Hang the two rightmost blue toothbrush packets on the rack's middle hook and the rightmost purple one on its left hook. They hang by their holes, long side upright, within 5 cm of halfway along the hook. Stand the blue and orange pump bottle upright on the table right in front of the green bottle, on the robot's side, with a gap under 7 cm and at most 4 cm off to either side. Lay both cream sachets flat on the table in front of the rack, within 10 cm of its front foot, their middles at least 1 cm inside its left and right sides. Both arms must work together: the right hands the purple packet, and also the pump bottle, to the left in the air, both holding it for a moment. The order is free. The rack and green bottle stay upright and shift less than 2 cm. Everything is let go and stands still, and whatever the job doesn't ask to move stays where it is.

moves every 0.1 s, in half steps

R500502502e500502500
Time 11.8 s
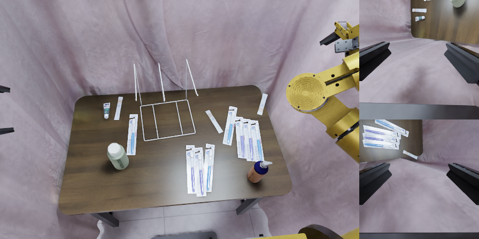C559 R609631380497587549498451587092e567597324 L390632339495584553507554416091e398542220

R499510506498504500500e498510502
R499520510498510502500e496522506
R499530516496514502500e495532508
R496542518494518501500e493542509
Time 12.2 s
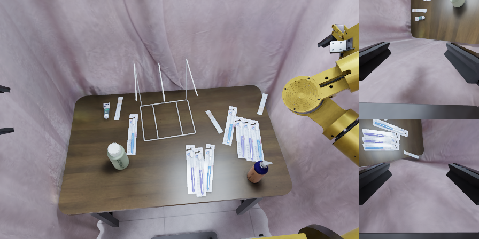C559 R608635382499588548507452588092e566601326 L390632339495584553507554416091e398542220

R496552520494520503500e493550509
R496562522494522503500e493558509
R494570524492524503500e493566507
R492576521492526503500e494572505
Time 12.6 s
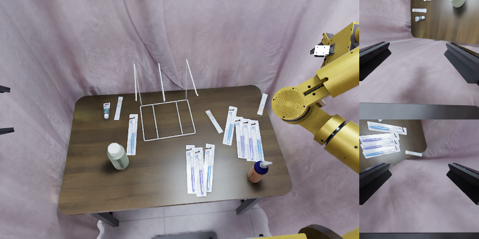C559 R607647387504590544525457587092e565613327 L390632339495584553507554416091e398542220

R490582519492528505500e494576503
R489590517492530505500e496580500
R489594513494530503500e497582494
R489598509494530503500e497584490
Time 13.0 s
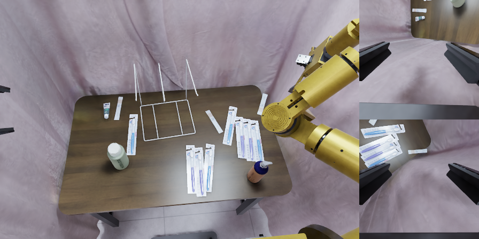C559 R605665391509592538547462580092e564629327 L390632339495584553507554416091e398542220

R486600505492528505500e499580488
R486600499492528505500e501576484
R486598495494528505500e502576480
R487594493494526505500e504572478
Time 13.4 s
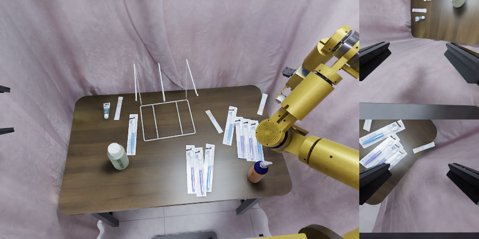C559 R602684391512594532566468568092e565644324 L390632339495584553507554416091e398542220

R487590489494524503500e504566476
R487584487496522504500e504562476
R489576485496520504500e504554476
R491566483496516504500e504544480
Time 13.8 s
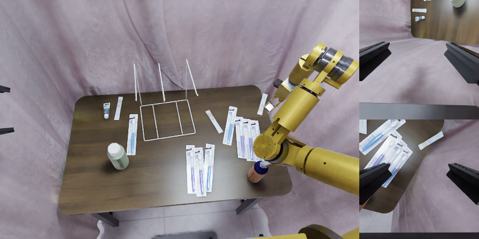C559 R600698389514595528577472558092e565654320 L390632339495584553507554416091e398542220

R491552487496512504500e504534482
R493540489496510502500e503524488
R497524494e503516490
R498512498e501508494
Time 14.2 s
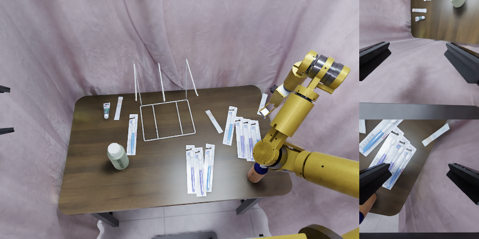C559 R599706387514596525581474553092e566660318 L390632339495584553507554416091e398542220

hold
hold
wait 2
R498504502500502502500e502504498
R498516506502508504500e506512499
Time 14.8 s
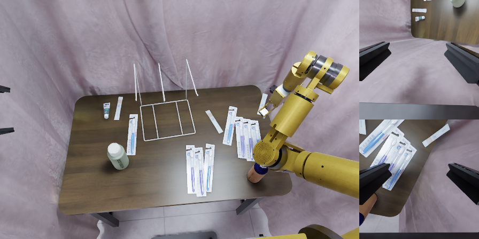C559 R598706387514596525582475551092e567661317 L390632339495584553507554416091e398542220

R497534510503516506500e512524495
R497552510503524510500e521536494
R499564508501530512500e529542494
R499572506501532514500e533546493
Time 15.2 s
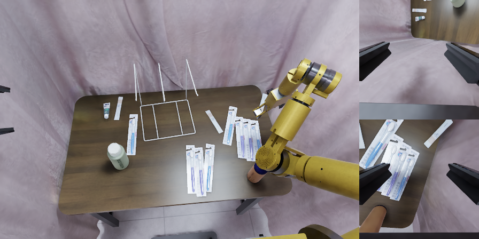C559 R597717390510596526592481534092e571667316 L390632339495584553507554416091e398542220

R500576504501534516500e537548491
R500578500498536518500e537548489
R500574496499534516500e537546487
R503568492499532514500e533542485
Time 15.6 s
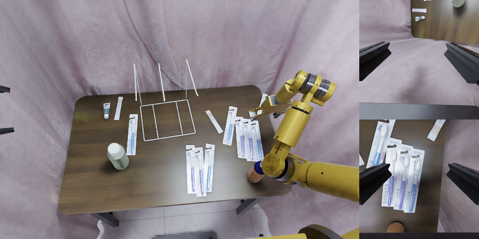C559 R595731391504597524599494508092e577676314 L390632339495584553507554416091e398542220

R503558492497528514500e529534486
R503544492497522510500e525526492
R504526494499512506500e515516493
R502512496e506508497
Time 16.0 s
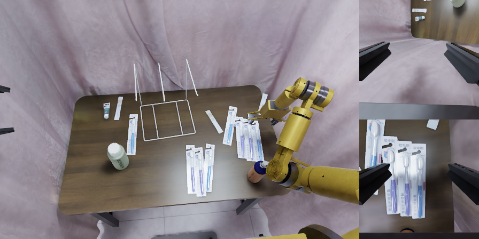C559 R595739389501597523600500495092e581681312 L390632339495584553507554416091e398542220

R500504498
hold
hold
hold
R502508502500500500460
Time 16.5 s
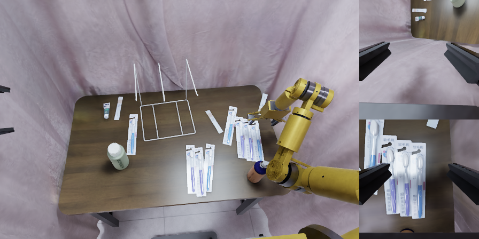C559 R596740389501597523600500495087e582682312 L390632339495584553507554416091e398542220

R504514504500500500460
R504516502498500500460
R502514502498500500469
R502512502500500500485e522514498
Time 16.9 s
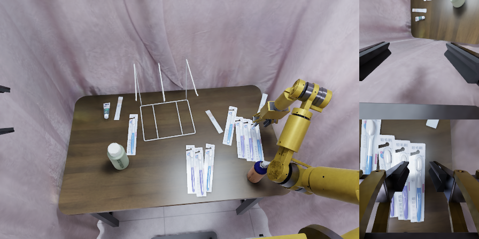C559 R596742390501597523600501495034e583682312 L390632339495584553507554416091e398542220

R502510502500500500495e524516498
R508512501
R504510502
R502508500
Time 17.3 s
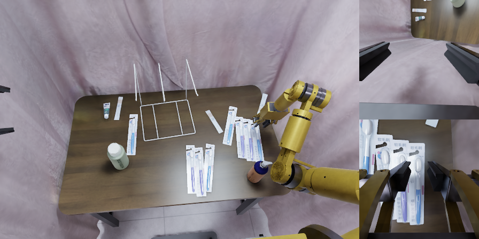C559 R597744391501597522600500495031e586684311 L390632339495584553507554416091e398542220

R502508500
R502506500
R500506500e514508499
R500506502e514508499
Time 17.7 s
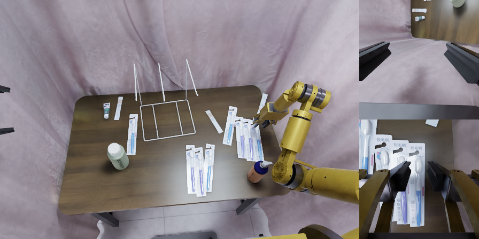C559 R597745391501597523600500495031e587685311 L390632339495584553507554416091e398542220

R504506502
R502504502
R500506500
R500506500
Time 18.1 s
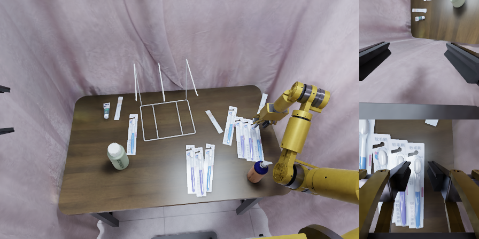C559 R597746391501597522600500495031e588685311 L390632339495584553507554416091e398542220

R500504500
R500504500
R500506502
R500506502
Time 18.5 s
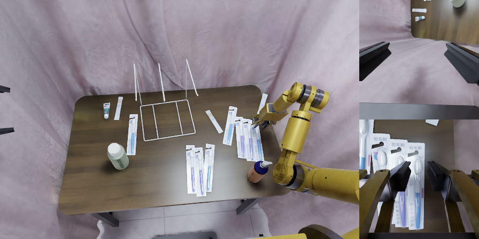C559 R597747391501597522600500496031e588686311 L390632339495584553507554416091e398542220

R500504500
R500504500
hold
hold
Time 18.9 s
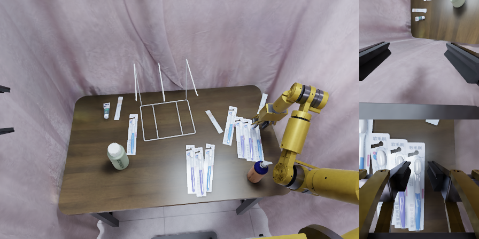C559 R597748391501597522600500496031e588686311 L390632339495584553507554416091e398542220

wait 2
R498512500
R498524502
R498524500
R500518500
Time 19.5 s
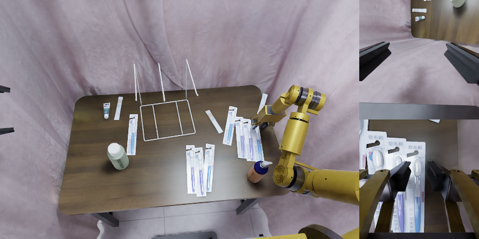C559 R597752392501597523600500496031e588687310 L390632339495584553507554416091e398542220

R500510500500498500480
R500502500500500500480
R500500500500500500487
R498500500500500500494
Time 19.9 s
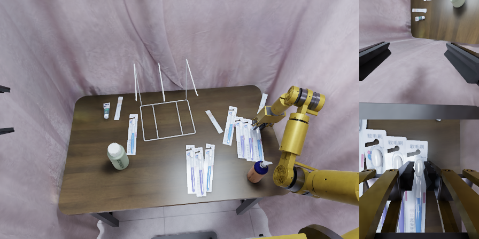C559 R597752392501597523600500496017e588687309 L390632339495584553507554416091e398542220

R500500500500500500494
R500500500500500500494
R510496501500500500504
R518492500
R514482501
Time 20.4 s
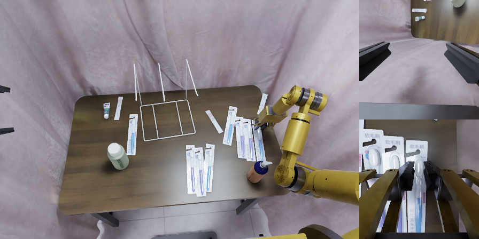C559 R598752391501598522600500496017e589687310 L390632339495584553507554416091e398542220

R506474501
R502474502
R500474502
R496472502
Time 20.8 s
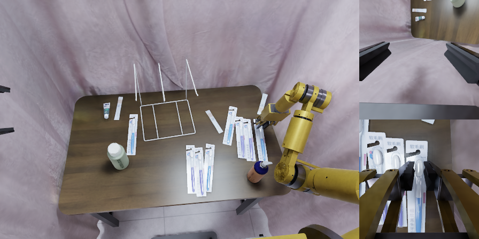C559 R599747391501598522600500495017e589686312 L390632339495584553507554416091e398542220

R496470502
R496470502
R496468504
R496468504
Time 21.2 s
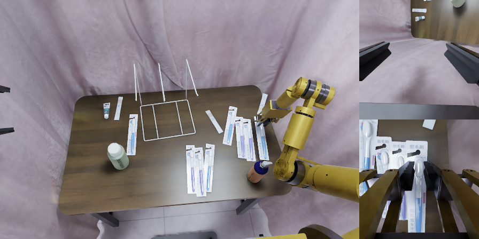C559 R598741391501598521600500495017e588683314 L390632339495584553507554416091e398542220

R496472504
R494476499
R490474495
R486474495
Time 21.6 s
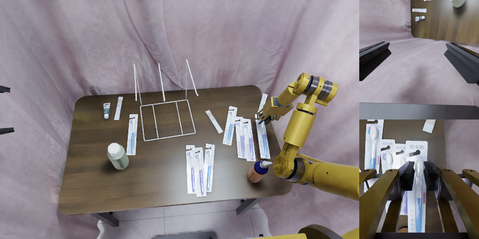C559 R597736390501598522600500495016e587682316 L390632339495584553507554416091e398542220

R486476495
R488476495
R488474495
R486472495
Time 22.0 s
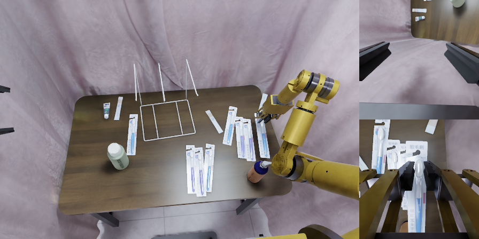C559 R595731389501598522600500495016e586680316 L390632339495584553507554416091e398542220

R486474495
R492486497e508500505
R498496500e510504503
R504500500
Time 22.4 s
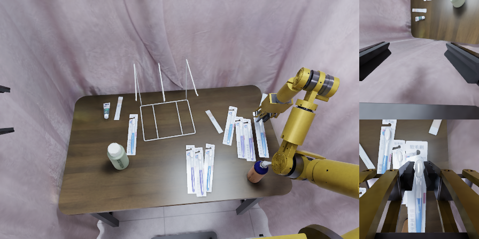C559 R593728388501598522600500496016e586679317 L390632339495584553507554416091e398542220

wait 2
R498500502e500500500
R492496505e498500500
R483492509504500498500e496498498
R473488514506498497500e494498496
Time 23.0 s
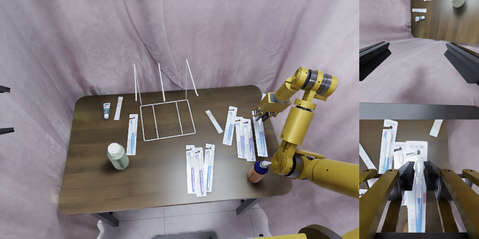C559 R591727390502597524600499496016e586679317 L390632339495584553507554416091e398542220

R463486515506498497500e492496497
R452482518506498497500e492494499
R444478521508496497500e490492499
R438474523512496497500e488492497
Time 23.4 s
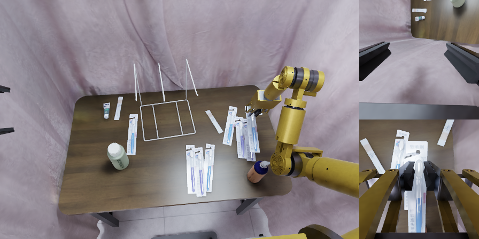C559 R582723394504595530600497496016e584678317 L390632339495584553507554416091e398542220

R430472522512496495500e488492497
R422472520514494495500e488490499
R416468517516494495500e488490497
R411468513516496495500e488488499
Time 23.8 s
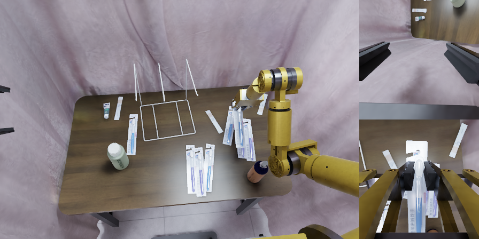C559 R565717398506591540600494498016e582676316 L390632339495584553507554416091e398542220

R407466512518494496500e488486499
R403468508521494494500e490488499
R402468502522494496500e490488499
R402468498524492496500e492490499
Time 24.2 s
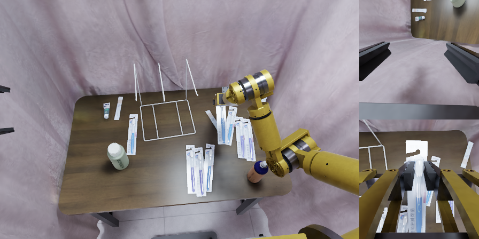C559 R545711399507584554600492499016e580673316 L390632339495584553507554416091e398542220

R404474492526492496500e494490499
R407476488528492498500e494488501
R411480486528492498500e494486503
R415482483528492498500e494484505
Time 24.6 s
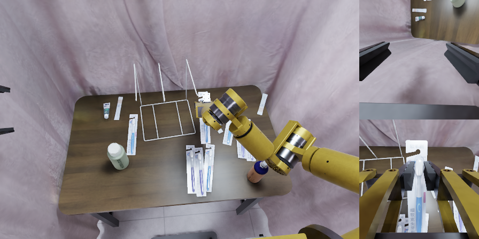C559 R526706397505571570600491501016e579671317 L390632339495584553507554416091e398542220

R419484481528490500500e494484505
R425488484530490503500e497484508
R433494484530490503500e499482510
R441494487530488503500e499482510
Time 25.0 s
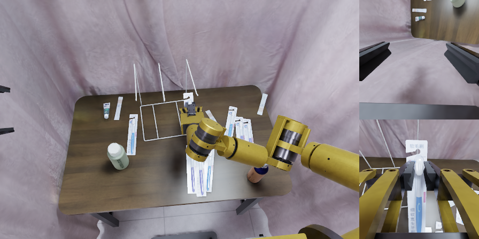C559 R511705393498555583600494506016e578668318 L390632339495584553507554416091e398542220

R449496490530488505500e499482512
R456498494530488505500e499480514
R462496501530486505500e499478514
R467496505530486507500e501478516
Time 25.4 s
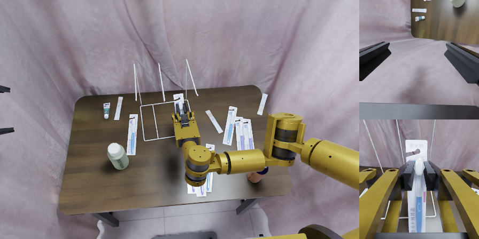C559 R503705392489539592599497513016e578664320 L390632339495584553507554416091e398542220

R475494510528486506500e499476516
R479490514528484506500e499474516
R482488521526484506500e499474516
R486486525524484504500e499474514
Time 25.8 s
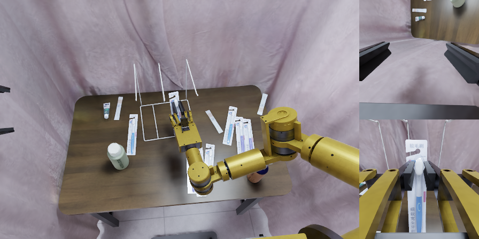C559 R498704395476518595597500524016e579659324 L390632339495584553507554416091e398542220

R490480529524486506500e497474514
R491476531522486506500e497474514
R491474529520484506500e499474514
R493472532520484506500e499474514
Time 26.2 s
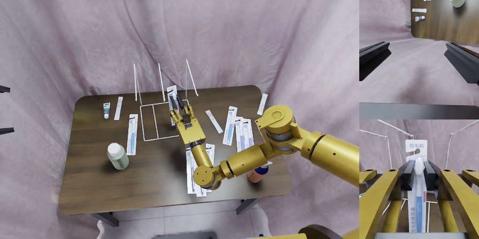C559 R496700401465503594594502535016e578654327 L390632339495584553507554416091e398542220

R491470531518486504500e497476510
R491468529516486503500e497476510
R494468528514488503500e497476510
R494470526512488503500e497478508
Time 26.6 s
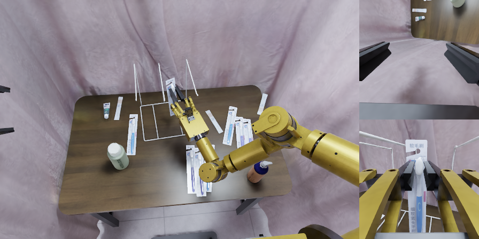C559 R495695406457493590590500543016e578650329 L390632339495584553507554416091e398542220

R494472522510490503500e497482508
R494474518508492501500e498484506
R495480516506494501500e498488504
R497484512506496501500e498492502
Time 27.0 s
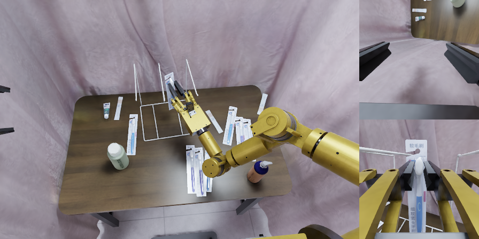C559 R494690410452487587587499548016e577646330 L390632339495584553507554416091e398542220

R498490506e498496500
R498496502e500498500
hold
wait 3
R496498498e500500500
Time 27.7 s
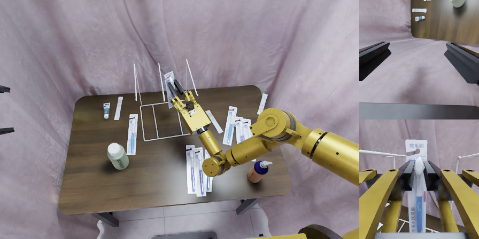C559 R493689410451486586587499549016e577646330 L390632339495584553507554416091e398542220

R489500493e494502496
R487500493e493502493
R493500493e494500496
R498502498
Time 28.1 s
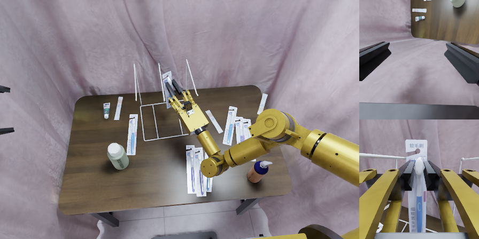C559 R492689410451486586587499549016e576646329 L390632339495584553507554416091e398542220

hold
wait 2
R500502500e502502500
R500506500e502506500
R502508500e500506498
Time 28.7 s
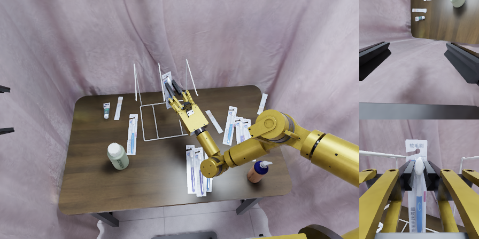C559 R491689410451486586587499549016e576647329 L390632339495584553507554416091e398542220

R500506500e500504500
hold
hold
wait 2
R496502496e500502500
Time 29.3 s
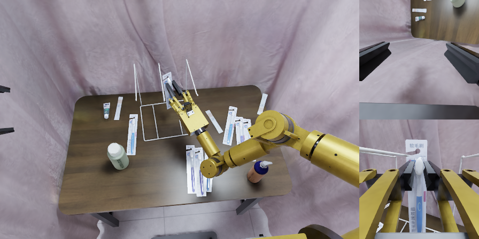C559 R491690410451486586587499549016e576648329 L390632339495584553507554416091e398542220

R489502491e495504494
R487504491e493504493
R490502495e494502496
hold
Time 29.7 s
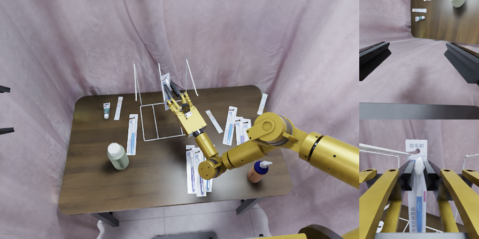C559 R490690408451486586587499549016e575649327 L390632339495584553507554416091e398542220

hold
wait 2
R491502493e496504496
R475508484e485512485
R471510482e482514480
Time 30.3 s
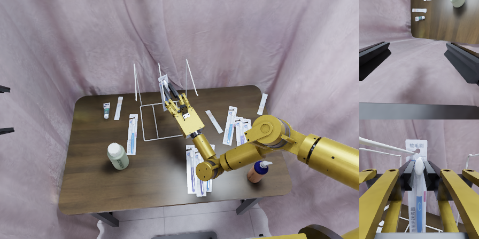C559 R487691407452486586587499549016e573650326 L390632339495584553507554416091e398542220

R483506487e491508489
R494502496
hold
hold
hold
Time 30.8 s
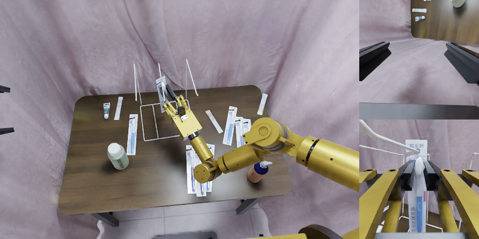C559 R485692406451486586587499549016e572651324 L390632339495584553507554416091e398542220

R500500500500498500520
R502500500500498500520
R502500500500500500516
hold
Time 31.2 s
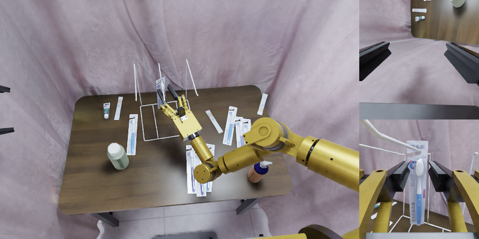C559 R485692405451486586587499550035e572651324 L390632339495584553507554416091e398542220

hold
hold
hold
hold
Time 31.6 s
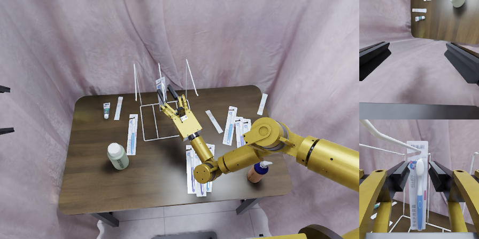C559 R485692405451486586587499550035e572651324 L390632339495584553507554416091e398542220

hold
hold
hold
R505502488e500502500
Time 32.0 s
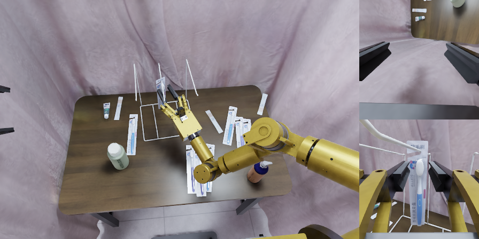C559 R485692405451486586587499550035e573651325 L390632339495584553507554416091e398542220

R515508461e504504500
R530514432e508506503
R543518419e510508503
R547516424e508508503
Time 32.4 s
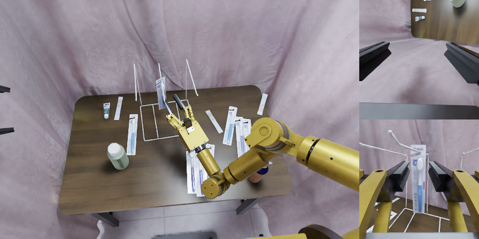C559 R492693392451485586587500549035e574652325 L390632339495584553507554416091e398542220

R532512449e506506502
R512506479e502504500
R502504496
hold
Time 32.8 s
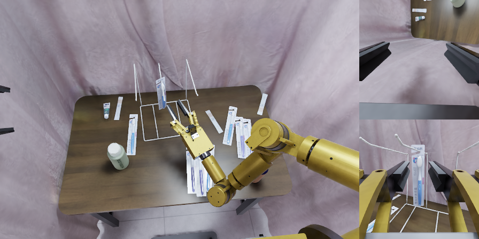C559 R495694387451486586587500550035e574652325 L390632339495584553507554416091e398542220

hold
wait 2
R500500500500500500540
R502500500500500500540
R502500500500500500540
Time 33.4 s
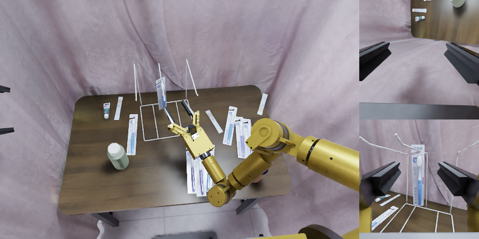C559 R495694387451486586587500550072e574653325 L390632339495584553507554416091e398542220

R500500500500500500525
R500500500500500500513
R500500500500500500505
hold
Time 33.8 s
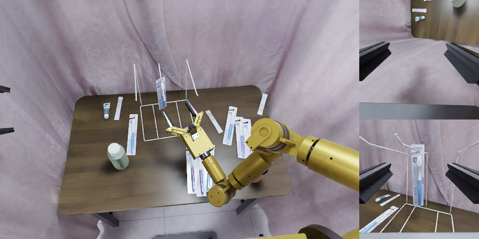C559 R495694387451486586587500550090e574653325 L390632339495584553507554416091e398542220

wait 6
R505510488e502510496
R522540452494502498500e513536489
R546578406488502495500e528570478
R573600370482506496500e541598463
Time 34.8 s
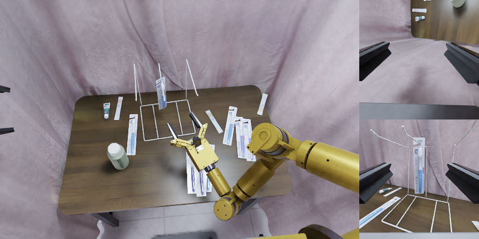C559 R502703374452490587588500548090e578663322 L390632339495584553507554416091e398542220

R601608346476510496500e553616446
R626602336470516497500e564622429
R650588342466524499500e572620414
R665576355462530497500e574606404
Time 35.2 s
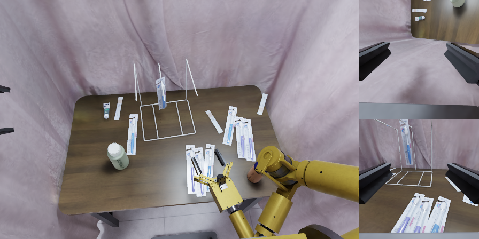C559 R529720343465507593593507535090e591685308 L390632339495584553507554416091e398542220

R669566372462532495500e574588404
R658554391466532495500e566568409
R627542416472528494500e552548426
R579528448482516494500e532526455
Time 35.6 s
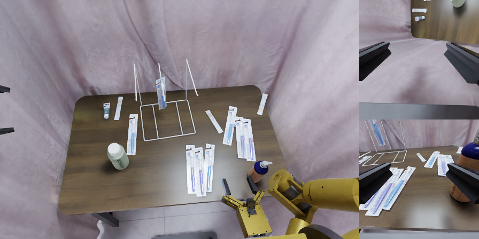C559 R557729324485528595599509513090e602698293 L390632339495584553507554416091e398542220

R532512477492506497500e514510481
R506502495
hold
hold
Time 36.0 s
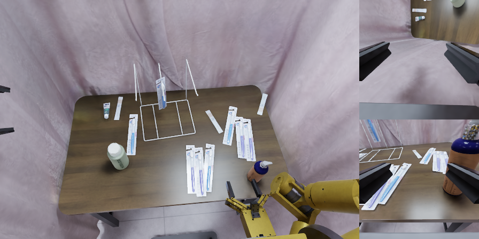C559 R560730322487530595599508511090e603699290 L390632339495584553507554416091e398542220

hold
R510508503498508500500e500502496
R537524511492526497500e497504486
R567540512486546495500e496506474
R584550503483556493500e493508467
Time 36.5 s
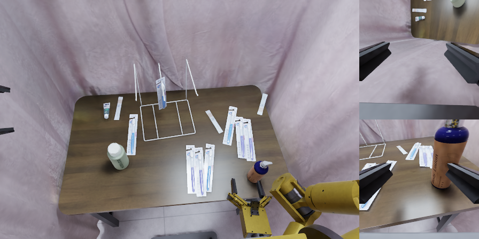C559 R570736324510537593599505488090e603700287 L390632339495584553507554416091e398542220

R583548493483552491500e492506471
R557532489489534493500e496504482
R523512494494514498500e499502492
R504502498
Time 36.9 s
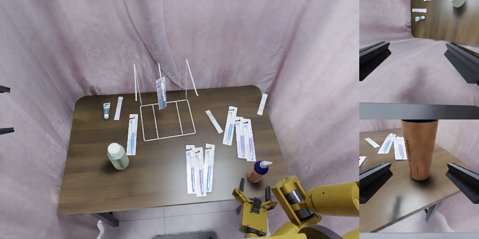C559 R579741323530542586595500467090e602701284 L390632339495584553507554416091e398542220

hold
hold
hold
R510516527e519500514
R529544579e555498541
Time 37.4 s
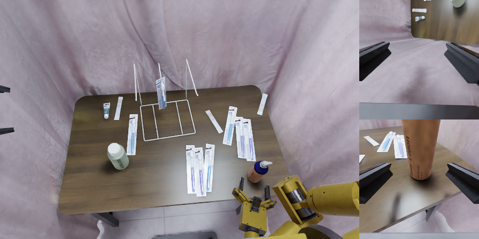C559 R580744326529543585595500468090e604701285 L390632339495584553507554416091e398542220

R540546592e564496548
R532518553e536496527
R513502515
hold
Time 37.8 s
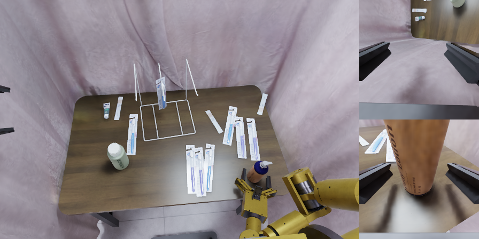C559 R585748335530542585594499467090e612700290 L390632339495584553507554416091e398542220

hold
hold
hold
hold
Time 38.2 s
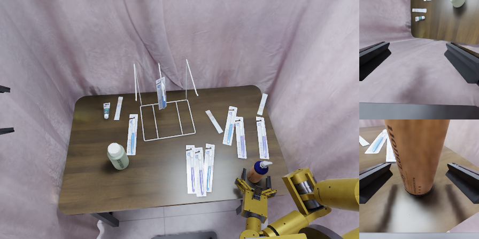C559 R585748335530542586595499467090e612700290 L390632339495584553507554416091e398542220

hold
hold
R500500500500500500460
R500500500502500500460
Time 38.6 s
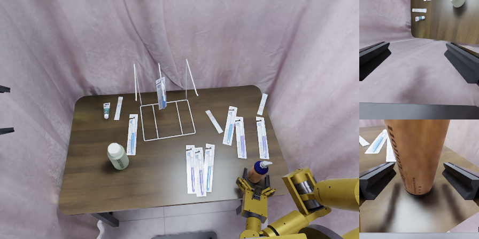C559 R585748336530542586594500467071e612700290 L390632339495584553507554416091e398542220

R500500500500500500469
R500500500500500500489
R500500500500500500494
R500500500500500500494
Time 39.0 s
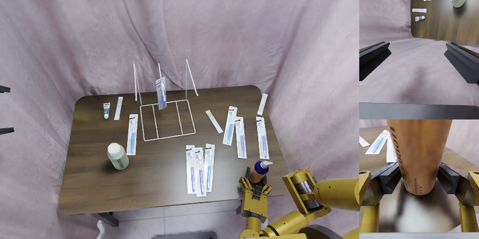C559 R585748336530542586594500467056e612700290 L390632339495584553507554416091e398542220

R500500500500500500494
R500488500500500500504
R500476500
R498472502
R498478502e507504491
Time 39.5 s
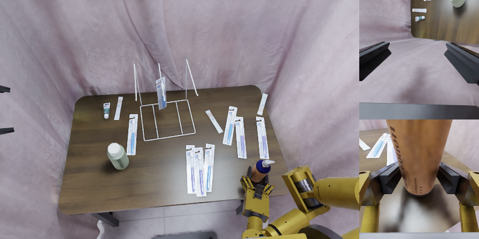C559 R584744336530542586594500467056e611700292 L390632339495584553507554416091e398542220

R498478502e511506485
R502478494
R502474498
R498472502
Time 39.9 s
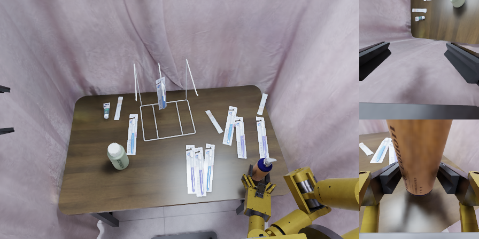C559 R585739335530542585594500467056e612700290 L390632339495584553507554416091e398542220

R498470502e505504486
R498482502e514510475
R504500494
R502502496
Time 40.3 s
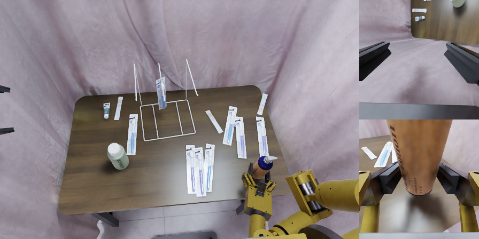C559 R584735336530542586594500467056e613701288 L390632339495584553507554416091e398542221

hold
hold
L499502506500504504500e501498506
L498506520499512514500e506494521
L499514538498524526500e515490539
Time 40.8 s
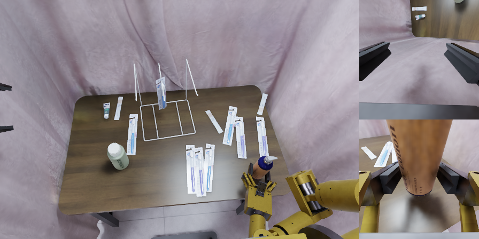C559 R584736336530542586594500467056e613701288 L389633342493584554498554416091e399542224

L505524555497538538500e523488560
L520534570494550548500e529488579
L541548580491562553500e534490595
L571566586489574555500e539496608
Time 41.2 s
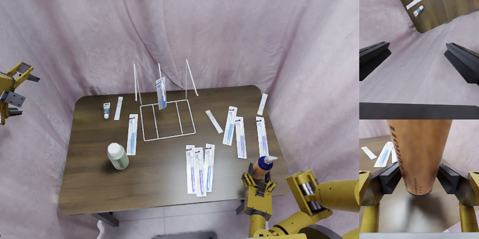C559 R584736336530542586594500467056e613701288 L395639358485581556446541426091e405540240

L602586581487584553500e543506614
L633608567486592551500e544516618
L657628545484596545500e544526620
L679644515481600537500e544536618
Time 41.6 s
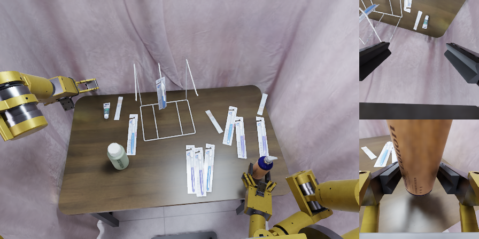C559 R584736336530542586594500467056e613701288 L425660372496582557402509481091e414543263

L686652480482598529500e543544610
L685650447482594521500e542548600
L673642418481588514500e537552587
L652622406483576507500e532550575
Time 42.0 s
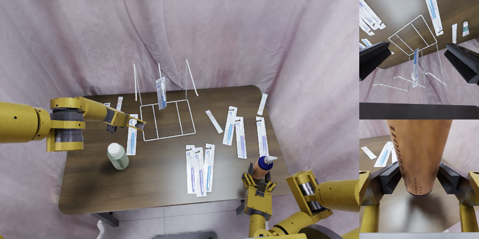C559 R584736336530542586594500467056e613701288 L463688361518589542412496547091e421552282

L624596408486562501500e525544558
L589570421488546501500e519534542
L550540450494524499500e512522525
L520516480498508500500e505508508
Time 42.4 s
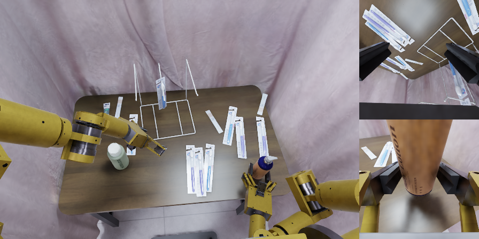C559 R584736336530542586594500467056e613701288 L480700348529591530428500570091e425558290

L501506494
L500500498
hold
hold
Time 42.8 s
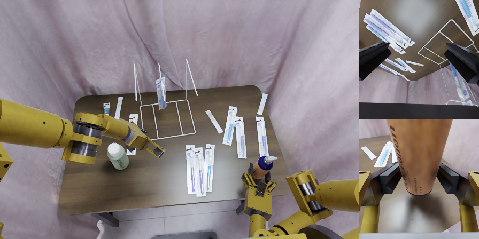C559 R584736336530542586594500467056e613701289 L479701347528591529429499570091e425558290

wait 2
R489500507502498502500e500498504
R460496523504490504500e495494516
R420490543507478509500e489486533
R383484560511466513500e483478553
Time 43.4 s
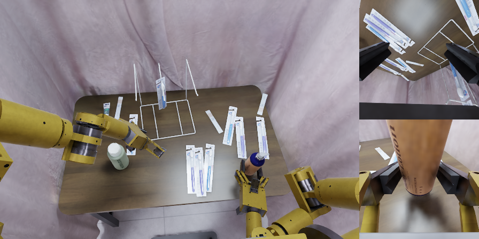C559 R573735341517541590597506478056e611699293 L479701347528591529429499570091e425558290

R354480566511458515500e478470566
R332474564511454515500e474460574
R319472557511450515500e469452580
R316472545509446513500e469440584
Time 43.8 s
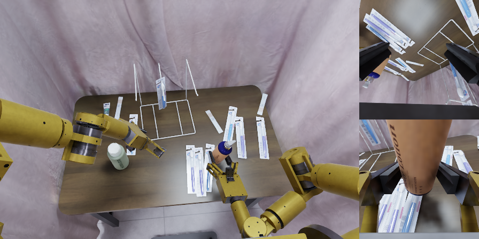C559 R536732352480536591597517515056e606690308 L479701347528591529429499570091e425558290

R325476531507446511500e471432584
R342484521503450508500e471424580
R362492512502454504500e472420574
R385496510500458500500e476416568
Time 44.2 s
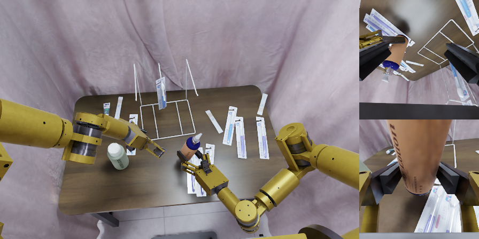C559 R504732354447534577585522549056e601676323 L479701347528591529429499570091e425558290

R409500510496462498500e481414563
R435504513494470498500e483418553
R454504516496476496500e486426541
R469502515496482496500e489438531
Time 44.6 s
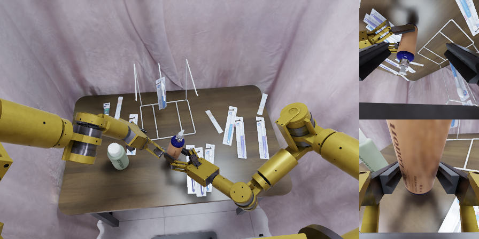C559 R491735354432540562573523564056e598661333 L479701347528591529429499570091e425558290

R481498514496488496500e492454521
R491498511498494498500e495472512
R495496508e496490504
hold
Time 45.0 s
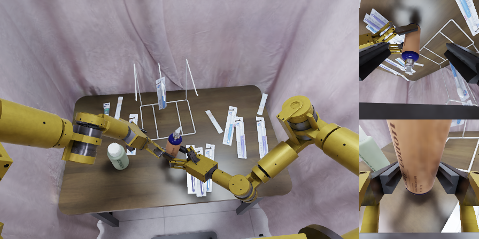C559 R489735355430542559571524567056e597655336 L479701347528591529429499570091e425558290

hold
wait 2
R490496499504494498500e496490504
R470494493513478493500e487468509
R455492492521462488500e479444516
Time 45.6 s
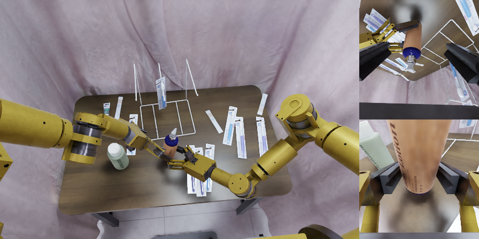C559 R487735354427541555566520572056e596653336 L479701347528591529429499570091e425558290

R456490498525456484500e475430516
R469492507525462484500e477432514
R483496509519474488500e483452507
R494496505508490495500e494478503
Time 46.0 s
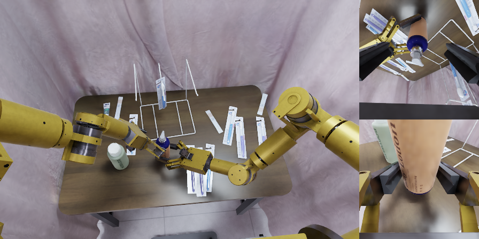C559 R480735354419542540545500590056e592641339 L479701347528591529429499570091e425558290

R498496504
hold
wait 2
L502506502e497504508
L505516506e498514520
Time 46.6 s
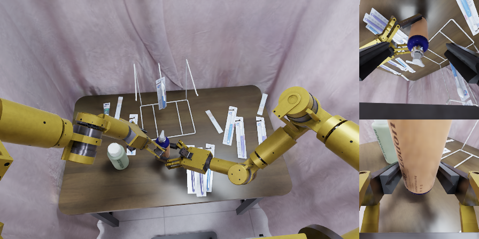C559 R480735354419542540544500590056e592640339 L480701347528591530429499570091e425559290

L509532511e503526534
L513546515498500502500e504538545
L515556517e506548553
L521560514e506554553
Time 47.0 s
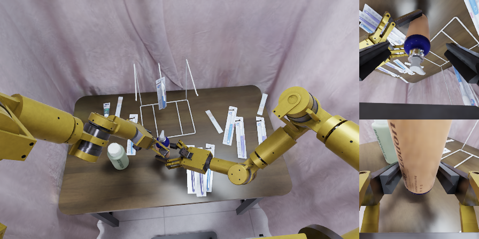C559 R480735354419542540544500590056e592640339 L483708351528591529429499570091e426566299

L519562514e504556550
L517556509e504552543
L514546505498500498500e503542532
L508530501e500526520
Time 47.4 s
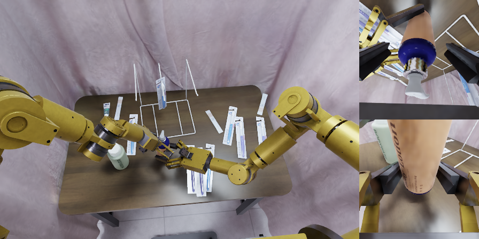C559 R480735354419542540544500590056e592640339 L487720353529591529429500570091e426576307

L500514500e499512508
hold
hold
hold
hold
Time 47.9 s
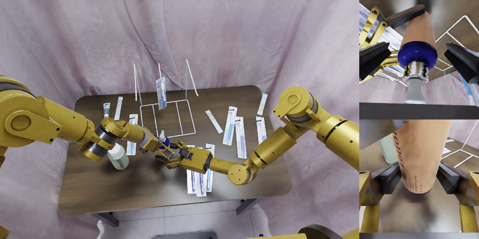C559 R480735354419542540544500590056e592640339 L487721353529591529429500570091e426577308

L500500500500500500460
L500500500500500500460
L500500500500500500468
L500500500500500500488
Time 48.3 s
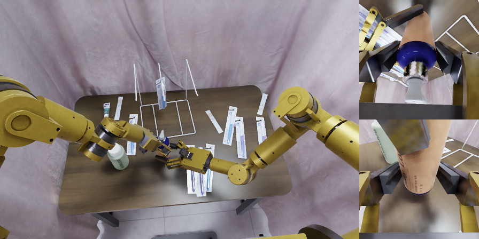C559 R480735354419542540545501590056e592640339 L486721354528591529429500570056e426577308

L500500498500500500494
L500500500500500500494
L500500500500500500495
L500500500500500500505
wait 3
R500500500500500500530
R500500500500500500530
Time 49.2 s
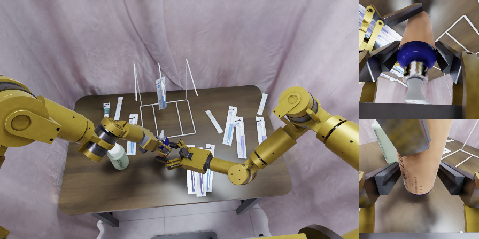C559 R480735354419542540544500590071e592640339 L486721354528591529429500570055e426577308

R500500500500500500523
R500500500500500500505
hold
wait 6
R515494491e508492505
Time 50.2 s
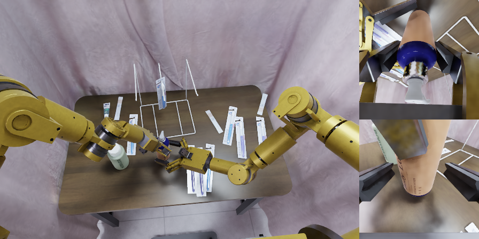C559 R480734354419542540545500589084e592640339 L486721353528592529429500570055e426577309

R548476476e527478514
R571462464e542468520
R564468473e539472517
R531484489e519484508
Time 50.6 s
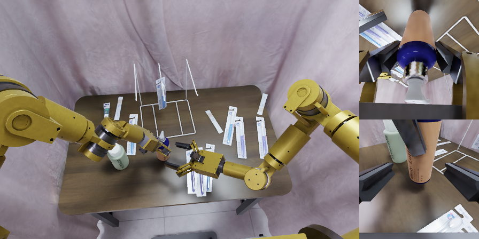C559 R490728348418542540544501590084e597636342 L486721353528592529429500570055e426577309

R508496499
hold
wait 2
L498502498500498500500e494502503
L491506493498492500500e494504505
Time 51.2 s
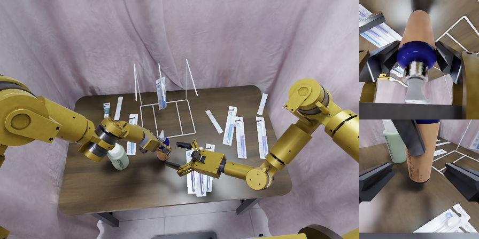C559 R491727348418541540544501590084e598635342 L486721353528591529428500569055e426578309

L481512486496482502500e496504504
L469516483494474501500e498504504
L464520475492466501500e496506506
L454520472492462503500e496508506
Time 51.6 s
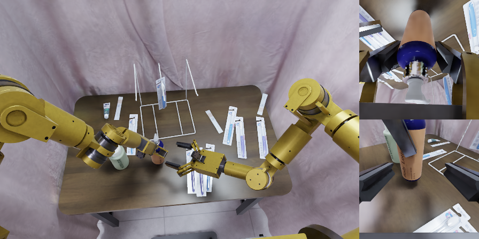C559 R491727348418541540544501590084e598635342 L480724351522593531416502554055e425578310

L451520464490458503500e496508506
L443520463492452503500e495508508
L439516459494450503500e493510507
L435512456496450504500e493510507
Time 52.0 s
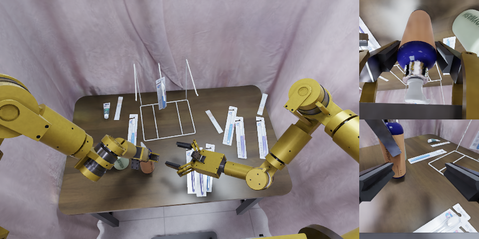C559 R491727348418541540544501590084e598635342 L466728343507595531401502516055e424580311

L435508458500450504500e495510508
L435504460501452506500e495512508
L437498461502454504500e495510508
L439494463504456502500e493508507
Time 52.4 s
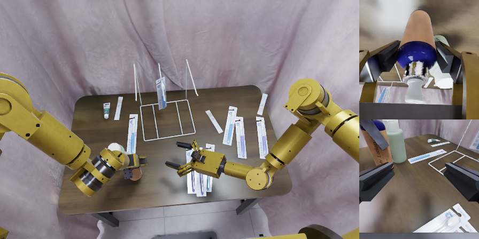C559 R491727348418541540544501590084e598635342 L452728335492594532402499479055e423582312

L440490469508460505500e496510506
L448488474508464505500e498510506
L456486476508468503500e496508506
L461486483510474501500e496506504
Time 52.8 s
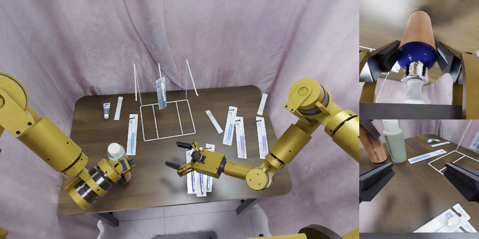C559 R491727348418541540544501590084e598635342 L441725331481592535412500453055e422584313

L471488488508480501500e498506504
L479490490504486500500e498504502
L488494495502492500500e498502502
L494498498e500502502
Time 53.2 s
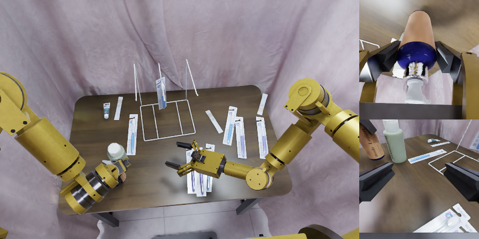C559 R491727348418541540544501590084e598635342 L437723329478591536416501446055e421584314

hold
hold
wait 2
L500522500e516512501
L500560500e546534502
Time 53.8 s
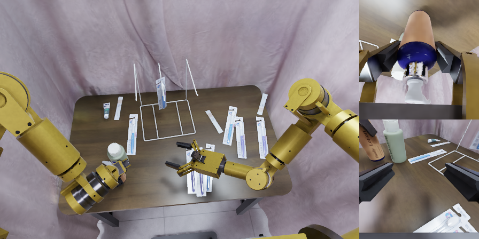C559 R491727348418541540544501590084e598635342 L437727329478591536417501445055e423585314

L498568498e552540500
L496536498e530524501
L498510498
hold
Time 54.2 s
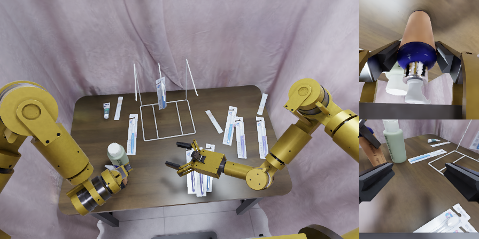C559 R491727348418541540544500590084e598635342 L437733328477591535416500445055e429590314

hold
hold
L500500500500500500522
L500500500500500500522
L500500500500500500516
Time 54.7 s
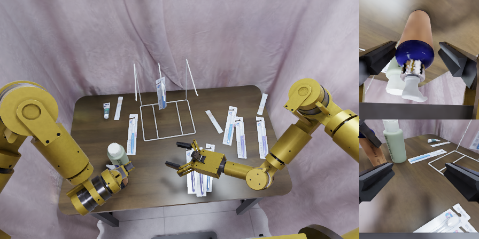C559 R491727348418541540544500590084e598635342 L437733328477591535416500445074e429590314

hold
hold
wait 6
L502486500e499488494
L508448499502498500500e492454479
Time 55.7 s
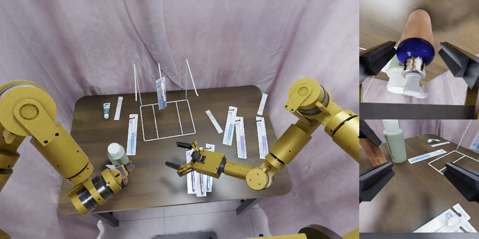C559 R491727348418541540544500590084e598635342 L437731328477591535417500445076e428587313

L517408493e485420459
L523390488e481402442
L523396486e479410438
L517428489e484438454
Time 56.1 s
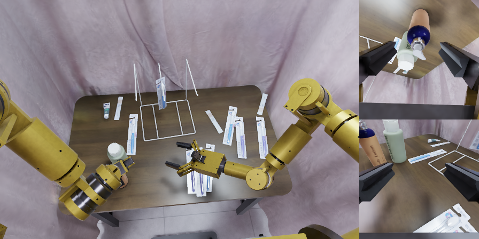C559 R491727348418541540544500590084e598635342 L441712325477590536417501444076e425572304

L508468497e492472479
L502492500
hold
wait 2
R504504500496500498500e500488502
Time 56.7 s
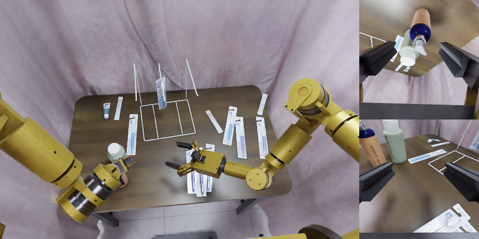C559 R491727348418541540544500590084e598635342 L441709325477590537417501444076e425569301

R518512498491500489500e494462503
R540518497485500483500e490430503
R564516503482502476500e486404501
R588514509482508470500e485386493
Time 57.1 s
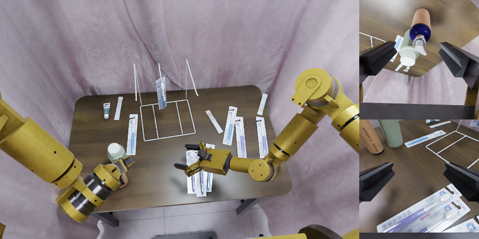C559 R503733347427559535547505588084e596620342 L441709325477590537417501444076e425569301

R603504519482514470500e485378485
R611494521482518472500e490380477
R608486523486520475500e494390471
R589482522490518481500e496414474
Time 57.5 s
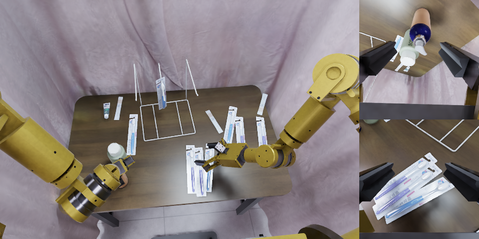C559 R526734350445576534560506580084e594599338 L441709325477590537417501444076e425569301

R553484517495512490500e500446480
R519490510e501478492
R504496502
hold
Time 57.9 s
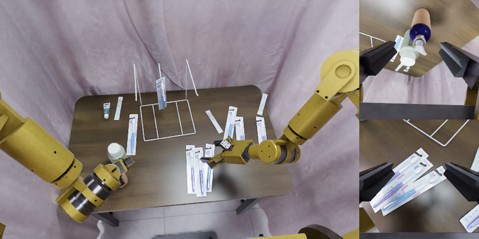C559 R530733352449578535562505578084e594593336 L441709325477590537417501444076e425569301

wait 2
R514506501498502498500e500496498
R549518508493512491500e500490496
R595530516487526485500e501482494
R633532523484540481500e501474490
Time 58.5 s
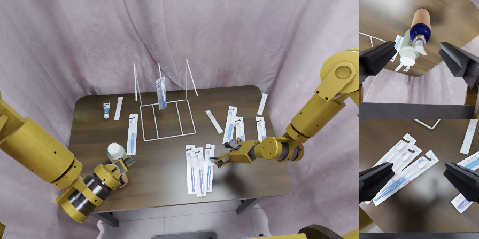C559 R545738353461585535573506568084e594591335 L441709325477590537417501444076e425569301

R659528523482550478500e499468486
R667516522482558480500e499464484
R661502518483562483500e502462482
R645490514487562489500e502462482
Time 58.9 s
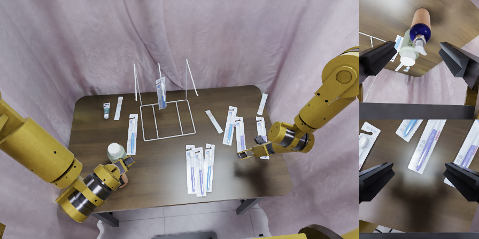C559 R580741356488594533596502529084e594584332 L441709325477590537417501444076e425569301

R621482512491560493500e500466482
R598480508494552496500e499472484
R563480509498540500500e499478488
R536488505500524500500e501486492
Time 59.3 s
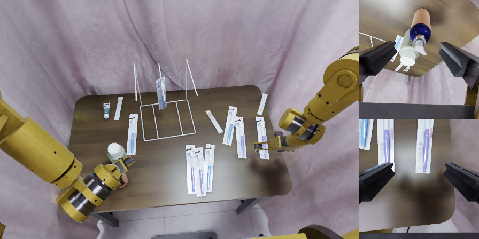C559 R598738356502595530600500495084e594579329 L441709325477590537417501444076e425569301

R514494503500508500500e500496496
hold
hold
hold
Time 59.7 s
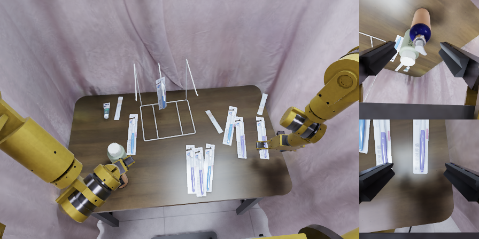C559 R599737357502595530600500493084e594578329 L441709325477590537417501444076e425569301

hold
R502508504500500500460
R503516508500500500460
R505520506500502500462
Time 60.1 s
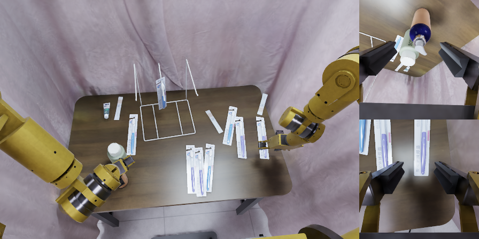C559 R598739358502595531600500493047e595580330 L441709325477590537417501444076e425569301

R508518505500502500482e542520526
R506518502e546518526
R504516502
R504514502
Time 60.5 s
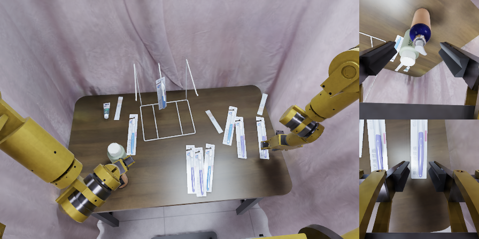C559 R600742360502595531600500492035e600583334 L441709325477590537417501444076e425569301

R504512502
R504510502
R502510502
R502510502
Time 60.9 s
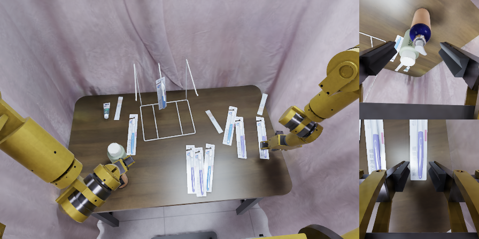C559 R600744360502595531600500492035e601585335 L441709325477590537417501444076e425569301

R504508502e513508507
R504506500e513508507
R502504500
R500506500
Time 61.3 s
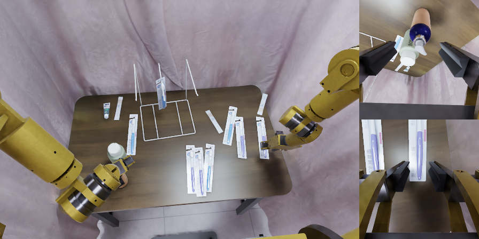C559 R601745361502595531600500492035e603586336 L441709325477590537417501444076e425569301

R500506500
R500506500
R500504500
R502504502
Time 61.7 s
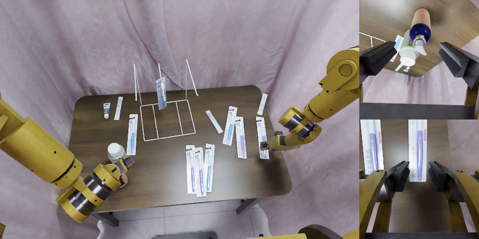C559 R601746361502595531600500492035e603587337 L441709325477590537417501444076e425569301

R502506502
R500506500
R500506500
R500506500
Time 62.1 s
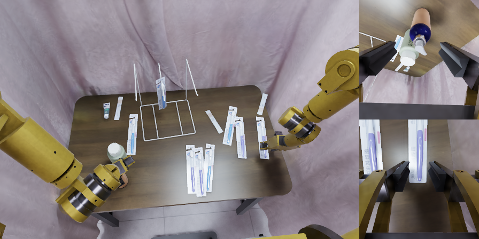C559 R601747362502595531600500492035e603588337 L441709325477590537417501444076e425569301

R500506500
R500504500
R502504500
hold
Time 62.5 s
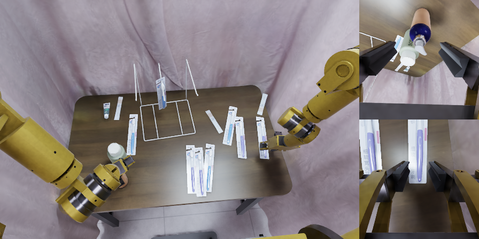C559 R601748362502595531600500492035e603589338 L441709325477590537417501444076e425569301

hold
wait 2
R500506498
R500510496
R500516500
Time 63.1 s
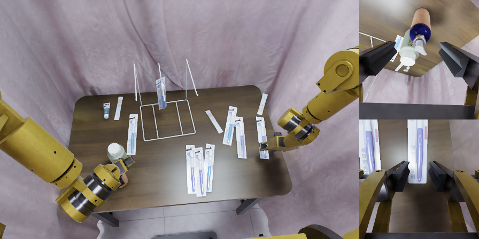C559 R601749362502595531600500493035e604591339 L441709325477590537417501444076e425569301

R502522504
R502520504
R502514502
R500508502500500500472
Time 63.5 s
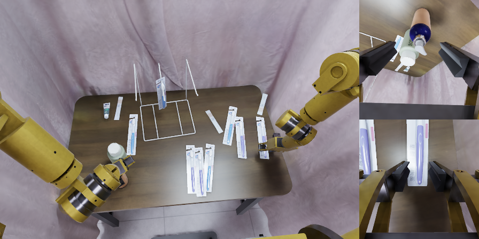C559 R601752362502595531600500493035e604594340 L441709325477590537417501444076e425569301

R500502500500500500472
R500500498500500500482
R500500500500500500495
hold
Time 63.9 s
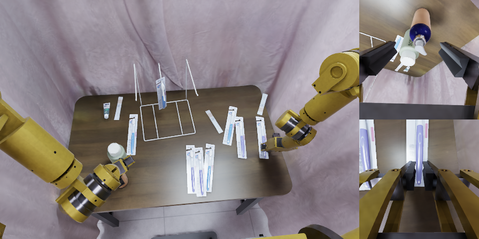C559 R601752363502595531600500493012e604594340 L441709325477590537417501444076e425569301

hold
R500488500
R500476500
R500470502500500500504
R500478502
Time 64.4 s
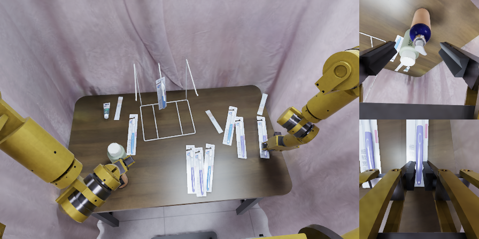C559 R601749362502595530600501492012e603590338 L441709325477590537417501444076e425569301

R498476504
R496472502
R496470504
R496470504
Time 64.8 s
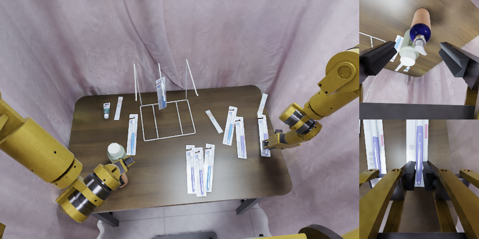C559 R600744362502595530600501491012e601585335 L441709325477590537417501444076e425569301

R496470504
R496468504
R496472504
R494474501e495476484
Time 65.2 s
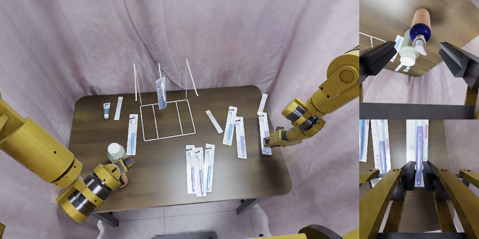C559 R600738362502595530600500492012e598579331 L441709325477590537417501444076e425569301

R490474497e496476482
R486472495
R488474497
R488474497
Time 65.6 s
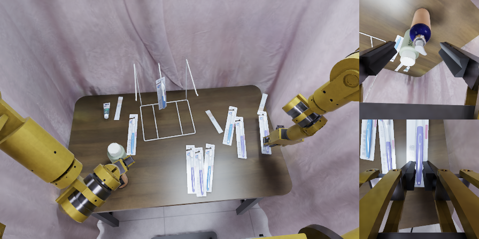C559 R597733360502595530600501491012e595574327 L441709325477590537417501444076e425569301

R488474497
R488472497e490476475
R488474497e500478480
R492484499
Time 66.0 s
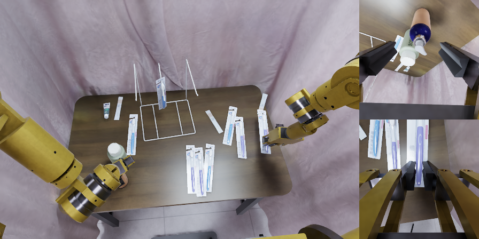C559 R595729359502595530600500492012e592570322 L441709325477590537417501444076e425569301

R500494502
hold
hold
R504510504
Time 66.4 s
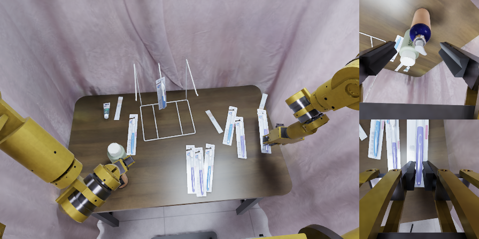C559 R595728359502595530600500493012e592570322 L441709325477590537417501444076e425569301

R509522507
R510528505e551524538
R510526503e547524534
R510524503
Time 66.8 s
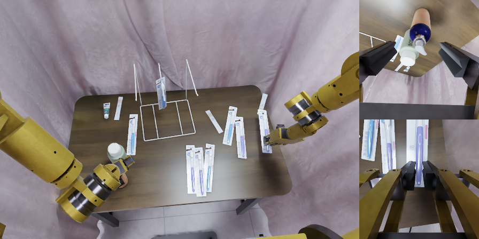C559 R598732361503595531600499493012e600574328 L441709325477590537417501444076e425569301

R512526503
R512528505
R512526505
R508526501
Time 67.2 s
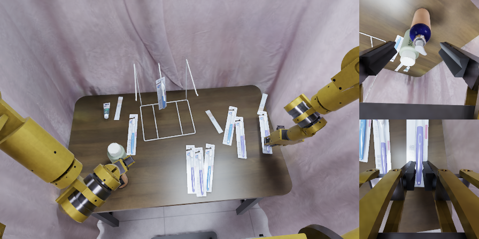C559 R600737363503595531600500493012e604579333 L441709325477590537417501444076e425569301

R506528499
R502532496
R502532498
R504532496
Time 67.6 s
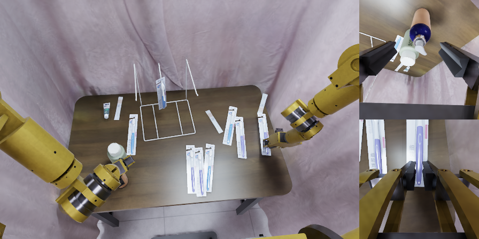C559 R601743363502595531600500493012e607585337 L441709325477590537417501444076e425569301

R504530496
R502528496
R502528498
R500530498
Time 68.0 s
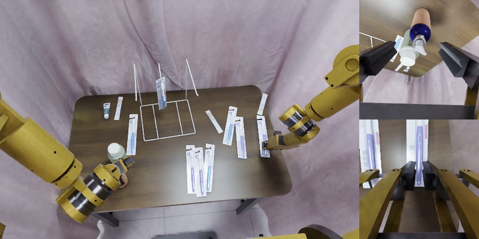C559 R601749363502595531600500493012e609591340 L441709325477590537417501444076e425569301

R500530498
R500520498
R500508496500500500525
R500502498500502500525
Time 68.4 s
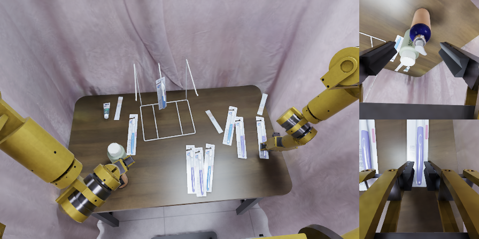C559 R601752363502595531600500492025e609595341 L441709325477590537417501444076e425569301

R500500500500500500518
hold
hold
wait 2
R500504500
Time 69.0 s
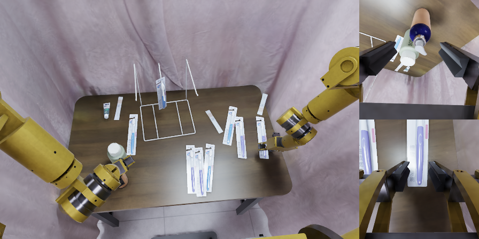C559 R601752363502595531600500493035e609595341 L441709325477590537417501444076e425569301

R500508500
R500506498500500500473
R500502498500500500473
R500502500500500500482
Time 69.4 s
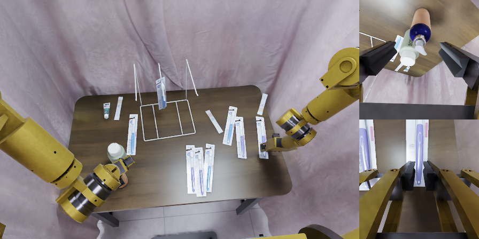C559 R601753363502595531600500493014e609596341 L441709325477590537417501444076e425569301

R502500500500500500494
R500500500500500500495
R500500500500500500495
R500488500
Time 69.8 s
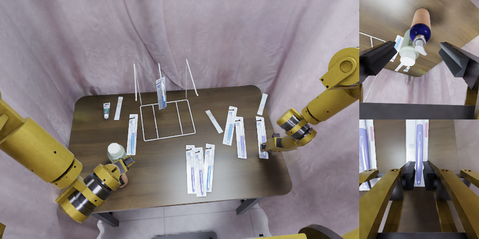C559 R601753363502595531600500493014e610596342 L441709325477590537417501444076e425569301

R500476500
R500470502
R500478504
R498478504
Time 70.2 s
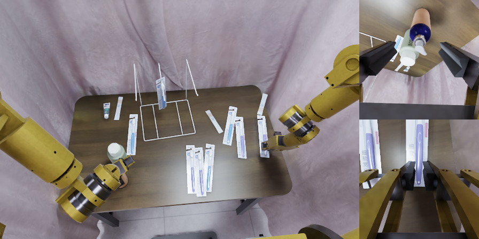C559 R601748362502595531600500492014e609591339 L441709325477590537417501444076e425569301

R496472502
R496468502
R496468504
R496470504
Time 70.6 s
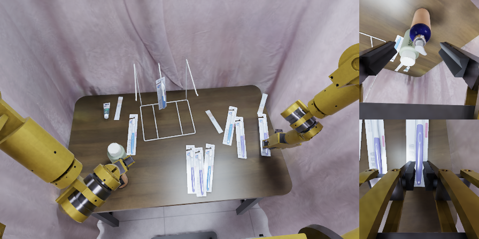C559 R600743362502595531600500492013e607585336 L441709325477590537417501444076e425569301

R496470504
R498472504
R494472501
R488472497
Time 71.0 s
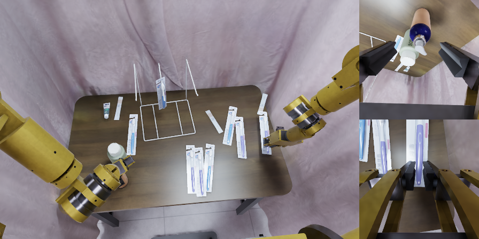C559 R599737362502595531600500492013e604579333 L441709325477590537417501444076e425569301

R486472495
R488474497
R488474497
R488474495
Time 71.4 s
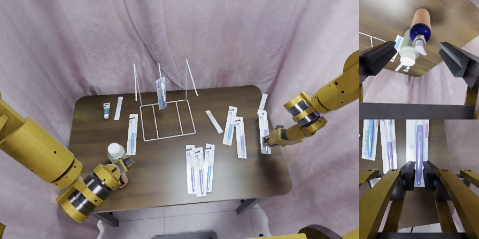C559 R597733360502595531600500492013e601575329 L441709325477590537417501444076e425569301

R488474497
R490474497e505478484
R494484499e514488495
R496494500
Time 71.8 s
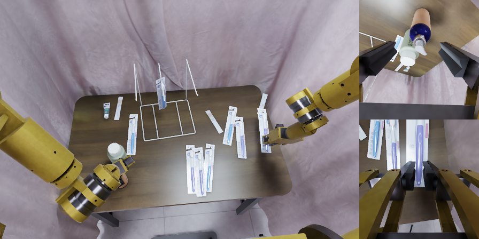C559 R595729360503595531600500493013e600571325 L441709325477590537417501444076e424569302

hold
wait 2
L519500508499490490500e486498503
L566492528499464466500e461492509
L615472560499434440500e435486511
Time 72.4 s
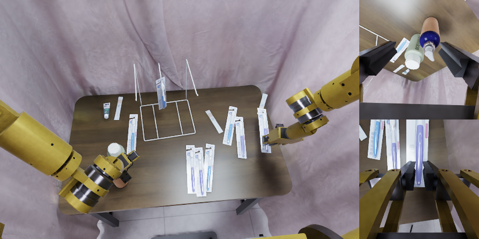C559 R595728360503595531600500493013e600571325 L451709328487594532430514430076e420568303

L639446590498420426500e421484509
L626428605498428430500e425486506
L579438583500452452500e448492504
L529470539502480480500e476498502
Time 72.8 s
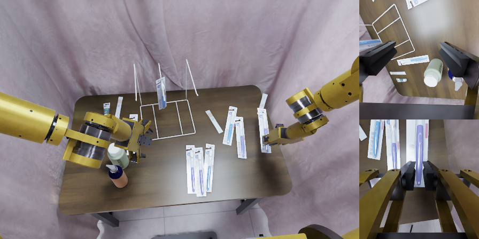C559 R595728360503595531600500493013e600571325 L472697344513594531475533409076e408566304

L505494508
hold
hold
hold
R496502500500498500490e498502502
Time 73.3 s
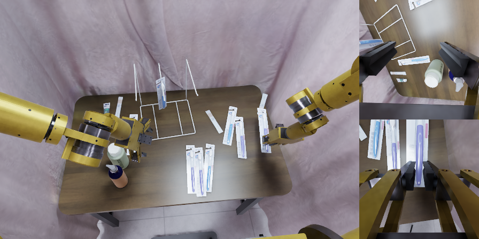C559 R595728360502595531600500493013e600571325 L472697345513594531476534409076e407566304

R488508497498488498490e496506504
R474514494499474494490e493514509
R458518492503462492490e491522513
R437524491503450492504e487528515
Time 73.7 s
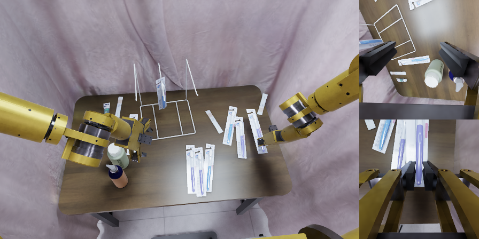C559 R590730360501595533599496510012e599573327 L472697345513594531476534409076e407566304

R417526489504442494500e485534517
R398522491508438497500e482538519
R376518490512432499490e482540519
R352512490516432503490e480544518
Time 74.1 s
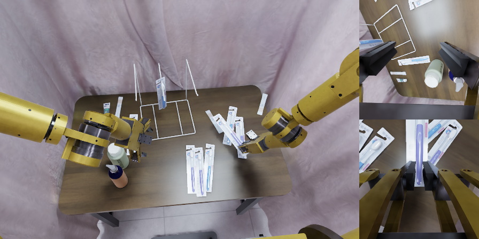C559 R565734359485592537580489559012e596581331 L472697345513594531476534409076e407566304

R335500484519432508504e481546516
R321486479523436512500e481546516
R316472472525440516500e481546514
R316458466526446520500e481544510
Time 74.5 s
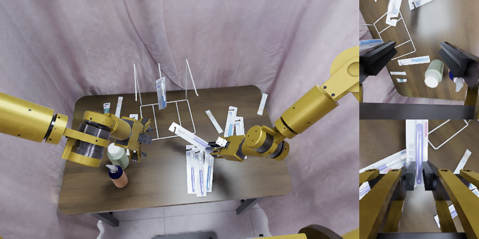C559 R528729355458581541547481586012e592590334 L472697345513594531476534409076e407566304

R326444465526454522490e483542509
R343436463524462524490e485538507
R364434466522470524504e488532505
R392440469518478520500e490526503
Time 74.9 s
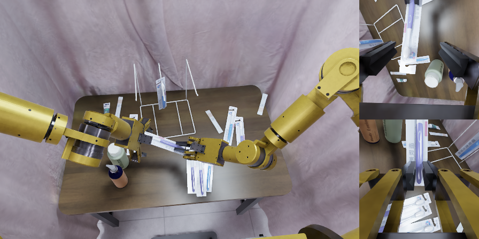C559 R496715349435564541527470591012e589597335 L472697345513594531476534409076e407566304

R422452475513484513500e494518503
R455470486507490509500e498510502
R484488495e500504500
hold
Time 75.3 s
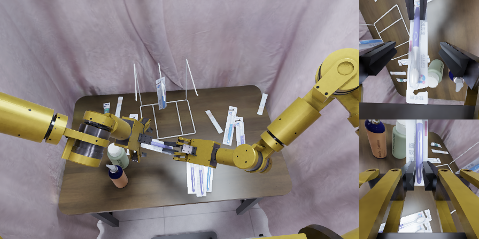C559 R488709347429559540523466591012e588600335 L472697345513594531476534409076e407566304

R500502500498500500490
hold
R500500502500502500504
hold
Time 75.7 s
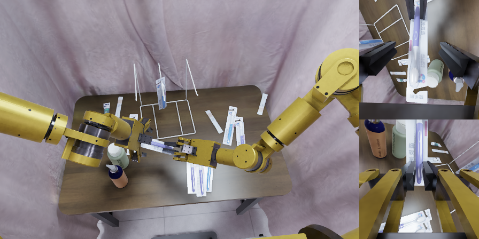C559 R488710347430559540523466591012e588600335 L472697345513594531476534409076e407566304

hold
hold
hold
hold
R500500500500500500490 L501518508e509512509
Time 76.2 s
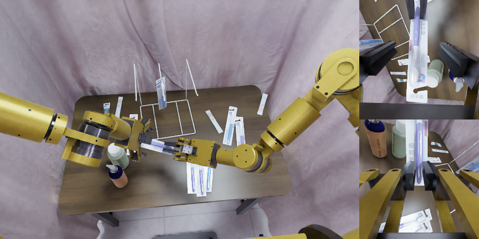C559 R488710347430559540523467591012e588600335 L473697345514594531476534409076e408567304

R500500500500500500504 L502552520500500504500e528532524
L502564518e536540529
L502540504e521524516
L498512500
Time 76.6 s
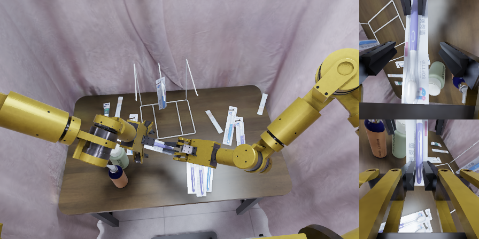C559 R488710347430559540523467591012e588600335 L473706348512594531476533409076e412572308

R500500500500500500490
hold
R500500500500500500504
L500500500500500500460
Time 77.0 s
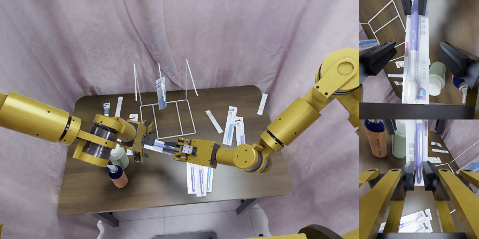C559 R488710347430559540523467591012e588600335 L473706348512594531476533409076e412572308

L500500500500500500460
L500500500500500500467
L500500500500500500486
L500500500500500500492
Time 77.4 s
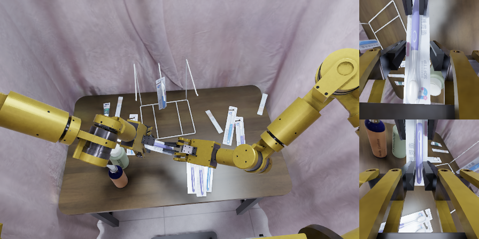C559 R488710346430559539523467591012e588600335 L473706348512594531476533409040e412572308

R500500500500500500490 L500500500500500500492
R500500500500500500504 L500500500500500500492
hold
hold
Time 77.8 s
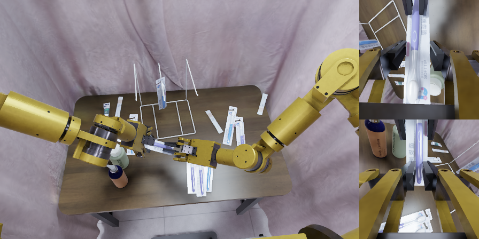C559 R488710346430559539523467591012e588600335 L473706348512594531476533409040e412572308

hold
R500500500500500500490
R500500500500500500528
R500500500500500500529
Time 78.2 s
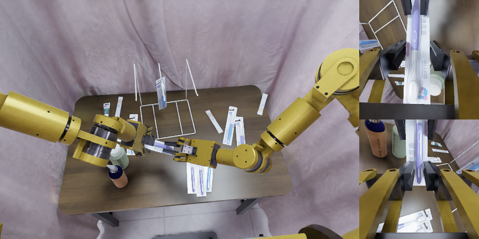C559 R488710346430559539523467591025e588600335 L473706348512594531476533409040e412572308

R500500500500500500524
R500500500500500500506
hold
hold
hold
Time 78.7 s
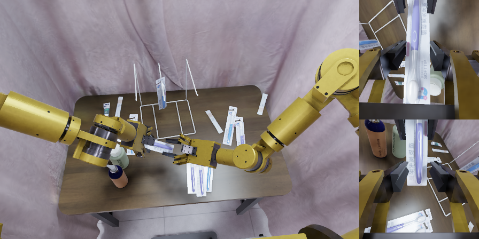C559 R488710346430559539523467591039e588600335 L473706348512594531476533409040e412572308

R508492495500500500540
R517486491500500500540
R515486491500500500540
R517484493500500500521e523498510
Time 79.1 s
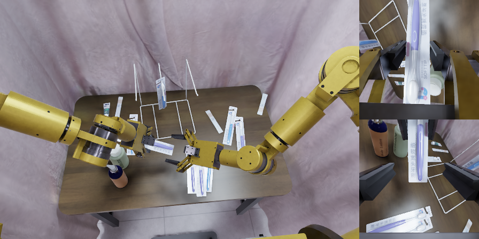C559 R491708344430559539523467591085e589598335 L473706348512594531476533409040e412572308

R519482490500500500509e527498510
R521482492
R515488493
R506494499
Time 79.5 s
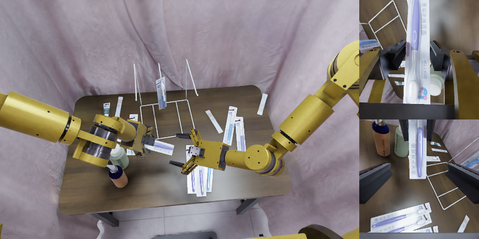C559 R494705343430559539523467591090e592597336 L473706348512594531476533409040e412572308

hold
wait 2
L496504506504506504490e508500499
L486510519513528517490e522504498
L477518534523558532490e536508499
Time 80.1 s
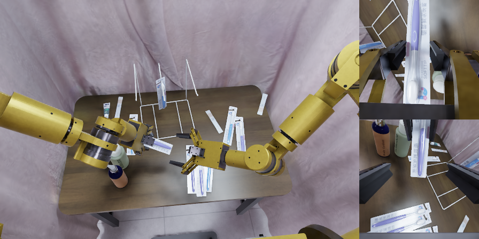C559 R494705343430559539523467591090e593597336 L471706352509593536459537416040e415572307

L478522544530580545490e549512496
L484520545534592553490e559516495
L499516538533598557490e563518491
L510514525531598559490e561518489
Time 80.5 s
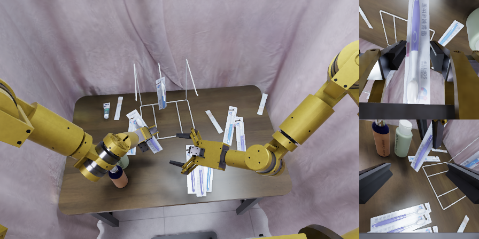C559 R494705343430559539523467591090e593597336 L470709360506585552411528465040e424574307

L519512514528588553490e555518489
L522512504521568542490e543514490
L514508499512542525490e527510494
L506504497503516508490e510502497
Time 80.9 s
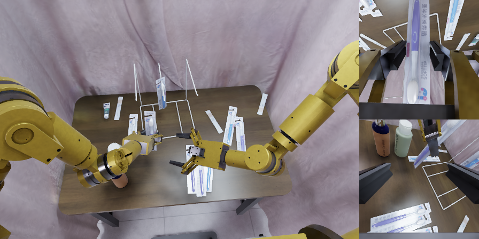C559 R494705343430559539523467591090e593597336 L474711362510578562402499517040e433577305

hold
hold
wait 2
L496498544506504502490e499510510
L480490637521512512490e487534533
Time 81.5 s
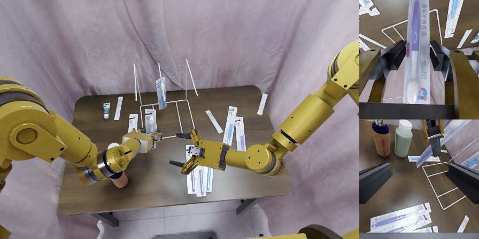C559 R494705343430559539523467591090e593597336 L473710370511576564402495521040e432578306

L457484699534518521490e478554550
L450492660529516518490e480548542
L470504568511506509490e490524519
L491504513
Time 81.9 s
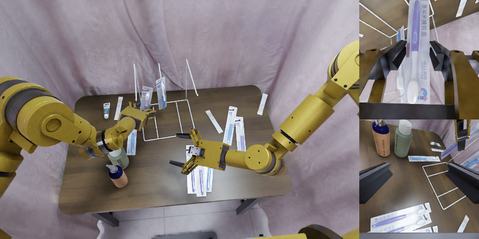C559 R494705343430559539523467591090e593597336 L466708395509566575406482528040e429585313

hold
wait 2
L490502505e490498505
L469502511e471498512
L461502513e467498513
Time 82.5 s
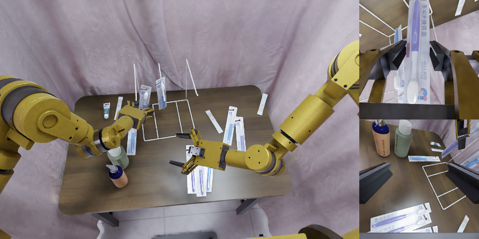C559 R494705343430559539523467591090e593597336 L464708397510565575406482528040e427586314

L473502506e479498506
L492502501
hold
hold
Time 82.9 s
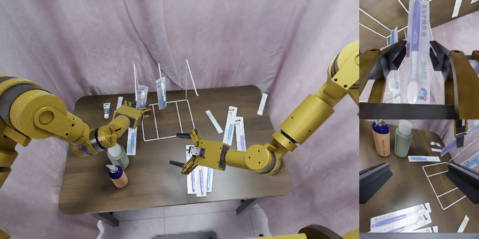C559 R494705343430559539523467591090e593597336 L461709397510566575406482528040e425586315

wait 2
L494500501e492498501
L481500506e484498505
L477502506e479498506
L486502503e488500503
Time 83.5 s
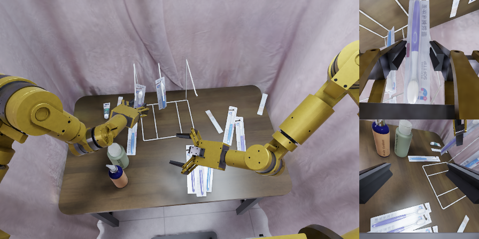C559 R494705343430559539523467591090e593597336 L459709398510566575406482528040e422586315

L496502502
hold
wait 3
L488500503e488498503
L467500509e471496508
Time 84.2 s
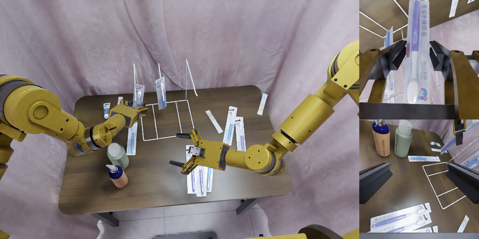C559 R494705343430559539523467591090e593597336 L457709399510566575406482528040e421586316

L461500513e467496507
L477500506e480498504
L494500501
hold
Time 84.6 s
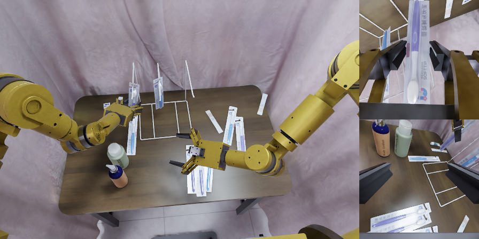C559 R494705343430559539523467591090e593597336 L453709400510566575406482528040e417586317

hold
hold
hold
hold
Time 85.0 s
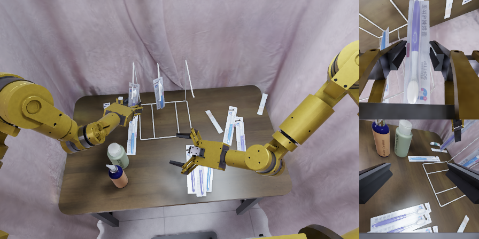C559 R494705343430559539523467591090e593597336 L453709400510566575406482528040e417586317

hold
hold
L496500502e494500501
L486504505e486500503
L484504505e486502505
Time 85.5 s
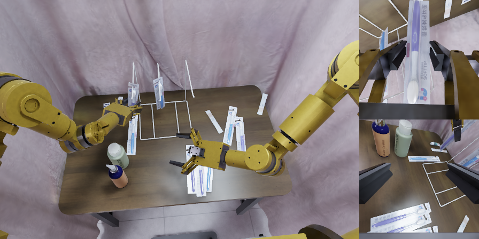C559 R494705343430559539523467591090e593597336 L452709400510566575406482528040e416586317

L490502501e492500501
hold
hold
hold
hold
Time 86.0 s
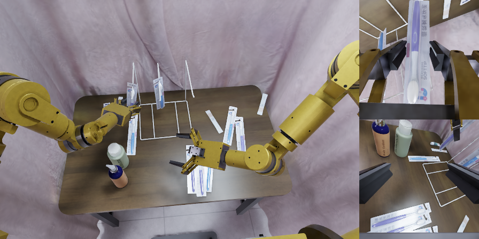C559 R494705343430559539523467591090e593597336 L451709400510566575406482528040e415586318

L500500500500500500536
L500500500500500500536
L500500500500500500528
L500500500500500500509
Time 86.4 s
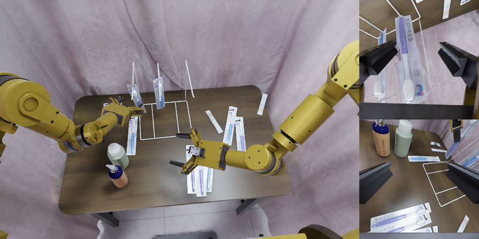C559 R494705343430559539523467591090e593597336 L451709400510566575406482528074e415586318

hold
hold
hold
L499492492500500500517
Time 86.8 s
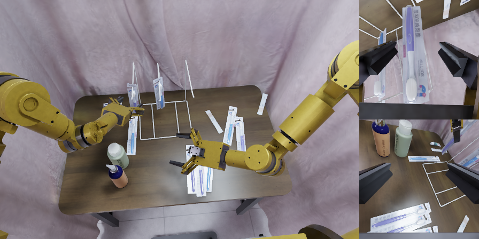C559 R494705343430559539523467591090e593597336 L451709400509566575406482528076e415586317

L497484484500500500517
L498480480500500500513
L499484486
L499484486e482488496
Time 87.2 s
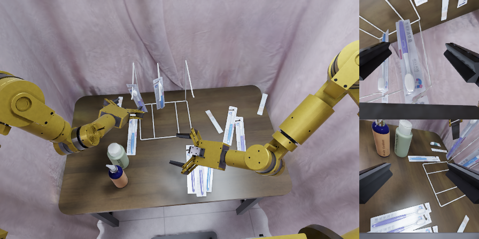C559 R494705343430559539523467591090e593597336 L450707397509566574406482528090e415583316

L498482482e480486496
L496480478
L498478480
L500478480
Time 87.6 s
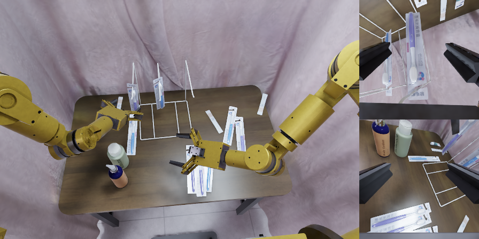C559 R494705343430559539523467591090e593597336 L449703392509566574406482528090e413579314

L499488488
L500496498
hold
hold
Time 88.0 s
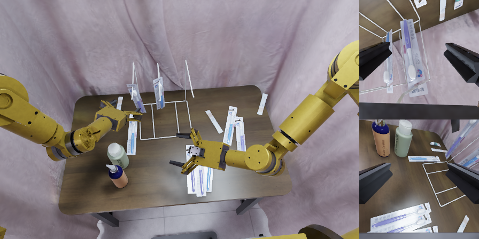C559 R494705343430559539523467591090e593597336 L449702391509566574406482528090e413578313

hold
hold
hold
hold
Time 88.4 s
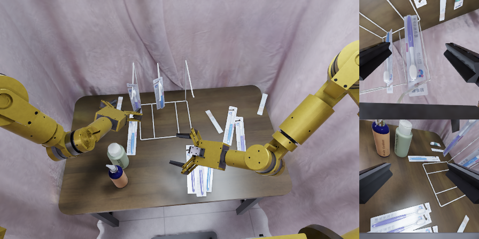C559 R494705343430559539523467591090e593597336 L449702391509566574406482528090e413578313

hold
hold
hold
hold
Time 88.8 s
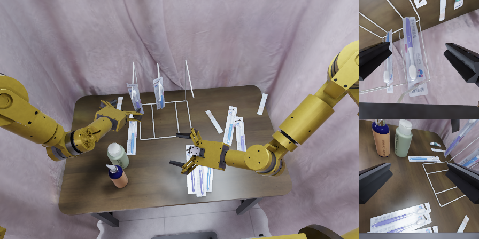C559 R494705343430559539523467591090e593597337 L449702391509566574406482528090e413578313

hold
R492498499502500502500e500508502
R470488503503502508500e499530510
R447476514505508514500e499560516
R437468531504516518500e498588520
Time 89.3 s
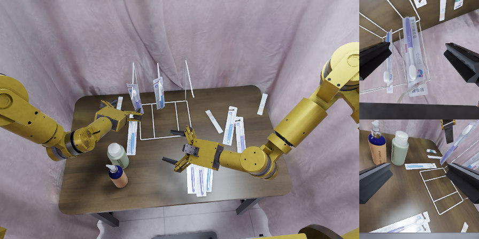C559 R486700346427552545529465589090e592606338 L449702391509566574406482528090e413578313

R444470549504524518500e500612518
R469480578503536516500e501630512
R508504601499548510500e504642500
R556538617496556500500e507648489
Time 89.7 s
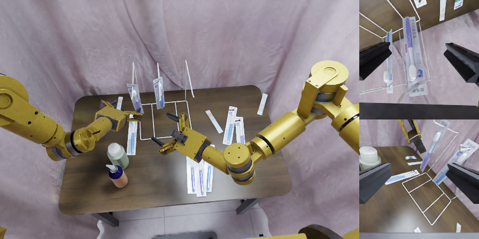C559 R483695365439543567556465575090e592631340 L449702391509566574406482528090e413578313

R607576615489562489500e514646477
R650612599482564480500e517640467
R677636567478562474500e519626459
R688640534475556468500e520608456
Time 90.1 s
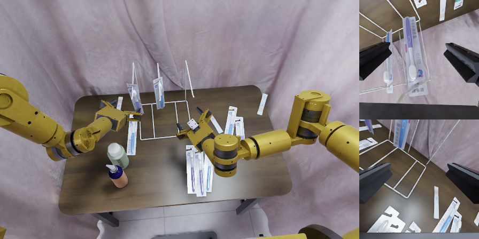C559 R515716385481557580578460547090e595657334 L449702391509566574406482528090e413578313

R672626505474546470500e517588459
R636600487478534476500e517564467
R584562485487520485500e510538479
R533526491494508496500e505516490
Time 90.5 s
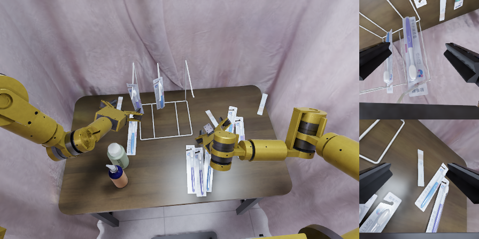C559 R538732385506567574580453536090e598668328 L449702391509566574406482528090e413578313

R506508497
hold
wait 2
R500500502e498500500
R501494510498504502500e498500500
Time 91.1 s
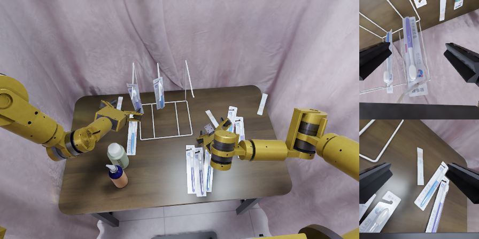C559 R539732385507568573581453536090e598669328 L449702391509566574406482528090e413578313

R504490524498510506500e494500499
R509486535495516508500e492500499
R514484543493522509500e490500499
R518484550491526513500e490498499
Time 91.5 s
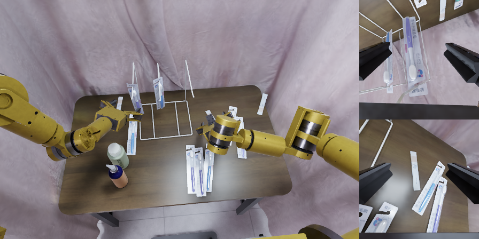C559 R541729393512571569588460526090e597669328 L449702391509566574406482528090e413578313

R526486554489526515500e492498501
R535490555487530515500e492498501
R546496554485532517500e490496501
R548500548482532519500e492494503
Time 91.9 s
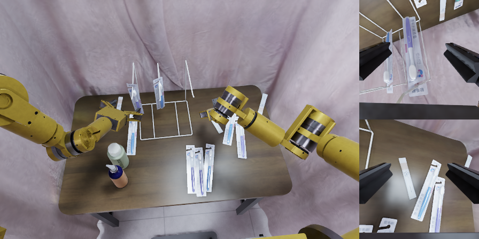C559 R548727404517579558596472511090e594668328 L449702391509566574406482528090e413578313

R553508543480532518500e492492505
R553514535480530518500e492492505
R554520527480528518500e494492505
R553524518478528518500e495492508
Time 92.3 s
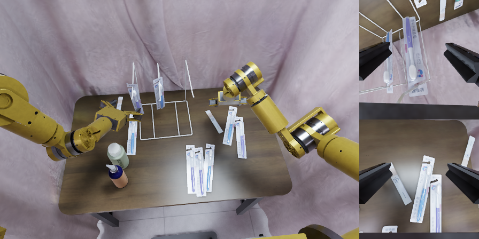C559 R558730411517588545599484495090e593667329 L449702391509566574406482528090e413578313

R545528510478526518500e495490508
R538528503480522518500e499492508
R532528499482518519500e501496506
R524526496485516515500e501496506
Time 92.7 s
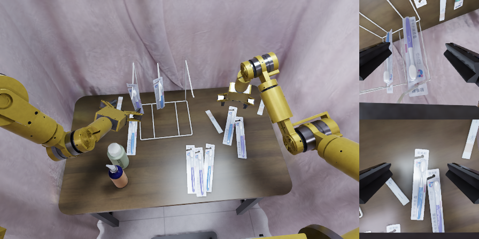C559 R567736412510596528598496480090e592665331 L449702391509566574406482528090e413578313

R519522494489514513500e502496504
R512514495491508509500e502498504
R508510499496504506500e500496504
R502504498e500498502
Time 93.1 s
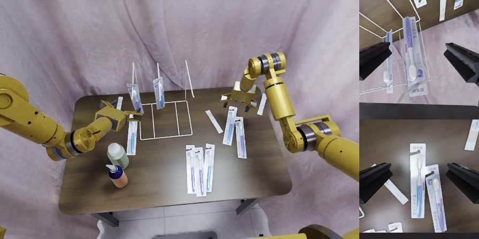C559 R569739411506597522597500475090e593664331 L449702391509566574406482528090e413578313

hold
hold
hold
hold
R500508502500500500460
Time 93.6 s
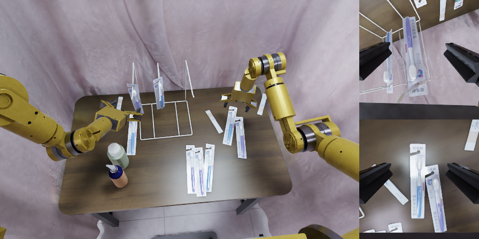C559 R569739411505597523597501475085e593665331 L449702391509566574406482528090e413578313

R500514502500500500460
R502516500498500500460
R500516500498500500476
R500514502500500500493
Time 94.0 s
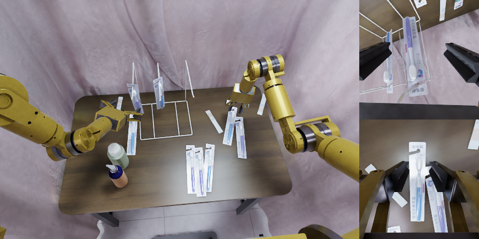C559 R569743411505597522597500475037e593665331 L449702391509566574406482528090e413578313

R502512502
R502510500
R500510500
R500510500
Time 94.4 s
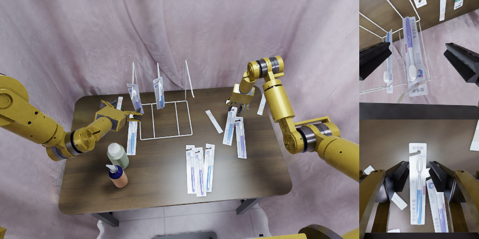C559 R570744412505597522597500475037e593665331 L449702391509566574406482528090e413578313

R500508498
R502508500
R500506500
R500504500
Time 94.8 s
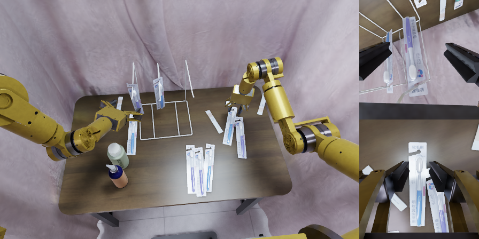C559 R570746412505597522597500475037e593666331 L449702391509566574406482528090e413578313

R500504500
R500506500
R500506500
R500504500
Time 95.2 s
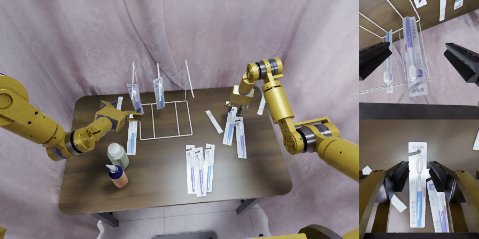C559 R570746412505597522597500475037e593666331 L449702391509566574406482528090e413578313

R502504500
R502506502
R500506502
R500504500
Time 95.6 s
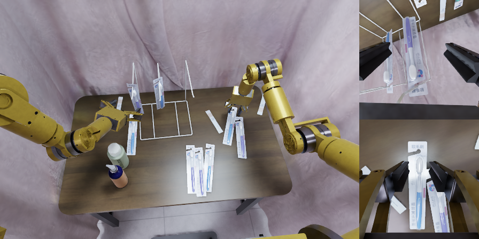C559 R570748412505597522597500475037e593666331 L449702391509566574406482528090e413578313

R500504500
R500504500
R500504500
hold
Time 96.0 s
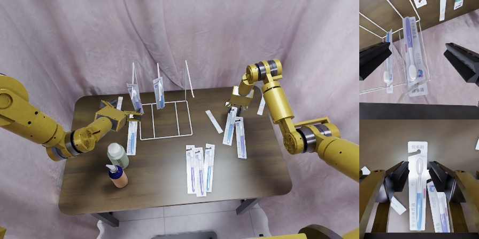C559 R570748412505597522597500475037e593666331 L449702391509566574406482528090e413578313

hold
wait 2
R502512502
R504524504
R502524502
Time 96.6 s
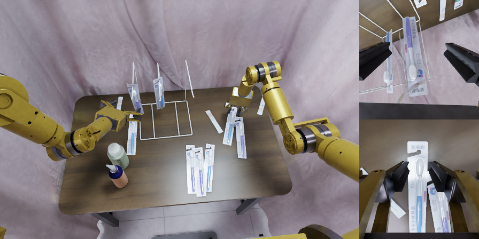C559 R570751413505597522597501475037e593666331 L449702391509566574406482528090e413578313

R502516502
R500508500500500500473
R500502500500500500473
R500500500500500500484
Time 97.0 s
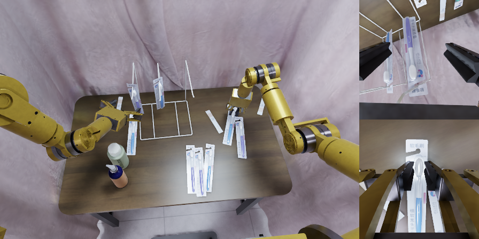C559 R570753413505597522597500475018e593666331 L449702391509566574406482528090e413578313

R500500500500500500493
R500500500500500500493
R500500500500500500493
R492496501
R486492505
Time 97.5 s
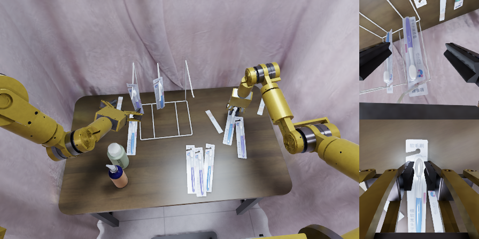C559 R570753413506597522597500475018e593665331 L449702391509566574406482528090e413578313

R488482503
R494472501
R500474502
R498474502
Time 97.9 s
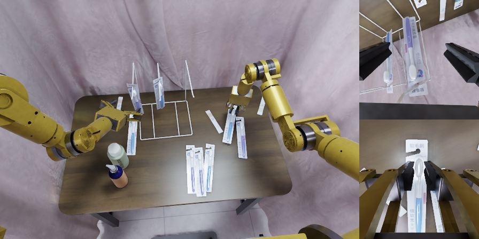C559 R569749413506598521597500474018e592663332 L449702391509566574406482528090e413578313

R496472502
R496470502
R496470502
R496470502
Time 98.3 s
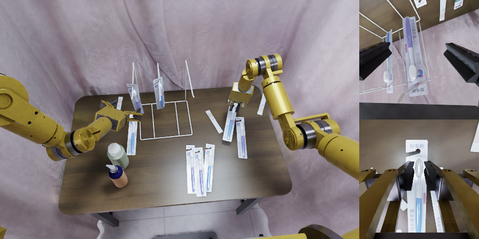C559 R569743413506598521597500474018e592662332 L449702391509566574406482528090e413578313

R496470502
R496472502
R492474499
R488474497
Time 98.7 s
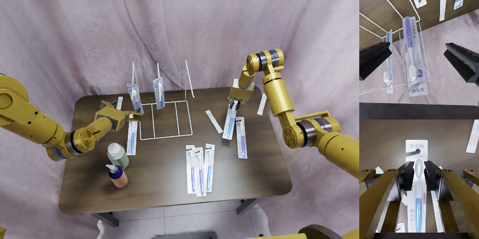C559 R568738413506598521597500474018e591660333 L449702391509566574406482528090e413578313

R486474495
R486476495
R486476495
R486474495
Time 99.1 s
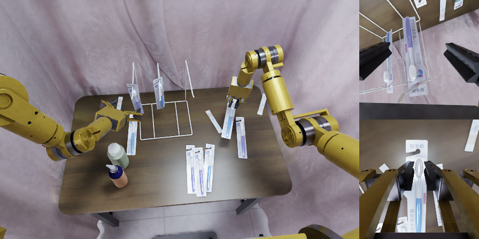C559 R565733411506598521597500475018e589658333 L449702391509566574406482528090e413578313

R486472495
R486474495
R492486497
R498496500
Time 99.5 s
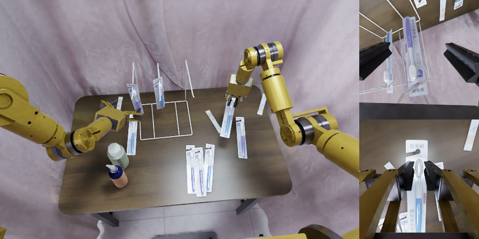C559 R563729410506597522597500475018e588657333 L449702391509566574406482528090e413578313

hold
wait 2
L452454526515508517500e491480489
L366364567542520550500e475446468
L352340568548520554500e471440461
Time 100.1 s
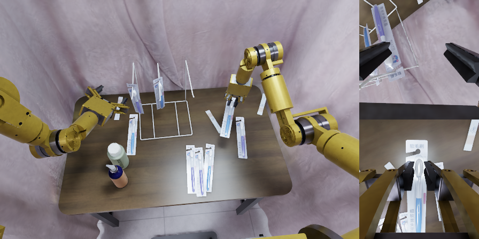C559 R563729410505597522597500475018e588657333 L433685399504552585415457531090e410573310

L423412532524508526500e484468479
L484478505503500506500
hold
hold
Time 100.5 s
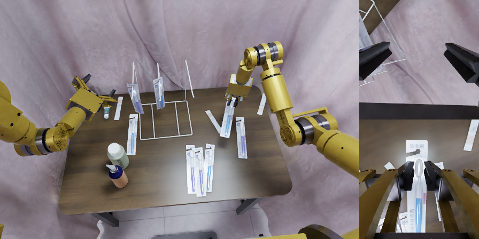C559 R563729410505597522597500475018e588657333 L427678401502548588419449529090e409569308

hold
hold
R505502506504502496490e498506496
R518510528517504489490e499526486
R522516548534504481504e503554468
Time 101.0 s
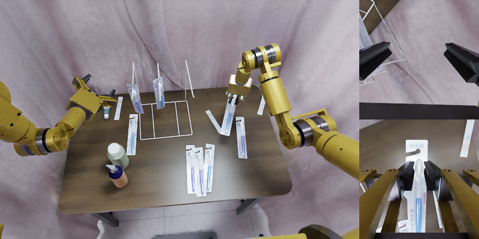C559 R565728414509596527596499473017e588659332 L427678401502548588419449529090e409569308

R511514555548502478500e506578450
R478498550560494481500e512594435
R423478528567484490500e517602419
R365460487568472504500e522600406
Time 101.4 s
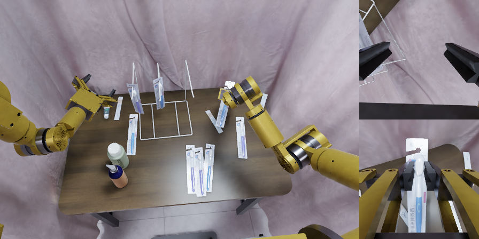C559 R557723426517568571597502476017e591679317 L427678401502548588419449529090e409569308

R317446436563462517500e527594398
R295438384552458528500e529580398
R298432346539456537500e528566404
R325430337527458538500e527552414
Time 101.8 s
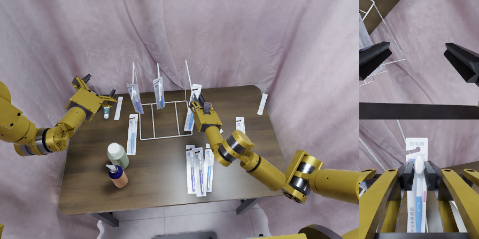C559 R516707403480537591596527510017e596694299 L427678401502548588419449529090e409569308

R374444357517466532500e524536434
R428466408508480521500e515520459
R475490462501494508500e506508482
R497498492
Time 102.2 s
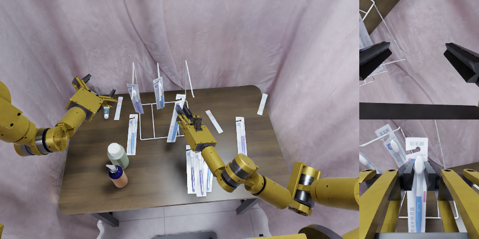C559 R503701387465528589589538523017e599698291 L427678401502548588419449529090e409569308

hold
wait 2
R498498506504500498500e503498506
R492490523514498495500e506492523
R484478543529496490500e509486541
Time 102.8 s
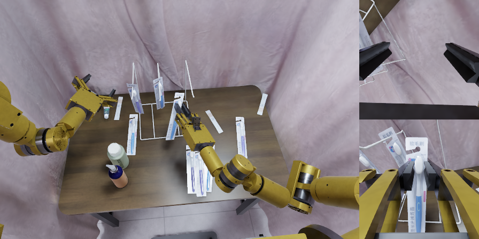C559 R501699390465522591590536526017e599697294 L427678401502548588419449529090e409569308

R479466556541494485500e509478555
R469458556550490482500e511472563
R464458551552486480500e511468563
R464466541546482478500e513468559
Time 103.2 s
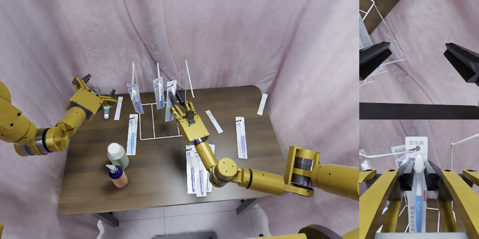C559 R494691400458495590589513543017e601692304 L427678401502548588419449529090e409569308

R471478530536484479500e512472547
R484488519523490486500e507480531
R493496507509496493500e503492512
R500498504
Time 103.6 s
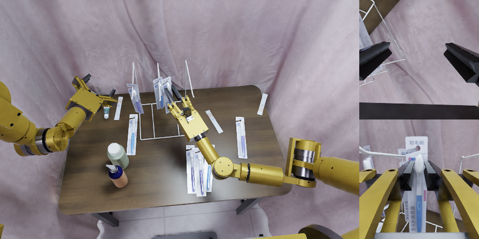C559 R491689403451487586587500549017e603688310 L427678401502548588419449529090e409569308

hold
hold
hold
R498502498e494502496
R492508495e489502493
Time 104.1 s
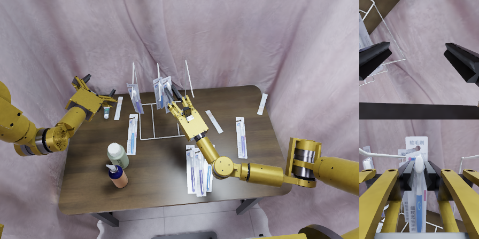C559 R491689403451486586587499549017e603688310 L427678401502548588419449529090e409569308

R490510495e487502493
R492504495e490500495
hold
hold
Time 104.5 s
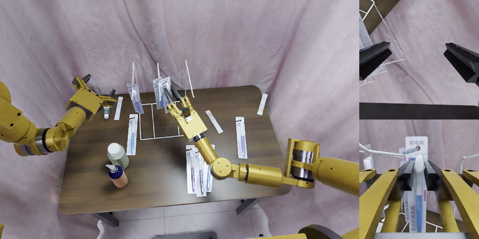C559 R490690403451486586587499549017e601688309 L427678401502548588419449529090e409569308

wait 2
R500504500e498502498
R498508498e494502496
R498508498e494502496
R498504498e496500498
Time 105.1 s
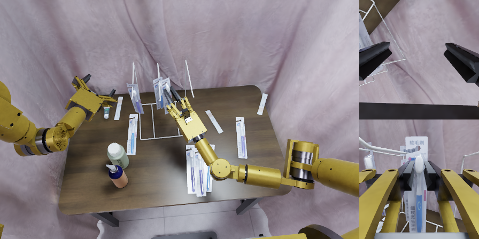C559 R489691402451486586587499549017e601689309 L427678401502548588419449529090e409569308

hold
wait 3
R496500498e494500498
R487502493e485500493
R485502491e483500493
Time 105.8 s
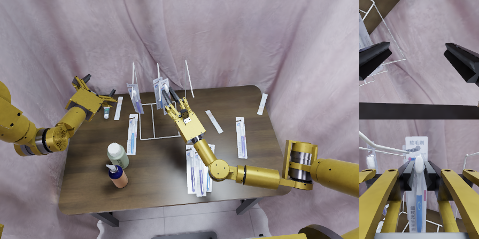C559 R488691402451486586587499549017e600689308 L427678401502548588419449529090e409569308

R490502495e488500495
hold
hold
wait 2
R491502493e489500493
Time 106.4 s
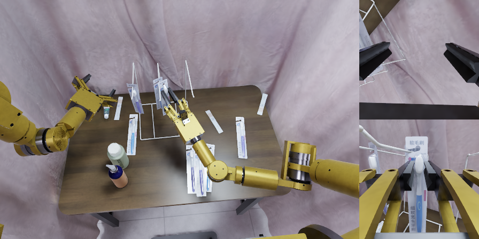C559 R487691401451486586587499549017e598689307 L427678401502548588419449529090e409569308

R471506484e467498483
R466508479e461498481
R479504486e477498490
R494500496
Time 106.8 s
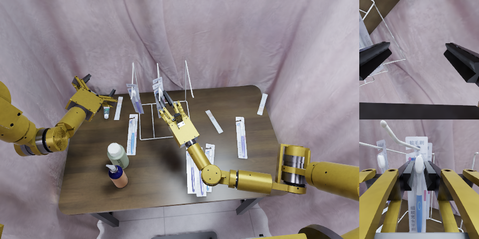C559 R482692398451486586587499549017e593689305 L427678401502548588419449529090e409569307

hold
hold
hold
R500500500500500500520
R500500500500500500520
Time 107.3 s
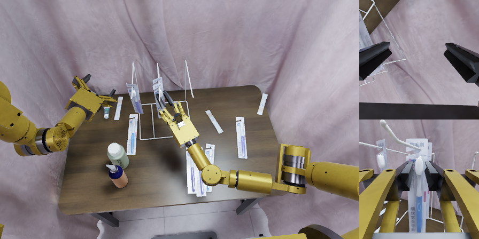C559 R482692398451487586587499549028e593689305 L427678401502548588419449529090e409569307

R500500500500500500515
hold
hold
hold
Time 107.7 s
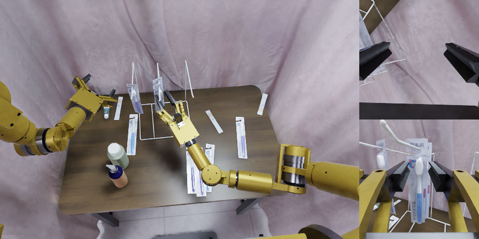C559 R482692398451487586587499549035e593689305 L427678401502548588419449529090e409569307

hold
hold
hold
hold
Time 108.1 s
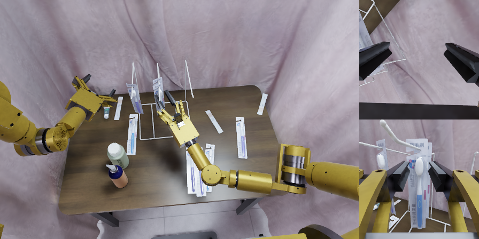C559 R482692398451487586587499549035e594689305 L427678401502548588419449529090e409569307

hold
R512504479e513510491
R538512429502500500500e545532472
R563524391e572546458
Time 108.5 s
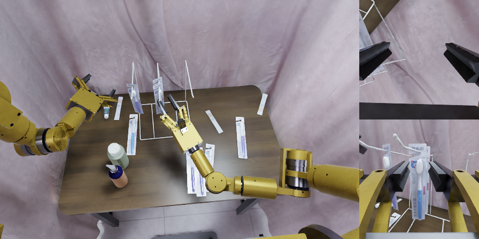C559 R487692389452485586587500549035e598692302 L427678401502548588419449529090e409569307

R556526402e563536461
R526518452e530516480
R507508489
hold
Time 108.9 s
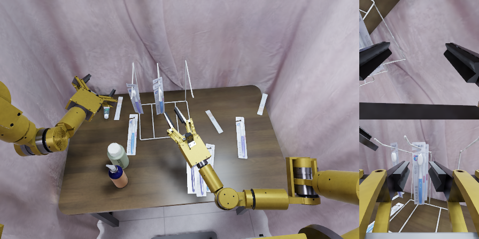C559 R492696379451486586587500550035e605696298 L427678401502548588419449529090e409569307

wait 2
R502502502498502500500e498500498
R507508511496504498500e498502496
R514516519492508495500e499502494
R526528526488512495500e497504490
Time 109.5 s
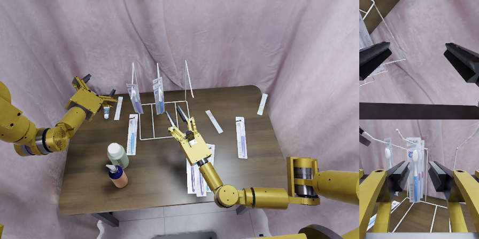C559 R494697382454489588588498547035e605696298 L427678401502548588419449529090e409569307

R532536531485514493500e495506486
R539546533483516491500e495506484
R545552534479518490500e494508481
R547562532475518488500e492508477
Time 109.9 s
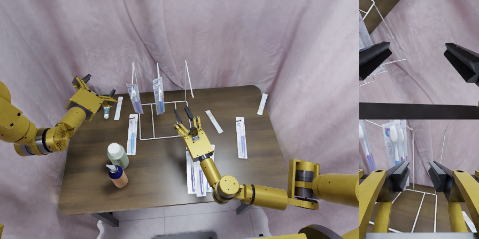C559 R502707389464503593593497536035e604697294 L427678401502548588419449529090e409569307

R550568528473516488500e492508475
R552574524471514488500e492508475
R555576519469514487500e490508473
R553576513467512487500e488508473
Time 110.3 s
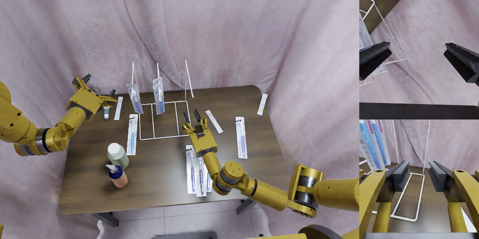C559 R513722395476526593596493527035e602699290 L427678401502548588419449529090e409569307

R550574504467508489500e490508473
R546570500466506493500e492508473
R545568496468504493500e490508473
R541560493470500495500e492508473
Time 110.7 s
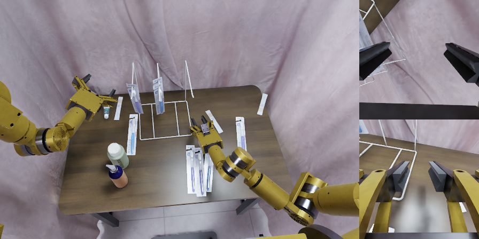C559 R524738395482552584596491526035e600701284 L427678401502548588419449529090e409569307

R539552491472498498500e494508473
R539542491476498500500e494506473
R535534493480496502500e494506473
R535526495484494503500e496506476
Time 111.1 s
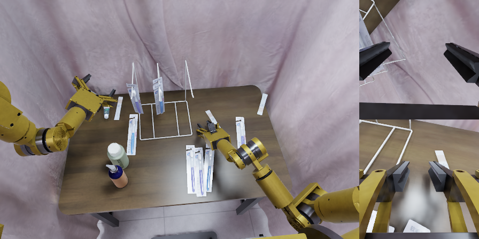C559 R531746394479565573595495531035e599702279 L427678401502548588419449529090e409569307

R538520499486494503500e496506478
R538512501490494505500e496504480
R538504505494494505500e498504480
R540502505496494504500e500504482
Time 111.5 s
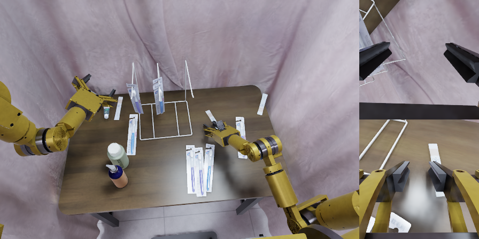C559 R538748394473569568593499537035e598703275 L427678401502548588419449529090e409569307

R540498507498496504500e499504484
R539494509500496502500e499504486
R536494507502496502500e499502486
R532494507e501502488
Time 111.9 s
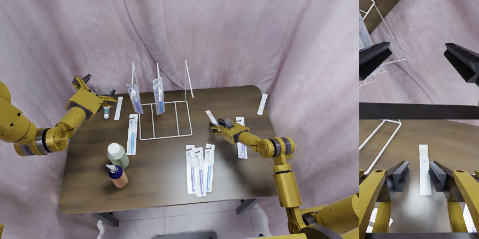C559 R545747396470568567591500541035e598704272 L427678401502548588419449529090e409569307

R528494504502498500500e501502490
R518494506e501502492
R510498503e501500494
R504498500e500500496
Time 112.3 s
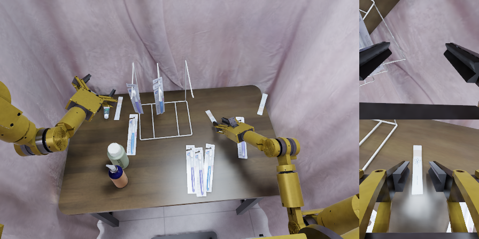C559 R549746397470567568591500541035e598704272 L427678401502548588419449529090e409569307

hold
hold
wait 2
R493512509e500500504
R480534528e494496518
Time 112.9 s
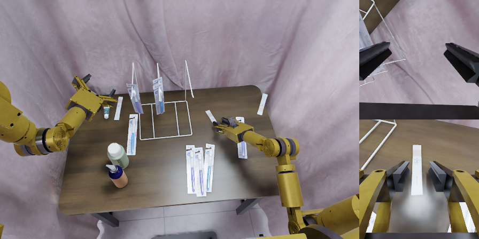C559 R548748399470567568591500541035e598704272 L427678401502548588419449529090e409569307

R475540532e494496522
R487518517e497498512
R498502504
R500500500
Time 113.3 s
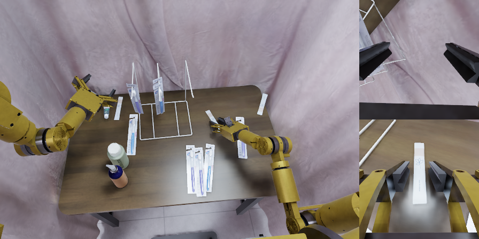C559 R546752401470567567591500541035e597703275 L427678401502548588419449529090e409569307

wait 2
R500500504
R498502506
R498502506
R498502504e512502505
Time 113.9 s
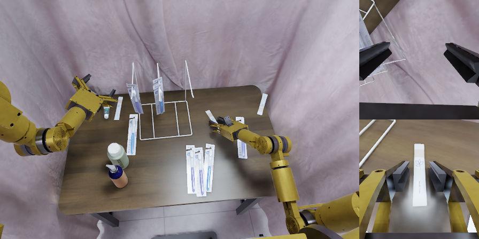C559 R545752402469567567591500541035e597703276 L427678401502548588419449529090e409569307

R498502504e513502507
R499500506
R499500506
R498502504
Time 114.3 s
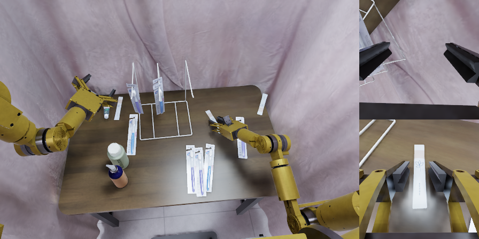C559 R545752403469567567591500542035e598703277 L427678401502548588419449529090e409569307

R498502504
R498502504
R500502504
R498502502
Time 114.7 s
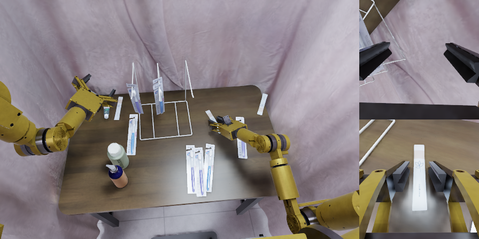C559 R545753404469567567591500541035e598703277 L427678401502548588419449529090e409569307

R498502504
hold
hold
R500500500502498500495
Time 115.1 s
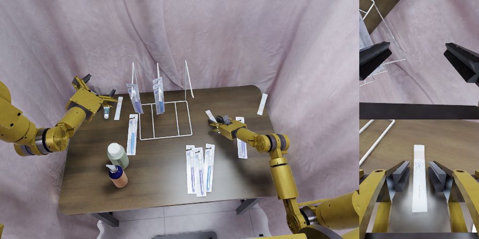C559 R544753404469567568591500542035e598703278 L427678401502548588419449529090e409569307

R500500500502498500495
R502502500500500500492
R500502500500500500492
R500500500500500500492
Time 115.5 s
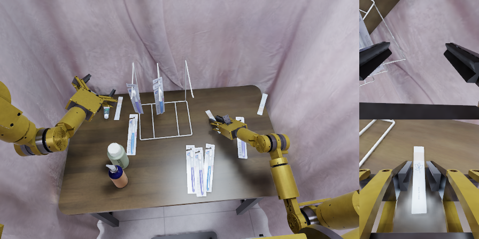C559 R544753405469567568591500542026e598703278 L427678401502548588419449529090e409569307

R500500498500500500492
R500500500500500500492
R500500500500500500492
R500500500500500500495
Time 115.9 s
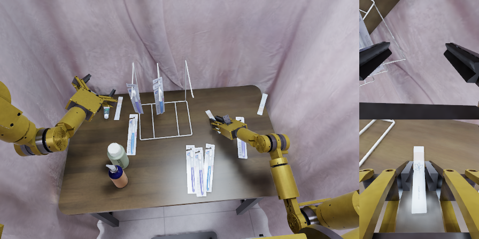C559 R544752405469567568591500542018e598703278 L427678401502548588419449529090e409569307

R500500500500500500495
R500500500500500500495
R500500500500500500495
hold
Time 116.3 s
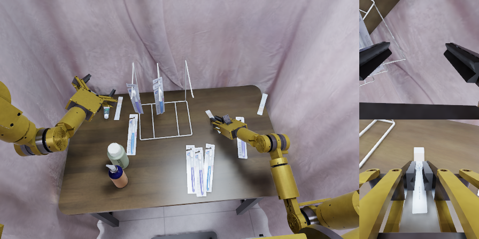C559 R544752405469566568591500542011e598703278 L427678401502548588419449529090e409569307

hold
hold
R500498500500500500528
R500496500500500500528
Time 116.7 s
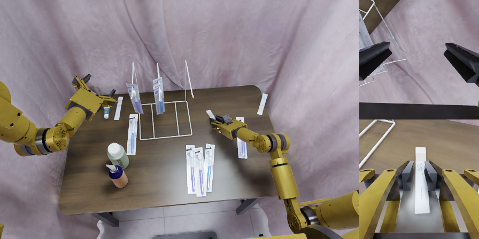C559 R544752405469567568591500542027e598703278 L427678401502548588419449529090e409569307

R500496500500500500519
R500494500
R500496498
R502496498
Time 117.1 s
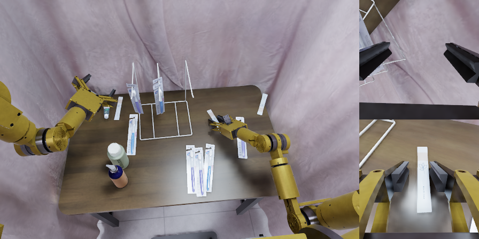C559 R544752404469567568591500542038e598703278 L427678401502548588419449529090e409569307

R502496496
R502498496
R502498496
R502498496
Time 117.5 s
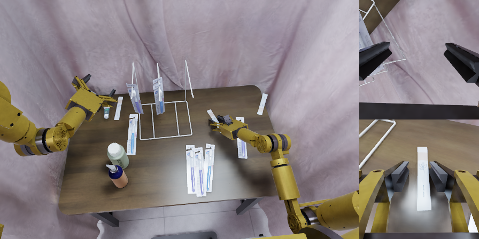C559 R545751404469567568591499542038e599703277 L427678401502548588419449529090e409569307

R500498496
R500498496
R502498496
R502498496
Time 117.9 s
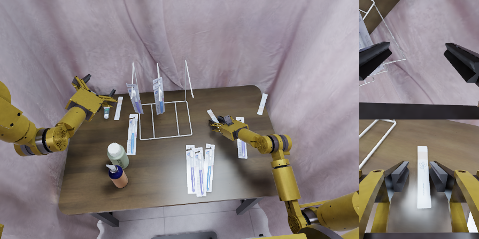C559 R545751403469567568591499542038e599704277 L427678401502548588419449529090e409569307

R502498496
hold
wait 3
R502500500
R504502502
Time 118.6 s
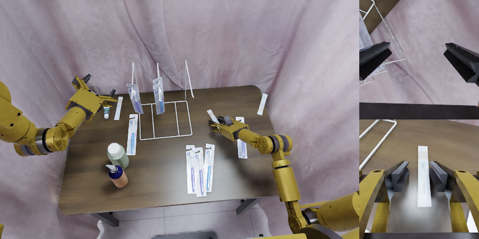C559 R545751402469567568591500542038e599704276 L427678401502548588419449529090e409569307

R506504502
R506504502
R506504502
R506504502
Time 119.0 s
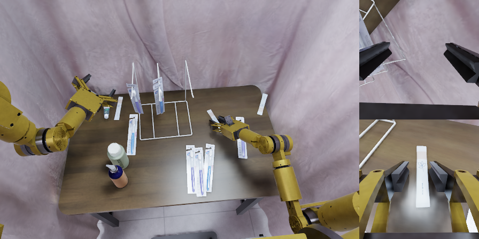C559 R546751403469567568591500542038e600704277 L427678401502548588419449529090e409569307

R506504502
R502504502
R500504504
R500502504
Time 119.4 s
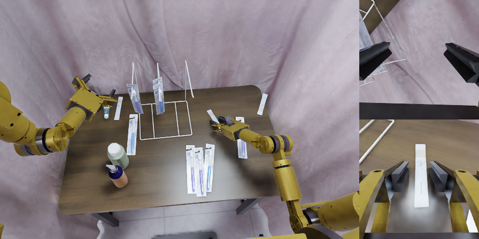C559 R546752403469567568591500542038e600704277 L427678401502548588419449529090e409569307

R500502504
R498504504
hold
hold
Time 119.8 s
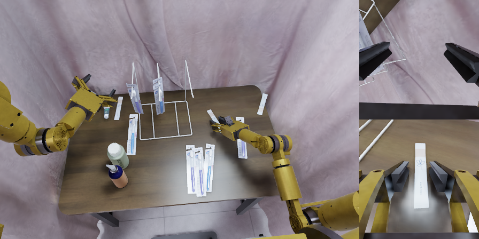C559 R546753403469567567591500542038e600704277 L427678401502548588419449529090e409569307

R500502504
R500502504
R498502504
hold
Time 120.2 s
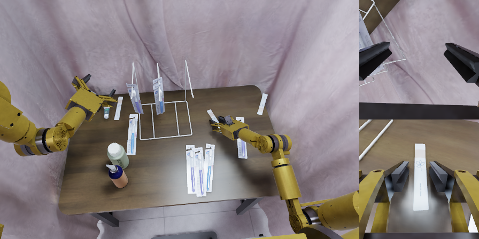C559 R546753404469567568591500542038e600704278 L427678401502548588419449529090e409569307

hold
R500500500500500500495
R500500500500500500495
R502500500500500500492
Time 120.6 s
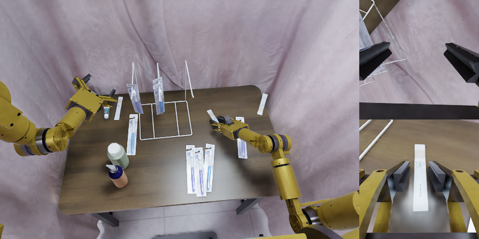C559 R546753404469567568591500542033e600704278 L427678401502548588419449529090e409569307

R500500500500500500492
R500500500500500500492
R500500498500500500492
R500500500500500500492
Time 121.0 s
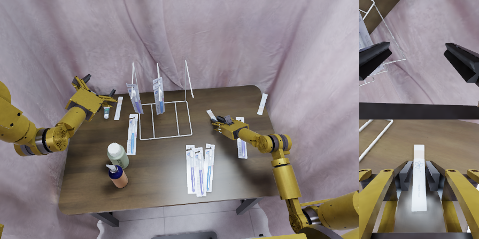C559 R546753405469567568591500542024e600704278 L427678401502548588419449529090e409569307

R500500500500500500492
R500500500500500500492
R500500500500500500495
R500500500500500500495
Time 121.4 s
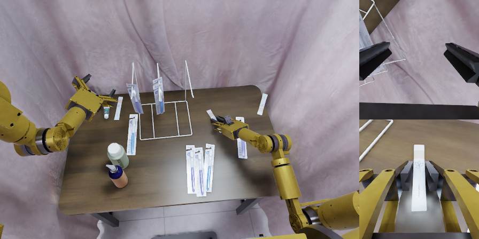C559 R546753405469567568591500542022e600704278 L427678401502548588419449529090e409569307

R500500500500500500506
hold
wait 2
R500488500
R500476500
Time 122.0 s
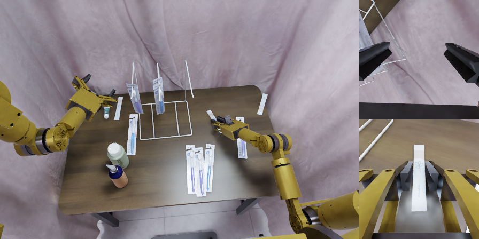C559 R546753404469567567591499542022e600704278 L427678401502548588419449529090e409569307

R500472500
R500478502
R498476502
R496472502
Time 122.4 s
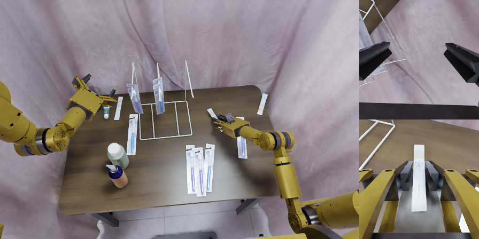C559 R546748404469567567590499543022e599703279 L427678401502548588419449529090e409569307

R494468501
R494472501
R494472501
R494470501
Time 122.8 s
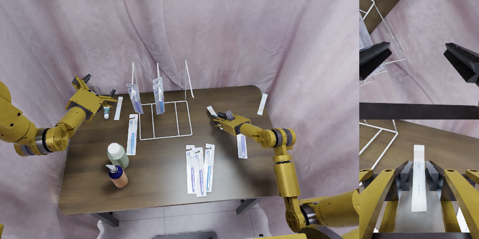C559 R545743404469567567590499543022e597702280 L427678401502548588419449529090e409569307

R492468501
R494470501
R496482502e507500511
R498494502e509502507
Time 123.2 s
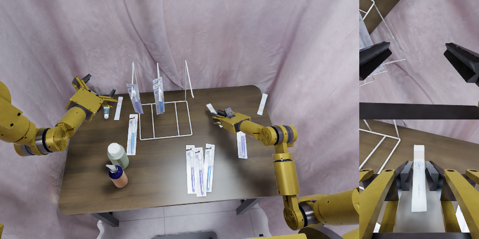C559 R544738404469567567591500542022e596702282 L427678401502548588419449529090e409569307

hold
hold
hold
R482500496500494500500e499498506
R433504486498480502500e497494516
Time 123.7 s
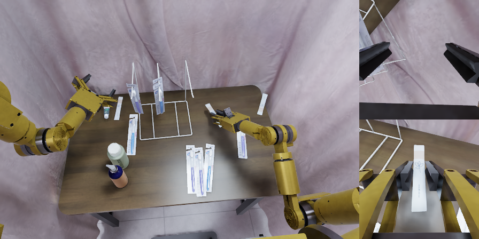C559 R541738403466567566589500545022e596701283 L427678401502548588419449529090e409569307

R372506467498462502500e491488531
R328506447498446502500e488482545
R310504424498434502500e485476555
R313502408500430502500e485470561
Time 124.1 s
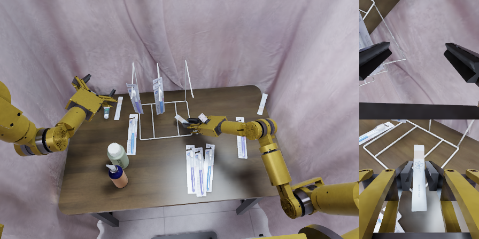C559 R505740389441567545562502578022e594697292 L427678401502548588419449529090e409569307

R330502397502432500500e487466563
R362504396502438500500e487464561
R396506405502444500500e489464555
R428508424502456500500e492468547
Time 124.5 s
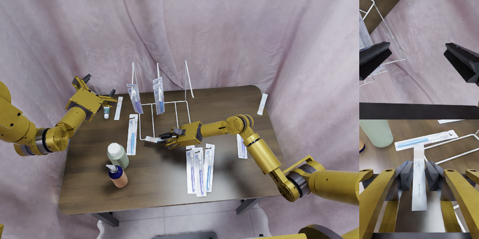C559 R477741367427567516522501598022e592691302 L427678401502548588419449529090e409569307

R456506448502468500500e493474536
R478506472502482498500e496484522
R493500491e497492510
hold
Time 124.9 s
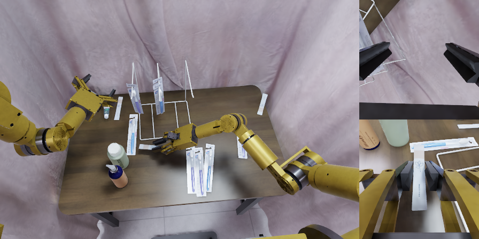C559 R473742362426567508510499599022e591688307 L427678401502548588419449529090e409569307

hold
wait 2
R500522502e500502496
R504560502e499508488
R506572499e501510484
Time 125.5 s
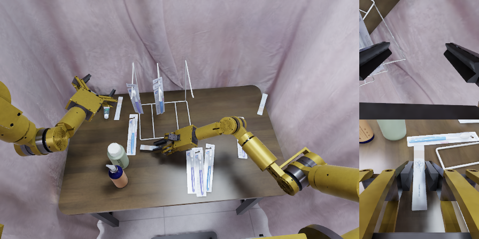C559 R474749363426567509510498599022e591688306 L427678401502548588419449529090e409569307

R504542494e501506490
R500510496
hold
hold
hold
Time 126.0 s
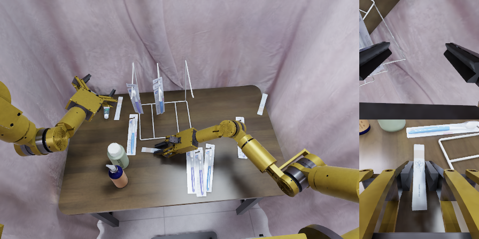C559 R474753363427567508510499599022e591689305 L427678401502548588419449529090e409569307

R500500500500502500514
R500500500500502500514
R500500498500500500511
hold
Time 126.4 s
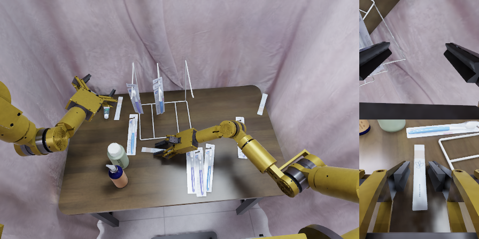C559 R474753362427567509511499599034e591689305 L427678401502548588419449529090e409569307

hold
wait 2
R500488500500500500505
R500476500500500500505
R500470502
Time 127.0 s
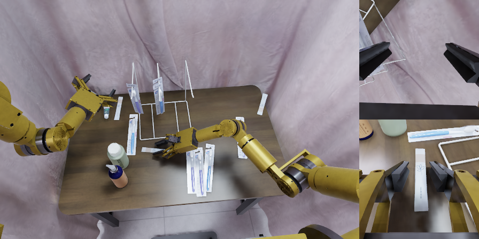C559 R474750362426567508511500599037e591689305 L427678401502548588419449529090e409569307

R500470502
R500480502
R504482500
R508478499
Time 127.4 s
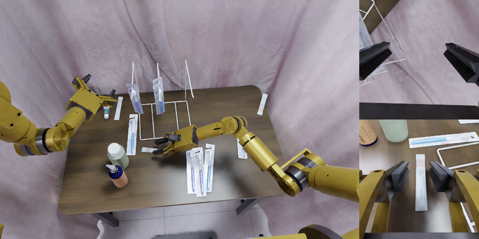C559 R474745362426567508511500599037e592689306 L427678401502548588419449529090e409569307

R510472501
R512472501
R512474501
R510474501
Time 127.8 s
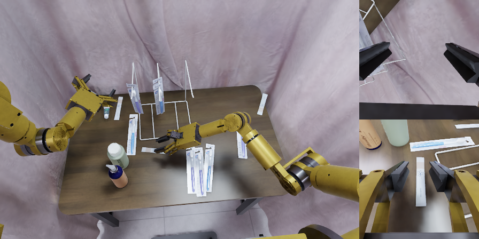C559 R476739361426567508511500599037e593689306 L427678401502548588419449529090e409569307

R506482501
R504492502
hold
hold
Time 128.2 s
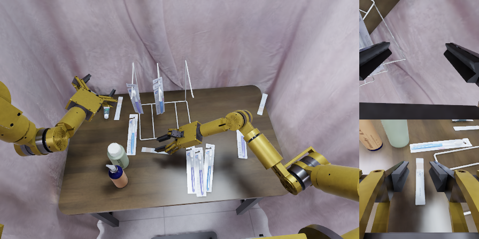C559 R477738362426567508511500599037e594689307 L427678401502548588419449529090e409569307

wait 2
R501500506500502500500e500500498
R510504519498508498500e498502498
R523510536496518496500e497504494
R535512555495528494500e495504492
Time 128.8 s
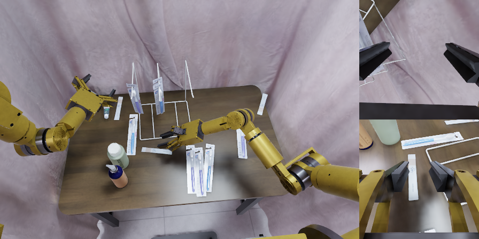C559 R481739368430569515521501598037e594689306 L427678401502548588419449529090e409569307

R550516570495536492500e493506489
R565516586495544492500e491506487
R584520595493550491500e489506485
R604520601493558491500e489506485
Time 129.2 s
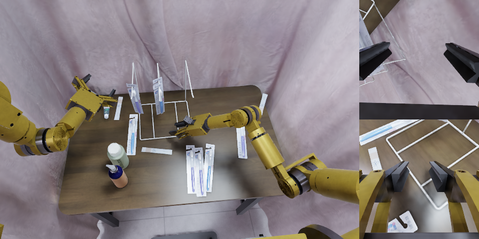C559 R497743388443575534554503584037e592691304 L427678401502548588419449529090e409569307

R624518603493564493500e489506483
R644516600495568494500e489506483
R665514594495572494500e489506483
R680512583496574496500e489506483
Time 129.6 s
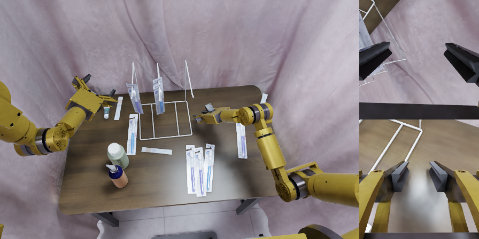C559 R530746409471579554589503545037e590692301 L427678401502548588419449529090e409569307

R689508568500576498500e490508481
R697506547502574496500e492508481
R694502528502570496500e491506483
R686498514504566496500e491504485
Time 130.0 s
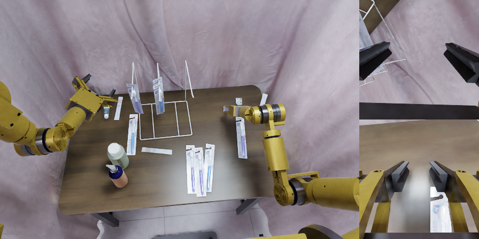C559 R572747418505578562600500491037e588693298 L427678401502548588419449529090e409569307

R669494498506558497500e493506485
R648494488506550497500e495506486
R622494484506540497500e495504490
R588494485504528498500e497502492
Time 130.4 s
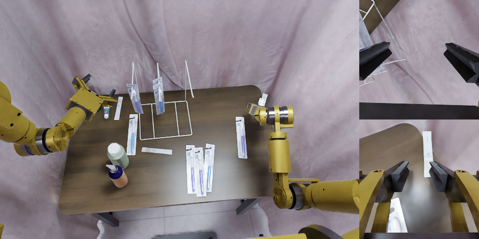C559 R601745416528575560591500458037e587694295 L427678401502548588419449529090e409569307

R551498488502518498500e498502496
R518500496500506498500e500500498
hold
hold
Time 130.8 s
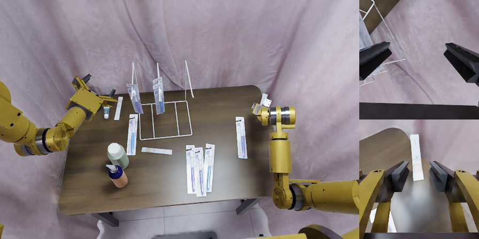C559 R606745416532574559588500453037e587694295 L427678401502548588419449529090e409569307

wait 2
R501514508e504500502
R506540525e515502513
R508548527e517502515
R509526515e509502507
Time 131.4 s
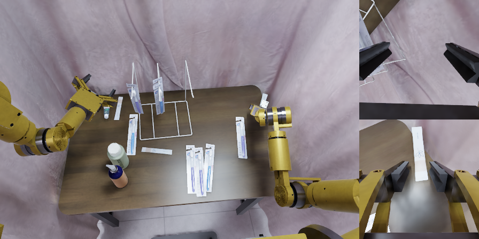C559 R606752419531574559589499454038e589694297 L427678401502548588419449529090e409569307

R504506504
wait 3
R502500502
R504500504
R506500504
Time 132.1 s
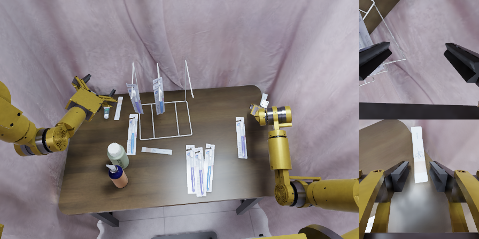C559 R606752419531574559589499454038e589694298 L427678401502548588419449529090e409569307

R506500504
R506500504e516504503
R504500502e516504503
R506500504
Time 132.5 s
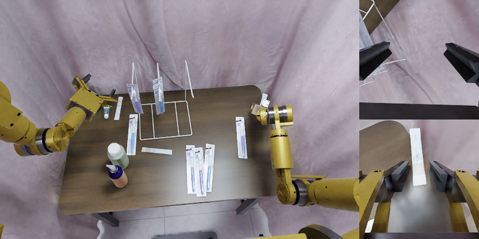C559 R608752420531574559589499454038e591694299 L427678401502548588419449529090e409569307

R502502504
R502504502
R502504502
R502504504
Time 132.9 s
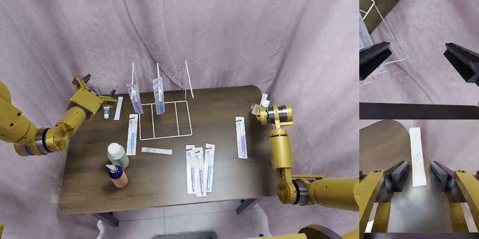C559 R608753421531574559589499454038e591694299 L427678401502548588419449529090e409569307

R502504504
R502504502
R502504502
R502504502
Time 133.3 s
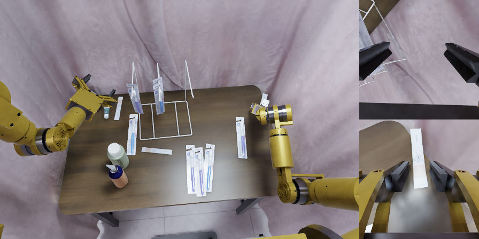C559 R608753422531574559589500454038e592694300 L427678401502548588419449529090e409569307

hold
hold
hold
R500502500500498500495
R500502500500498500495
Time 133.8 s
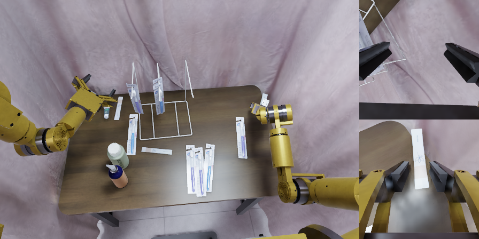C559 R608753422531574560589500454036e592694300 L427678401502548588419449529090e409569307

R502500500500500500492
R500500500500500500492
R500500500500500500492
R500500500500500500492
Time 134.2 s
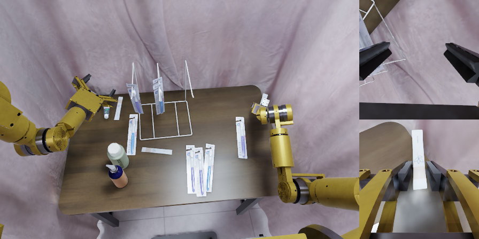C559 R608753422531574560589500454025e592694300 L427678401502548588419449529090e409569307

R500500500500500500492
R500500500500500500492
R500500500500500500492
R500500500500500500495
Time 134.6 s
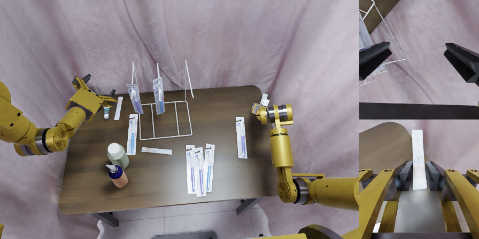C559 R608753422531574560589500454023e592694300 L427678401502548588419449529090e409569307

R500500500500500500495
R500500500500500500506
hold
hold
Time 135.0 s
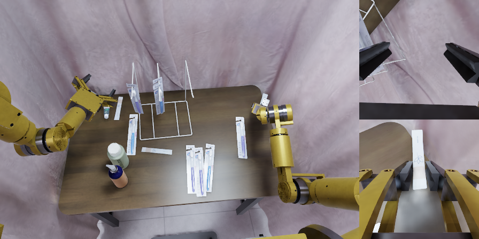C559 R608753422531574560589500454023e592694300 L427678401502548588419449529090e409569307

hold
R490496499
R480490498
R476486498
R474484498
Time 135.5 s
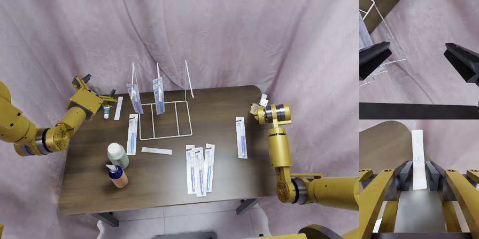C559 R606752421532574559589499454023e590693300 L427678401502548588419449529090e409569307

R474482500
R478484500
R480478500
R482474500
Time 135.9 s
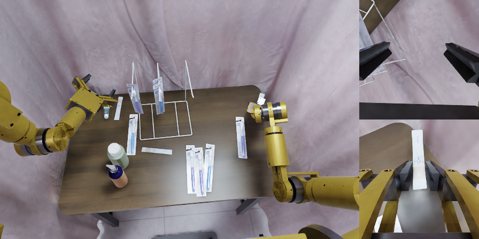C559 R602749421532574559589499454023e587692300 L427678401502548588419449529090e409569307

R482472500e503496508
R484474501e507498511
R488472503
R486472503
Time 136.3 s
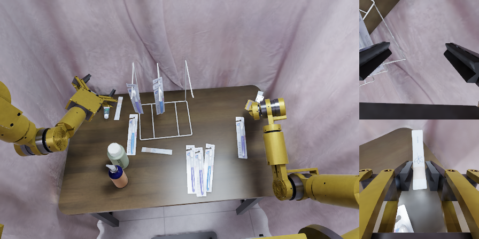C559 R598744420532575559589499454023e587690302 L427678401502548588419449529090e409569307

R484472503
R488480501
R494492501
Re510502505
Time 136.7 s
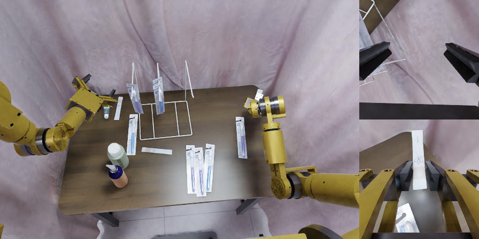C559 R596741420531574559589500454023e586689302 L427678401502548588419449529090e409569307

Re512504505
R502498502
hold
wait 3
R492502499498496502500e502502498
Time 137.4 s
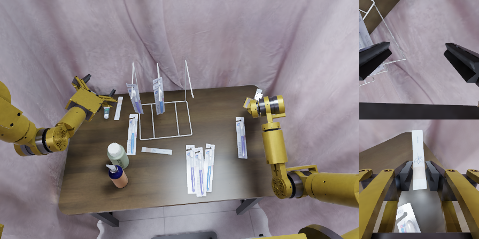C559 R596740421531574559589499454023e586690303 L427678401502548588419449529090e409569307

R466508493494486501500e504504496
R433516484490472503500e507506493
R404522474488460503500e507510489
R383522464486450505500e509512487
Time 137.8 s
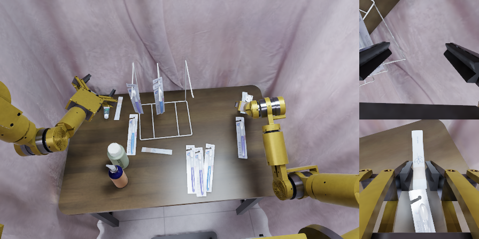C559 R579744417514580558597499477023e587691302 L427678401502548588419449529090e409569307

R366518453488440505500e509512487
R358508444490436505500e511512485
R355504432492434505500e509512485
R364494428496436506500e509510485
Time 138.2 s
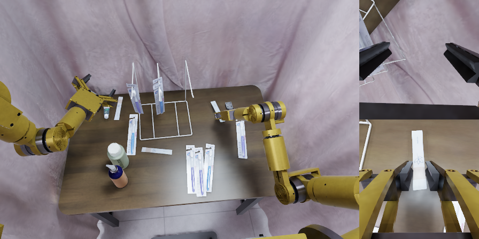C559 R552745407487584553598502520023e589693299 L427678401502548588419449529090e409569307

R380488428499440506500e509510487
R399484433501448506500e509510487
R428488446501462506500e507508491
R459492466502478504500e504504494
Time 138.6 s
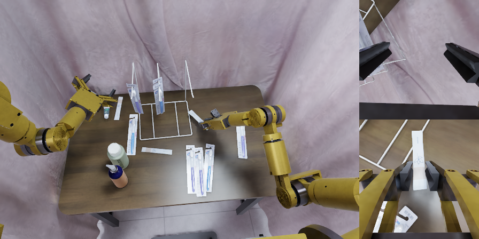C559 R529741392464582544582506557023e591694297 L427678401502548588419449529090e409569307

R485498487500492500500e502502498
R496500496
hold
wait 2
R494502496500496500500e502502500
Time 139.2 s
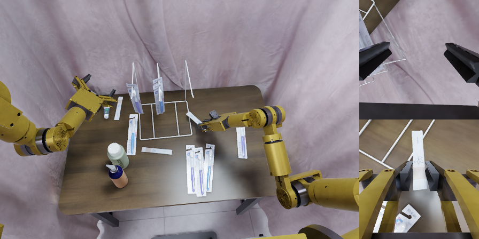C559 R528742391463582543581506559023e591695297 L427678401502548588419449529090e409569307

R479506488500486500500e504500502
R460510477502472500500e503498508
R443510467502460500500e505496510
R435510458502454502500e505494516
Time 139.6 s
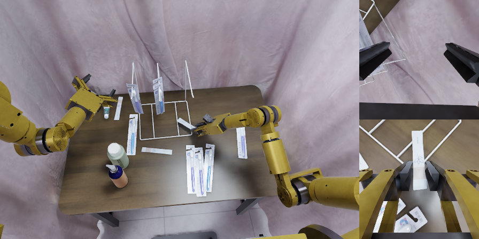C559 R518743385453581534564505577023e592694298 L427678401502548588419449529090e409569307

R432506454504450504500e504492518
R434504452506450504500e507494517
R440500453507452507500e507494517
R447496457507458509500e507494515
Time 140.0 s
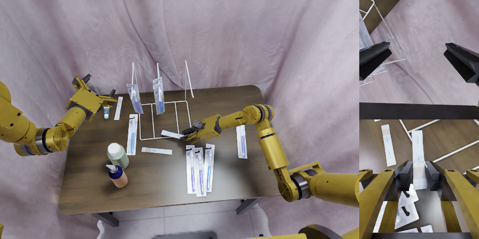C559 R504744374440578518531502595023e592692302 L427678401502548588419449529090e409569307

R457496464507466509500e507494513
R470494475505474508500e505496510
R483496485504484504500e501496506
R494498496e500498502
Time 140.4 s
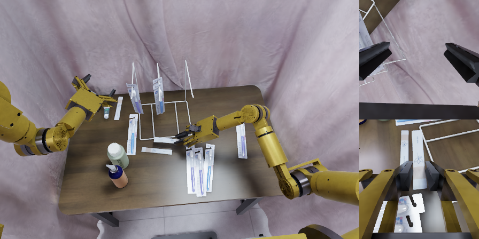C559 R498743370434574511515499599023e593692304 L427678401502548588419449529090e409569307

hold
hold
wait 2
R498520502e501504494
R496560502500502502500e501508486
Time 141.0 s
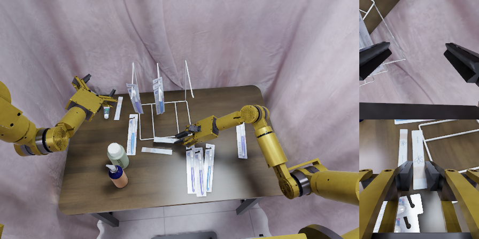C559 R498746371434574512515498599023e593692303 L427678401502548588419449529090e409569307

R496570498e502510482
R501544492e501506490
R500512496
hold
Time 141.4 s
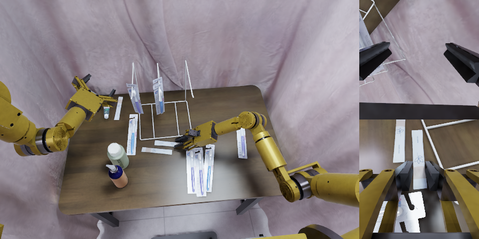C559 R498753370434574511515499599023e594693302 L427678401502548588419449529090e409569307

hold
hold
R500500500500500498514
R500500500500502498514
R500498500500500500511
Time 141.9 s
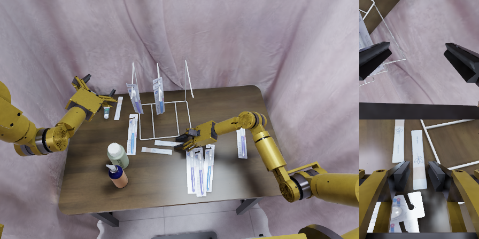C559 R498753371434574512516499599034e594693301 L427678401502548588419449529090e409569307

hold
hold
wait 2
R500488500
R500476500
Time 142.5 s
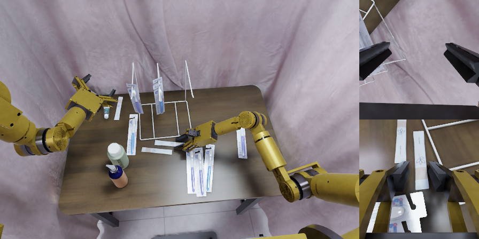C559 R498752370434574511515499599035e593693302 L427678401502548588419449529090e409569307

R500470502
R500470502
R500480502
R504482500
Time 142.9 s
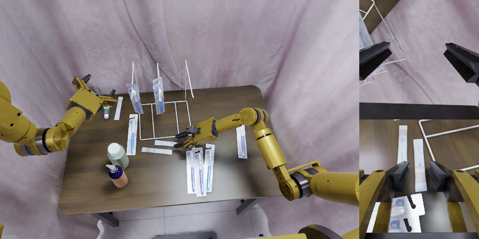C559 R498747370434574511515499599035e593692303 L427678401502548588419449529090e409569307

R506476499
R508472501
R510472501
R510472501
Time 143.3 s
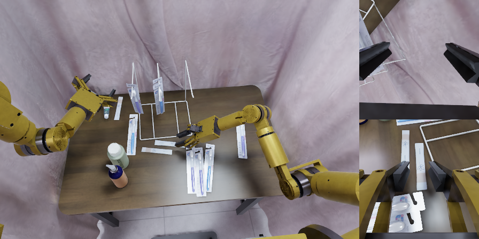C559 R499742369434574511515499599035e594692303 L427678401502548588419449529090e409569307

R508472501
R506482501
R506482501
R508476501
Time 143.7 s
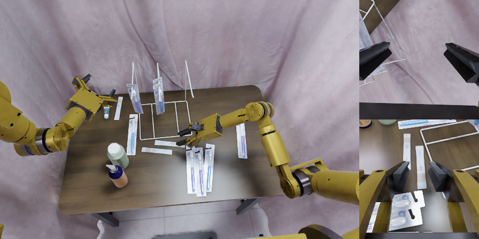C559 R501737369434574510515499599035e594692304 L427678401502548588419449529090e409569307

R510472501
R510472501
R508472501
R508470501
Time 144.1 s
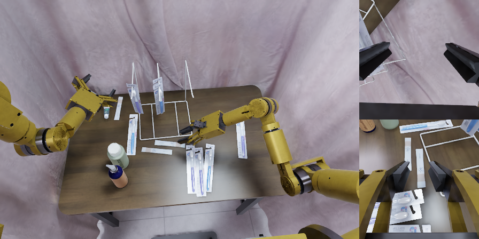C559 R502732368434574511515499599035e595691306 L427678401502548588419449529090e409569307

R510470501
R506482502
R502494502
hold
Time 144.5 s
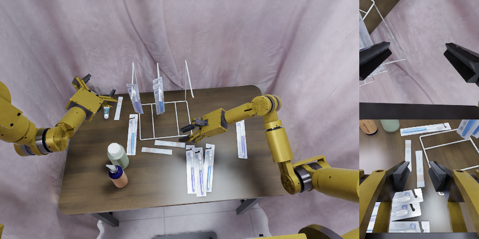C559 R503728369434574511515499599035e595690307 L427678401502548588419449529090e409569307

hold
hold
hold
hold
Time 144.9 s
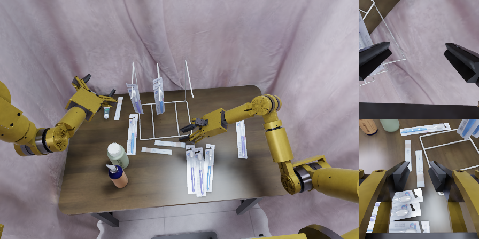C559 R503728369434574511515499599035e595690307 L427678401502548588419449529090e409569307

hold
hold
hold
hold
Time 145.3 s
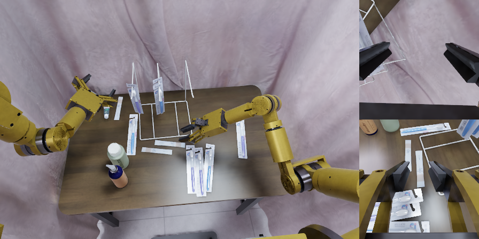C559 R503728369434574511515499599035e595690307 L427678401502548588419449529090e409569307

hold
hold
hold
hold
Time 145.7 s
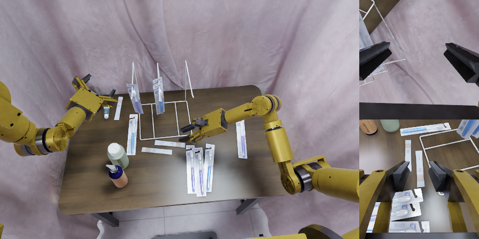C559 R503728369434574511515499599035e595690307 L427678401502548588419449529090e409569307

done
